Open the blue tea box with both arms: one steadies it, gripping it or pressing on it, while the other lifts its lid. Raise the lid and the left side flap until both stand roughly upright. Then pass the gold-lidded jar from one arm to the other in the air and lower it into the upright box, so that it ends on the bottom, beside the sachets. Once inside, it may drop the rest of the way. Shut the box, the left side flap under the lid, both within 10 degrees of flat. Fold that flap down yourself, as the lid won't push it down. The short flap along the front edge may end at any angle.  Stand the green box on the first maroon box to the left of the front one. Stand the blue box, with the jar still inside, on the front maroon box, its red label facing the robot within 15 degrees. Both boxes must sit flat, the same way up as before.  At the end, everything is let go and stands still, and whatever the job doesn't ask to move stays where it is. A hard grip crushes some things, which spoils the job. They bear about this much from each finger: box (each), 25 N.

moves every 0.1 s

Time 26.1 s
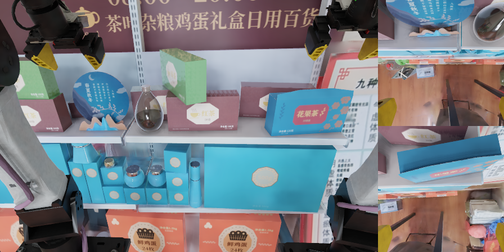C528 R581523378505587549600499492094 L431528386501590544600501495094

R494501501502499500500 L502499501501502499500
R488502502504498501500 L505499503503503499500
R473503504508496501500 L511497506506507498500
R462500505512494502500 L516496508509511497500
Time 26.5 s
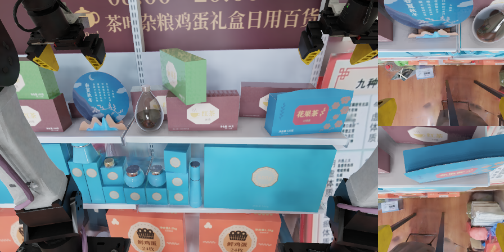C528 R576526379502586551600500496094 L432528387503589545600500494094

R467496505513495501500 L516493507510511497500
R468495507515496502500 L519490508512513496500
R467496510516497502500 L521489510513514496500
R461499511516496503500 L523490511513516495500
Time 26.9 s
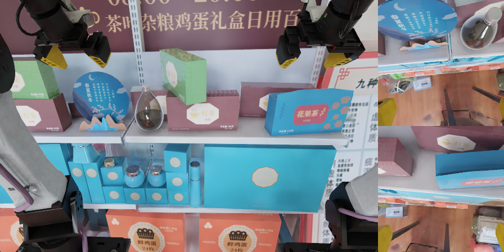C528 R563528379495580560600502506094 L436527389511585552599497484094

R460496512517496503500 L524490512513517495500
R461494514519497503500 L524489513514517495500
R462494514519497503500 L525488512515517496500
R462493515520497504500 L525487512515517496500
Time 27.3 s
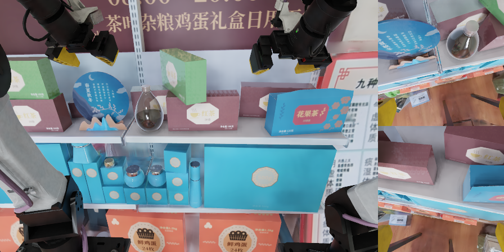C528 R550531381488573568599503515094 L441527392520580557596495473094

R462491516520498504500 L525486512516517495500
R461490516520498505500 L524486512516517495500
R461489516521498505500 L525487511515517495500
R461488515521498505500 L526485511516517495500
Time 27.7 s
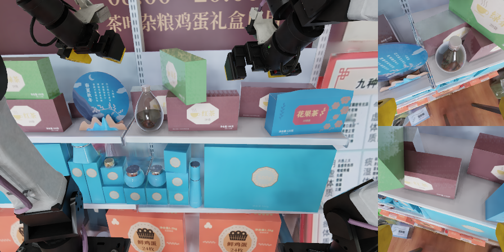C528 R534534383479561576597502525094 L447525395533571563591495459094

R462487515521498506500 L526484511516517495500
R461485515522497506500 L524484509515516495500
R461486515521497507500 L522484508515515496500
R463488515519497506500 L520486507513514497500
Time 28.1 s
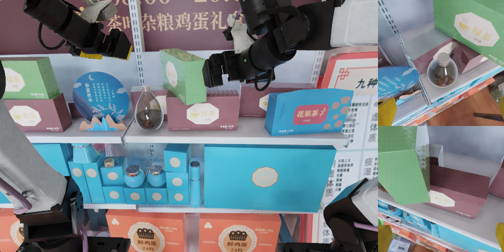C528 R521535385471548583595501532094 L452523398543563565585496448094

R472487513516499505500 L517487504511511497500
R478486512514500505500 L514488503509509498500
R481486510513500504500 L511490501508507498500
R482489508512499503500 L510491500507506498500
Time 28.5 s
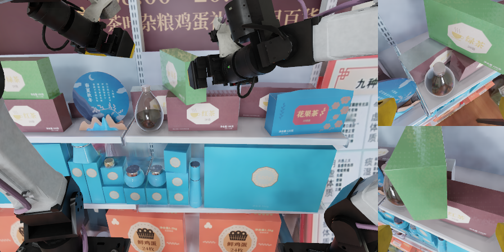C528 R513535388467538587594500535094 L455522400547558566582497443094

R484492506510499502500 L509492500506506499500
R488492505509499502500 L509492499505506499500
R489492505508499502500 L508492499505505499500
R492493504506500502500 L508492499505505499500
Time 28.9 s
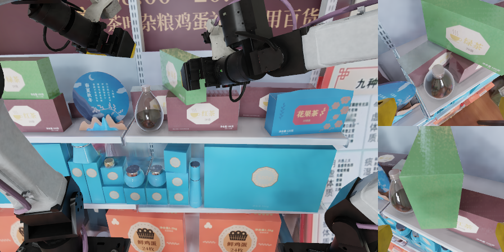C528 R509535389465533588593500537094 L455522400549557566581498442094

R491494503506500501500 L507493499504504499500
R491495503506500501500 L507493498504504499500
R491496503505499501500 L506495498503503499500
R494497502504500501500 L503496498502502500500
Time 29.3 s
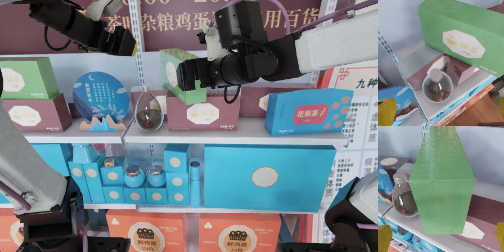C528 R506534390464530588592499538094 L457520400551555566580499439094

R497496502504500501500 L502498499
R498496501503500500500
R499496501
R499497501
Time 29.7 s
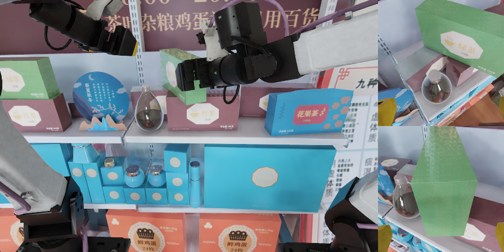C528 R506534390463529589592499538094 L458520400552554566579500439094

R499497501
R499497500
hold
hold
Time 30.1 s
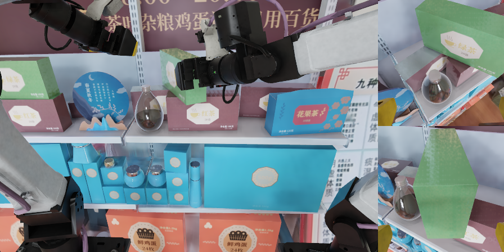C528 R506533390464527589592498538094 L458520400552554566579500439094

hold
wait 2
R499502504
R497503507
R494505517
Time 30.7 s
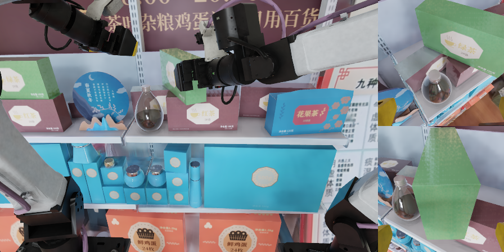C528 R505535391464528589592497538094 L458520400552554566579500439094

R491504525
R489500532501500502495
R488492533503499504495
R488485529504499505500
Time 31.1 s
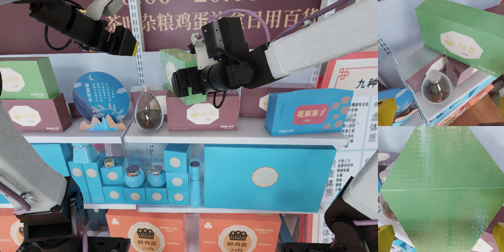C528 R503541398466532589593496537090 L458520400552554566579500439094

R489484524504498505494
R490485521504498504495
R492487518503498504500
R494488516503498503500
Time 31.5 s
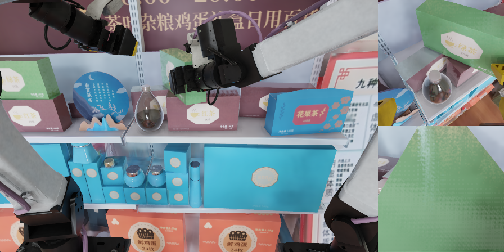C528 R500541404466530589593497537085 L458520400551554566579500439094

R495488513502499503500
R496487512502499503495
R495488512502499503495
R496490513502499503500
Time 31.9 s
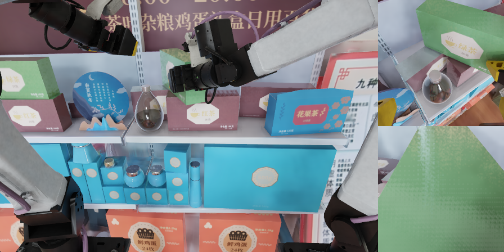C528 R498541407466529589593497537081 L457520400551554566579500439094

R496490512502499503500
R497490510502499503500
R498488508502499503500
R499487507502499503500
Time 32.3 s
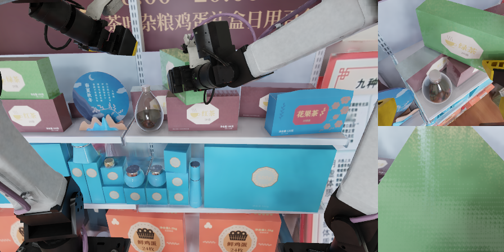C528 R498542408466529589593497537081 L457520400551555566579500439094

R499487506502499503495
R499488506502499502495
R499488506502499502494
R499490505501499502494
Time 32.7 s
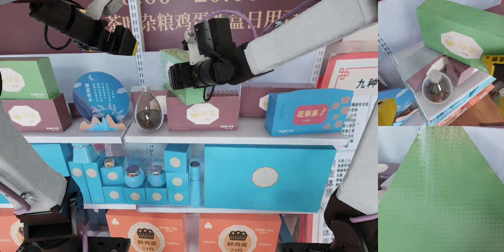C528 R498539410465528590593498537073 L457520400551555566579500439094

R499495502501499501494
R499500500500499500494
R499502500499499500494
R500502500499500500494
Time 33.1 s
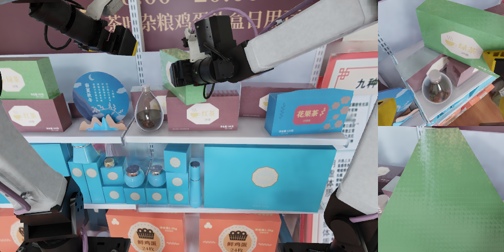C528 R498539410464527589593498538064 L457520400551555566579500439094

R501502500500500500494
R501501500500500500494
R500501500500500500494
R500501500500500500494
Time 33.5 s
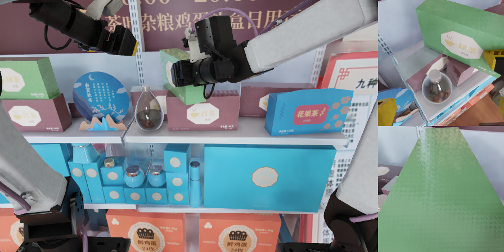C528 R498539410464527589593498537060 L457520400551555566579500439094

R500501500500500500494
R500501500500500500507
hold
hold
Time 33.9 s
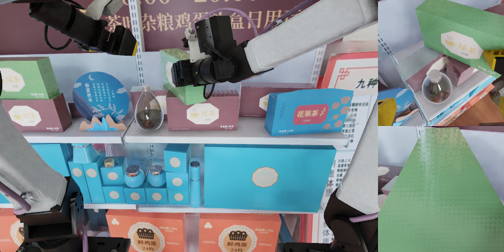C528 R498539410464527589593498537058 L457520400551555566579500439094

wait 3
R500498500
R500495499
R500490501500498500500
R500485503500496500500
R499483509500490500500
R497481514500485500500
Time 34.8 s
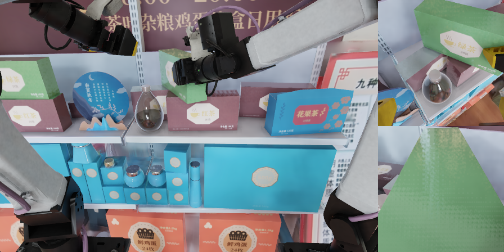C528 R499538412460529587591499542058 L457520400551555566579500439094

R495482520501479501500
R491483521502474501500
R488483520503471502500
R485483517504468502500
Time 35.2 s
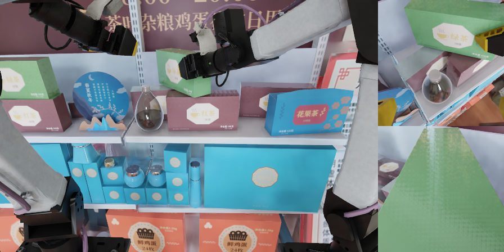C528 R500538423445531577582500558058 L457520400551555566579500439094

R484484514504467502500
R484484513504466502500
R484484512503466502500
R485485511503465502500
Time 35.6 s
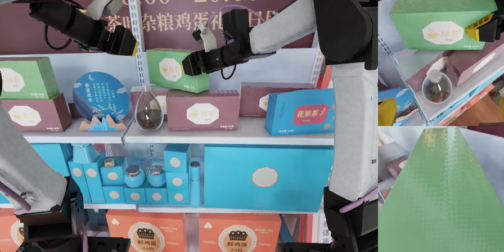C528 R499538432425530559563502578058 L457520400551555566579500439094

R487487510503465502500
R489489508503466502500
R490492505502467502500
R491493501501470502500
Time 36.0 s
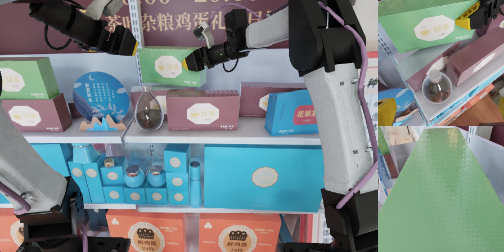C528 R497537442411528537539500592058 L457520400551555566579500439094

R492494495499475502500
R494495491498479502500
R496496489497481501500
R497495488497486502500
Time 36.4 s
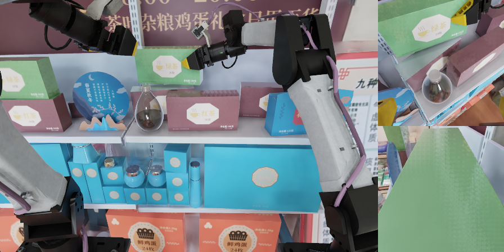C528 R495537446406527522522498597058 L457520400551555566579500439094

R499497486496490502500
R499500484495493502500
R498499487497494502500
R498500489498495502500
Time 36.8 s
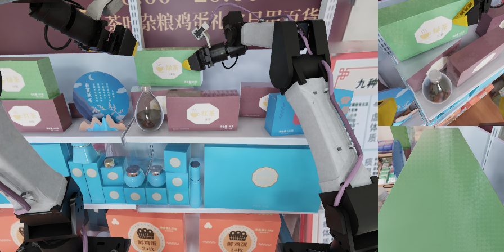C528 R495538445406528518519499598058 L457520400551555566579500439094

R498502489497495502500
R498504490497495502500
R498502490497495502500
R498503490497496502500
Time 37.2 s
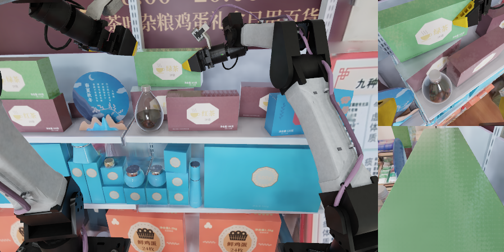C528 R495539444405527518518498598058 L457520400551555566579500439094

R498503490497496502500
R499502490496496502500
R498501490496497501500
R498501490496497501500
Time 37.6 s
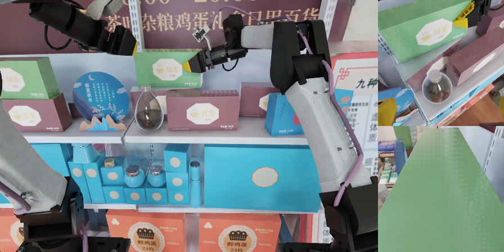C528 R495539444405526517517498599058 L457520400551555566579500439094

R498500490496497501530
R499500491496498500530
R500498493496499500517
R500495495
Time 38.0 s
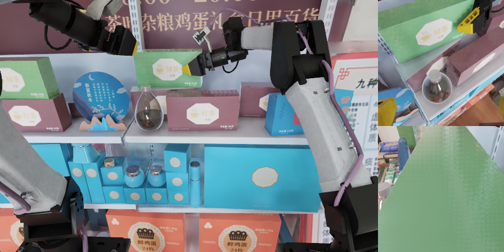C528 R495541443405526514515502599088 L457520400551555566579500439094

R500494497
R500494498
R500493499
R500493499
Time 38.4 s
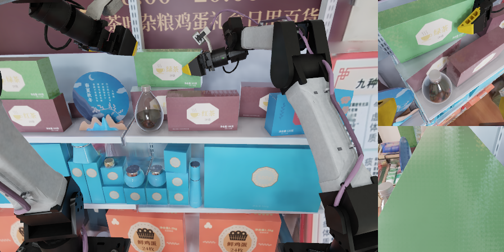C528 R495541442405527514515503599088 L457520400551555566579500439094

R500494500
R500496500
hold
hold
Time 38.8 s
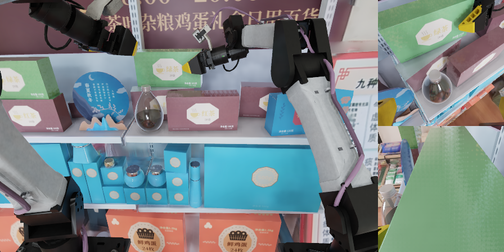C528 R496540442404526514515502599088 L457520400551555566579500439094

hold
R500500501500500500495
R500500501501500500495
R500500501501500500494
R500500501501500500494
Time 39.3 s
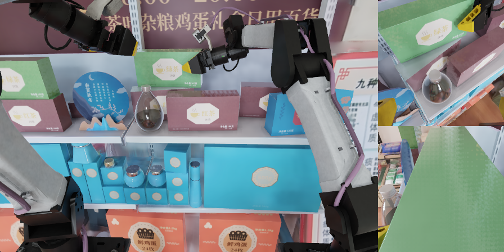C528 R495540442404526514515502599081 L457520400551555566579500439094

R500500501501500500494
hold
hold
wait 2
R500501501500500500495
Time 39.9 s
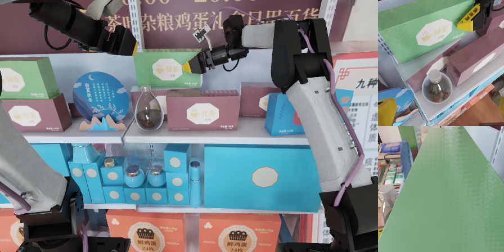C528 R495540442404526514515501599076 L457520400551555566579500439094

R500501501500500500495
R500501500500500500494
R500501500500500500494
R500501500500500500494
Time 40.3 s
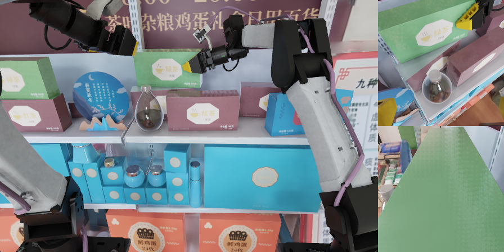C528 R496540442404526514515501599068 L457520400551555566579500439094

R500501500500500500494
R500501500500500500494
R500501500499500500494
R500501500500500500494
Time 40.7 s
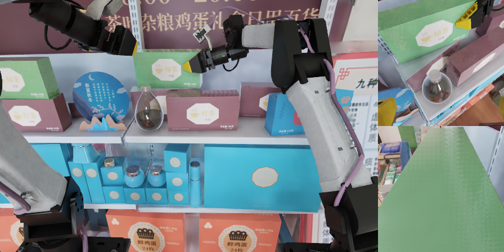C528 R496540442404526514515501599061 L457520400551555566579500439094

R500501500500500500494
R500501500500500500494
R500501500500500500494
R500501500500500500495
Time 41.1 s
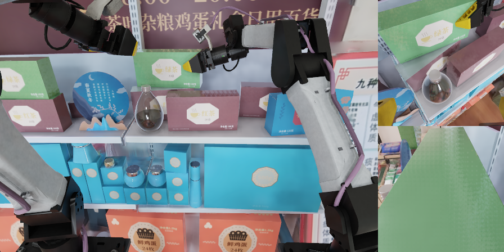C528 R496540442404526514515501599057 L457520400551555566579500439094

R500501500500500500495
R500501500500500500507
hold
hold
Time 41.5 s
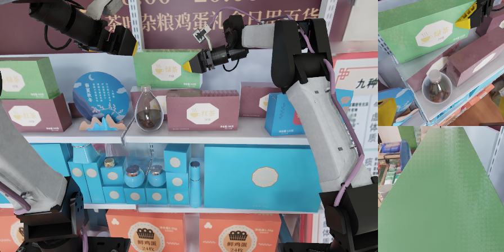C528 R495540442404526514515501599057 L457520400551555566579500439094

hold
R500499499
R500498498
R500495497
R499493496
R499493496
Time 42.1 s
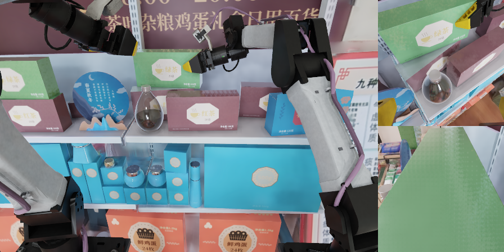C528 R495540442404526514515501599057 L457520400551555566579500439094

R499492496
R499494496
R499496496
R499497496
R499499497
R499500497
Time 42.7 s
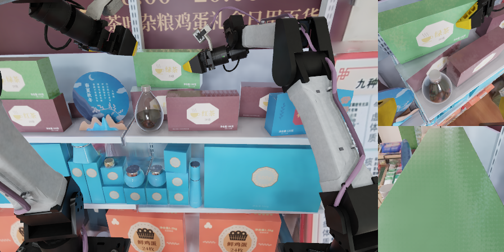C528 R496540442404526514515500599057 L457520400551555566579500439094

R499500498
R499500498
R499500498
R499500498498500499532
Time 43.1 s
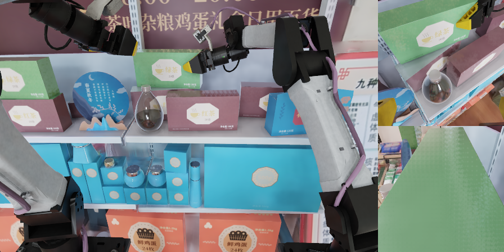C528 R496540442404525514515500599057 L457520400551555566579500439094

R499500498498500499532
R499499498498500499517
R499498499
R499497500
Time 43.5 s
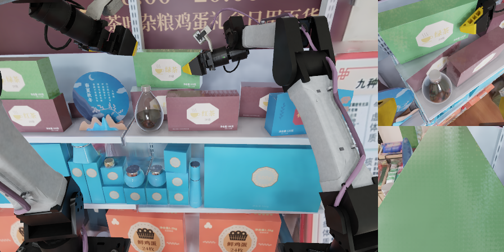C528 R496541441405526514515503599088 L457520400551555566579500439094

R499496501
R498497501
hold
R499503501
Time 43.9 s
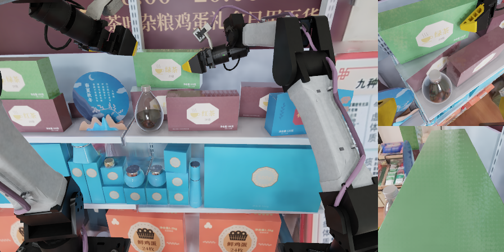C528 R496539441404526514515502599088 L457520400551555566579500439094

R499503501
R499503501
R499503501
R500503501
R500503501
R500503501
R500503501
R500502501
R500502501
R500502501
R500502501
R500502501
R500502501
R500502501
R500502501
R500502501
R500502501
R500502501
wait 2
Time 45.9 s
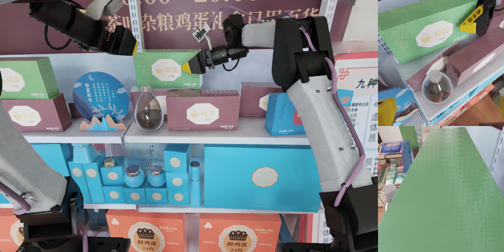C528 R495539441405527514515502599088 L457520400551555566579500439094

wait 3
R505499499
R509499499
R520499497
R529498494
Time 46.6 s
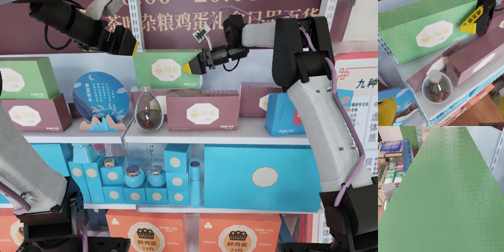C528 R497540441405527514515500599088 L457520400551555566579500439094

R541497492
R548494488499500500500
R549490482500501498500
R547486476502502495500
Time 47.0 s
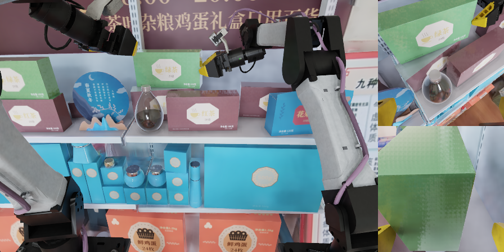C528 R511543442406530518519500598088 L457520400551555566579500439094

R531482476502501496500
R531479474505503492505 L505501500500503500500
R535482474507505488505 L510502500500505500500
R531487477505505488500 L510502500500505500500
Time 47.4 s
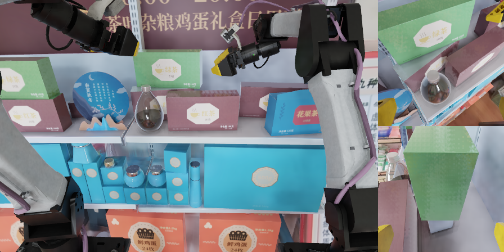C528 R519540438409535521520495598092 L458520400552555565578499438094

R536487478506507486500 L522503500500510500500
R541490478506508483500 L532505500501515501500
R534493479503507485500 L531504500501515501500
R536492479503506484500 L533503500502516501500
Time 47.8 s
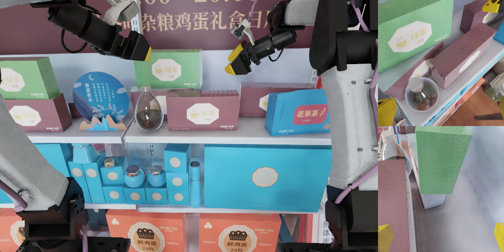C528 R531538434417547531526483595092 L468524399559557556570498428094

R537494477503506483500 L536501500503517500500
R535496477502505484500 L536500500503518500500
R539495475502505483500 L538501500502519500500
R540495474501504481500 L540502501502520500500
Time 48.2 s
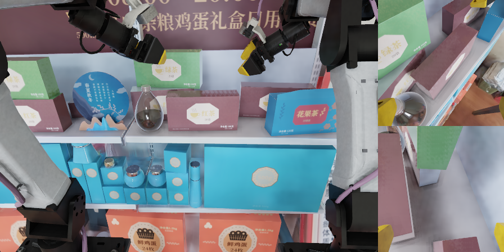C528 R541537431427558537527475593092 L479526400568558545556499417094

R536497474500504483500 L537502499502518500500
R538497473499503482500 L539504497501519500500
R539496472500502481500 L539504497501520500500
R536495473500502482500 L536503497501519500500
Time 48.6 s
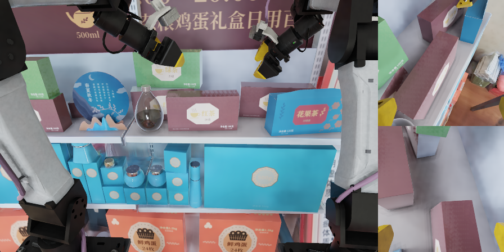C528 R552539427440570539525470592092 L493527400575558532540499408094

R539494472499501481500 L535505496500518500500
R541494471499500479500 L534506494500518500500
R535493473498500482500 L528504494500515500500
R538496471497499481500 L521503494499512499500
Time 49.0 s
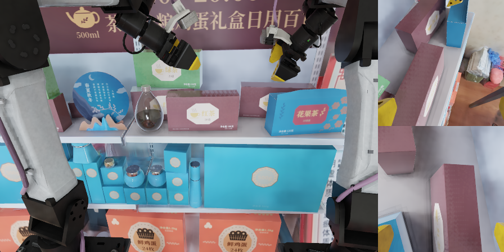C528 R563541423454580539519466592092 L503529400578559520525500403094

R540496470496499480500 L513502495499509499500
R535496471496499483500 L509501495499507499500
R537497470495498482500 L507501495499506499500
R539499469494497481500 L504501495499504499500
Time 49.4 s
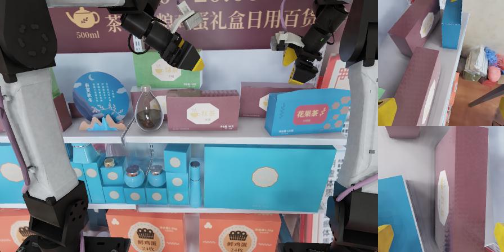C528 R574543419468588535511467594092 L505530399579559517520500402094

R533496472494497483500 L503500495499503499500
R535498471493497484500 L502500496499503499500
R533500472492496485500 L502500496499503499500
R532504472491496486500 L502500496499503499500
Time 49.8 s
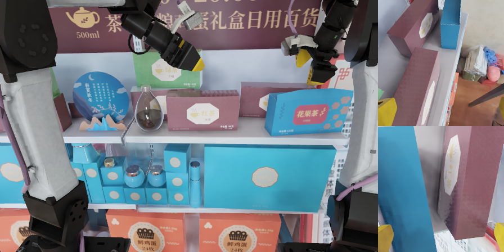C528 R584543415482593532503468595092 L506530399579559516519500402094

R524504476491497489500 L502500496
R520505478491498491500 L501501497
R517505480492498493500
R517506481491498494500
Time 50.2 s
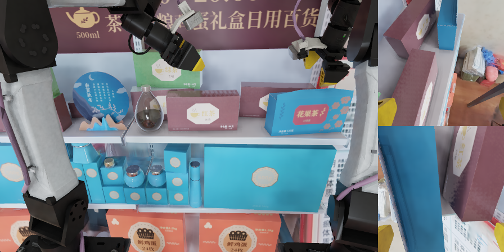C528 R590543412490596528497472596092 L506529398580558514517500402094

R516507482491499495500
R513507483492499495500
R511506482492499496500
R508505483493500498500
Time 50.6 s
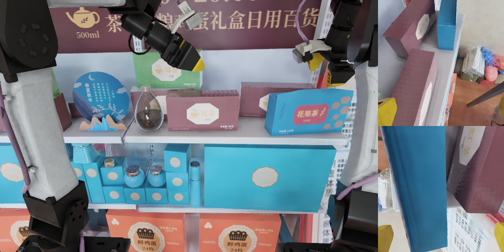C528 R594544411495597525493475596092 L506530398580558514517500402094

R508505483493500498500
R509506483493500498500
R508506483493500498500
R506506484493501499500
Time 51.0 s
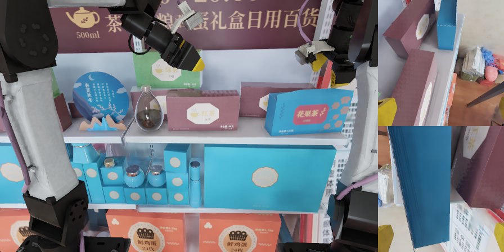C528 R596544410498597524492476597092 L506530398580558514517500402094

R503505485493501500500
R501505485493501501500
R501505485494501501500
R501504486494501501500
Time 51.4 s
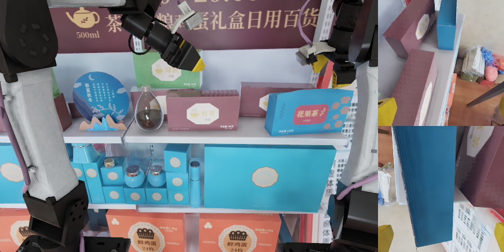C528 R596545409499597522492478597092 L506530398580558514517500402094

R501504488495501501500
R500503490496501501500
R499502494
R499501496
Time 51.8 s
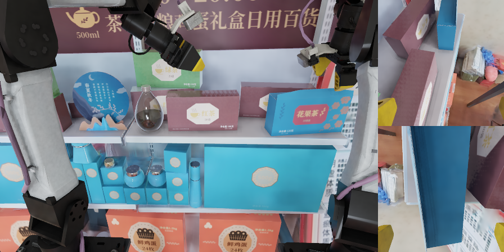C528 R596546407498598518492482598092 L506530398580558514517500402094

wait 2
R500497501
R500496501
R500496501
R500496501
R500497501
R500497501
R500497501
R500497501
R500497501
R500497501
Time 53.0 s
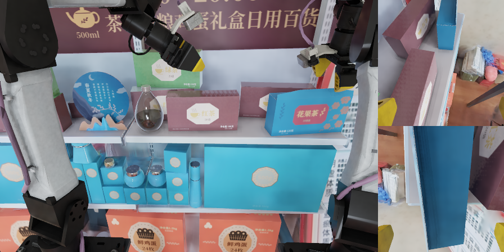C528 R596546407498598517492482598092 L506530398580558514517499402094

R500497501
R500498500
hold
hold
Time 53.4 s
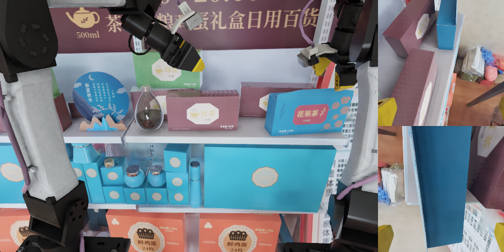C528 R596546407498598518492482598092 L506530398580558514517499402094

hold
R501503501
R501506502498500500500
R503513504495500500495
R505520507493500500495
R505525508491500500494
R504531507490500501494
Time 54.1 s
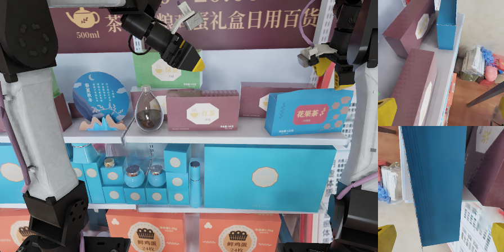C528 R598547409499599516492484598085 L506530398580558514517499402094

R502529503490500501494
R500525501492500501494
R500526501492500500494
R500532500491500501494
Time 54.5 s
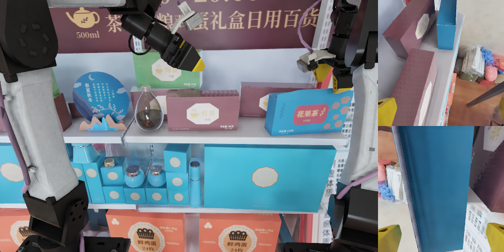C528 R599550409500599512493488599076 L506530398580558514517499402094

R499537501490500501500
R499539502490500501500
R499533504492500501500
R498528504494500501500
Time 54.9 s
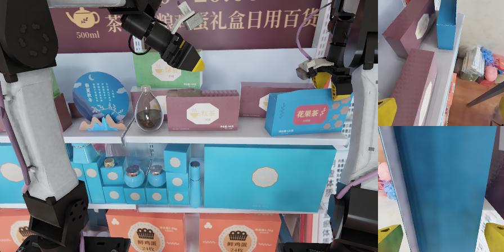C528 R599556408499600507493493599074 L506530398580558514517499402094

R497523503495500501500
R497521503495500501500
R496518503495500501495
R496517503496500501495
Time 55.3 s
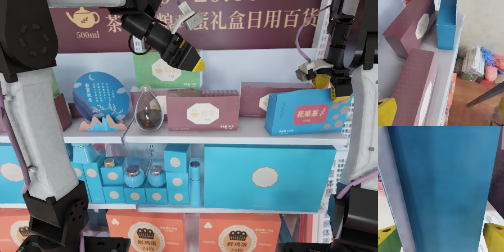C528 R599557408500600507493493600072 L506530398580558514517499402094

R496517503496500501494
R496518503496500501494
R497516502496500501494
R498513501496500501494
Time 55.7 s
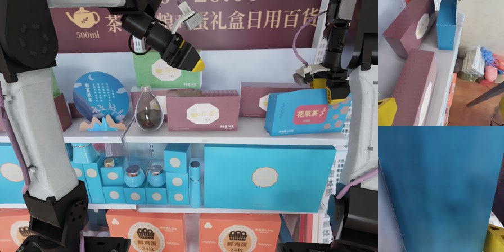C528 R598561409499600504493496600062 L506530398580558514517499402094

R500506500498500500494
R500500499500500500494
R500497499501500500494
R499497499501500500494
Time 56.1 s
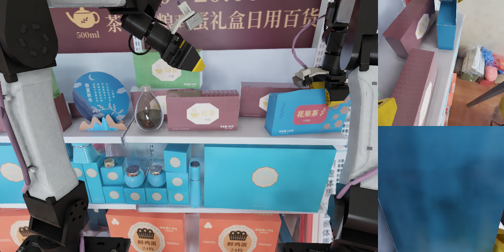C528 R599562409499600502493498600056 L506530398580558514517499402094

R499497500501500500495
R499497500501500500495
R499495500501500500507
R499493500
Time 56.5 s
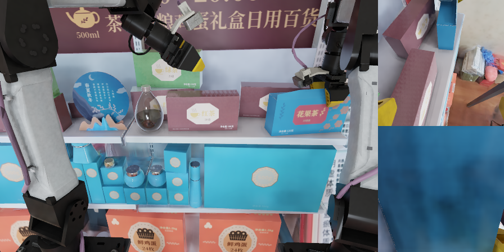C528 R599562409499600502493498600056 L506530398580558514517499402094

R500490500
R500486500
R498486496501502500500
R497488492500505500500
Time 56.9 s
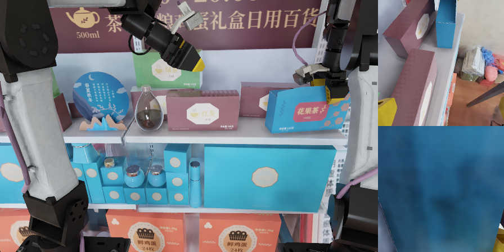C528 R599560410499600504494496600056 L506530398580558514517499402094

R495493486499509501500
R494492482500511500500
R495488485502511499500
R496488488502509499500
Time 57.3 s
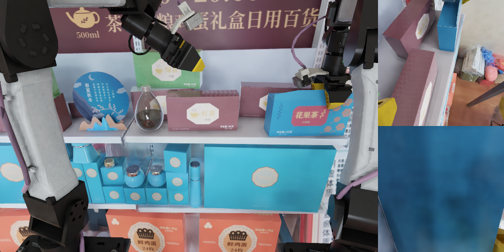C528 R597562405498600500502500600056 L506530398580558514517499402094

R499491496503506499500
R500493499504504499500
R500494500504502499500
R500496500503501499500
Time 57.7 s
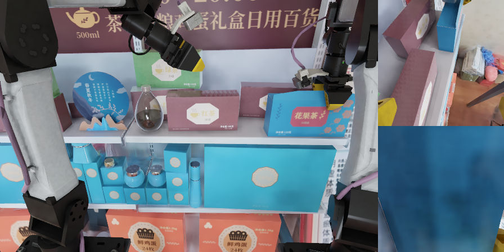C528 R597562403499600501507499600056 L506530398580558514517499402094

R500496501503501499500
R500497501
R500497501
R500497502
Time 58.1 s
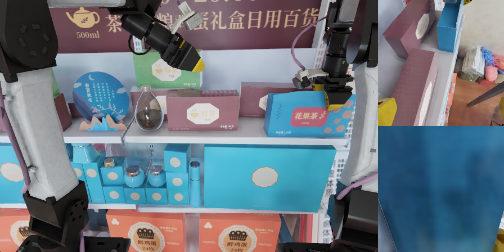C528 R597562403499600502507499600056 L506530398580558514517499402094

R500496502
R500496502
R500497502502501500528
R500497502502501500528
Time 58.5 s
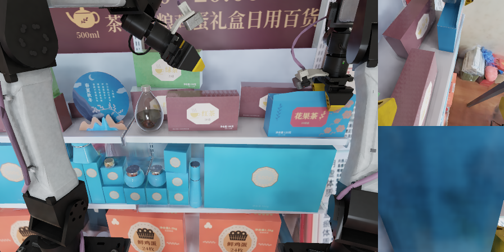C528 R597562403499600502508498600076 L506530398580558514517499402094

R500497501501500500516
R499496499
R499496499
R499496499
R501494498501500501500 L506501500500501501500
R503491498502501502500 L513503500
R507484497504502503506 L526507500499503502500
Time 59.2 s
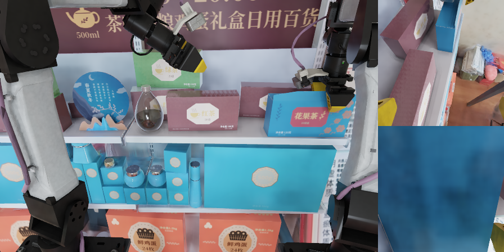C528 R597562404499600503508497600083 L507530398580559513517500401094

R511478497505504505506 L537509501500504502500
R511479496505504505500 L534507504500503502500
R514482494505504505505 L535505505501502502500
R513487491505503507505 L536502506502502502500
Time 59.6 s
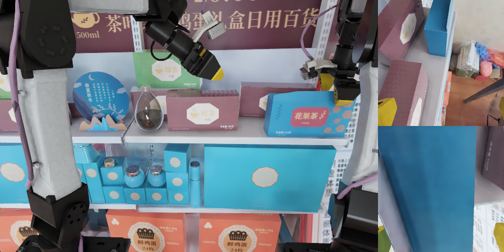C528 R600556404497600509513492599091 L518535396578562507511498401094

R515488491505504507500 L542503505502503502500
R521491489507505508500 L544508506502504502500
R524496487509505508500 L543511508501503503500
R522500488509504508500 L536510509501502503500
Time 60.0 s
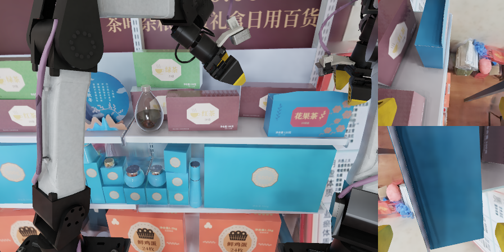C528 R607554400491599514520488597093 L532539396577564503504499400094

R525507486510504509500 L534512512501503503500
R529511488511504509500 L531515514501504503500
R523511492510503507500 L522513511500503503500
R519510495510502506500 L519517510499504504500
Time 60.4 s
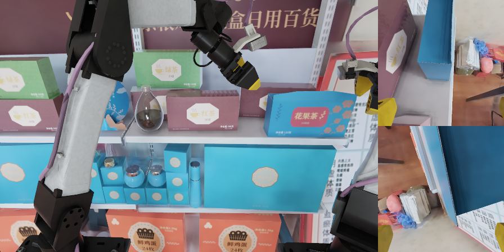C528 R617557392484596522530484594093 L544545401575566500501499400094

R513509497510501505500 L516516508500505504500
R509508497510501505500 L517513509501506503500
R509506497508501504500 L512513504500505503500
R507506498507501503500 L509512502499504504500
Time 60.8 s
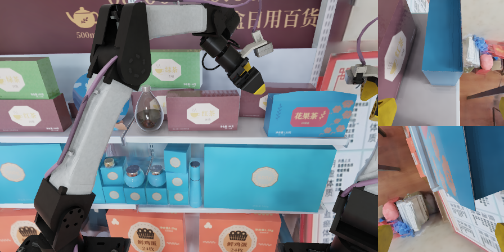C528 R619560390480594528533480592093 L549549404573568497497499400094

R503506500506501502500 L508510501499504503500
R501506499505501502500 L508508502500504503500
R502505499505501502500 L506509501500504503500
R504504499505501502500 L506510500499503503500
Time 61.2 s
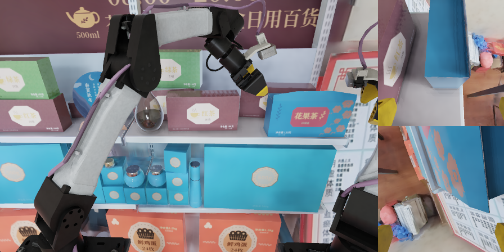C528 R618562389479593531534478591093 L551551406572569496495500400094

R504504499504501502500 L505509499499503503500
R503504499504501502500 L505509499499503502500
R502505498504501502500 L505509500500503502500
R501504498504501501500 L503508499499503502500
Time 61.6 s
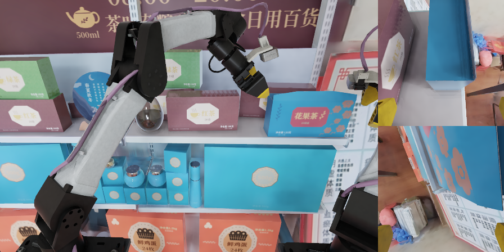C528 R618564389478592532535477591093 L553552407572570495493499400094

R502502499503500501500 L502505498
R503500501503500501500 L501504497
R503500501 L500503496
R503500501 L501503497
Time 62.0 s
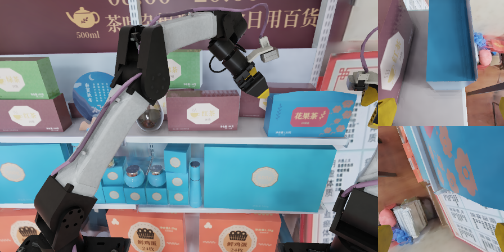C528 R618564388478592533535476590093 L553553407571570494492499400094

R504500501 L501503497
R503500501 L501503498
R502501501 L500501498
L500499500
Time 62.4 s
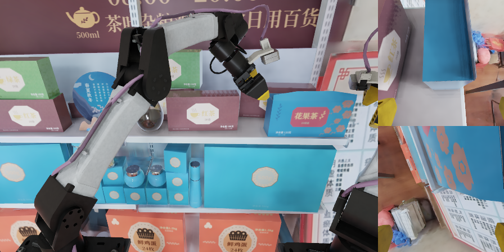C528 R619563388477591535536475590093 L553554406570571493491498400094

hold
hold
hold
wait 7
R498501500 L501504500500499501500
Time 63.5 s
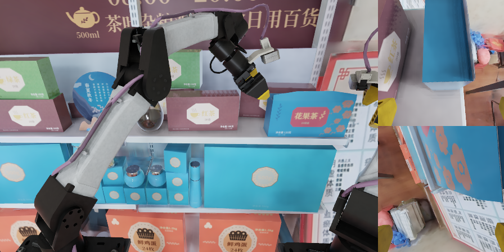C528 R619563389477591535536474590093 L553553406570571492491499400094

R497501500 L502507500
R493501501 L505515499501499502495
R489501502500499500500 L508522498501499503495
R486501502 L511522497501499503494
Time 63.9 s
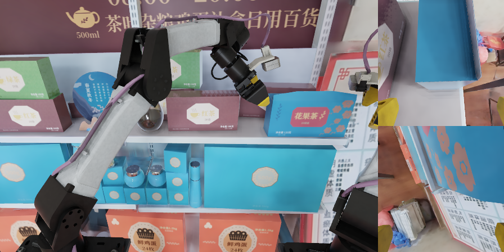C528 R619564388477591535536474590093 L554559405569572491490496401090

R484499503500498500500 L513516499503498502494
R486495503 L512514502503498501494
R489493502 L510517503502497502494
R492492501 L506514504501497502494
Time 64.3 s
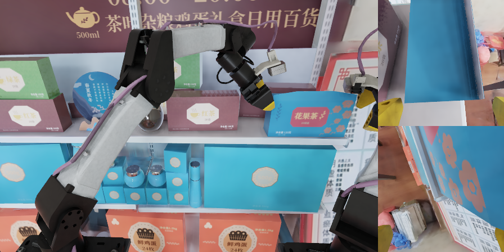C528 R616566389475591533534476591093 L558562404569572491489499401081

R492492500 L504513504501497502494
R493492501 L503511503500497502500
R493492500 L502510503500497502500
R493492500 L501509502500497503500
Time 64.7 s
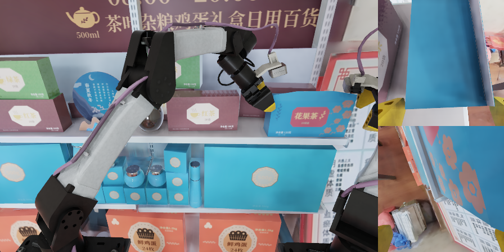C528 R616566389475591534534476591093 L559563405569571492489499401077

R493492500 L501508501500497503495
R495493500 L500507501501497503495
R497496500 L500506501501498502494
L500505501501498502494
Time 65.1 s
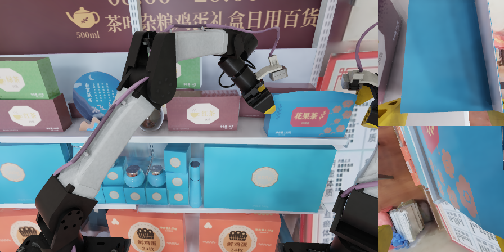C528 R614563389477591535534474590093 L559565405568573492491498400070

R500502499 L500500502501498501494
L500498502501499500494
L500497501501500500494
L500497500500500499494
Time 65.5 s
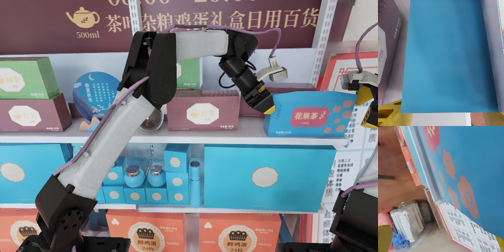C528 R614563389477591535534474590093 L559566405567574494492499400061

L500497499500500499494
L500497500500500499494
L500497499500500499494
L500496499500501499494
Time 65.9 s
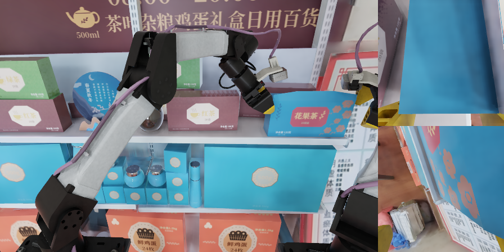C528 R614563389477591535534474590093 L559566405567574494492499400056

L499496499500500499495
L500496499500500499495
R499501500 L499497499500500500507
R498501500 L499496499
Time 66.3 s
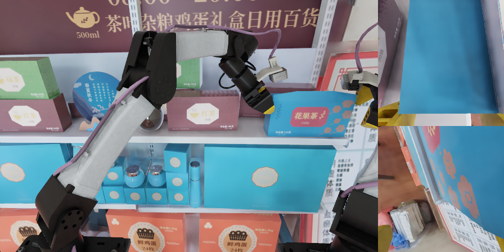C528 R614564389476591535534474590093 L559566405568573494492499400056

R495501500 L500497499
R492501501 L500497499
R493499501 L500497499
R494496502 L500497499
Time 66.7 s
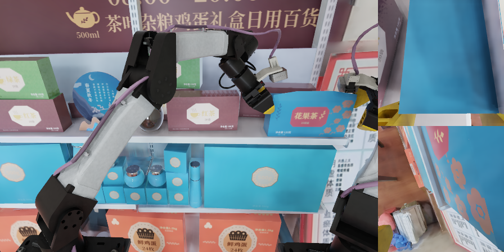C528 R612565389475591533534476591093 L559566405568574494492499400056

R495494502 L499497500
R495495502 L500497500
R496496502 L501497500
R498496502 L501498501
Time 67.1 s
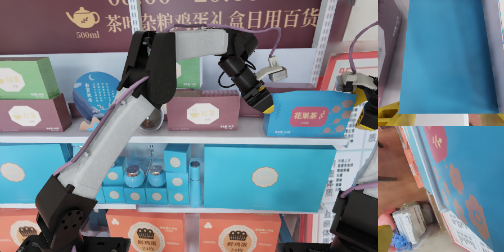C528 R610565389475591534534476591093 L558565405567574493492498400056

R499496501 L502499502
R499496501 L502499502
R499496501 L502499502
R499496501 L502499502
R499497501 L502499501
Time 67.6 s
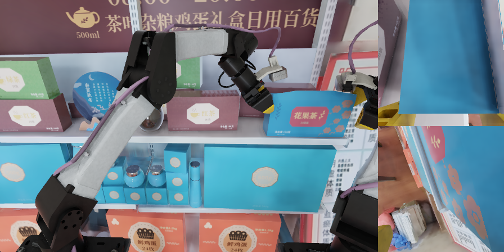C528 R610564389476591534534475590093 L558565405567574493492498400056

R499498501 L502499501
L502500501
L502500501
L502500501
L502500501
L502500501
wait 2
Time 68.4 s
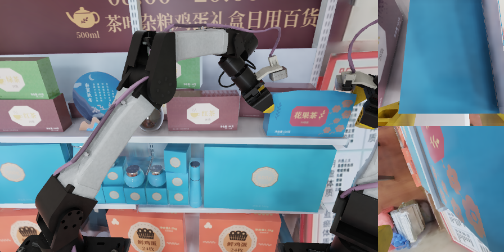C528 R611564390477591535534474590093 L559565405567574494492499400056

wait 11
R499498499
R499496500
R499492501
R498487502
R498484503
R497484504 L499502498
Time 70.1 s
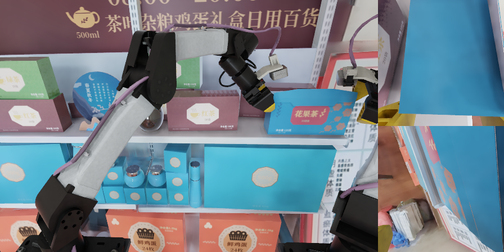C528 R611560390479591536534473590094 L559565406568573495492500400056

R497487505 L498502498
R497490506499500503500 L498502497
R499496504499500506500 L498503497
R501501502500501510500 L498503498
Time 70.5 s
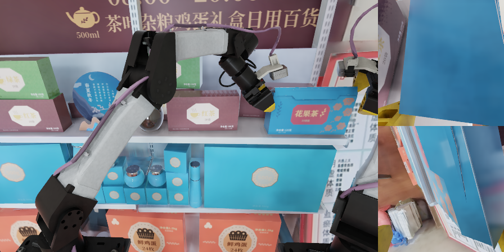C528 R611555392479591536534472590094 L559564406568573495492500400056

R503505500502502515500 L498503498
R504506499505503520500 L498502498
R503506500507503524500 L498501498
R503505502509504526500
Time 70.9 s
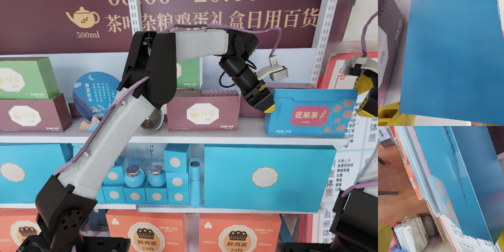C528 R610556391463584539541477588094 L559565405568573494492499400056

R503505504510505526500
R502504504511506527500 L498500500
R501503503511506525500
R500505502510506524500
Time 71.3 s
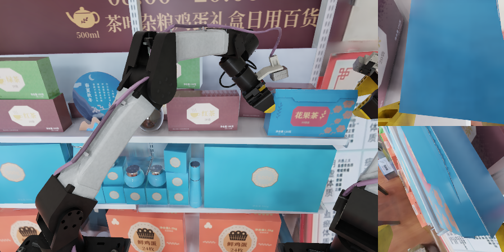C528 R609557391448571547549479585094 L559565405568573494492499400056

R501506501507505519500
R503507501505504515500
R505507500502503510500
R505507499501503507500
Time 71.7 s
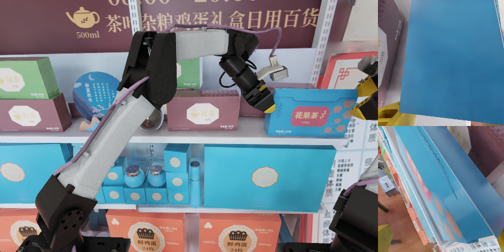C528 R608557391440560553553481582094 L559565405568573494492499400056

R506507499500503505500
R506508499500503504500
R506508499500502504500
R507508498499502504500
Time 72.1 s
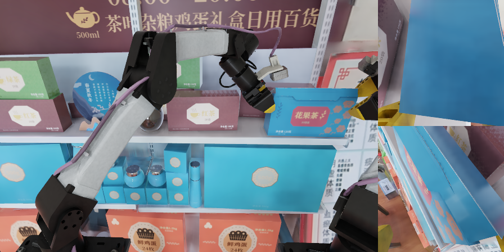C528 R608557391439558553554482582094 L559565405568573494492499400056

R507507499499502503500
R506506499
R504502500
hold
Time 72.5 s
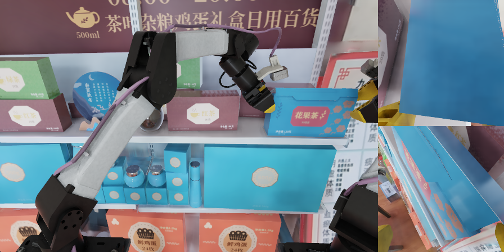C528 R609559391438557554556484581094 L559565405568573494492499400056

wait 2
R500500500
R499499500
R495498500
R492498500
R490497500
R490495500
R490490503502500497500
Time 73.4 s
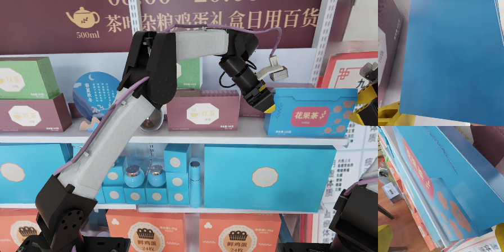C528 R608561390437557553557487581094 L559565405568573494492499400056

R489486504502500497500
R489484505503500497500
R489483505502500497500
R489484506502499497500
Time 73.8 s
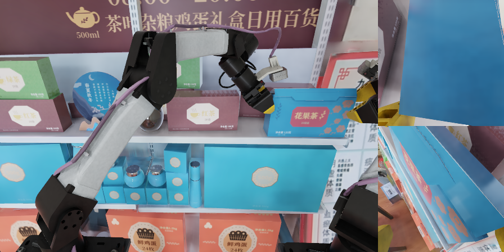C528 R607559391438557554558486581094 L559566404567574493492498400056

R489484507502499497500 L501498502
R491483510503498497500 L502498502
R491481513503498497500 L502498502
R492480515503498497500 L503498501
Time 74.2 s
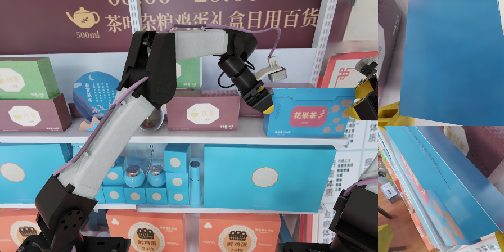C528 R606557393439558554557485581094 L558566405567574493493497400056

R493482514502499498500 L503498501
R494487509 L503498501
R494490509 L503498501
R494491510 L503498501
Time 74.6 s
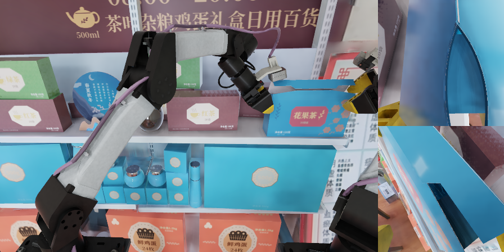C528 R607554396440558555557484580094 L558566405567574493493497400056

R494491510 L502498500
R494492510 L502498500
R494494509 L502498500
R495495508 L501498499
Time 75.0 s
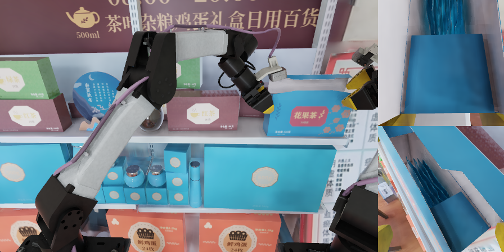C528 R606553398440558555557483580094 L559566405567574494493498400056

R495496507 L501498499
R495497506
R495497505
R495497504
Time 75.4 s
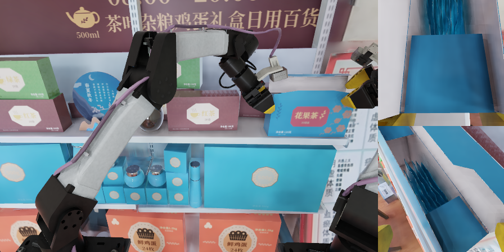C528 R606552398440558555557483580094 L559566405567574494492498400056

R495497504
R495497504
R496498504
R498498502
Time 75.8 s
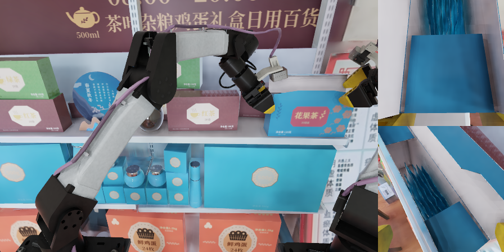C528 R605552399439558554556484581094 L559566405567574494492499400056

hold
hold
hold
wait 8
L499499500500500500529
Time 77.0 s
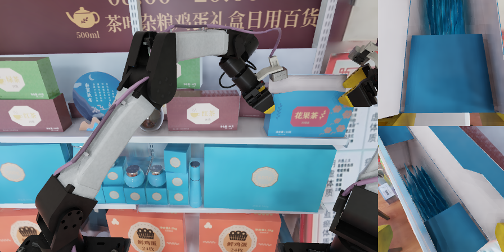C528 R605552399439558554557484581094 L559565405567574494492499400062

L499499501500500500529
L499500500500500500516
hold
L499503500
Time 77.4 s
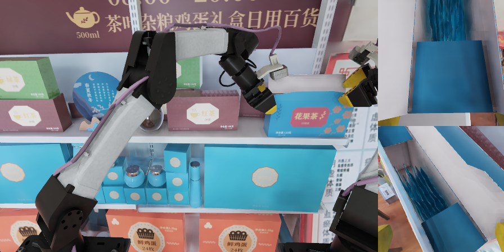C528 R605552399439558554557484581094 L559564405568573494492500400084

L499504500
R500501498501499498500 L497501500
R500502495500498497500 L495497500
R499504488500497494500 L491487500
R499506481499496492500 L488476501
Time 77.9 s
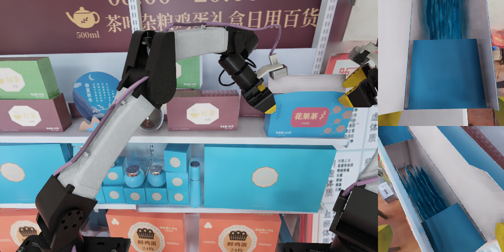C528 R605552399439558554556483581094 L559564404567574493492499400084

R493507476498494487500 L482466501500499499500
R489506474497492482500 L475465501499498498500
R483504478497491480500 L465473497498495498500
R479504484497491480500 L461477494498493496500
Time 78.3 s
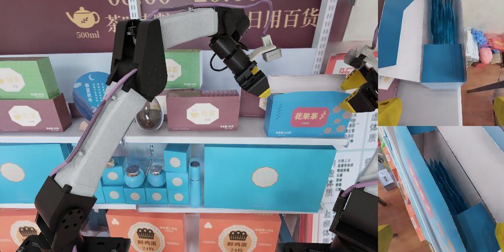C528 R600552393443565550547476585094 L551551403569572495494499400084

R478506489497492482500 L466481494499492495500
R477507492496493484500 L471478499501490491495
R477507494496495486500 L473480501502489489495
R474507495495496488500 L468483499500487489494
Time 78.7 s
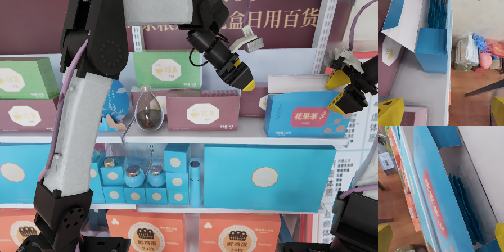C528 R590552393447573544535472589094 L538544398574568501502499400079

R482507495495498490500 L479486504501490491495
R481507496495499491500 L478486504502488491494
R478508496495499491500 L475490502501487490494
R474509496495499492500 L468496498499486492500
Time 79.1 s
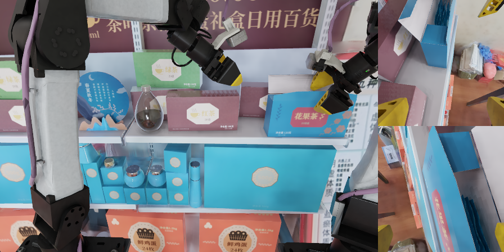C528 R582553393449576539529472592094 L530540396578562509511501401072

R477511496496498491500 L465495500502483491495
R483514497496499490500 L465496501504481491500
R490516497496499491500 L470503502503482493500
R496518498497500491500 L469506506503480494500
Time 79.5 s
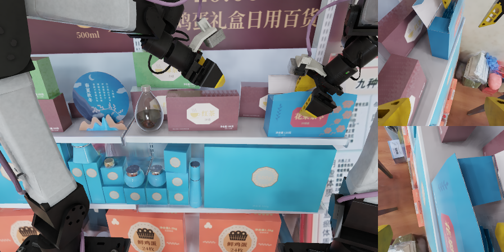C528 R572556393451580534522474594094 L517538391581555522526501403068

R500518498497500492500 L466508508504477494500
R502517497498501493500 L468511508503479495500
R501514498499501494500 L465508507503478495495
R500513497499501495500 L464507508504476495495
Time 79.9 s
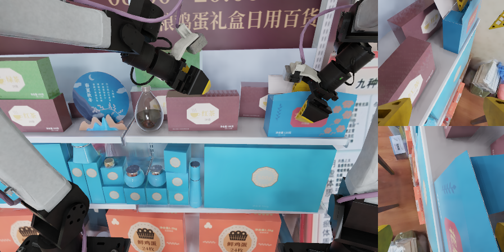C528 R571559393453582532520475595094 L508540389579551535540501408065

R500510498499501495500 L466510507503478496500
R499507498500501495500 L463510506503477495500
R499505497500502495500 L461509507503476495500
R499504496500502496500 L464511507502478496500
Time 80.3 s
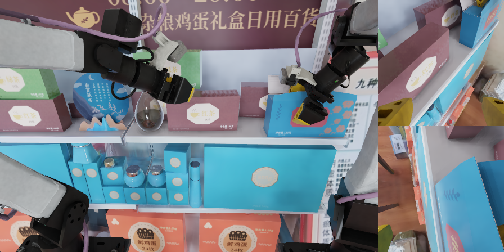C528 R569561393453583532519475595094 L495543386572546553558502419063

R501503497500502496500 L462511506502477496495
R501503497499502496500 L460513506502476495495
R501503497499501496500 L464515505501478496500
R501502496499501497500 L464518507501476497500
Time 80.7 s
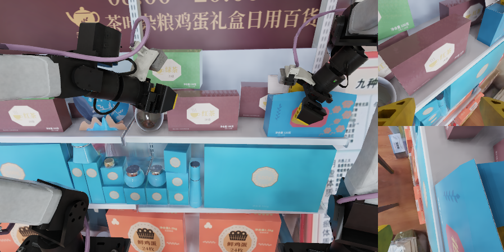C528 R569561394454583532520475595094 L484545383563541566572502430059

R502500496 L463522509500474498500
R502500496 L468522511499477499500
R501496496500501499500 L466525512498476499500
R500493496500502500500 L465528514498474500500
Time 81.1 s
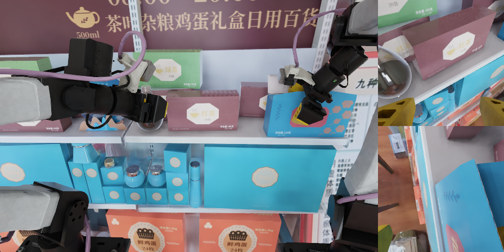C528 R569561394454583532520475595094 L476552383551541576583501444059

R500493496 L470526512498477500500
R499488497500502502500 L467527511498475500500
R498484498501502504500 L465526512500473500500
R498485498501502504500 L469523510500477500500
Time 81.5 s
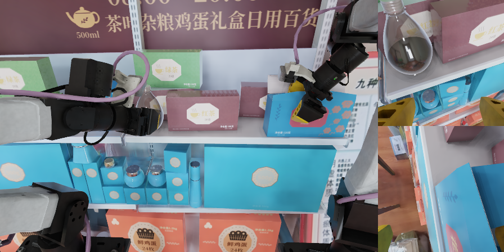C528 R568559394453582532521475595094 L467561384535544583592501461059

R496486497501502506500 L467526510499475500500
R494486496500502508500 L465525510500474500500
R495487496500502507500 L469521509501477500500
R493485497500502507500 L467524507501475500500
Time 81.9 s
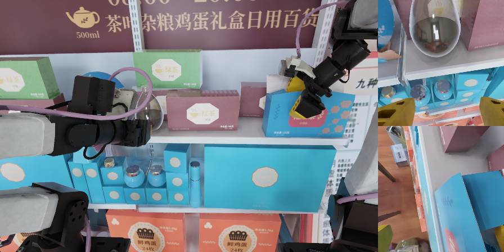C528 R566556394448579533523476594094 L460569385519546587598501478059

R492486497500502508500 L464526508501473500500
R494488497500502507500 L469522507500477500500
R492487497500503507500 L469525507501475499500
R489486498500503507500 L468525509503472498500
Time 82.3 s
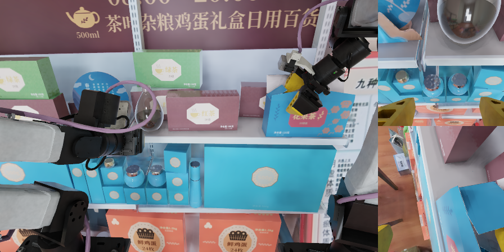C528 R564554394443575533526478594094 L452577386502549587600502497059

R492488498500503505500 L473520507503476499500
R489488498501502504500 L474522507504475498500
R485488499501501504500 L475519510507473496500
R481490499501501503500 L472525512508469495500
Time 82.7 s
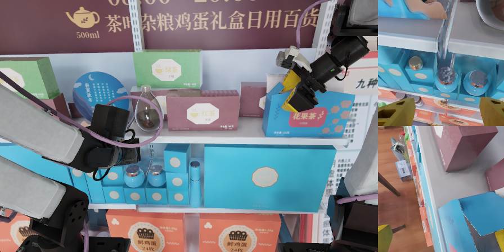C528 R561552394440573533528481594094 L446588387484552584599502517059

R481494500 L471531511507467495500
R484498500 L472525513511467495500
R486502500 L474518517516467494500
R491504500 L477516524520468494500
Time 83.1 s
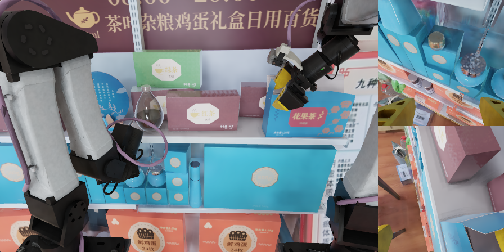C528 R556551394439572533528480594094 L440602388466556575592504539059

R495503500 L479516526522469494500
R499502499 L480516525523472495500
R500501498 L481513520522475496500
R500501498 L480510514519478498500
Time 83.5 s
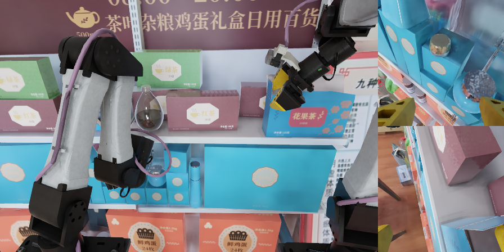C528 R554551394439572534529481594094 L437612397452547574581491558059

R500501498 L481503506514482500500
R500502497 L481504502511484501500
R500501498 L482507499508485501500
L482512497506486502500
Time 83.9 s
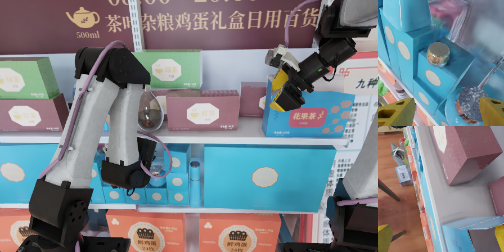C528 R554551394439571534530480593094 L436613402446541574574482564059

L482512495504487503500
R502502500 L482511493504488503500
R502502500 L482510492503488503500
R502502500 L482510492503489503500
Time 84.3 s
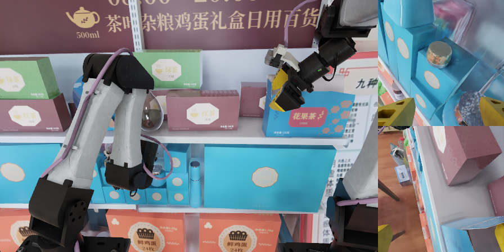C528 R554551394439571535530480593094 L436615403443539573571478567059

L483511492502489503500
L483510490501490504500
L484508489501491504500
L484507487500491504500
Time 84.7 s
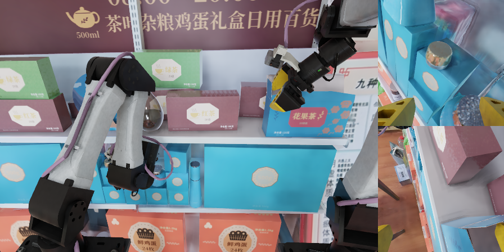C528 R554551394440572535530480593094 L435616405441537572569476568059

L484507486499492504500
L485506487499492504500
L485507486498493505500
L487506488498494504500
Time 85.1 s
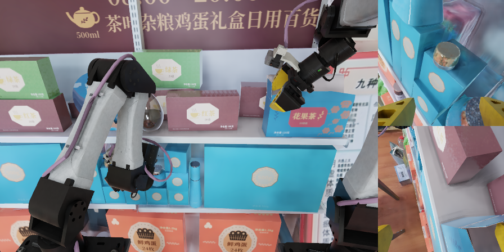C528 R554551394440572535530480593094 L433618403438536570567477571059

L491503491499496503500
L495500495500497502500
L498499498
hold
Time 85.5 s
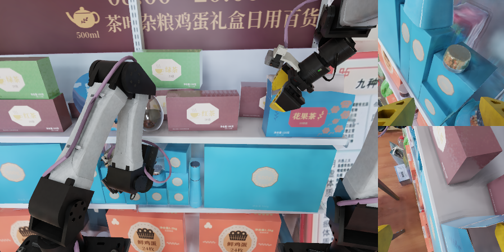C528 R554551394440572535530480593094 L431617402435535567564478573059

hold
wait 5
L500502502501500500500
L499502504503499501500
L498502510508495502500
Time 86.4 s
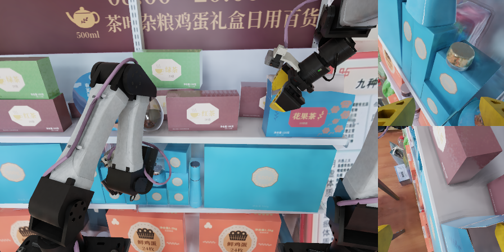C528 R554551394440572535530480593094 L431619401434534567564479574059

L496500518514492503500
L494497524518489503495
L490495524519487504495
L485492521517485505500
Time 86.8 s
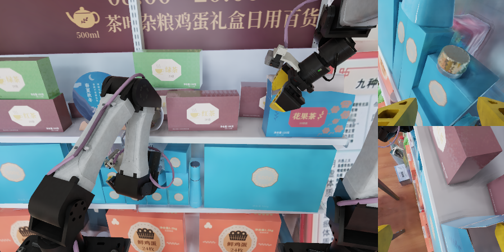C528 R554551394440572535530480593094 L430621408427522564557469576054

L483492518514485506500
L482491513510485507500
L483492509506486507500
L487493505504489505500
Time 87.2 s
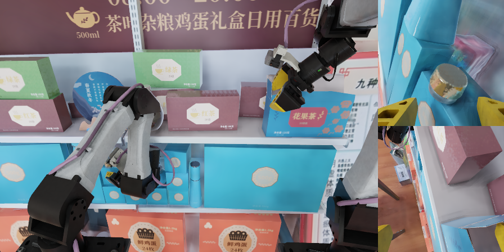C528 R554551394440572535530480593094 L425620413418511555548462579054

L488495503501490505500
L489497502500491504500
L489498503500491504500
L488499503500491504500
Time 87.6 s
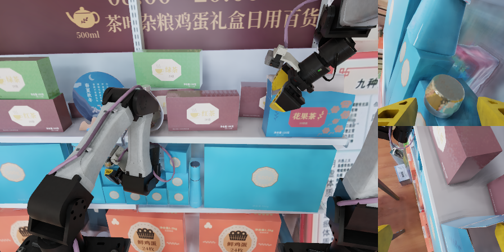C528 R554551394440572535530480593094 L423618415413507548542460582054

L488500503499491504500
L490501501498494503500
L492502500497496502500
L493503499496497502500
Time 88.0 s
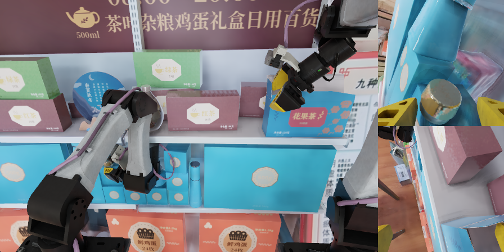C528 R554551394440572535530480593094 L422617416410504544538459583054

L494503499497497502500
L494503499496498502500
L495503499496498501500
L495503499496499501500
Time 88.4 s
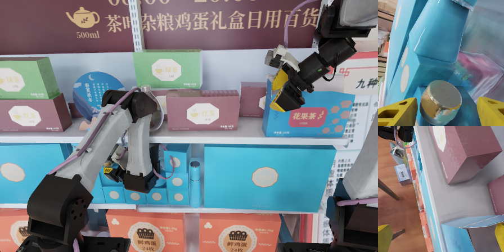C528 R554551394440572535530480593094 L421617416410504542537459583054

L495503499496499501495
L496502499497499501495
L497503499497499501494
L498503498496500501494
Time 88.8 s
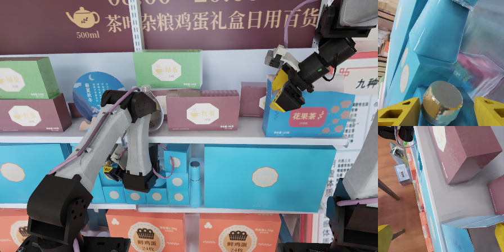C528 R554551394440572535530480593094 L421617416409504542537458583049

L498503498496500501494
L498503497496500501494
L498503498496500501494
L498504498496500502494
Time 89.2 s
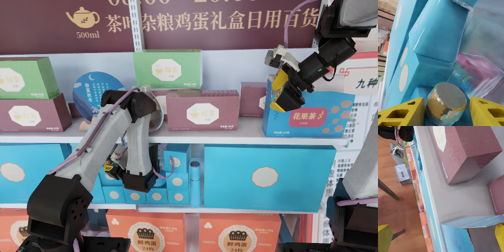C528 R554551394440572535530480593094 L421617416409504542536457583040

L498504498495500502494
L499504498495500502494
L499505498493501502494
L499505498493501502494
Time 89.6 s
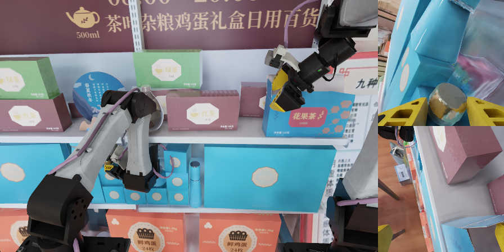C528 R554551394440572535530480593094 L420617416409503540535456583035

L499504498493502502495
L499504499493502502495
L499504499493502502507
L500504500494502502500
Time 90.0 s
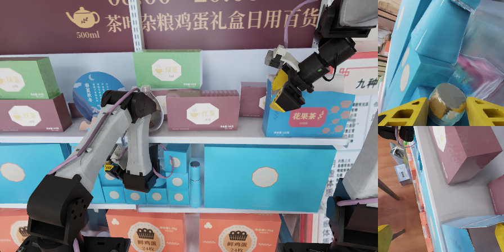C528 R554551394440572535530480593094 L420617416409503540535456583035

L499504500493502502500
L499504500493502502500
L499505499493502502500
L499504500493502502500
L499504499493502502500
L499505499493502502500
L500502500497502500516
L500500501501502499516
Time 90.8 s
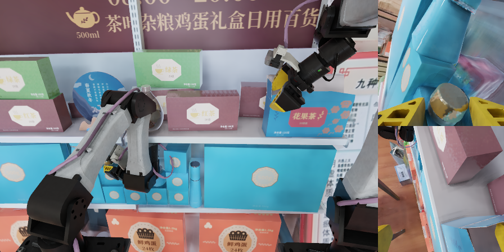C528 R554551394440572535530480593094 L420617415408503540535457583045

L500499501501502498510
L502499502501502498500
L501499503501502498500
L501497505501502499500
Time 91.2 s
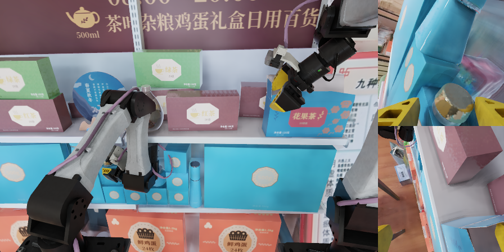C528 R554551394440572535530480593094 L420617415408504539534456583050

L499497506
L496498506
L496498506
L496499506
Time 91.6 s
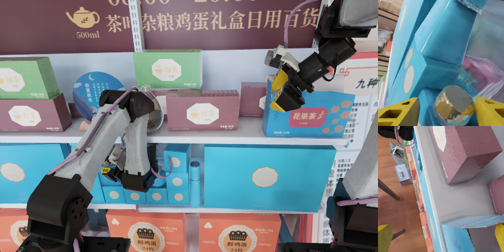C528 R554551394440572535530480593094 L419617415408504539534456583050

L498499505
L500499505
L501499504500503499495
L502499504500503499495
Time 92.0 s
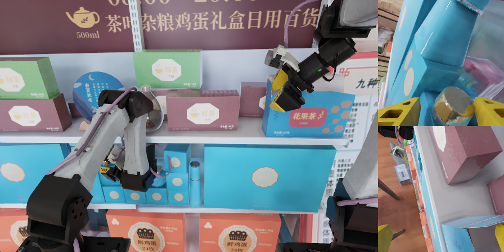C528 R554551394440572535530480593094 L418617416408504539534456583048

L502499504500503499494
L502499503500502499494
L501499503500502499494
L501499502500502499494
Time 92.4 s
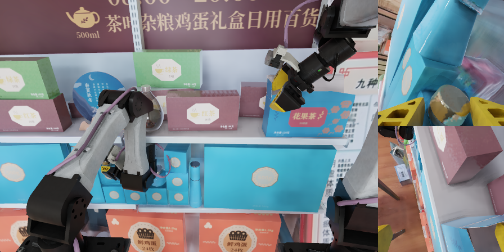C528 R554551394440572535530480593094 L418617416409504540534455582040

L501499502499502500494
L501498502499501500494
L501498503498501500494
L501499502498501500495
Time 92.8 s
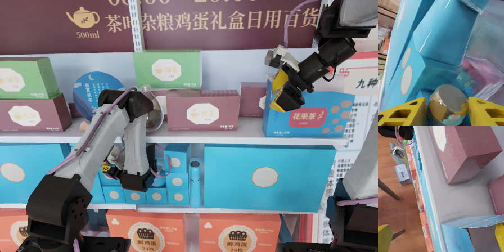C528 R554551394440572535530480593094 L418617416409504540534454582038

L501498502498501500495
L501498502498501500507
L501498502
L501498502497502501500
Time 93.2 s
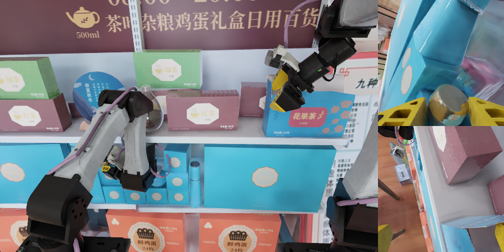C528 R554551394440572535530480593094 L418617416409504540534453582038

L501499502497502501500
L501498502497501501500
L501499502497501501500
L501499502497502501500
L501499502497502501500
L501499501497501501490
L502499501497501501490
L503498499497501501490
L504498498497501501490
L505497497498501501490
L506496497
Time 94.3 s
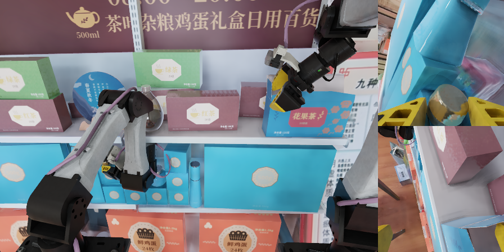C528 R554551394440572535530480593094 L418617416409504540534454582037

L506496497
L506497497
L506497498
L506497499
L506497499
L506497499
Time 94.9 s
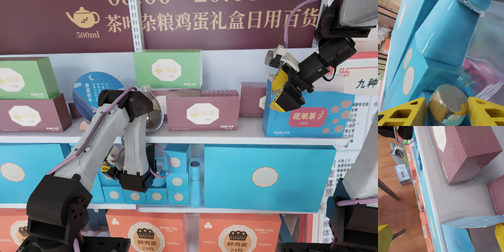C528 R554551394440572535530480593094 L418617415409504540534454582037

L505497499
L504497500
L504497502
L503498502
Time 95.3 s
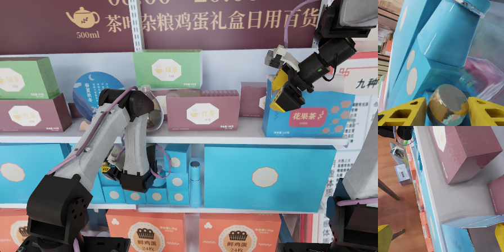C528 R554551394440572535530480593094 L418617414408504540534455583037

L502498502
L502499502
L502499502
L501499502
L501499502
L501499502
L501499502
L501499502
L501499502
L501499502
L501499502
L501499502
L501499502
L501499502
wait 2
R503497499 L501499499
R505495498 L501499498
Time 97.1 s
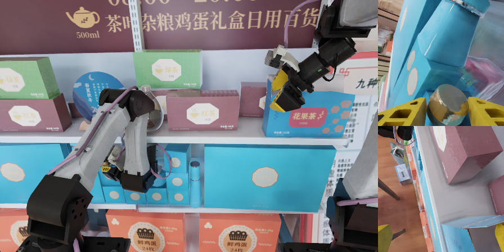C528 R554551394440572534529480593094 L419617414408504540534457583037

R512488496 L502500492499501500490
R519482494 L503500487
R521474487 L505500481498503500490
R518471479 L505500477498503499490
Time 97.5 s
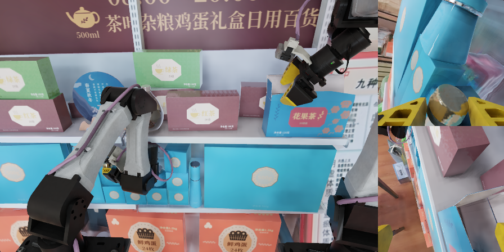C528 R560547393441573536531479593094 L421617412410505543538461584037

R510470471499499503500 L503498474497506498490
R505468467498499504500 L503495476496509496490
R496472471496503507493 L504493481495513493490
R490474478495507509493 L505491486494516491490
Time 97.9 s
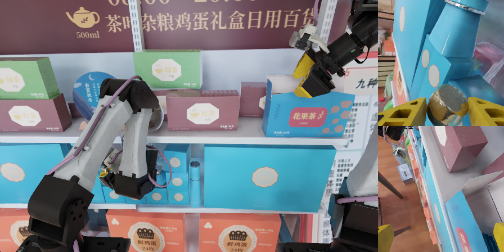C528 R564540386440572535533483593089 L423615403416513553548472583037

R484480486492511512486 L506491490494517490490
R481485494489515515486 L507492491493519489490
R480489498487517517486 L508494492492519489490
R478491500486518518486 L508493492490520490490
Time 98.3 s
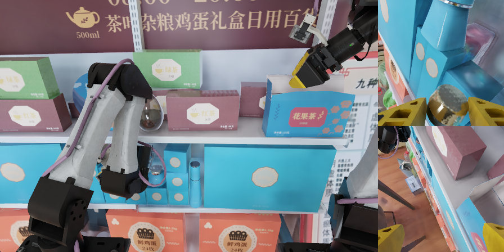C528 R561537384437569536545495589071 L425612399428526565560476576037

R477491501486518518486 L509491493490520491490
R477490502486518518487 L508489493490520491490
R478489502486517519492 L510481493493521493490
R479490501486517519500 L513473495496523493490
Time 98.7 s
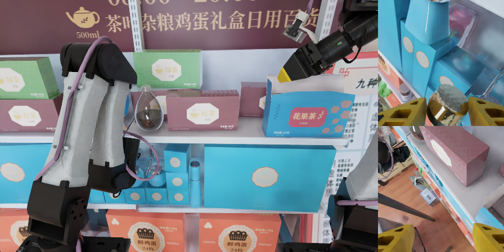C528 R555536384432563536560520578053 L429607396450541576576479562037

R479490501486516518500 L516466496499523495490
R479490500487514517500 L517462498501523495490
R483489500491511514500 L514471500501518497490
R485489500490510514500 L514473499500518498490
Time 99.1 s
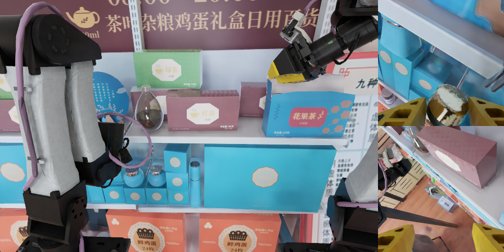C528 R550536384428559537565538566053 L434594395468541586586474544037

R484490499489510514500 L514476495498519499490
R485490499491508513500 L511479494497516499490
R483491498490508513500 L513477494498517498490
R483489498490509514500 L515482492495518498490
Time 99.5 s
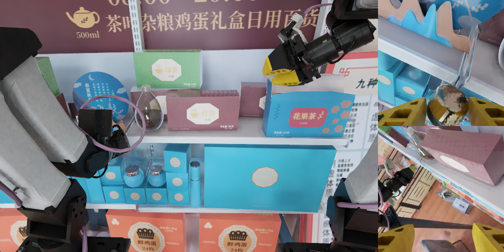C528 R547535384425556536566554553053 L440583395486538591592471526037

R485490497492507512500 L513485494496516498490
R485489497491507513500 L518479497499517497490
R484489497489507514500 L523477499500518496490
R485490497491506512500 L519478500501515496490
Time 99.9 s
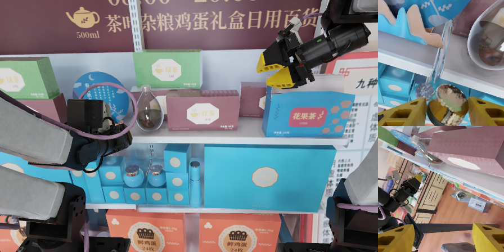C528 R542535383421551535562569538053 L446577392506540591595469507037

R484490496490506512500 L522468502505516495490
R484489496489506513500 L524466502506517494490
R486489496491505511500 L521468503507514494490
R486489495490505512500 L522462504509515493490
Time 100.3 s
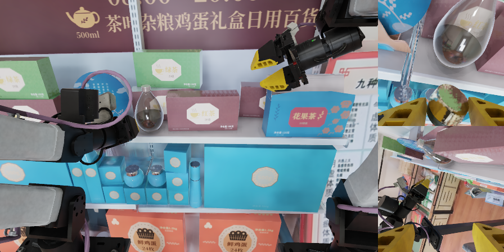C528 R539534382419547534557578526053 L453571390522538590593465492037

R485489494488505513500 L524458504510516493490
R486490494490504511500 L521460504510513493490
R485489494489503511500 L523454504511514493490
R485489494488504512500 L525453503512516492490
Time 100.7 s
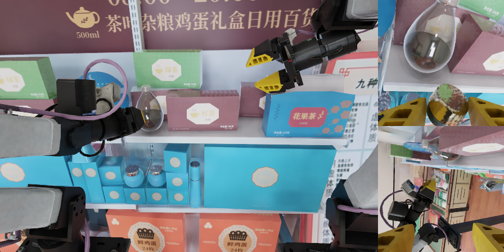C528 R535533381415543531548587509053 L461563389539532586588460475037

R487490494490503511500 L522457504511514493490
R486490493489503511500 L525454503512516492490
R486488493488503512500 L528451503512518492490
R487490493490502510500 L524453503512515492490
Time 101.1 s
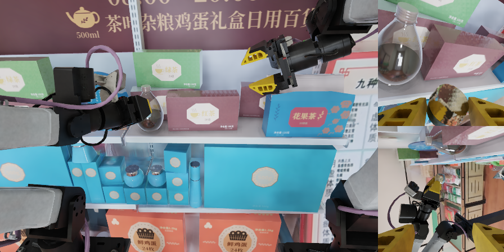C528 R531532379412539528539592493053 L469554388555525580580457458037

R487490491488502511500 L528451502513517491490
R485489491487502512500 L531452500513519490490
R488490492490501509500 L525457502512515491490
R488489492490501509500 L528456501512516489490
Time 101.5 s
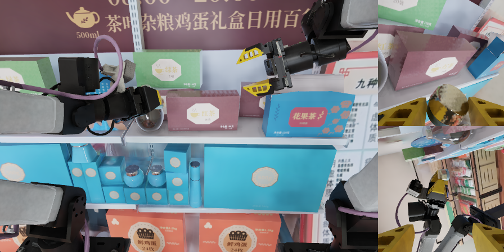C528 R528532376410535525530593477053 L478548387570519569569454444037

R489489493490501509500 L532459499511518487490
R489490493492501508500 L539460497509522485490
R491491494495500507500 L541459496510523484490
R495491496500500504500 L541459495510523483490
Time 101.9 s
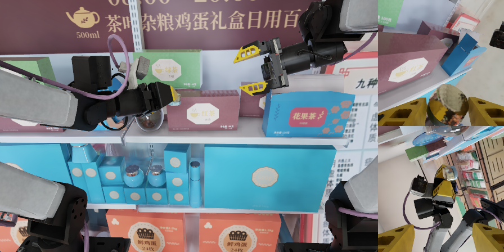C528 R526531375408532523523591465053 L490546384585512552550447431037

R496492497502500503500 L541456494511523482490
R497492497504499502500 L538457494511522482490
R497493497505499501500 L533458495510519483490
R497493498505499501500 L526461495510516485490
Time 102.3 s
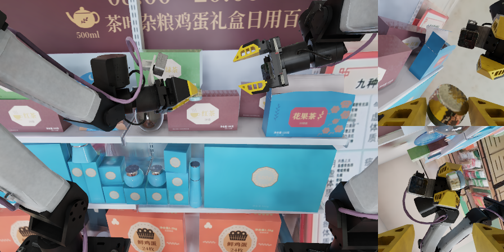C528 R525530375408531523521591465053 L503541382595501532526442423037

R498495498504499501500 L515464498510510488490
R499497499503499500500 L512468499509508489490
L511473500508507490490
L512477501507507491490
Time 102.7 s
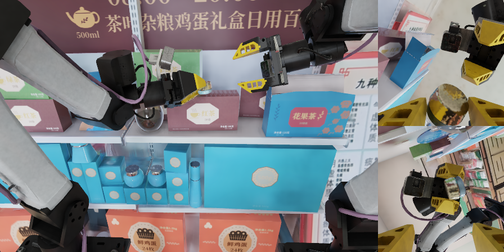C528 R525529374407529523521592467053 L508537380597494522514443419037

L510479501506506492490
L509478501506505492490
L507479502506504492490
L507481503505504492490
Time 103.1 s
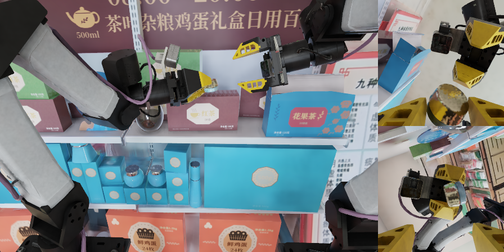C528 R525529374407529523521592468053 L511535379598491516508444418037

L507483503505504493490
L505483503505503493490
L503483503505502494490
L500485504505500495490
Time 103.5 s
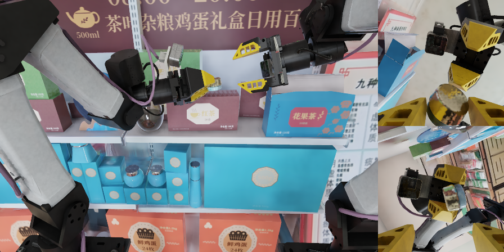C528 R525529374407529523521592468053 L513534378599488511503444417037

L500486505504499495490
L500487505504499495490
L500488505504499495490
L499489505504499496490
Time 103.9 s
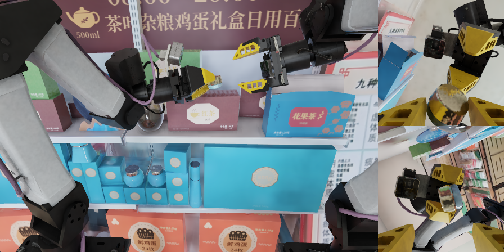C528 R525529374407530523521592468053 L514533379598486510501445417037

L498491503504499497490
L498493502503499498490
L499497502
L499499502
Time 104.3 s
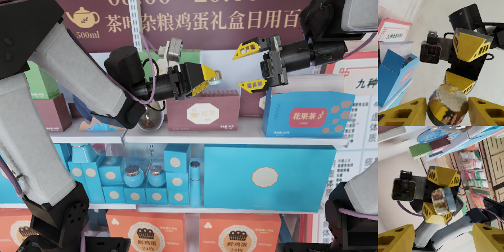C528 R525529374407529523521592468053 L514531379598484510500447415037

L499501502
L500501502
L500501502
L500501502
L500502501
L499502501
L499502501
L500502501
L500502501
L500502501
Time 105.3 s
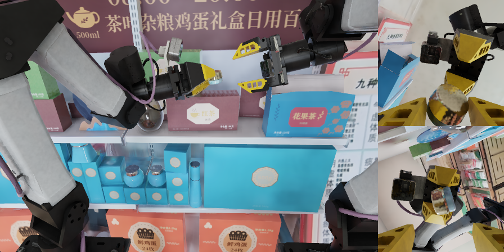C528 R525529374407529523521592468053 L514531379598483510500447415037

hold
hold
hold
R497501501502500500500
R494502502504500501500
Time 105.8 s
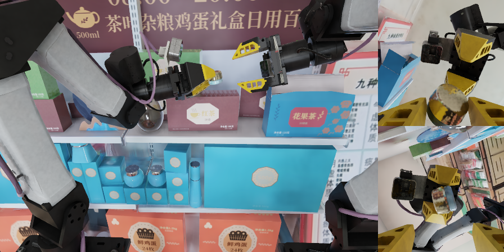C528 R524529375407529523521593469053 L514531379598484510500447415037

R487506504508499501500
R483510504510499501500
R487507504509500501500
R489502506509501501500
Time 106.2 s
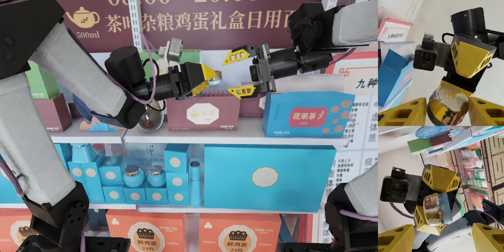C528 R519532375406527521522594474053 L514531379598484510500447415037

R490499507508502501500
R489501505507502501500
R492502503505502500500
R494501503504503500500
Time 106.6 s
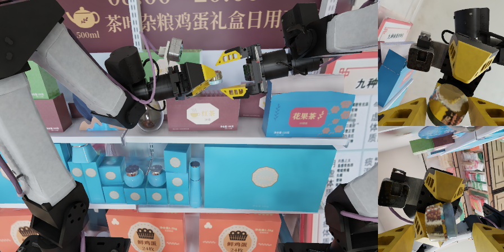C528 R515533376406526522521595479053 L514531379598484510500447415037

R495501503503502500500
R494502503503502500500
R495503502
R496505502
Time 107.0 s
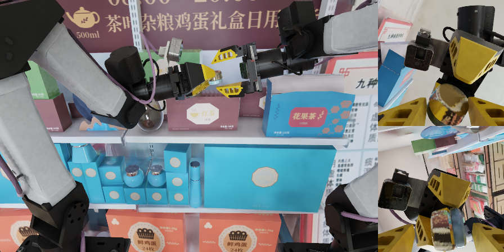C528 R513532377406525523521596481053 L514531379598484510500447415037

R497505502
R499505502
R500505501
R501506501
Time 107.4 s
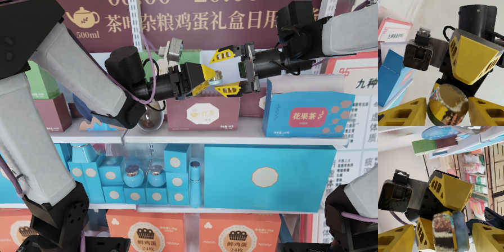C528 R512532377406525523521596481053 L514531379598484510500447415037

R501506500
R501506500500501500495
R501504500500501500495
R500501500501501500494
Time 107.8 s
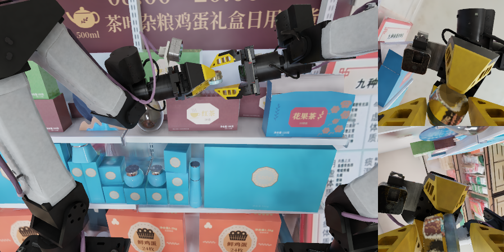C528 R513534378406526524521596480047 L514531379598484510500447415037

R500499500501501500494
R500498500501500500494
R500498499501500500494
R500498499501500500494
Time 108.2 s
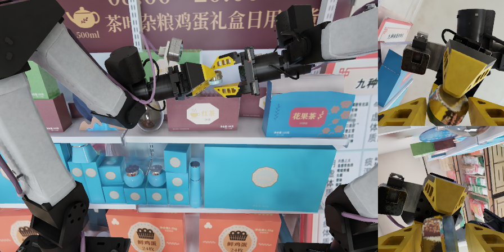C528 R513534378407525525521596480038 L514531379598484510500447415037

R500498499500500500494
R500499499500500500494
R500500500500500500494
R500500500500500500494
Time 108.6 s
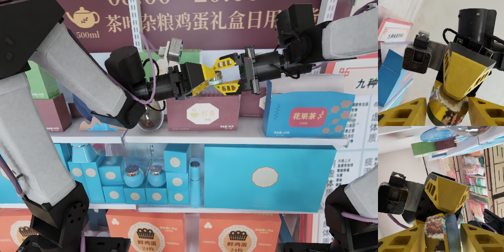C528 R513533378407525525521596481030 L514531379598484510500447415037

R500500500500500500494
R500500500500500500494
R500500500500499500494
R500500500500499500495
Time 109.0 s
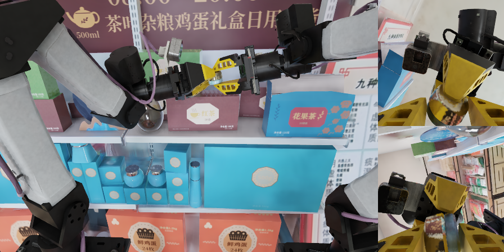C528 R513533378407525525521596481027 L514531379598484510500447415037

R500500500500500500507
hold
hold
hold
hold
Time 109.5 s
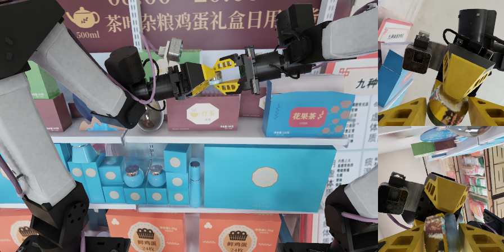C528 R513533378407525525521596481027 L514531379598484510500447415037

R500500500499500501504 L500500500500500500530
L500500500500500500530
R500500500499500500504 L500500499500500500520
hold
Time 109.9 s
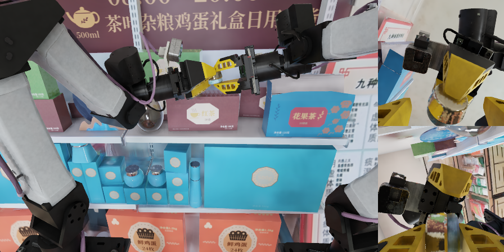C528 R513533378407525525521596480025 L514531379598484511500447415066

hold
hold
R504499499 L495500499
R508498498 L490500499
R517496497501500499500 L480502498
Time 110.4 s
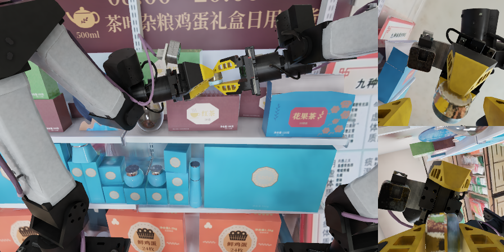C528 R513534377407526525521595479025 L512533380598485512502446416066

R524493497502500498500 L472500495502501501500
R527491503505502494500 L473496495505503505507
R525491507508503490500 L477492496508505509507
R522498513509505485500 L488490499510506515512
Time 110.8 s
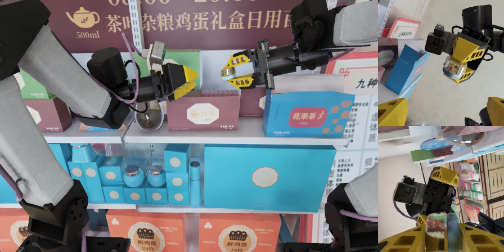C528 R521531379409530530526595483025 L503533381599489513506449414074

R521508520508508481500 L495492505511506520509
R523515525506510478500 L499495508511506523513
R526517527506511476500 L499503509509505525509
R529515527506510474500 L499512510507504527509
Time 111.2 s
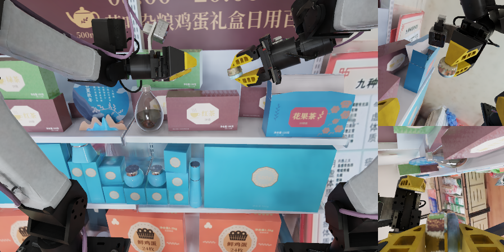C528 R526533386419543539542590488025 L502526386599506511512466407090

R531514525507509472500 L500513509507504528505
R533514523506508471500 L502515512507503529500
R534514520504507471500 L504516511507503529500
R536514517503506471500 L505517509507503529500
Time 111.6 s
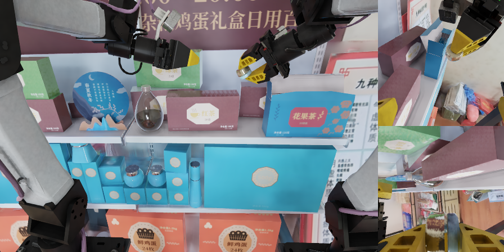C528 R533534392433557547560579490025 L503526393595527512518480404093

R538514515502505470500 L507514508507504528500
R539514511501504470500 L506510508508503526500
R540512510500503469500 L504508508507503524500
R541511507499502469500 L502507504505502518500
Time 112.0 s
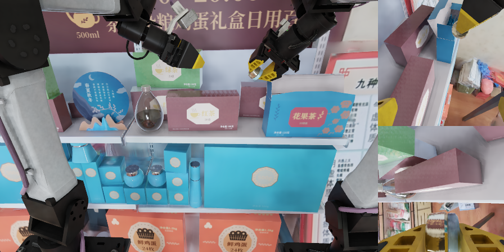C528 R543536396454572551581558491025 L506528399585551514519496402093

R542510505498501469500 L501506501503502513500
R543509502496500469500 L500505497501501508500
R543508500495500470500 L501502496500501505500
R541506498494499471500 L502499496
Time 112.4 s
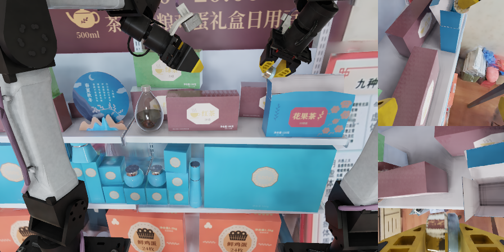C528 R551536398472581551592537491025 L505531399580558515519499402093

R538505496494499474500 L503496497
R533505495494499478500 L504495497
R525505495494500484500 L504495497
R522504496495500486500 L503498498
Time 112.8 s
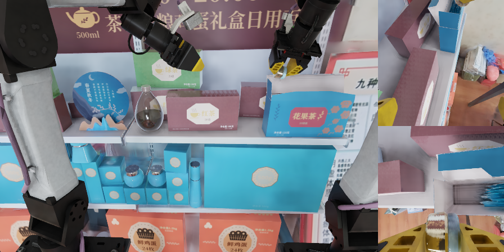C528 R559537398488587548598517493025 L506530398580559515518500402093

R520503497495500488500 L502500499
R520502498496500488500
R520502498496500488500
R518502498496500489500
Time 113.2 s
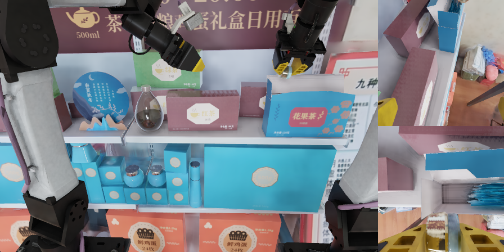C528 R562536397494588546599509494025 L506530398579559514518500402093

R517502498496501490500
R517502498496501491500
R514502498496501493500
R512502498497501495500
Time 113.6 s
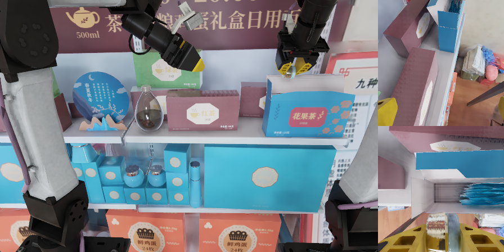C528 R564536397500589545600503495025 L506530398579559514518500402093

R510502499497501496500
R509502499497502496500
R509502499498502497500
R508502499498502497500
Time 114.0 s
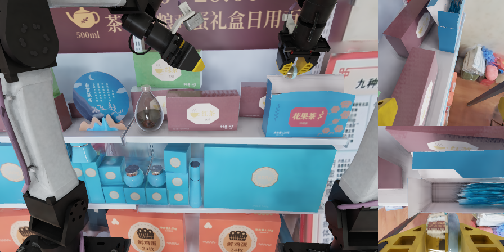C528 R565536397501590544600501495025 L506530398579559514518500402093

R507502499498501498500
R504501500
R502501500
hold
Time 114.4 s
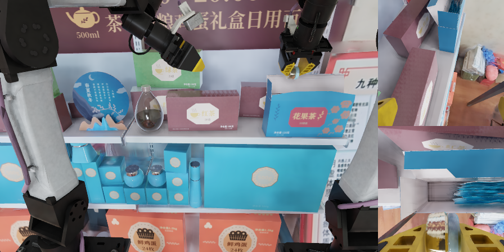C528 R567537397503590543600499494025 L506530398579559514518500402093

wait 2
R500502501
R500505503499500500500
R501513508497500500500
R501520513495500500500
R502526517494500500500
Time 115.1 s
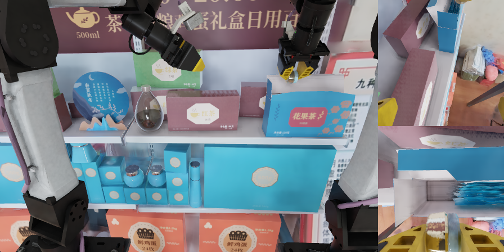C528 R567541399503592538600499495025 L506530398580559514518500402093

R502526518494500501500
R501523518495500501500
R501520517496500501500
R499517513
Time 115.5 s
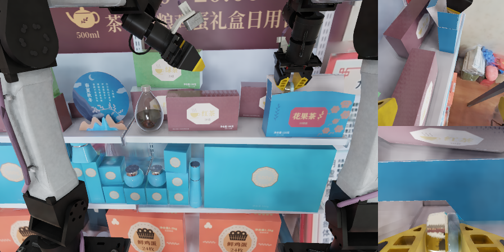C528 R568550403503595530600498494025 L506530398580559514518500402093

R499516510499500501500
R499516506
R499520504
R499524501
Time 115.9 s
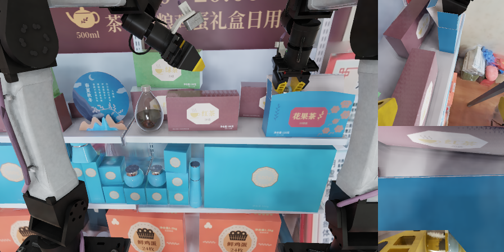C528 R568553405503595530600498494025 L506530398580559514518500402093

R499523502
R499521502
R499519502
R499515501
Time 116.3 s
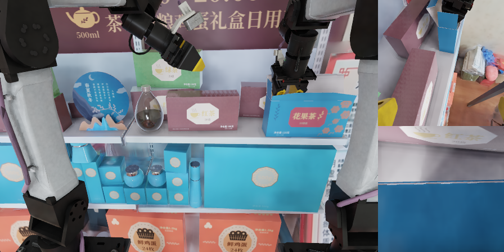C528 R568559405503595530600498494025 L506530398580559514518500402093

R499511501
R498507501
R498506500
R498506499
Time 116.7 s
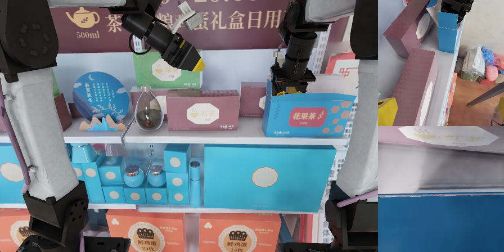C528 R568559406503595530600498494025 L506530398580559514518500402093

R499506498
R498506498499500501514
R498505498499500501511
R498503499500500501506
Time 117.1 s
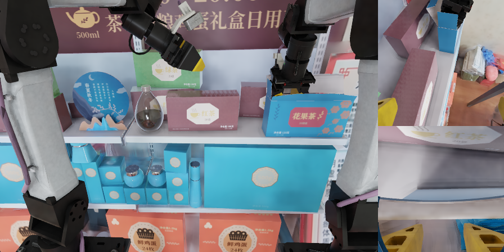C528 R568560405503595530600498494037 L506530398580559514518500402093

R499502499
hold
hold
R499498500
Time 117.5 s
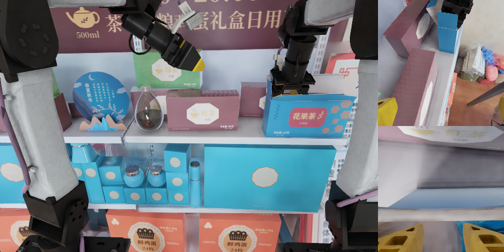C528 R568561405503595530600498494035 L506530398580559514518500402093

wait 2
R500495500
R500491500
R499481499
R499470498
R499460496503500500500
R498458491505500500500
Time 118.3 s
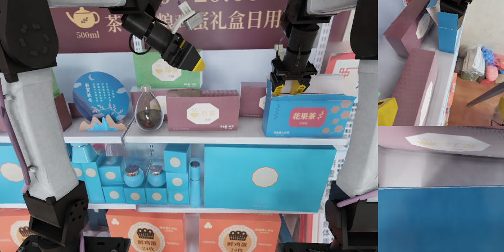C528 R568555406503595532600498494035 L506530398580559514518500402093

R494460485507500500512
R490458482510500499512
R488465487509500499524
R486477492506500499517
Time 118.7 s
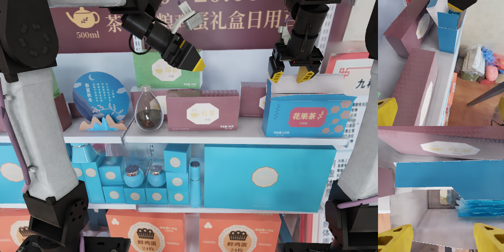C528 R565543402503591541600499495059 L506530398580559514518500402093

R488491496502501499509
R491495498
R493494498501501499500
R493494498501501499506
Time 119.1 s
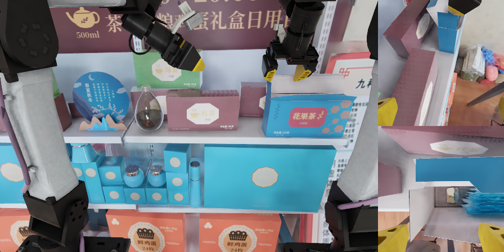C528 R562542401502591541600500495065 L506530398580559514518500402093

R493494499502501498506
R495494499
R497494499
R500494499
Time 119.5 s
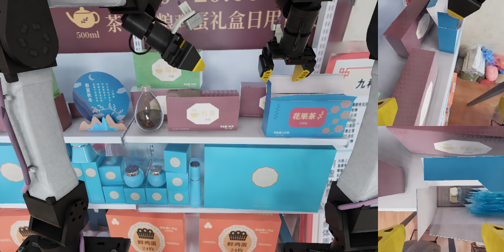C528 R561542401502591541600500495069 L506530398580559514518500402093

R500494499
R500494499
R500494499
R500494499
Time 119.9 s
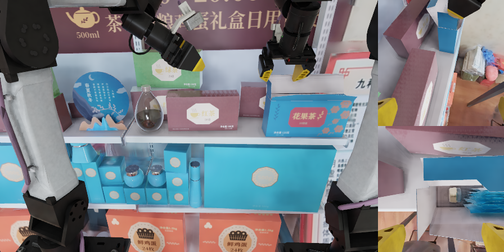C528 R561541401503591542600499494069 L506530398580559514518500402093

R500495500
R500496500
R500498500
hold
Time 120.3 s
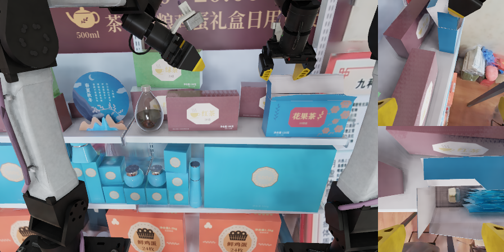C528 R561541401504590543600498494069 L506530398580559514518500402093

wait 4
R497500503499500501500
R494501505
R490508508497500501500
R489519510495500500500
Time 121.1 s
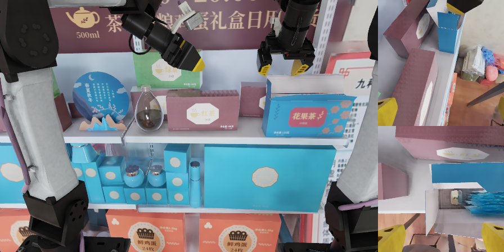C528 R559538402503589545600499494069 L506530398580559514518500402093

R492530510493500500500
R496534509494501500500
R502529507496501500500
R505525505497501500500
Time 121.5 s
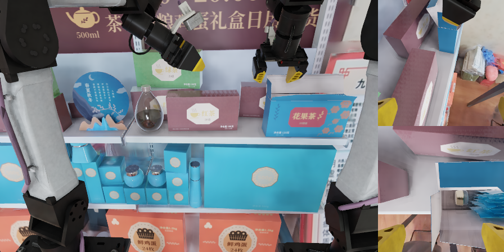C528 R557544403503591541600499494069 L506530398580559514518500402093

R513516505
R521511504
R529510503
R531510501
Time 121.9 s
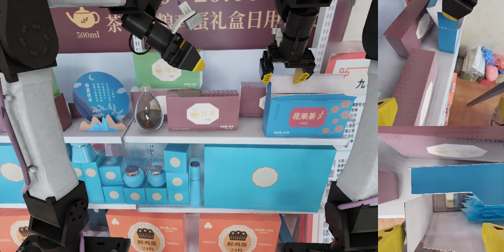C528 R563544403505591541600498492069 L506530398580559514518500402093

R528513500498497500500
R524516500498496501500
R519518499498496501500
R516518499498496501500
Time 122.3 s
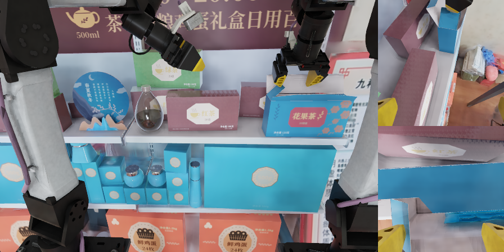C528 R572547403506592540600497491069 L506530398580559514518500402093

R511517500499497502500
R508517501500497502500
R505516501500497502500
R503515501500497502500
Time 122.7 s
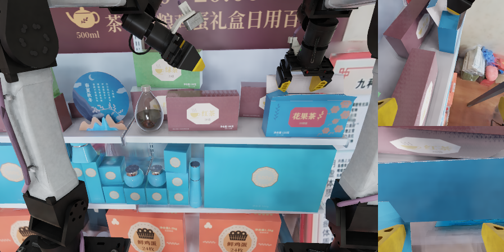C528 R575550403506592539600497492069 L506530398580559514518500402093

R501512501
R501512501
R501510501
R501509500
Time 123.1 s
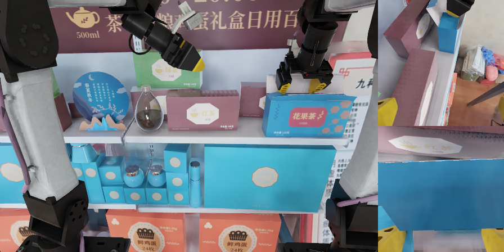C528 R575552403505592539600497493069 L506530398580559514518500402093

R501508500
R501508499
R501508499
R501508499
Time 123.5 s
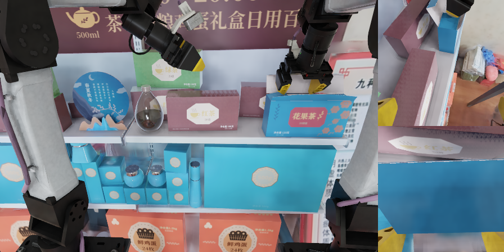C528 R575552403505592540600498493069 L506530398580559514518500402093

R501501498
R500494498500497500500
R499479496500495498500
R499466493500492497500
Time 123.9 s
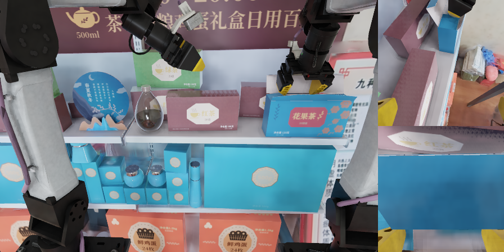C528 R575551403504592539600497496069 L506530398580559514518500402093

R501458494500489496500
R503460492498486495500
R507476492495482493500 L507502500500501500500
R510491493493479492500 L514504500500502501500
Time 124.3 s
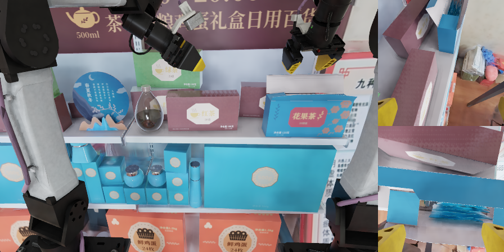C528 R577536403504589545599491509069 L507530398580559513517500401093

R511506497491478492500 L527508500500504503500
R512512500491478492500 L536511502500504504500
R510510503493480493500 L537512505500503505500
R509507504495480494500 L537514506501502505500
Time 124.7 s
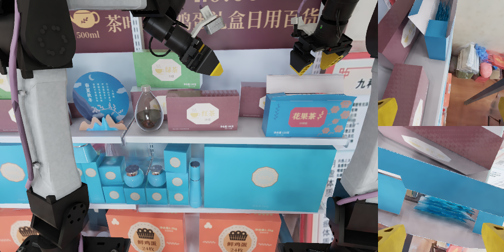C528 R582536402504591541594484528069 L519533396579561506509498400093

R508505505496481494500 L536514508501502505500
R509505506496481494500 L538515508501502506500
R506506505496486496500 L527511508502500505500
R507507505495485495500 L525515510501501505500
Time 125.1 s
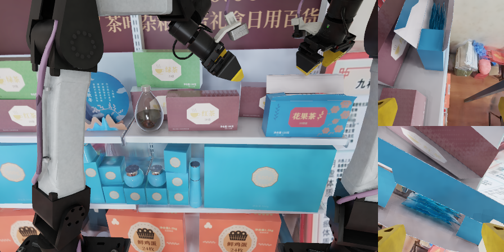C528 R585536404503591541588478543069 L532537397577564502503499400093

R509507505495482495500 L525518512501502506500
R509507505495483495500 L525518513501502506500
R511507505495481494495 L525527512500504508500
R511508505494479493495 L523532512499505509500
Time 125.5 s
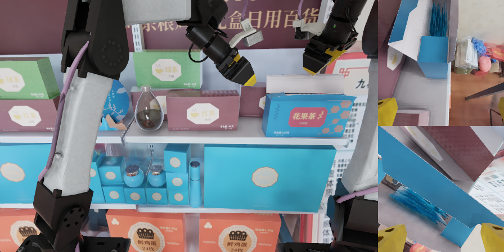C528 R588536405503592540579473554068 L540541400575566499500499400093

R508507505495482495500 L516525512500504507500
R510508505495480495500 L514528511500504508500
R510509504494478494500 L514528509500505508500
R508508504495482496500 L511520508501504506500
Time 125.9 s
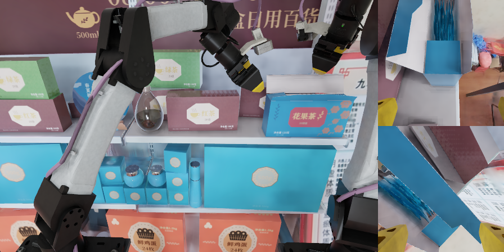C528 R593535407503592540564468570065 L549548405572569496494500400093

R509509504494481495500 L506520503500503506500
R510510504494478494500 L500518500499502507500
R513509506494475493500 L500511502500502505500
R514510506493474492500 L499510502500501504500
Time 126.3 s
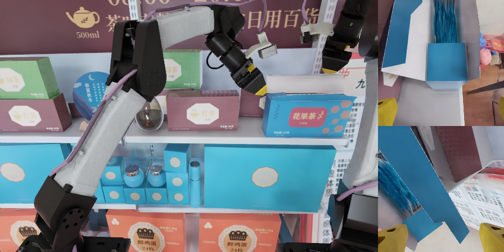C528 R597534409504592539546464581065 L551550406571570494492500400093

R508510503494480495500 L496512499499501505500
R506511502494481496500 L495511499499500504500
R506511500493482496500 L496510500500500504500
R508511502494483496500 L497510500500500503500
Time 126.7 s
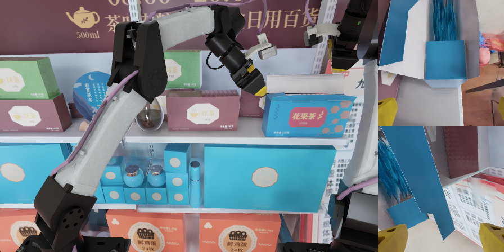C528 R601534411504592538527462588065 L551551406570571494492499400093

R505512502494487498500 L497509500500500503500
R504513500494488499495 L498508500
R504511502494488499495 L499503500
R505511502494487498500
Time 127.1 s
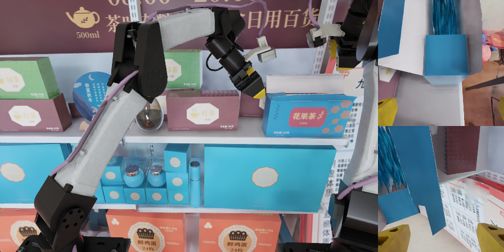C528 R603534412504592538516462591061 L550552406568573494492499400093

R504512501494490499500
R501514499494492500500
R501513499494493501500
R500513499494495502500
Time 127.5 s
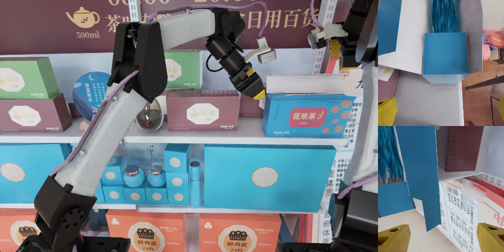C528 R604534413504592538507462592061 L550553405568573493492499400093

R500513499494497502500
R499514499494499503500
R498513499495499503500
R498513499495500503500
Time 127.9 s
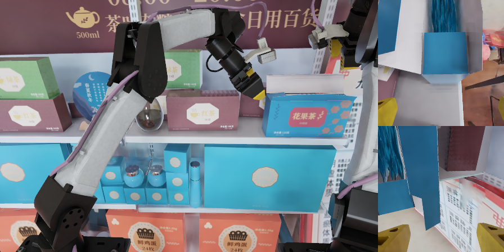C528 R604534413504593537505462593061 L550553405568573493492498400093

R498513499495500503500 L501498500
R498512499495500503500 L501498500
R498508500497500503500
R499502499
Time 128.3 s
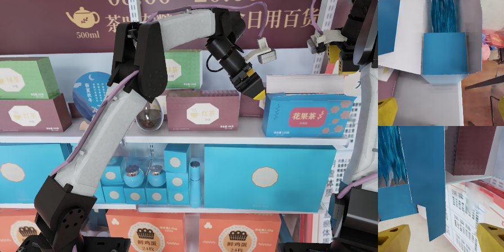C528 R604538413502594533505467594061 L550553405568573493492498400093

R499498499
R500497499
R500497500
R500497500
R500497500 L500498501
R500498499
R500498500
R500498500
R500498499
R500498499
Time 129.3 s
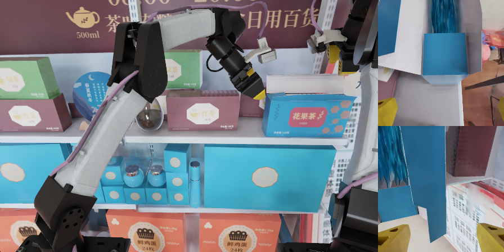C528 R604538413501594533505467594061 L550553405568573493492499400093

R500498499
R500498500
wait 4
L500500495
L501499491
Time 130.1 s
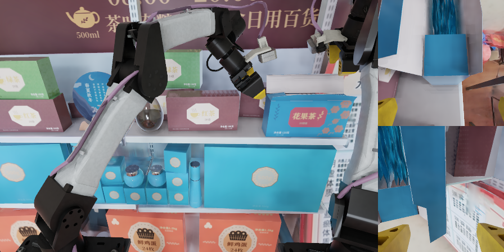C528 R604538413501594533505467594060 L550553406568573494492499400093

L503497479
L506487468
L515478464503500498500
L523474468505500496500
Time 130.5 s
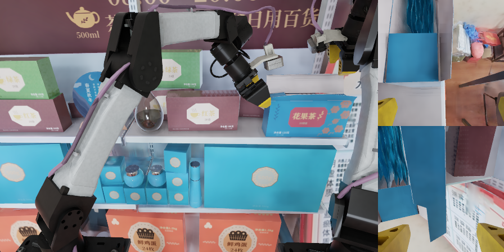C528 R604537413501594533505467594060 L553555396566574490490496401093

L528482479505498497500
L527495486503497499500
L523501494502497500500
L522504500501497500500
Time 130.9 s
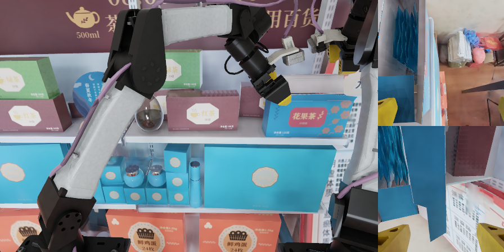C528 R604537413501594533505467594060 L562551390569572492489499401093

L516509504501497501500
L511514503500497502500
L505514502500497503500
L504511502
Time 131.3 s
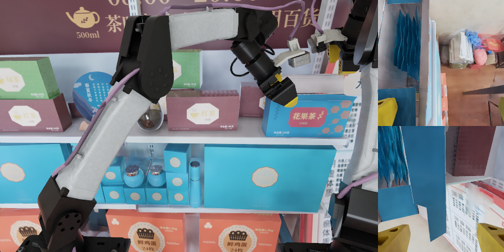C528 R604537413501594533505467594060 L565553390569572493490499400093

L503512501
L503514501
L502516500
L502515500
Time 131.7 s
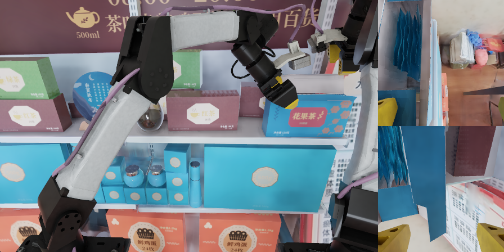C528 R604537413501594533505467594060 L565554391569572493491500400093

L502513500
L501510500
L501507499
L500505499
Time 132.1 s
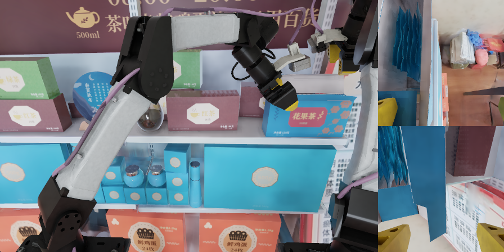C528 R604537413501594533505467594060 L566555391569572494491500400093

L495500499
L492496500
L482492501
L472488503
L463487508
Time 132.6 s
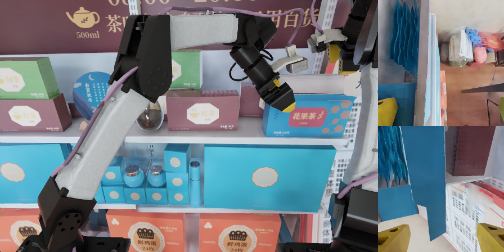C528 R604537413501594534505466594060 L564556390567574493491498400093

L458484513
L469484510
L478489510
L485493509500503499500
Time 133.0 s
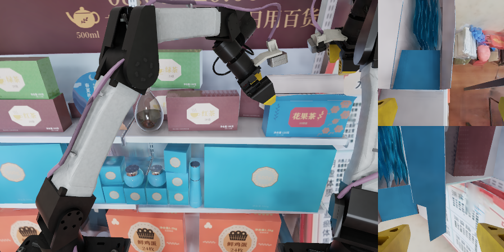C528 R604537413501594534505466594060 L553553397567574495494499400093

L487495510500503499500
L490496510500503499500
L492505511
L495511508497502502500
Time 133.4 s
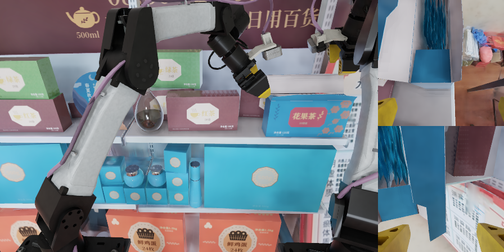C528 R604537413501594534505466594060 L551550401569572496493501400093

L496511507497502502500
L496509506498502502500
L495506507
L495506505
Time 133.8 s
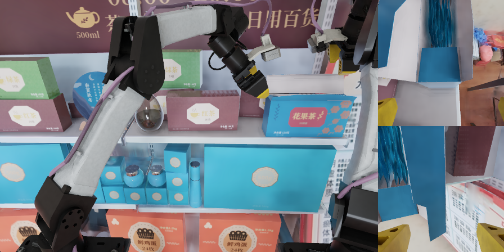C528 R604537413501594534505466594060 L551551403569573495492501400093

L496507504
L496508504497501501500
L497507503
L496507502497501501500
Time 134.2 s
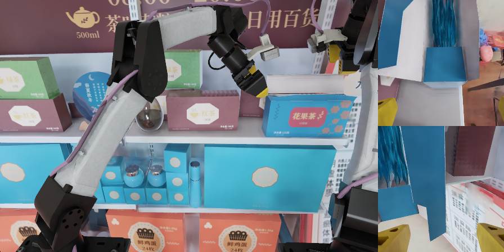C528 R604537413501594534505466594060 L551551405569573495492501400093

L496507500
L497506500
L497506499
L497506500
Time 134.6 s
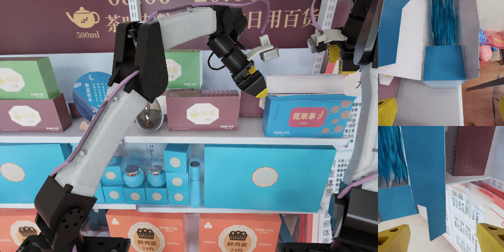C528 R604537413501594534505466594060 L551552405568573494492500400093

L497505500
L498504500
hold
hold
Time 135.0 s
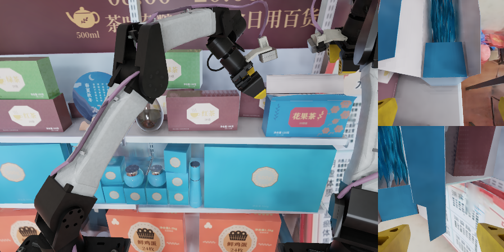C528 R604537413501594534505466594060 L550553405568573493491499400093

hold
R498500495500500501504 L501504499
R496500490500500502500 L502506500
R491501477499500506516 L506511500500500500496
R487501467499499509514 L510514502
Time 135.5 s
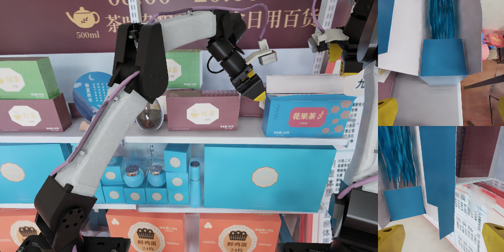C528 R603537408499594533507467594074 L550555405567574492491497400091

R482503462499499513519 L513518502501499499494
R478504462500499515513 L514517502502499499494
R481505475500498512507 L514512501
R474511482500498514505 L515508500502499499494
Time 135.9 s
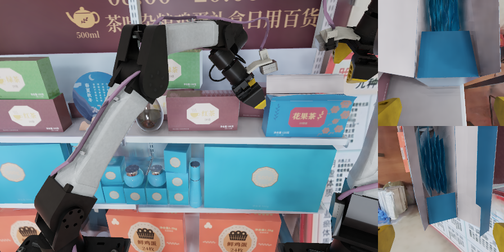C528 R598536397490594533511468594090 L552561405567574492491497400085

R467516486500498517505 L515508500
R468518487498498516500 L512510501
R465516492499499517500 L511512501
R462517496500499517500 L510512500
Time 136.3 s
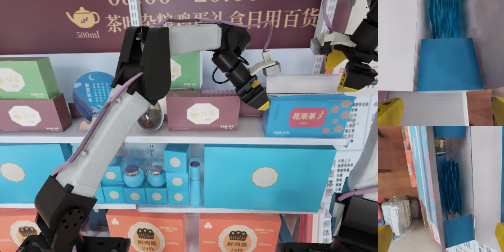C528 R591539392478592533513470594094 L554562406568573492490498400080

R462519496499499517500 L509510500
R461522499500499516500 L508508499
R465523502500500514500 L507508500
R471521503500500512500 L506508500
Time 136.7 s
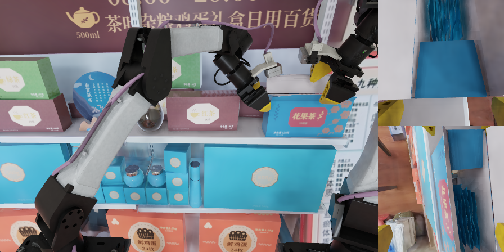C528 R580547390464588531516473595094 L556563405569572492490498400080

R476520505500501510500 L506508500
R481518506500501508500 L505507500
R483518504500501507500 L505507500
R485515504500500506500 L505505500
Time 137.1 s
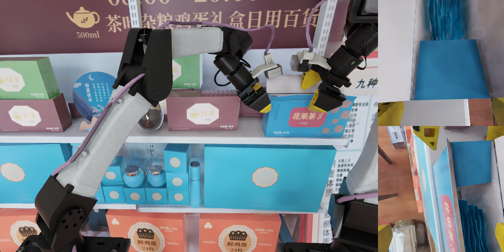C528 R576552391460586532518473595094 L556564405568572492490498400080

R487514503500500505500 L505504500501498501495
R488513502499500504500 L504503500501498501495
R489513501499500504500 L502502500501499500494
R490513500499500504500 L500501501501499500494
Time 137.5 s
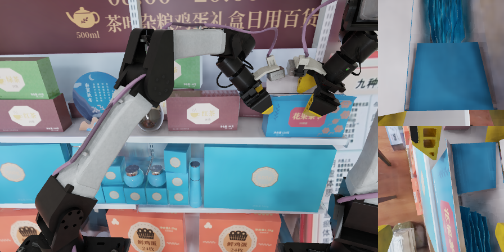C528 R574555392459585533519473594094 L557566405568573493492498400073

R491511499498500504500 L499499501501499500494
R491510499498500503500 L499495501501500499494
R490509499498499503500 L500494501501500499494
R491509498498499503500 L500494500501500499494
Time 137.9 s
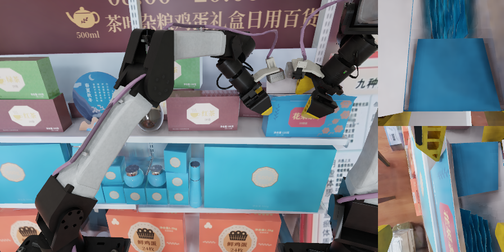C528 R574556393459585533519472594094 L557567405567574494492498400066

R492508497498500503500 L499494500501500499494
R492507496497500503500 L499494500501500499494
R492507496497500503500 L499495499500500499494
R492506496497500503500 L500493500501500499494
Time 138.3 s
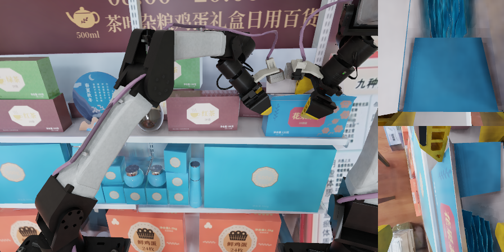C528 R573557393459585534519472594094 L557567405567574493492498400057

R493506496497500503500 L500493500501500499494
R494505496498499503500 L500493500501500499494
R496503498 L500493500501500499495
R497502499 L500493500501500499507
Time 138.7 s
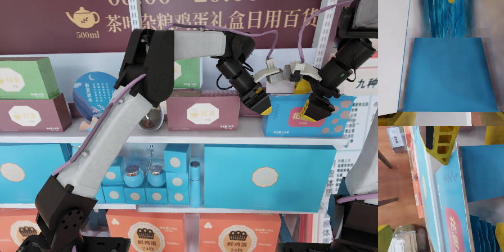C528 R572558392457585532519474595094 L557567405567574493492498400056

R498501499 L500494500
L500494500
L500494500
L500495500
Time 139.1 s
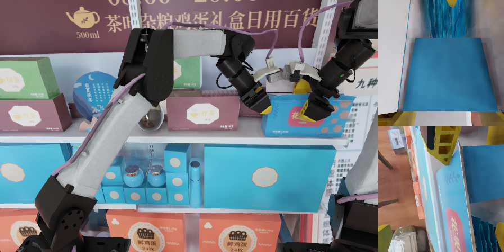C528 R572558392457584532519474595094 L557566406567574494493499400056

L501497499
L501498499
hold
hold
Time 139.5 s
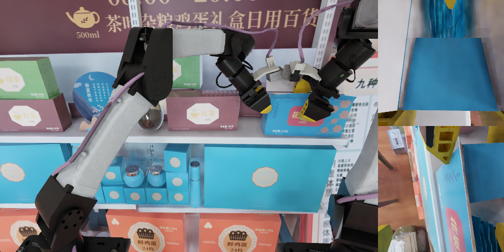C528 R572558392457584532519474595094 L557566405567574494493499400056

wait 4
R499501500
R498502500
R495505500
R494506501
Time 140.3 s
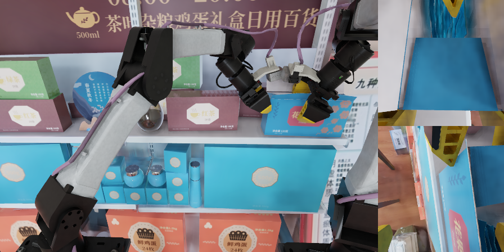C528 R570560391456584530518476595094 L557566405567574495493499400056

R494507503
R495506505
R496504505502502499500
R496502506503503499500
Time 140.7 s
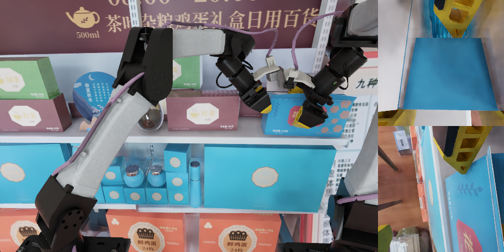C528 R568562391455585529517477596094 L557565406568573495493499400056

R496499506503503499500
R496499506502502499500
R498498506502502499500
R498498505502501498500
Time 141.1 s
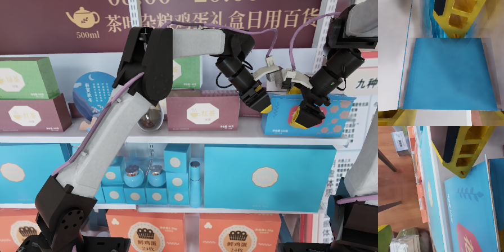C528 R567563391455584530519477595094 L557565406568573495493499400056

R499497505
R499497504
R499496504
R499494504
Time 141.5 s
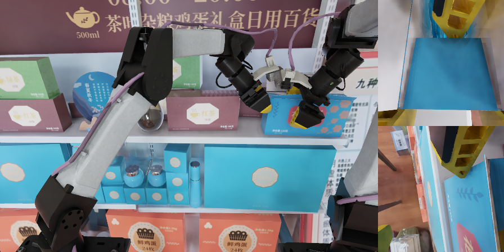C528 R567563392456585530520477595094 L557565406568573495493499400056

R499493504
R499491504
R499490504
R500489504
R500489504
R499488504
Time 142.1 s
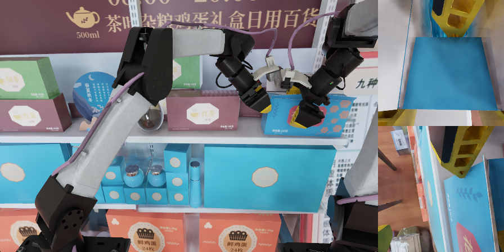C528 R567563392456585530520477595094 L557565406568573495493499400056

R499489504
R499489504
R499490504
R499490504
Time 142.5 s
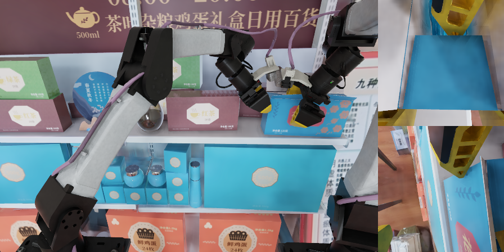C528 R567562392457585530520477595094 L557565406568573495493499400056

R499491504
R499493504
R498495503
R498498502
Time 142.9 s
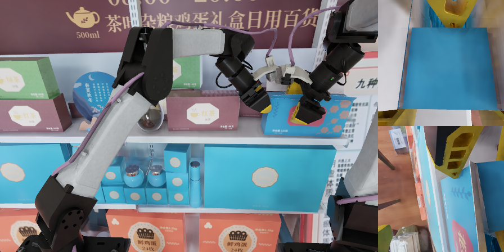C528 R567560392458585531520476595094 L557565406568573495493499400056

R498500502
R498500502
R499500501
R499500501
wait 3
R499501501
R500501500
R502501500
R504502499
R507501499
R510500500
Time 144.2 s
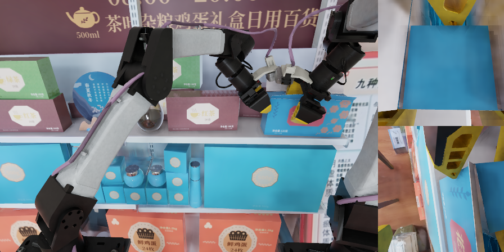C528 R567560392458585531519474595094 L557565406568573494493499400056

R514494499
R518489498
R523483494497502499500
R527480490495503498500 L499500502
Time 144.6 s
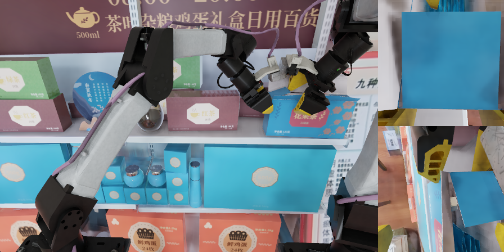C528 R569552394456582536516467593094 L558565404568573493491498400056

R533479487493504495500 L497500505
R538478486491504492500 L496500507
R546481488490505488500 L496500506
R553486489489505483500 L497500505
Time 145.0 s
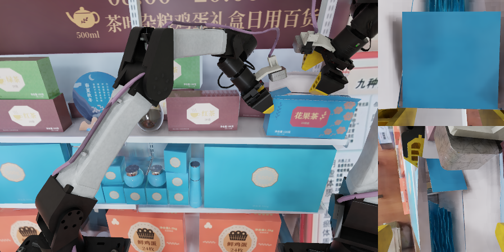C528 R578539396461583540514462591094 L558565404568573493491499400056

R557496492489506480500 L497501504
R558502495488506479500 L497501504
R550508495488506482500 L497502504
R548511504488506482495 L497502504
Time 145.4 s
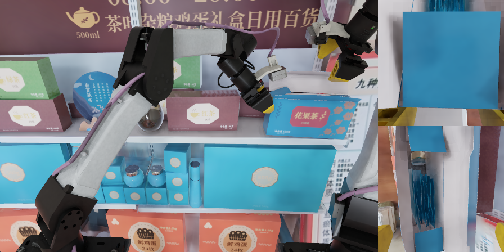C528 R589534399475588541509460591093 L558565404568573493491499400056

R545513510489507482495 L498502503
R543512515490507483494 L498502502
R538515513490507485494 L499503501
R531515511490507487494 L499503501
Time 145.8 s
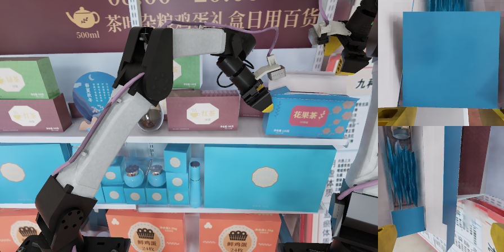C528 R597533407486590541505459591084 L558564405568573494492499400056

R527516507491506489494 L499503501
R525515504491507490494 L499503501
R524515502491507491494 L499503501
R524514501491507492494 L499503501
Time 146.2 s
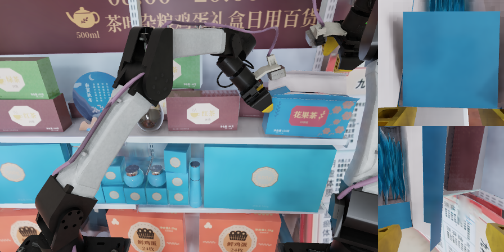C528 R598533412492591541502459591076 L558564405568573494492499400056

R522515498491507493494 L499503500
R522516497491508493494 L499503501
R521516497491507493494 L499503501
R522515500492507493494 L499503501
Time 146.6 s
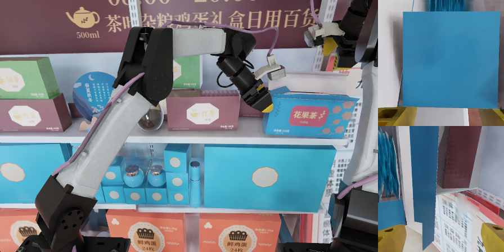C528 R599533414494591541501459591068 L558564405568573494492499400056

R522515499492508494494 L500503500
R521516495491508495494 L499503500
R520516492491508495500 L500503500
R519515491492508496500 L500503500
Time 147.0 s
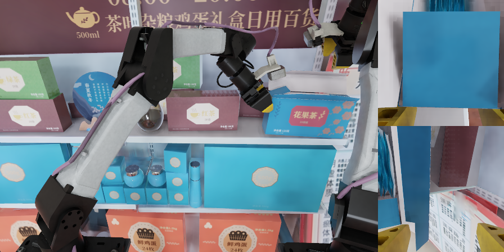C528 R600533416495591541501459591060 L558564405568573494492499400056

R519515491492507496500 L500503500
R518515491492507496500 L499502500
R517514492492507496500 L500502500
R514512494494505497500 L500502500
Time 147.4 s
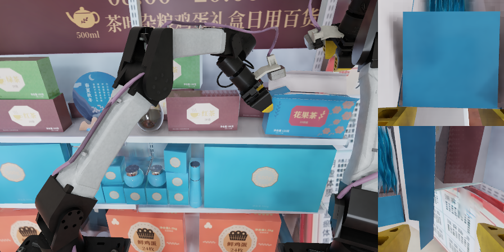C528 R602536415499593537503463593060 L558564405568573494492499400056

R510508495496504498500 L499502500
R507502496498502499500 L500502500
R504500498 L500502500
L500502500
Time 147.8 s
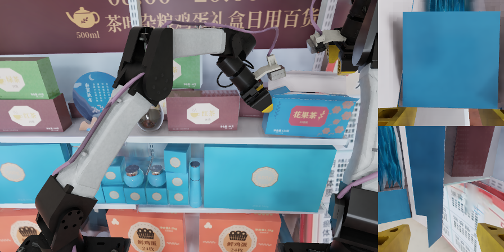C528 R604538413501594533505467594060 L558565405568573494492499400056

R500498501
R499497502
R499496502
R499497501
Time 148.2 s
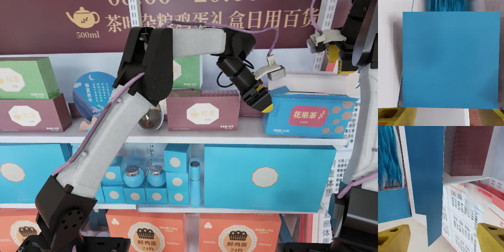C528 R604537414501594534505466594060 L558565405568573494492499400056

hold
hold
hold
R498500497500499501505 L500502500
R498499493500499502505 L500502500
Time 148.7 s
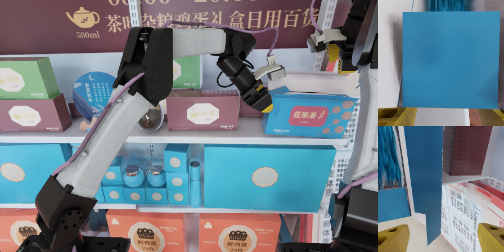C528 R604537414501594534505466594062 L558565405568573494492499400056

R497496484500500504519 L500503500
R496490476502500505517 L500504500
R491482466504499508520 L500506500
R486476462506498510512 L500507500
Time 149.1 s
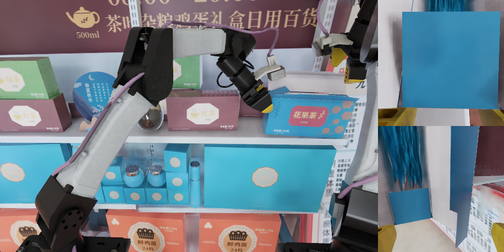C528 R605540407496596529509471595087 L558565405568573494492499400056

R478478461506498514508 L500507500
R472484460505498518500 L500506499
R474490471503497515500 L500504499
R468494476503497517500 L500502499
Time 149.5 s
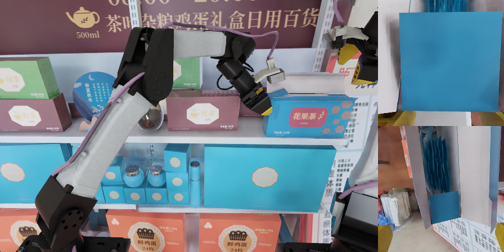C528 R600536395482593532514470594094 L558567405568573494492499400056

R461497479503497519500
R452502482503498521500
R450502488504498520500
R460498496505499515500
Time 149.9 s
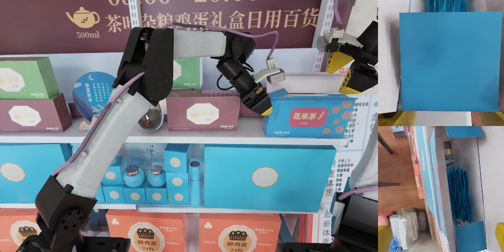C528 R589540389464589530518475595094 L558567405568573494492500400056

R459499503505500514500
R457502505505500513500
R463501503505500511500
R466500505505501508500
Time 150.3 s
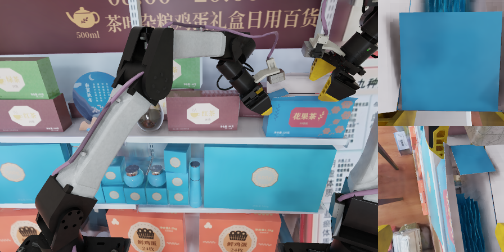C528 R579544389455584529519477595094 L558567405568573494492500400056

R471499508505501506500
R471501507505501505500
R479498505504501504500
R482498504504501503500
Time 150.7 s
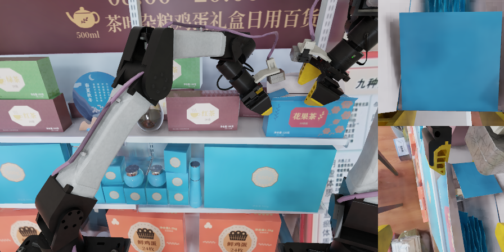C528 R572547391452582531521477595094 L558567405568573494492500400056

R484496505504501502500
R482498503504500502500
R483497503504500502500
R485497502504501501500
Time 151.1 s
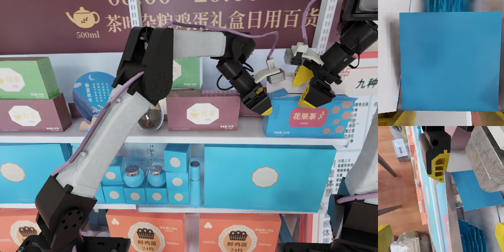C528 R569549392452582531521476595094 L558567405568573494492500400056

R487495502503501501500
R487495501503500501500
R488496501503500501500
R490497500
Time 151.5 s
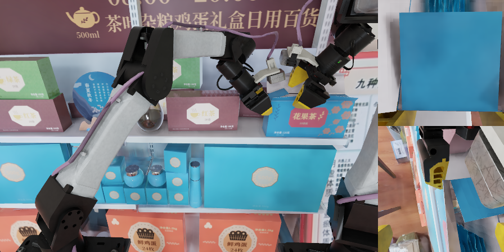C528 R567550393452582532522476595094 L558567405568573494492500400056

R491495499
R493493499
R494493498
R494493497
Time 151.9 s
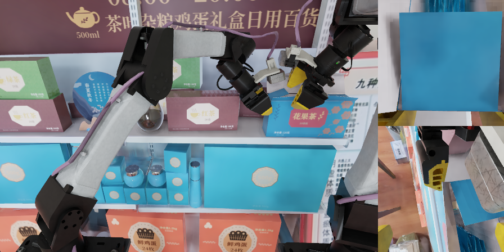C528 R566550393452581532522476594094 L558567405568573494492500400056

R494493497
R494494498
R496496499
R498499500
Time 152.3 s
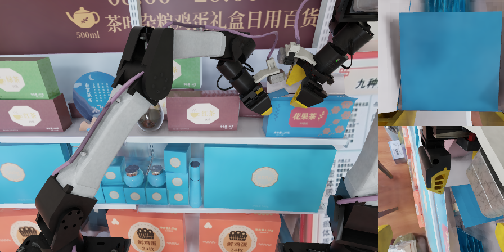C528 R565548392452581534522473594094 L558567405568573494492500400056

hold
hold
R499502500
R499504500
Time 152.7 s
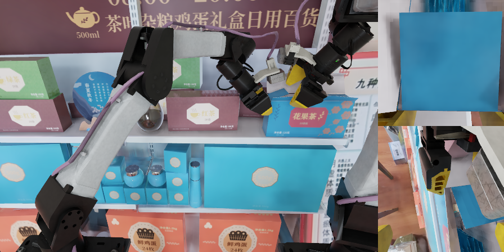C528 R565548392452581534522474594094 L558567405568573494492500400056

R499509501
R498511502
R498511503
R498510503
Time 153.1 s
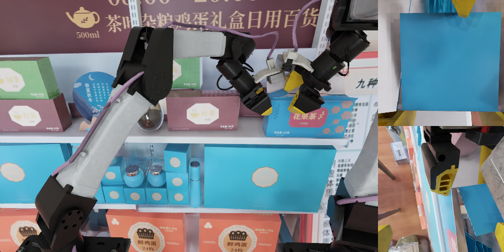C528 R564553392451581533522475594094 L558567405568573494492500400056

R500507504
R500506503
R500504503
R500505502
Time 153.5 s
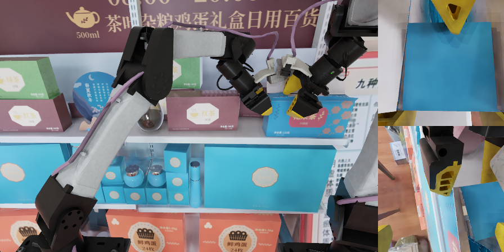C528 R564555393451581533522475594094 L558567405568573494492500400056

R500504501
R500504501
R501503501
R501503501
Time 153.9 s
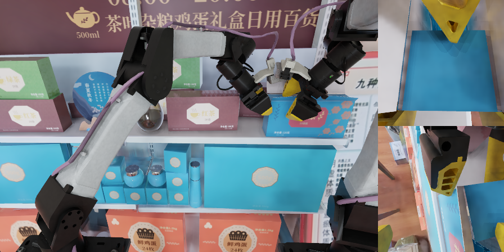C528 R564557393451581533522475594094 L558567405568573494492500400056

hold
R500500501
hold
hold
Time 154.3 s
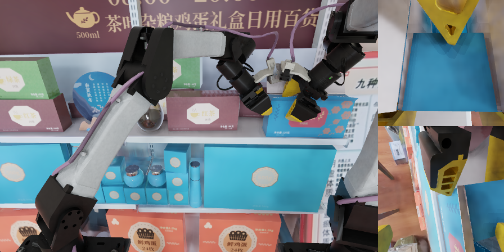C528 R564558393451581533522474594094 L558567405568573494492500400056

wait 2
R500497500
R500496500
R501492500
R502486500
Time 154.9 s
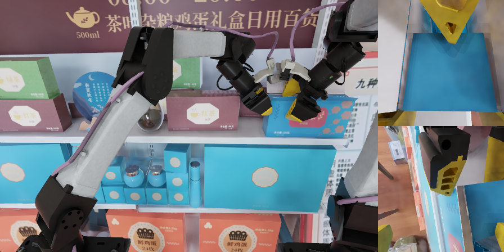C528 R564557393451581534522474594094 L558567405568573494492500400056

R504478499
R507473498
R514470495
R520470491
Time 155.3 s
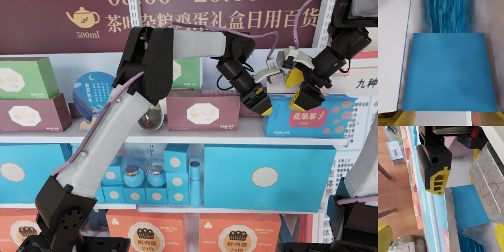C528 R566549393452580536522472593094 L558567405568573494492500400056

R530471488
R535475486497499499500
R538482487495498496500
R539487488494498493500
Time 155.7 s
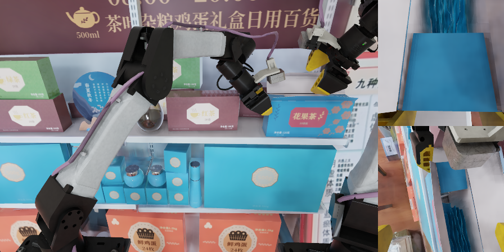C528 R577538391455580539523468592094 L558567405568573494492500400056

R530493490494498493500
R534496492493498489500
R540497494493499485500
R538499496494500486500
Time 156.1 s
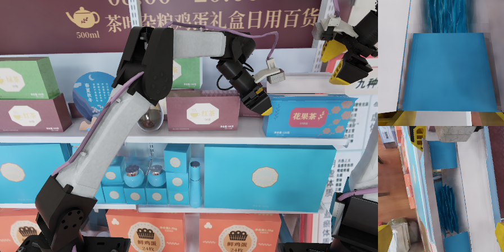C528 R585533391461584539520467592094 L558567405568573494492500400056

R538502502494500484500
R537504508493500482500
R537506521493501480500
R535509528493502479500
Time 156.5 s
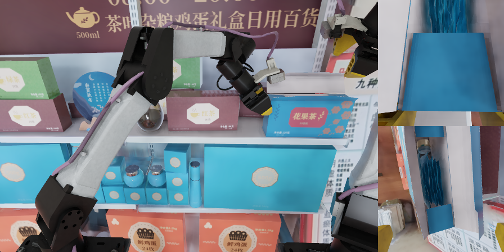C528 R596531396478589539514464592094 L558567405568573494492500400056

R524511520493502485500
R521513519494502486495
R521512518495503487495
R521510522496503487494
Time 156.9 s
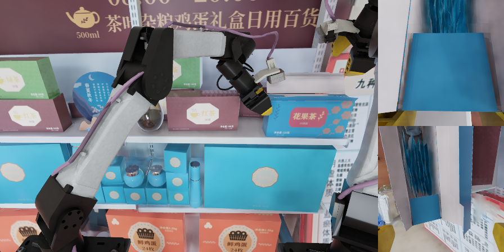C528 R599532403488592536510465593089 L558567405568573494492500400056

R518510519497503490494
R516511516497503491494
R515511513497503492494
R514510515497502493494
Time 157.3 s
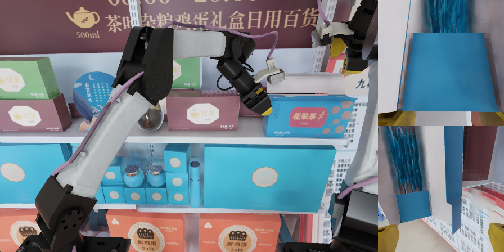C528 R601534407494593535509465593080 L558567405568573494492500400056

R513511515497502493494
R513511513497502494494
R512511510497502494494
R512509510497502494494
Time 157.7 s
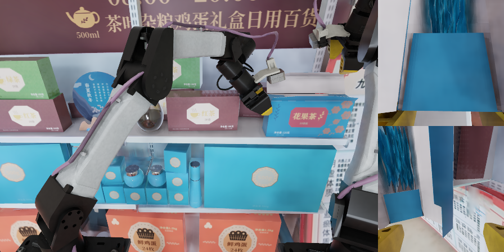C528 R602535410497593535508465593071 L558567405568573494492500400056

R511509511498502494494
R510509509498502495494
R510510506497502496494
R510510504497502497494
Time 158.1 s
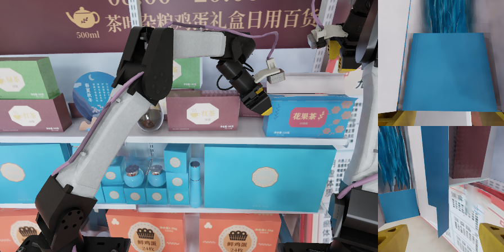C528 R602535411499593536508465593064 L558567405568573494492500400056

R509510504497501497500
R509509504497501497500
R509509504497501497500
R508508503497501497500
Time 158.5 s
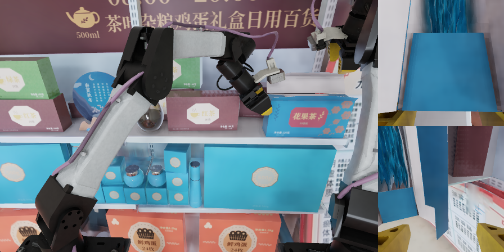C528 R604537412500594534508466594060 L558567405568573494492500400056

R505504501
R503500500
R501498500
hold
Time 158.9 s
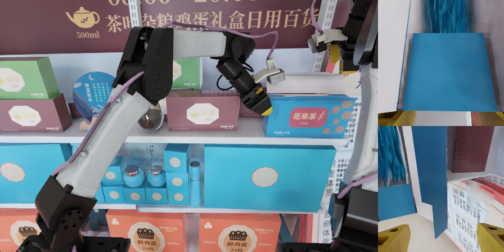C528 R605537412502594533508467594060 L558567405568573494492500400056

hold
hold
R499501500 L500500500500500500514
R498503500 L500500500500500500513
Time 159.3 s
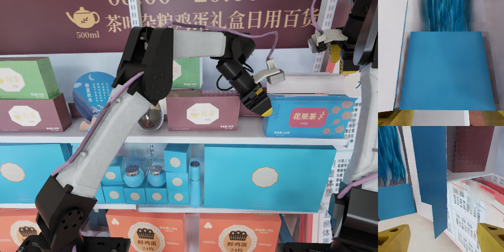C528 R605537412503594533508467594060 L557567404568573492492498400064

R497508500498500501500 L501500502501500500508
R496512500496500501500 L502497505
R497514500495500501500 L502496506503499499500
R498519499493500501500 L502494506503499499500
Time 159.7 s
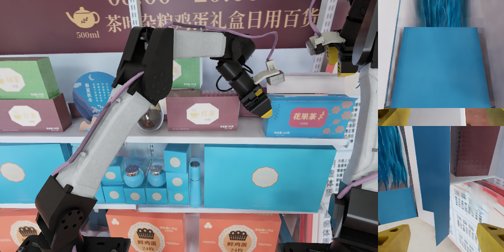C528 R604539413502595531507469595060 L557568403567574491491496400068

R499518499494501501500 L502494506503499499500
R500519499494501501500 L502492506503499499500
R500517498494501501500 L502490506503499499500
R500516499495501501500 L502490506503499499500
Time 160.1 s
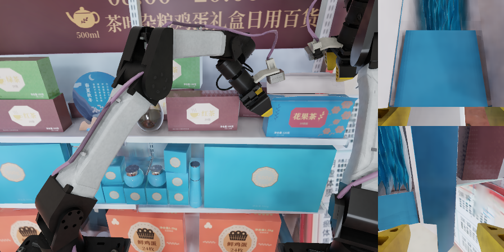C528 R604543413502596527507473596060 L557566403567573492491497400068

R500515499495501501500 L502492506503499499500
R499515498495501501500 L502495505
R499515499495501501500 L501496506
R499515498495501501500 L502495506
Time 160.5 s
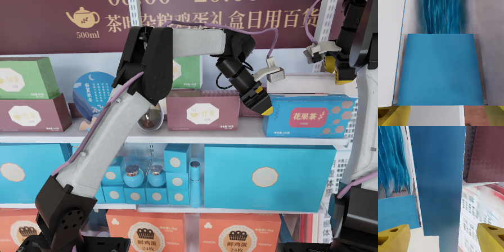C528 R604545413502597525507475597060 L557566403567573492491497400068

R499514498495501502500 L502495506503500499500
R499513498495501502500 L502495506503499499500
R499511498496501501500 L502497506
R499508497497501501500 L502498506
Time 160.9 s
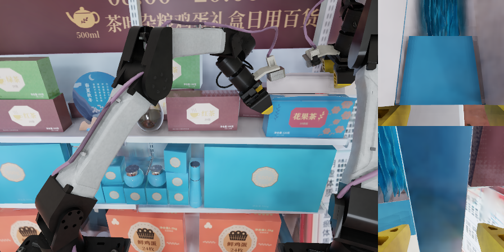C528 R604548413502597522507478597060 L557565403567573492491497400068

R499505497 L502498506503499499495
R499505497 L502498506503500499495
R499504497 L502498506502500500494
R499504497 L501499504502499500494
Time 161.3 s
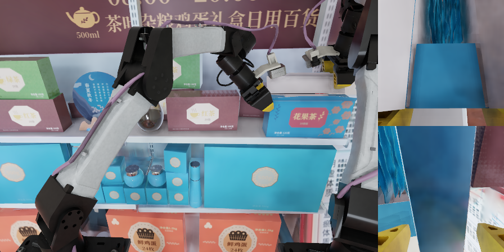C528 R604549413501598521507479597060 L558563405569572494491499400061

R499503498 L499504502500499501494
L497507500499500502494
L498503500500500501494
L498502500500500501494
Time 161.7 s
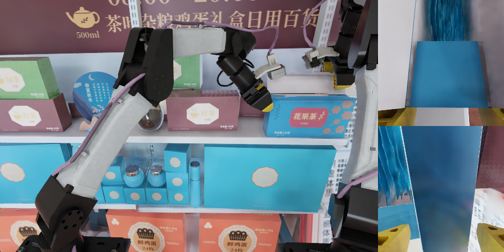C528 R604549413501598521508479597060 L558564405568573494492499400056

L498502500500500501495
L498502500500500501495
L499501500500500501507
L499502500
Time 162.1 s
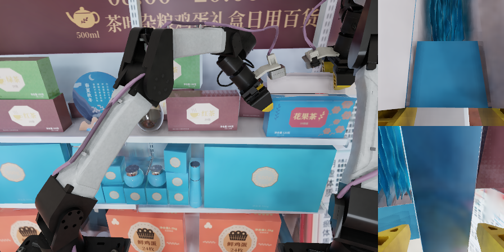C528 R604549413501598521508479598060 L558564405568573494492499400056

L499501500
L499502500
hold
L499501500
L499501500
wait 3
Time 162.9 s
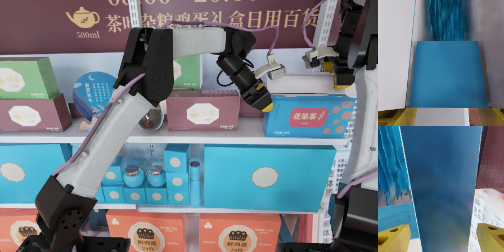C528 R604549413501598521508479598060 L558564405568573494492499400056

hold
R500499497
R500499494
R500495488
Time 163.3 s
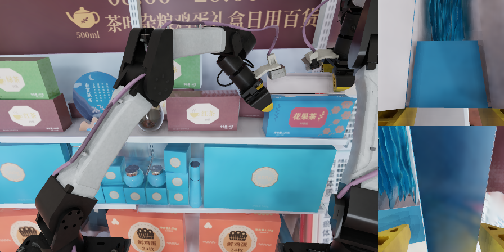C528 R604550412500598519508481598060 L558564405568573494492499400056

R501489484501500499500
R502478480503500498495
R502473478505500498495
R502477473503500498495
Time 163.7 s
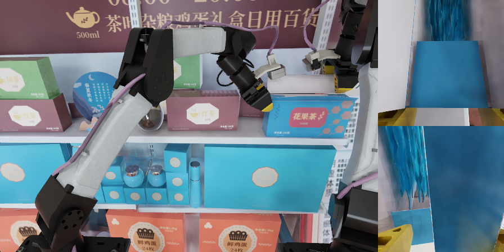C528 R602550406499599516508484598055 L557564405568573494492499400056

R502484470500500499500
R498491471498499499500
R494496472496499499500
R488501475495499499506
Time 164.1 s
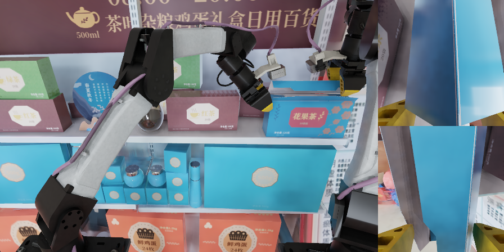C528 R601549399499599512509489599054 L557564405568573494492499400056

R484502479495500499506
R482505485495500499500
R482507490495500499500
R489507494496501499500 L500501500499500500527
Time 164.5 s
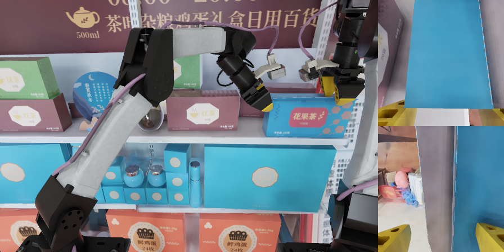C528 R595554393498600502507498600059 L557564405568574494492499400061

R495506496 L500501500499500500527
R497505497499501499500 L501499500500500499516
R497506497 L502493500501500497500
R497506497497500501500 L503490500501500496500
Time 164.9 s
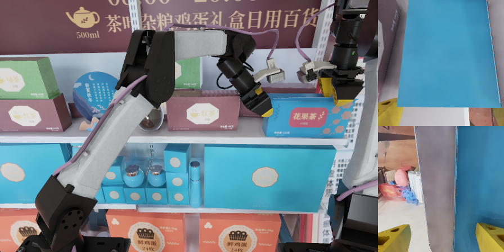C528 R594555393500600502508498600059 L557567405566575493492498400082

R497506497497500501500 L502490500501501497500
R497505497497500501500 L502489499501501497500
R497505497497500501500 L502489499501500497500
R497506497497500502500 L502489499501501497500
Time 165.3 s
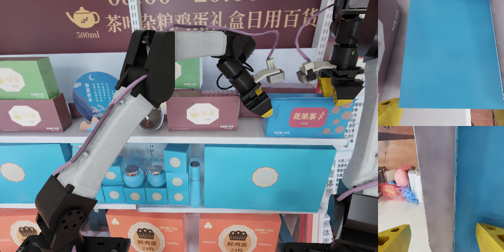C528 R594555393501600502508498600059 L557567405566575493492498400082

R497506497497500502500 L502490498
R498502497498500502500 L501490498
R498498497500500501500 L500491498
R499487497504500501500 L500493499
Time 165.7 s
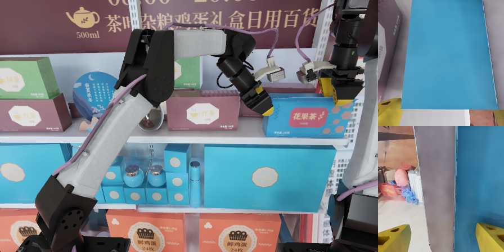C528 R594555393501600502508498600059 L557566405567574493492498400082

R501477497507500501500 L500496499
R502466489511502500500
R503455483516505500500 L500502500
R504453472518508499500 L500502500
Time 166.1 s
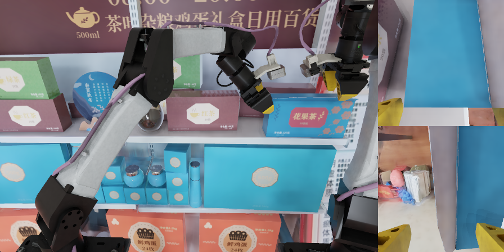C528 R595547390502599510511490599059 L557564405568573493491499400082

R504460463517511499500 L500502500
R502472467513510500500 L500502500
R503478470513511500500 L500502500
R504480473512512500500 L500502500
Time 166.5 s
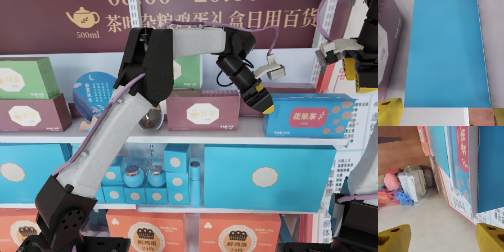C528 R596539379505598520519480596059 L557564405568573493491499400082

R504482473512512500500 L500502500
R503482481511509500500
R502484485510508500500 L500502500
R502487488509507500500 L500502500
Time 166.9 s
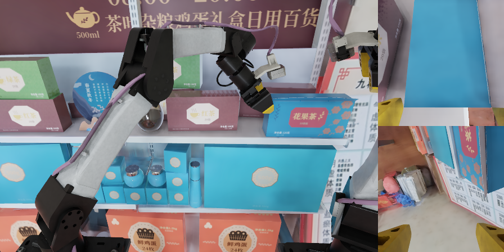C528 R597535369509596526529472591059 L557564405568573493491499400082

R502489488508506500500 L500502500
R501489489508505500500 L500503500
R501489492508504500500 L500502500
R501490493507504500500 L500502500
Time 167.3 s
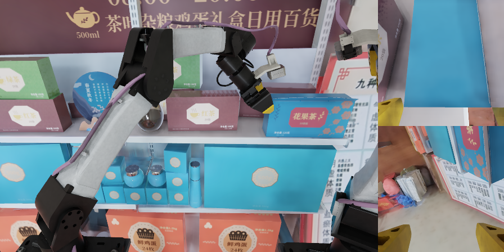C528 R597533365511595529534469589059 L557564405568573493491499400082

R501491496506503500500 L500502500
R500491496506503500500 L500502500
R500491495506503501500 L500502500
R500491494506503501500 L500502500
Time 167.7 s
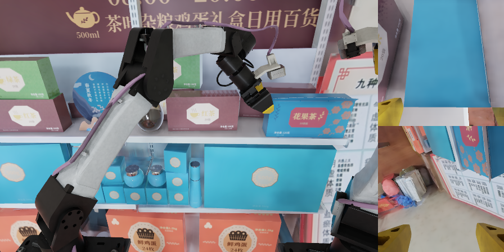C528 R598532363511595530535467588059 L557564405568573493491499400082

R499493496506502500500 L500502500
R498494498505501500500 L500502500
R499494500505501500500 L500502500
R500494502505501500500
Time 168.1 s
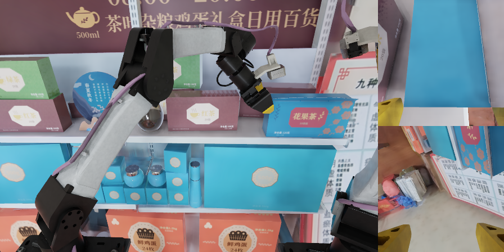C528 R598532362512594531537467587059 L557564405568573493491499400082

R500494502505501500500 L500502500
R500494502505501500500
R500494501504501500500
R500496501
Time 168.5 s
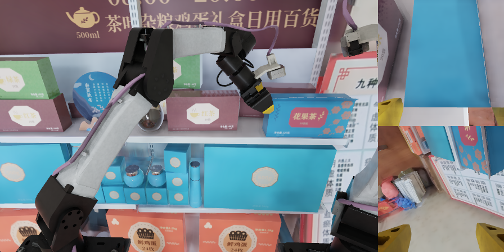C528 R597531361511594533538465586059 L557564405568573493491499400082

R500498502
R501499502
R501499502
hold
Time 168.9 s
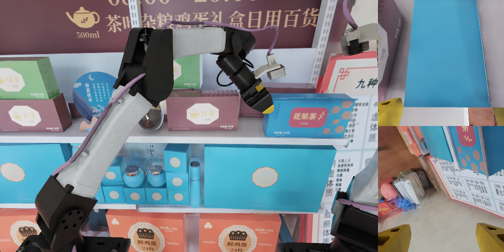C528 R597531362511593534538464585059 L557564405568573493491499400082

hold
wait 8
L500501499
L500501498
L501499496500500499510
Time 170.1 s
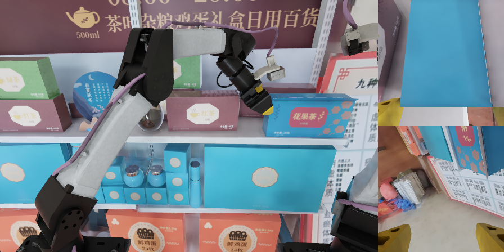C528 R597531362512593534538464585059 L557566404567574493491498400084

L502496495501499498510
L508491495501499494508
L515481495502499490500
L522478495501500486500
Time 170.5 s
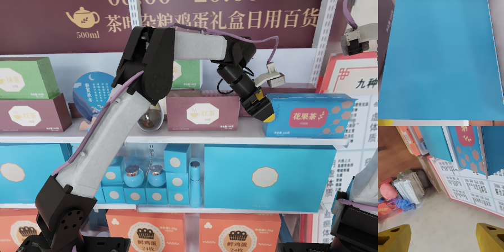C528 R597531362512593534538464585059 L558570404569572493492497400094

L529477494501500483500
L531475494501501481500
L531471494501501481500
L525467496502501483500
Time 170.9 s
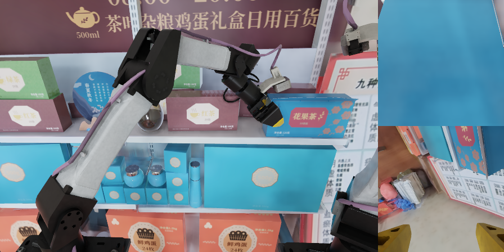C528 R597531362512593534538464585059 L564572403575566492493496400094

L520468498502501485500
L516474499502502487500
L512476499502502490500
L510479500501502492500
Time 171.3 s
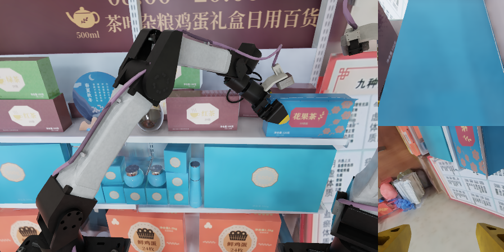C528 R597531362512593534538464585059 L569570403581559493493498400094

L507482501501502494500
L506482502501501495500
L506481502501501495495
L505481503500501496495
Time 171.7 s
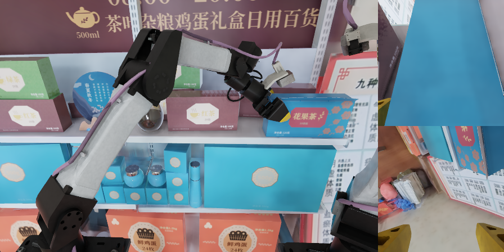C528 R597531362512593534538464585059 L569568404582557494493499400091

L505483502500501496494
L504485500500501497494
L503491498499501498494
L502492499498501498494
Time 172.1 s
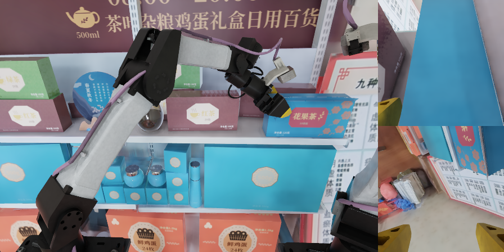C528 R597531362512593534538464585059 L570565404583556494492500400083

L502492499499501498494
L503492499499501498494
L503492499499501498494
L503492500499501498494
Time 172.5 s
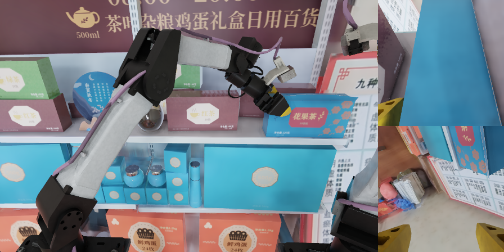C528 R597531362512593534538464585059 L570564404583556493492500400074

L502494500499501498494
L501498499499501499494
L501501498499500500494
L500502499499500500494
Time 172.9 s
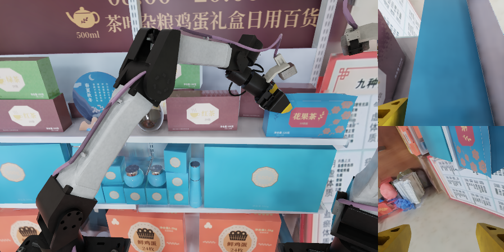C528 R597531362512593534538464585059 L571563404584554493491500400067

L500502500499500501494
L499502501500500501494
L500502500500500500494
L500500500501500500494
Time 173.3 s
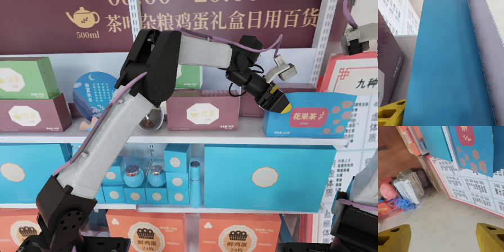C528 R597531362512593534538464585059 L571563404583555492491499400057

L500500500501500500494
L500500501501500500494
L499500501501500500495
L499500501501500500495
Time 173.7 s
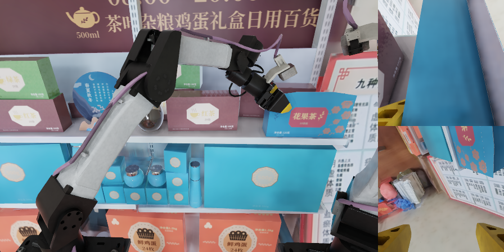C528 R597531362512593534538464585059 L571563404583554492491499400056

L500500500500500500507
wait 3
L500496500
L500492500
L499480498
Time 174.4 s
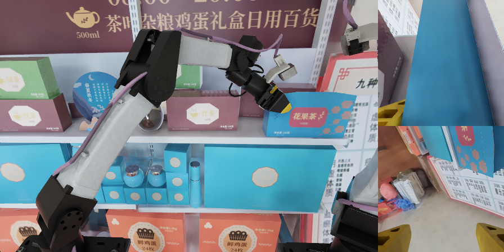C528 R597531362512593534538464585059 L571563404583554492491499400056

L498468496
L496450490501499499500
L495435484502499498500
L492422478503499497500
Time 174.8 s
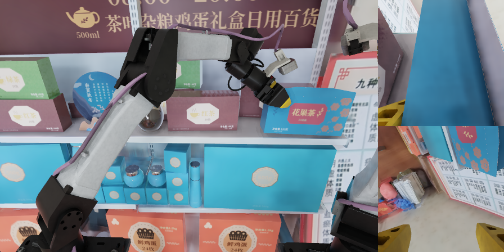C528 R597531362512593534538464585059 L569559402580559491493495400056

L494425479504499495500
L497431483505500493500
L494423481505500492500
L487422481504499493500
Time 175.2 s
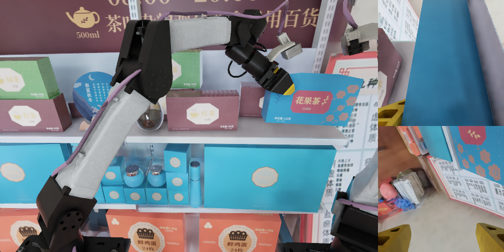C528 R597531362512593534538464585059 L568548398580559492494495400056

L488431484504499494500
L482427481505499494500
L472435486505499493500
L461442490504499494500
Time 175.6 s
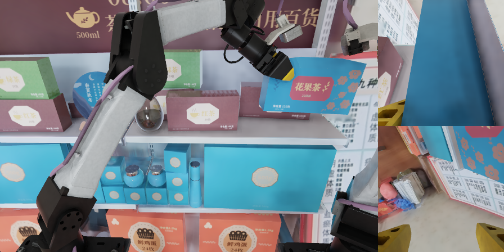C528 R597531362512593534538464585059 L564538395580559493495495400056

L463450493504499493500
L460457503505499493500
L459466507505500493500
L460469506505502493500
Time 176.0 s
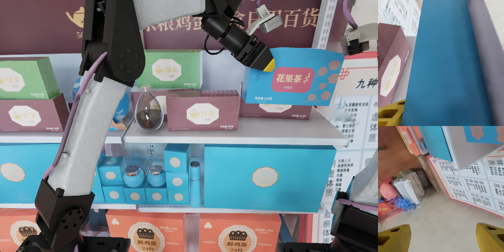C528 R597531362512593534538464585059 L550533398580560497500494400056

L459468506505503492500
L459465506506504492500
L458465505506504492500
L471466498505505492500
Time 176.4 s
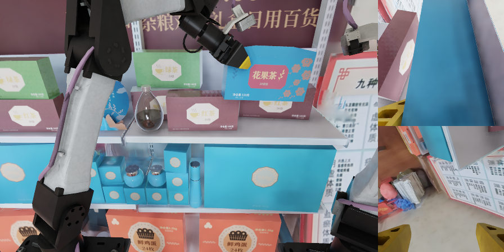C528 R597531362512593534538464585059 L538532404580560499502495400056

L471468498505505492500
L469470498504505492500
L463469501504505493500
L470469499504504493500
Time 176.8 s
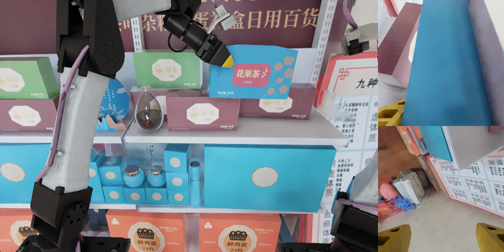C528 R597531362512593534538464585059 L528532408580560499503495400056

L469468500505504493500
L470469500505505492500
L467470501504505492500
L463475505504505492500
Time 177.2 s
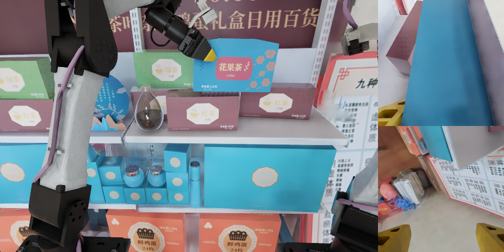C528 R597531362512593534538464585059 L517528412581559501504497400056

L463483507502505494500
L474490502500506495500
L479493498499506495500
L482492493499506494500
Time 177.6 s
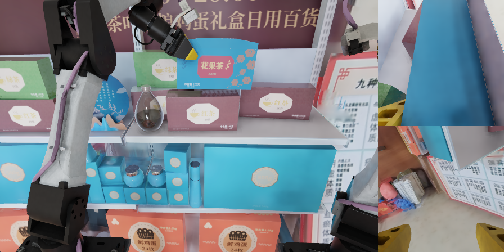C528 R597531362512593534538464585059 L505528418581559503504499400056

L483489493499505493500
L488486494500504493500
L491486495500504493500
L494487494500504493500
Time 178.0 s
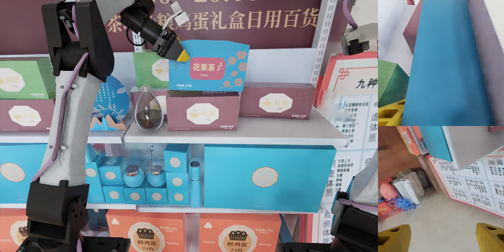C528 R597531362512593534538464585059 L499529419580559502503499400056

L495487494500504492500
L494487494499503493500
L495487495500503493500
L497489495500503493500
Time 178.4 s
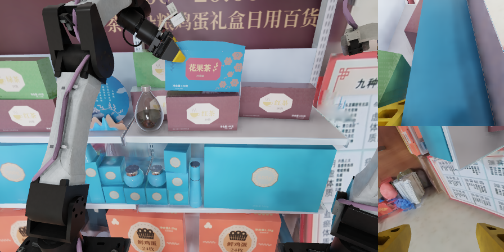C528 R597531362512593534538464585059 L496530420580559501502500400056

L498491495499503492500
L500490494499503492500
L501490494498503493500
L503490493498502493500
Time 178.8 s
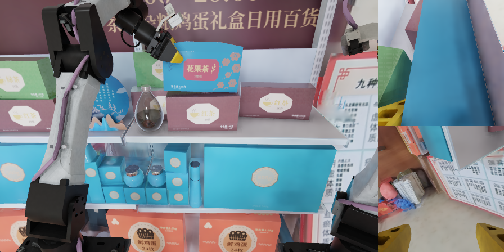C528 R597531362512593534538464585059 L495530420581559501501501400056

L504489493498502493500
L504487493498502493500
L503483493500502493500
L503484493500502493500
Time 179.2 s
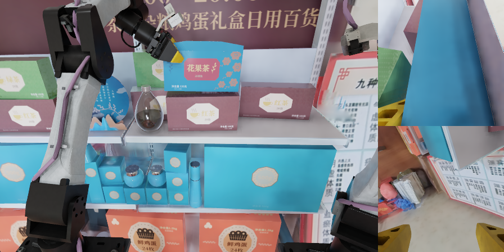C528 R597531362512593534538464585059 L496530419582557500500499400056

L502490495499501494500
L501494496499501497500
L500496497
L500496498
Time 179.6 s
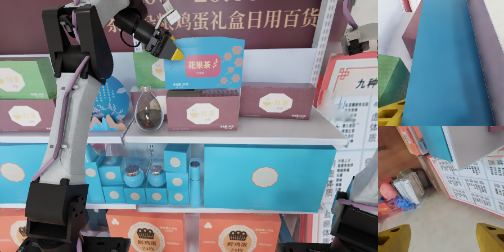C528 R597531362512593534538464585059 L496528418584554498499498400056

L500497499
hold
hold
L500502501
L500502501
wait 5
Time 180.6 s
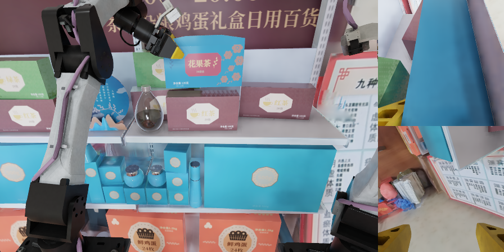C528 R597531362512593534538464585059 L496527418584554498499499400056

hold
hold
hold
hold
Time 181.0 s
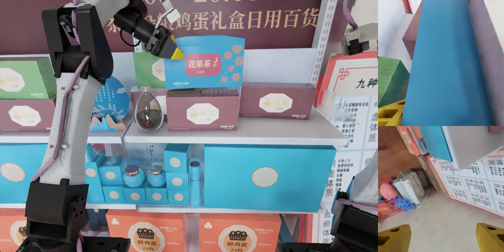C528 R597531362512593534538464585059 L496527418584554498499499400056

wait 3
L500501500
L499503500
L499506500
L499507500
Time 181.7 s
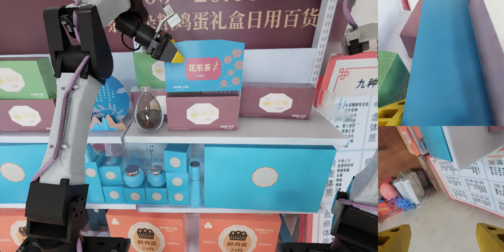C528 R597531362512593534538464585059 L496531419584554496499495400056

L499503499503500500500
L498497498505500499500
L498493498506500499500
L498495499505500499500
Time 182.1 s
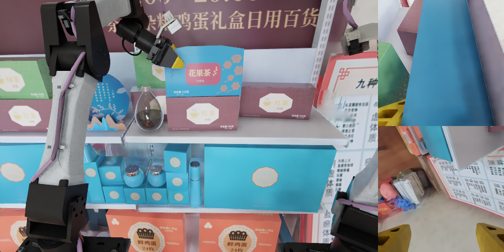C528 R597531362512593534538464585059 L496534418584554497499495400056

L498497499504500500500
L498498500503500500500
L498500500
hold
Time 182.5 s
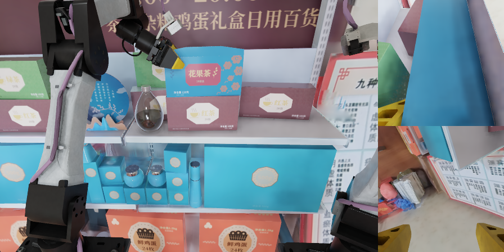C528 R597531362512593534538464585059 L496534418584554497499497400056

L498500499
hold
hold
hold
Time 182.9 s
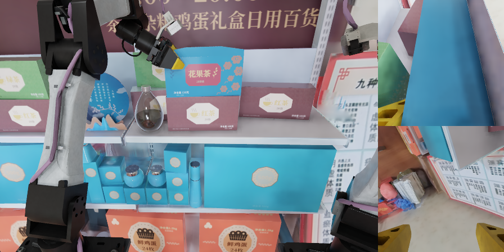C528 R597531362512593534538464585059 L496534418584554498499497400056

hold
L498500500501499500514
L498500500501499500514
L499499500501499500509
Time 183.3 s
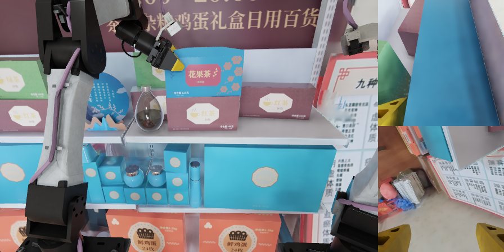C528 R597531362512593534538464585059 L496535418584554498499498400069

L499498501
hold
hold
hold
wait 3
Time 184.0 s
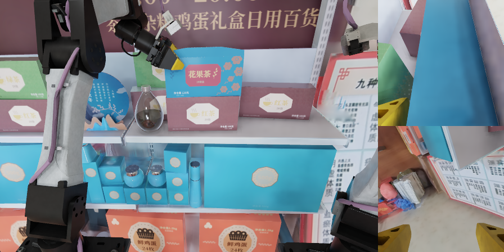C528 R597531362512593534538464585059 L496534418585553499499500400069

hold
L498500499
L496498499
L490494498500499501508
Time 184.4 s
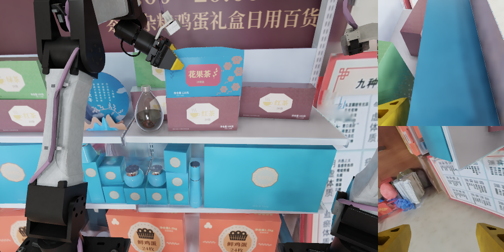C528 R597531362512593534538464585059 L495534418585553499500499400071

L484490497500499500508
L476482497501496500506
L471478497501494500500
L472478497501492500500
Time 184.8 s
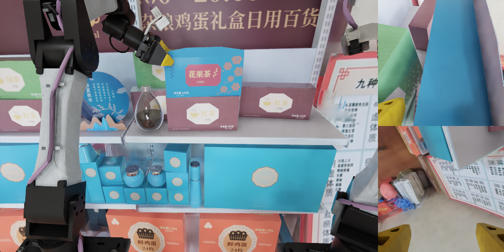C528 R597531362512593534538464585059 L488531419584554504506498400078

L476478496502492500500
L485484495501494500500
L491491494499495500500
L492496492498491500509
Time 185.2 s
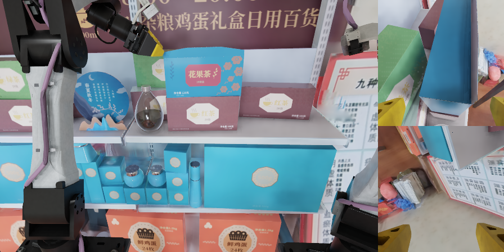C528 R597531362512593534538464585059 L481524417584553512514499401080

L491498491498489501509
L491495493500489501505
L491491499503490501507
L492496502502490502507
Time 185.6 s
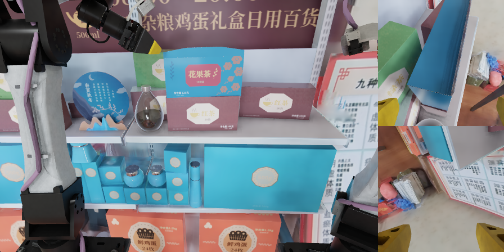C528 R597531362512593534538464585059 L479521412583552519524498403091

L492501503501491502500
L492502503501491502500
L492500503501492502500
L493500504501493502500
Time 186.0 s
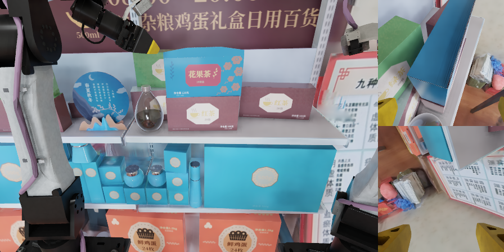C528 R597531362512593534538464585059 L477521410581552525531497405093

L494499504501494502500
L494501503501494503500
L495502504501495503500
L496502505501496503500
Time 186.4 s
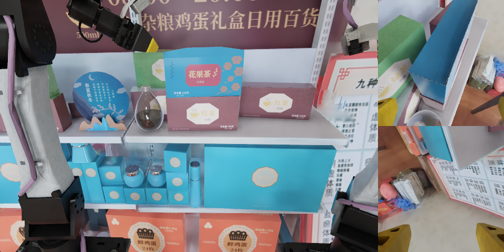C528 R597531362512593534538464585059 L476520409580553528535497406093

L497503507501498502500
L497505507
L497505507
L498505507
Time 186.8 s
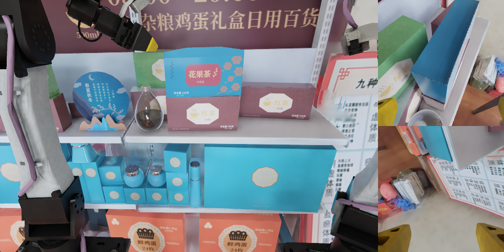C528 R597531362512593534538464585059 L475519410580553530536498407093

L498505506
L499504505
L499504504
L500504504
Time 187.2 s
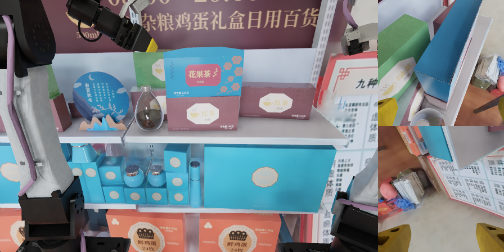C528 R597531362512593534538464585059 L475520410579554531537499407093

L500503503
L500501502
hold
L501498500
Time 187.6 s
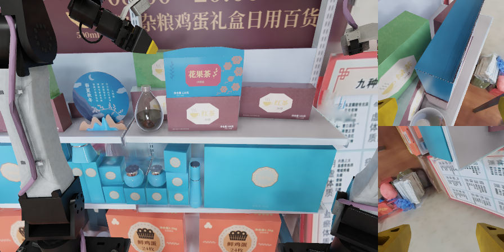C528 R597531362512593534538464585059 L475521411579554530537498407093

L501498500
L501498500
L501498500
L500498500
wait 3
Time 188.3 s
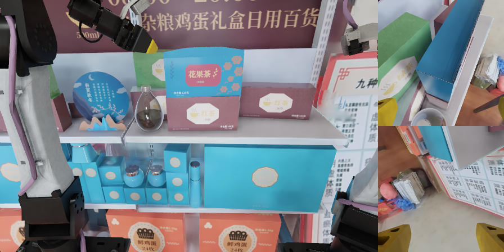C528 R597531362512593534538464585059 L475521411579554530537499407093

hold
hold
hold
hold
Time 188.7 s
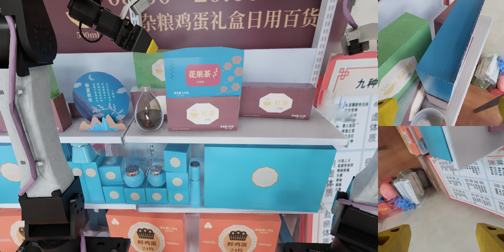C528 R597531362512593534538464585059 L475521411579554530537499407093

hold
hold
hold
hold
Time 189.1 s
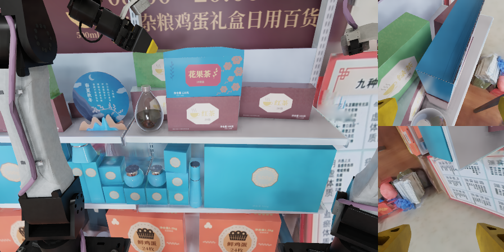C528 R597531362512593534538464585059 L475521411579554530537499407093

hold
hold
hold
hold
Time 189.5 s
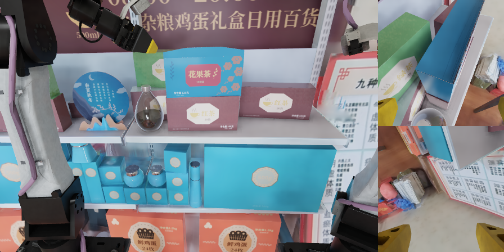C528 R597531362512593534538464585059 L475521411579554530537499407093

done
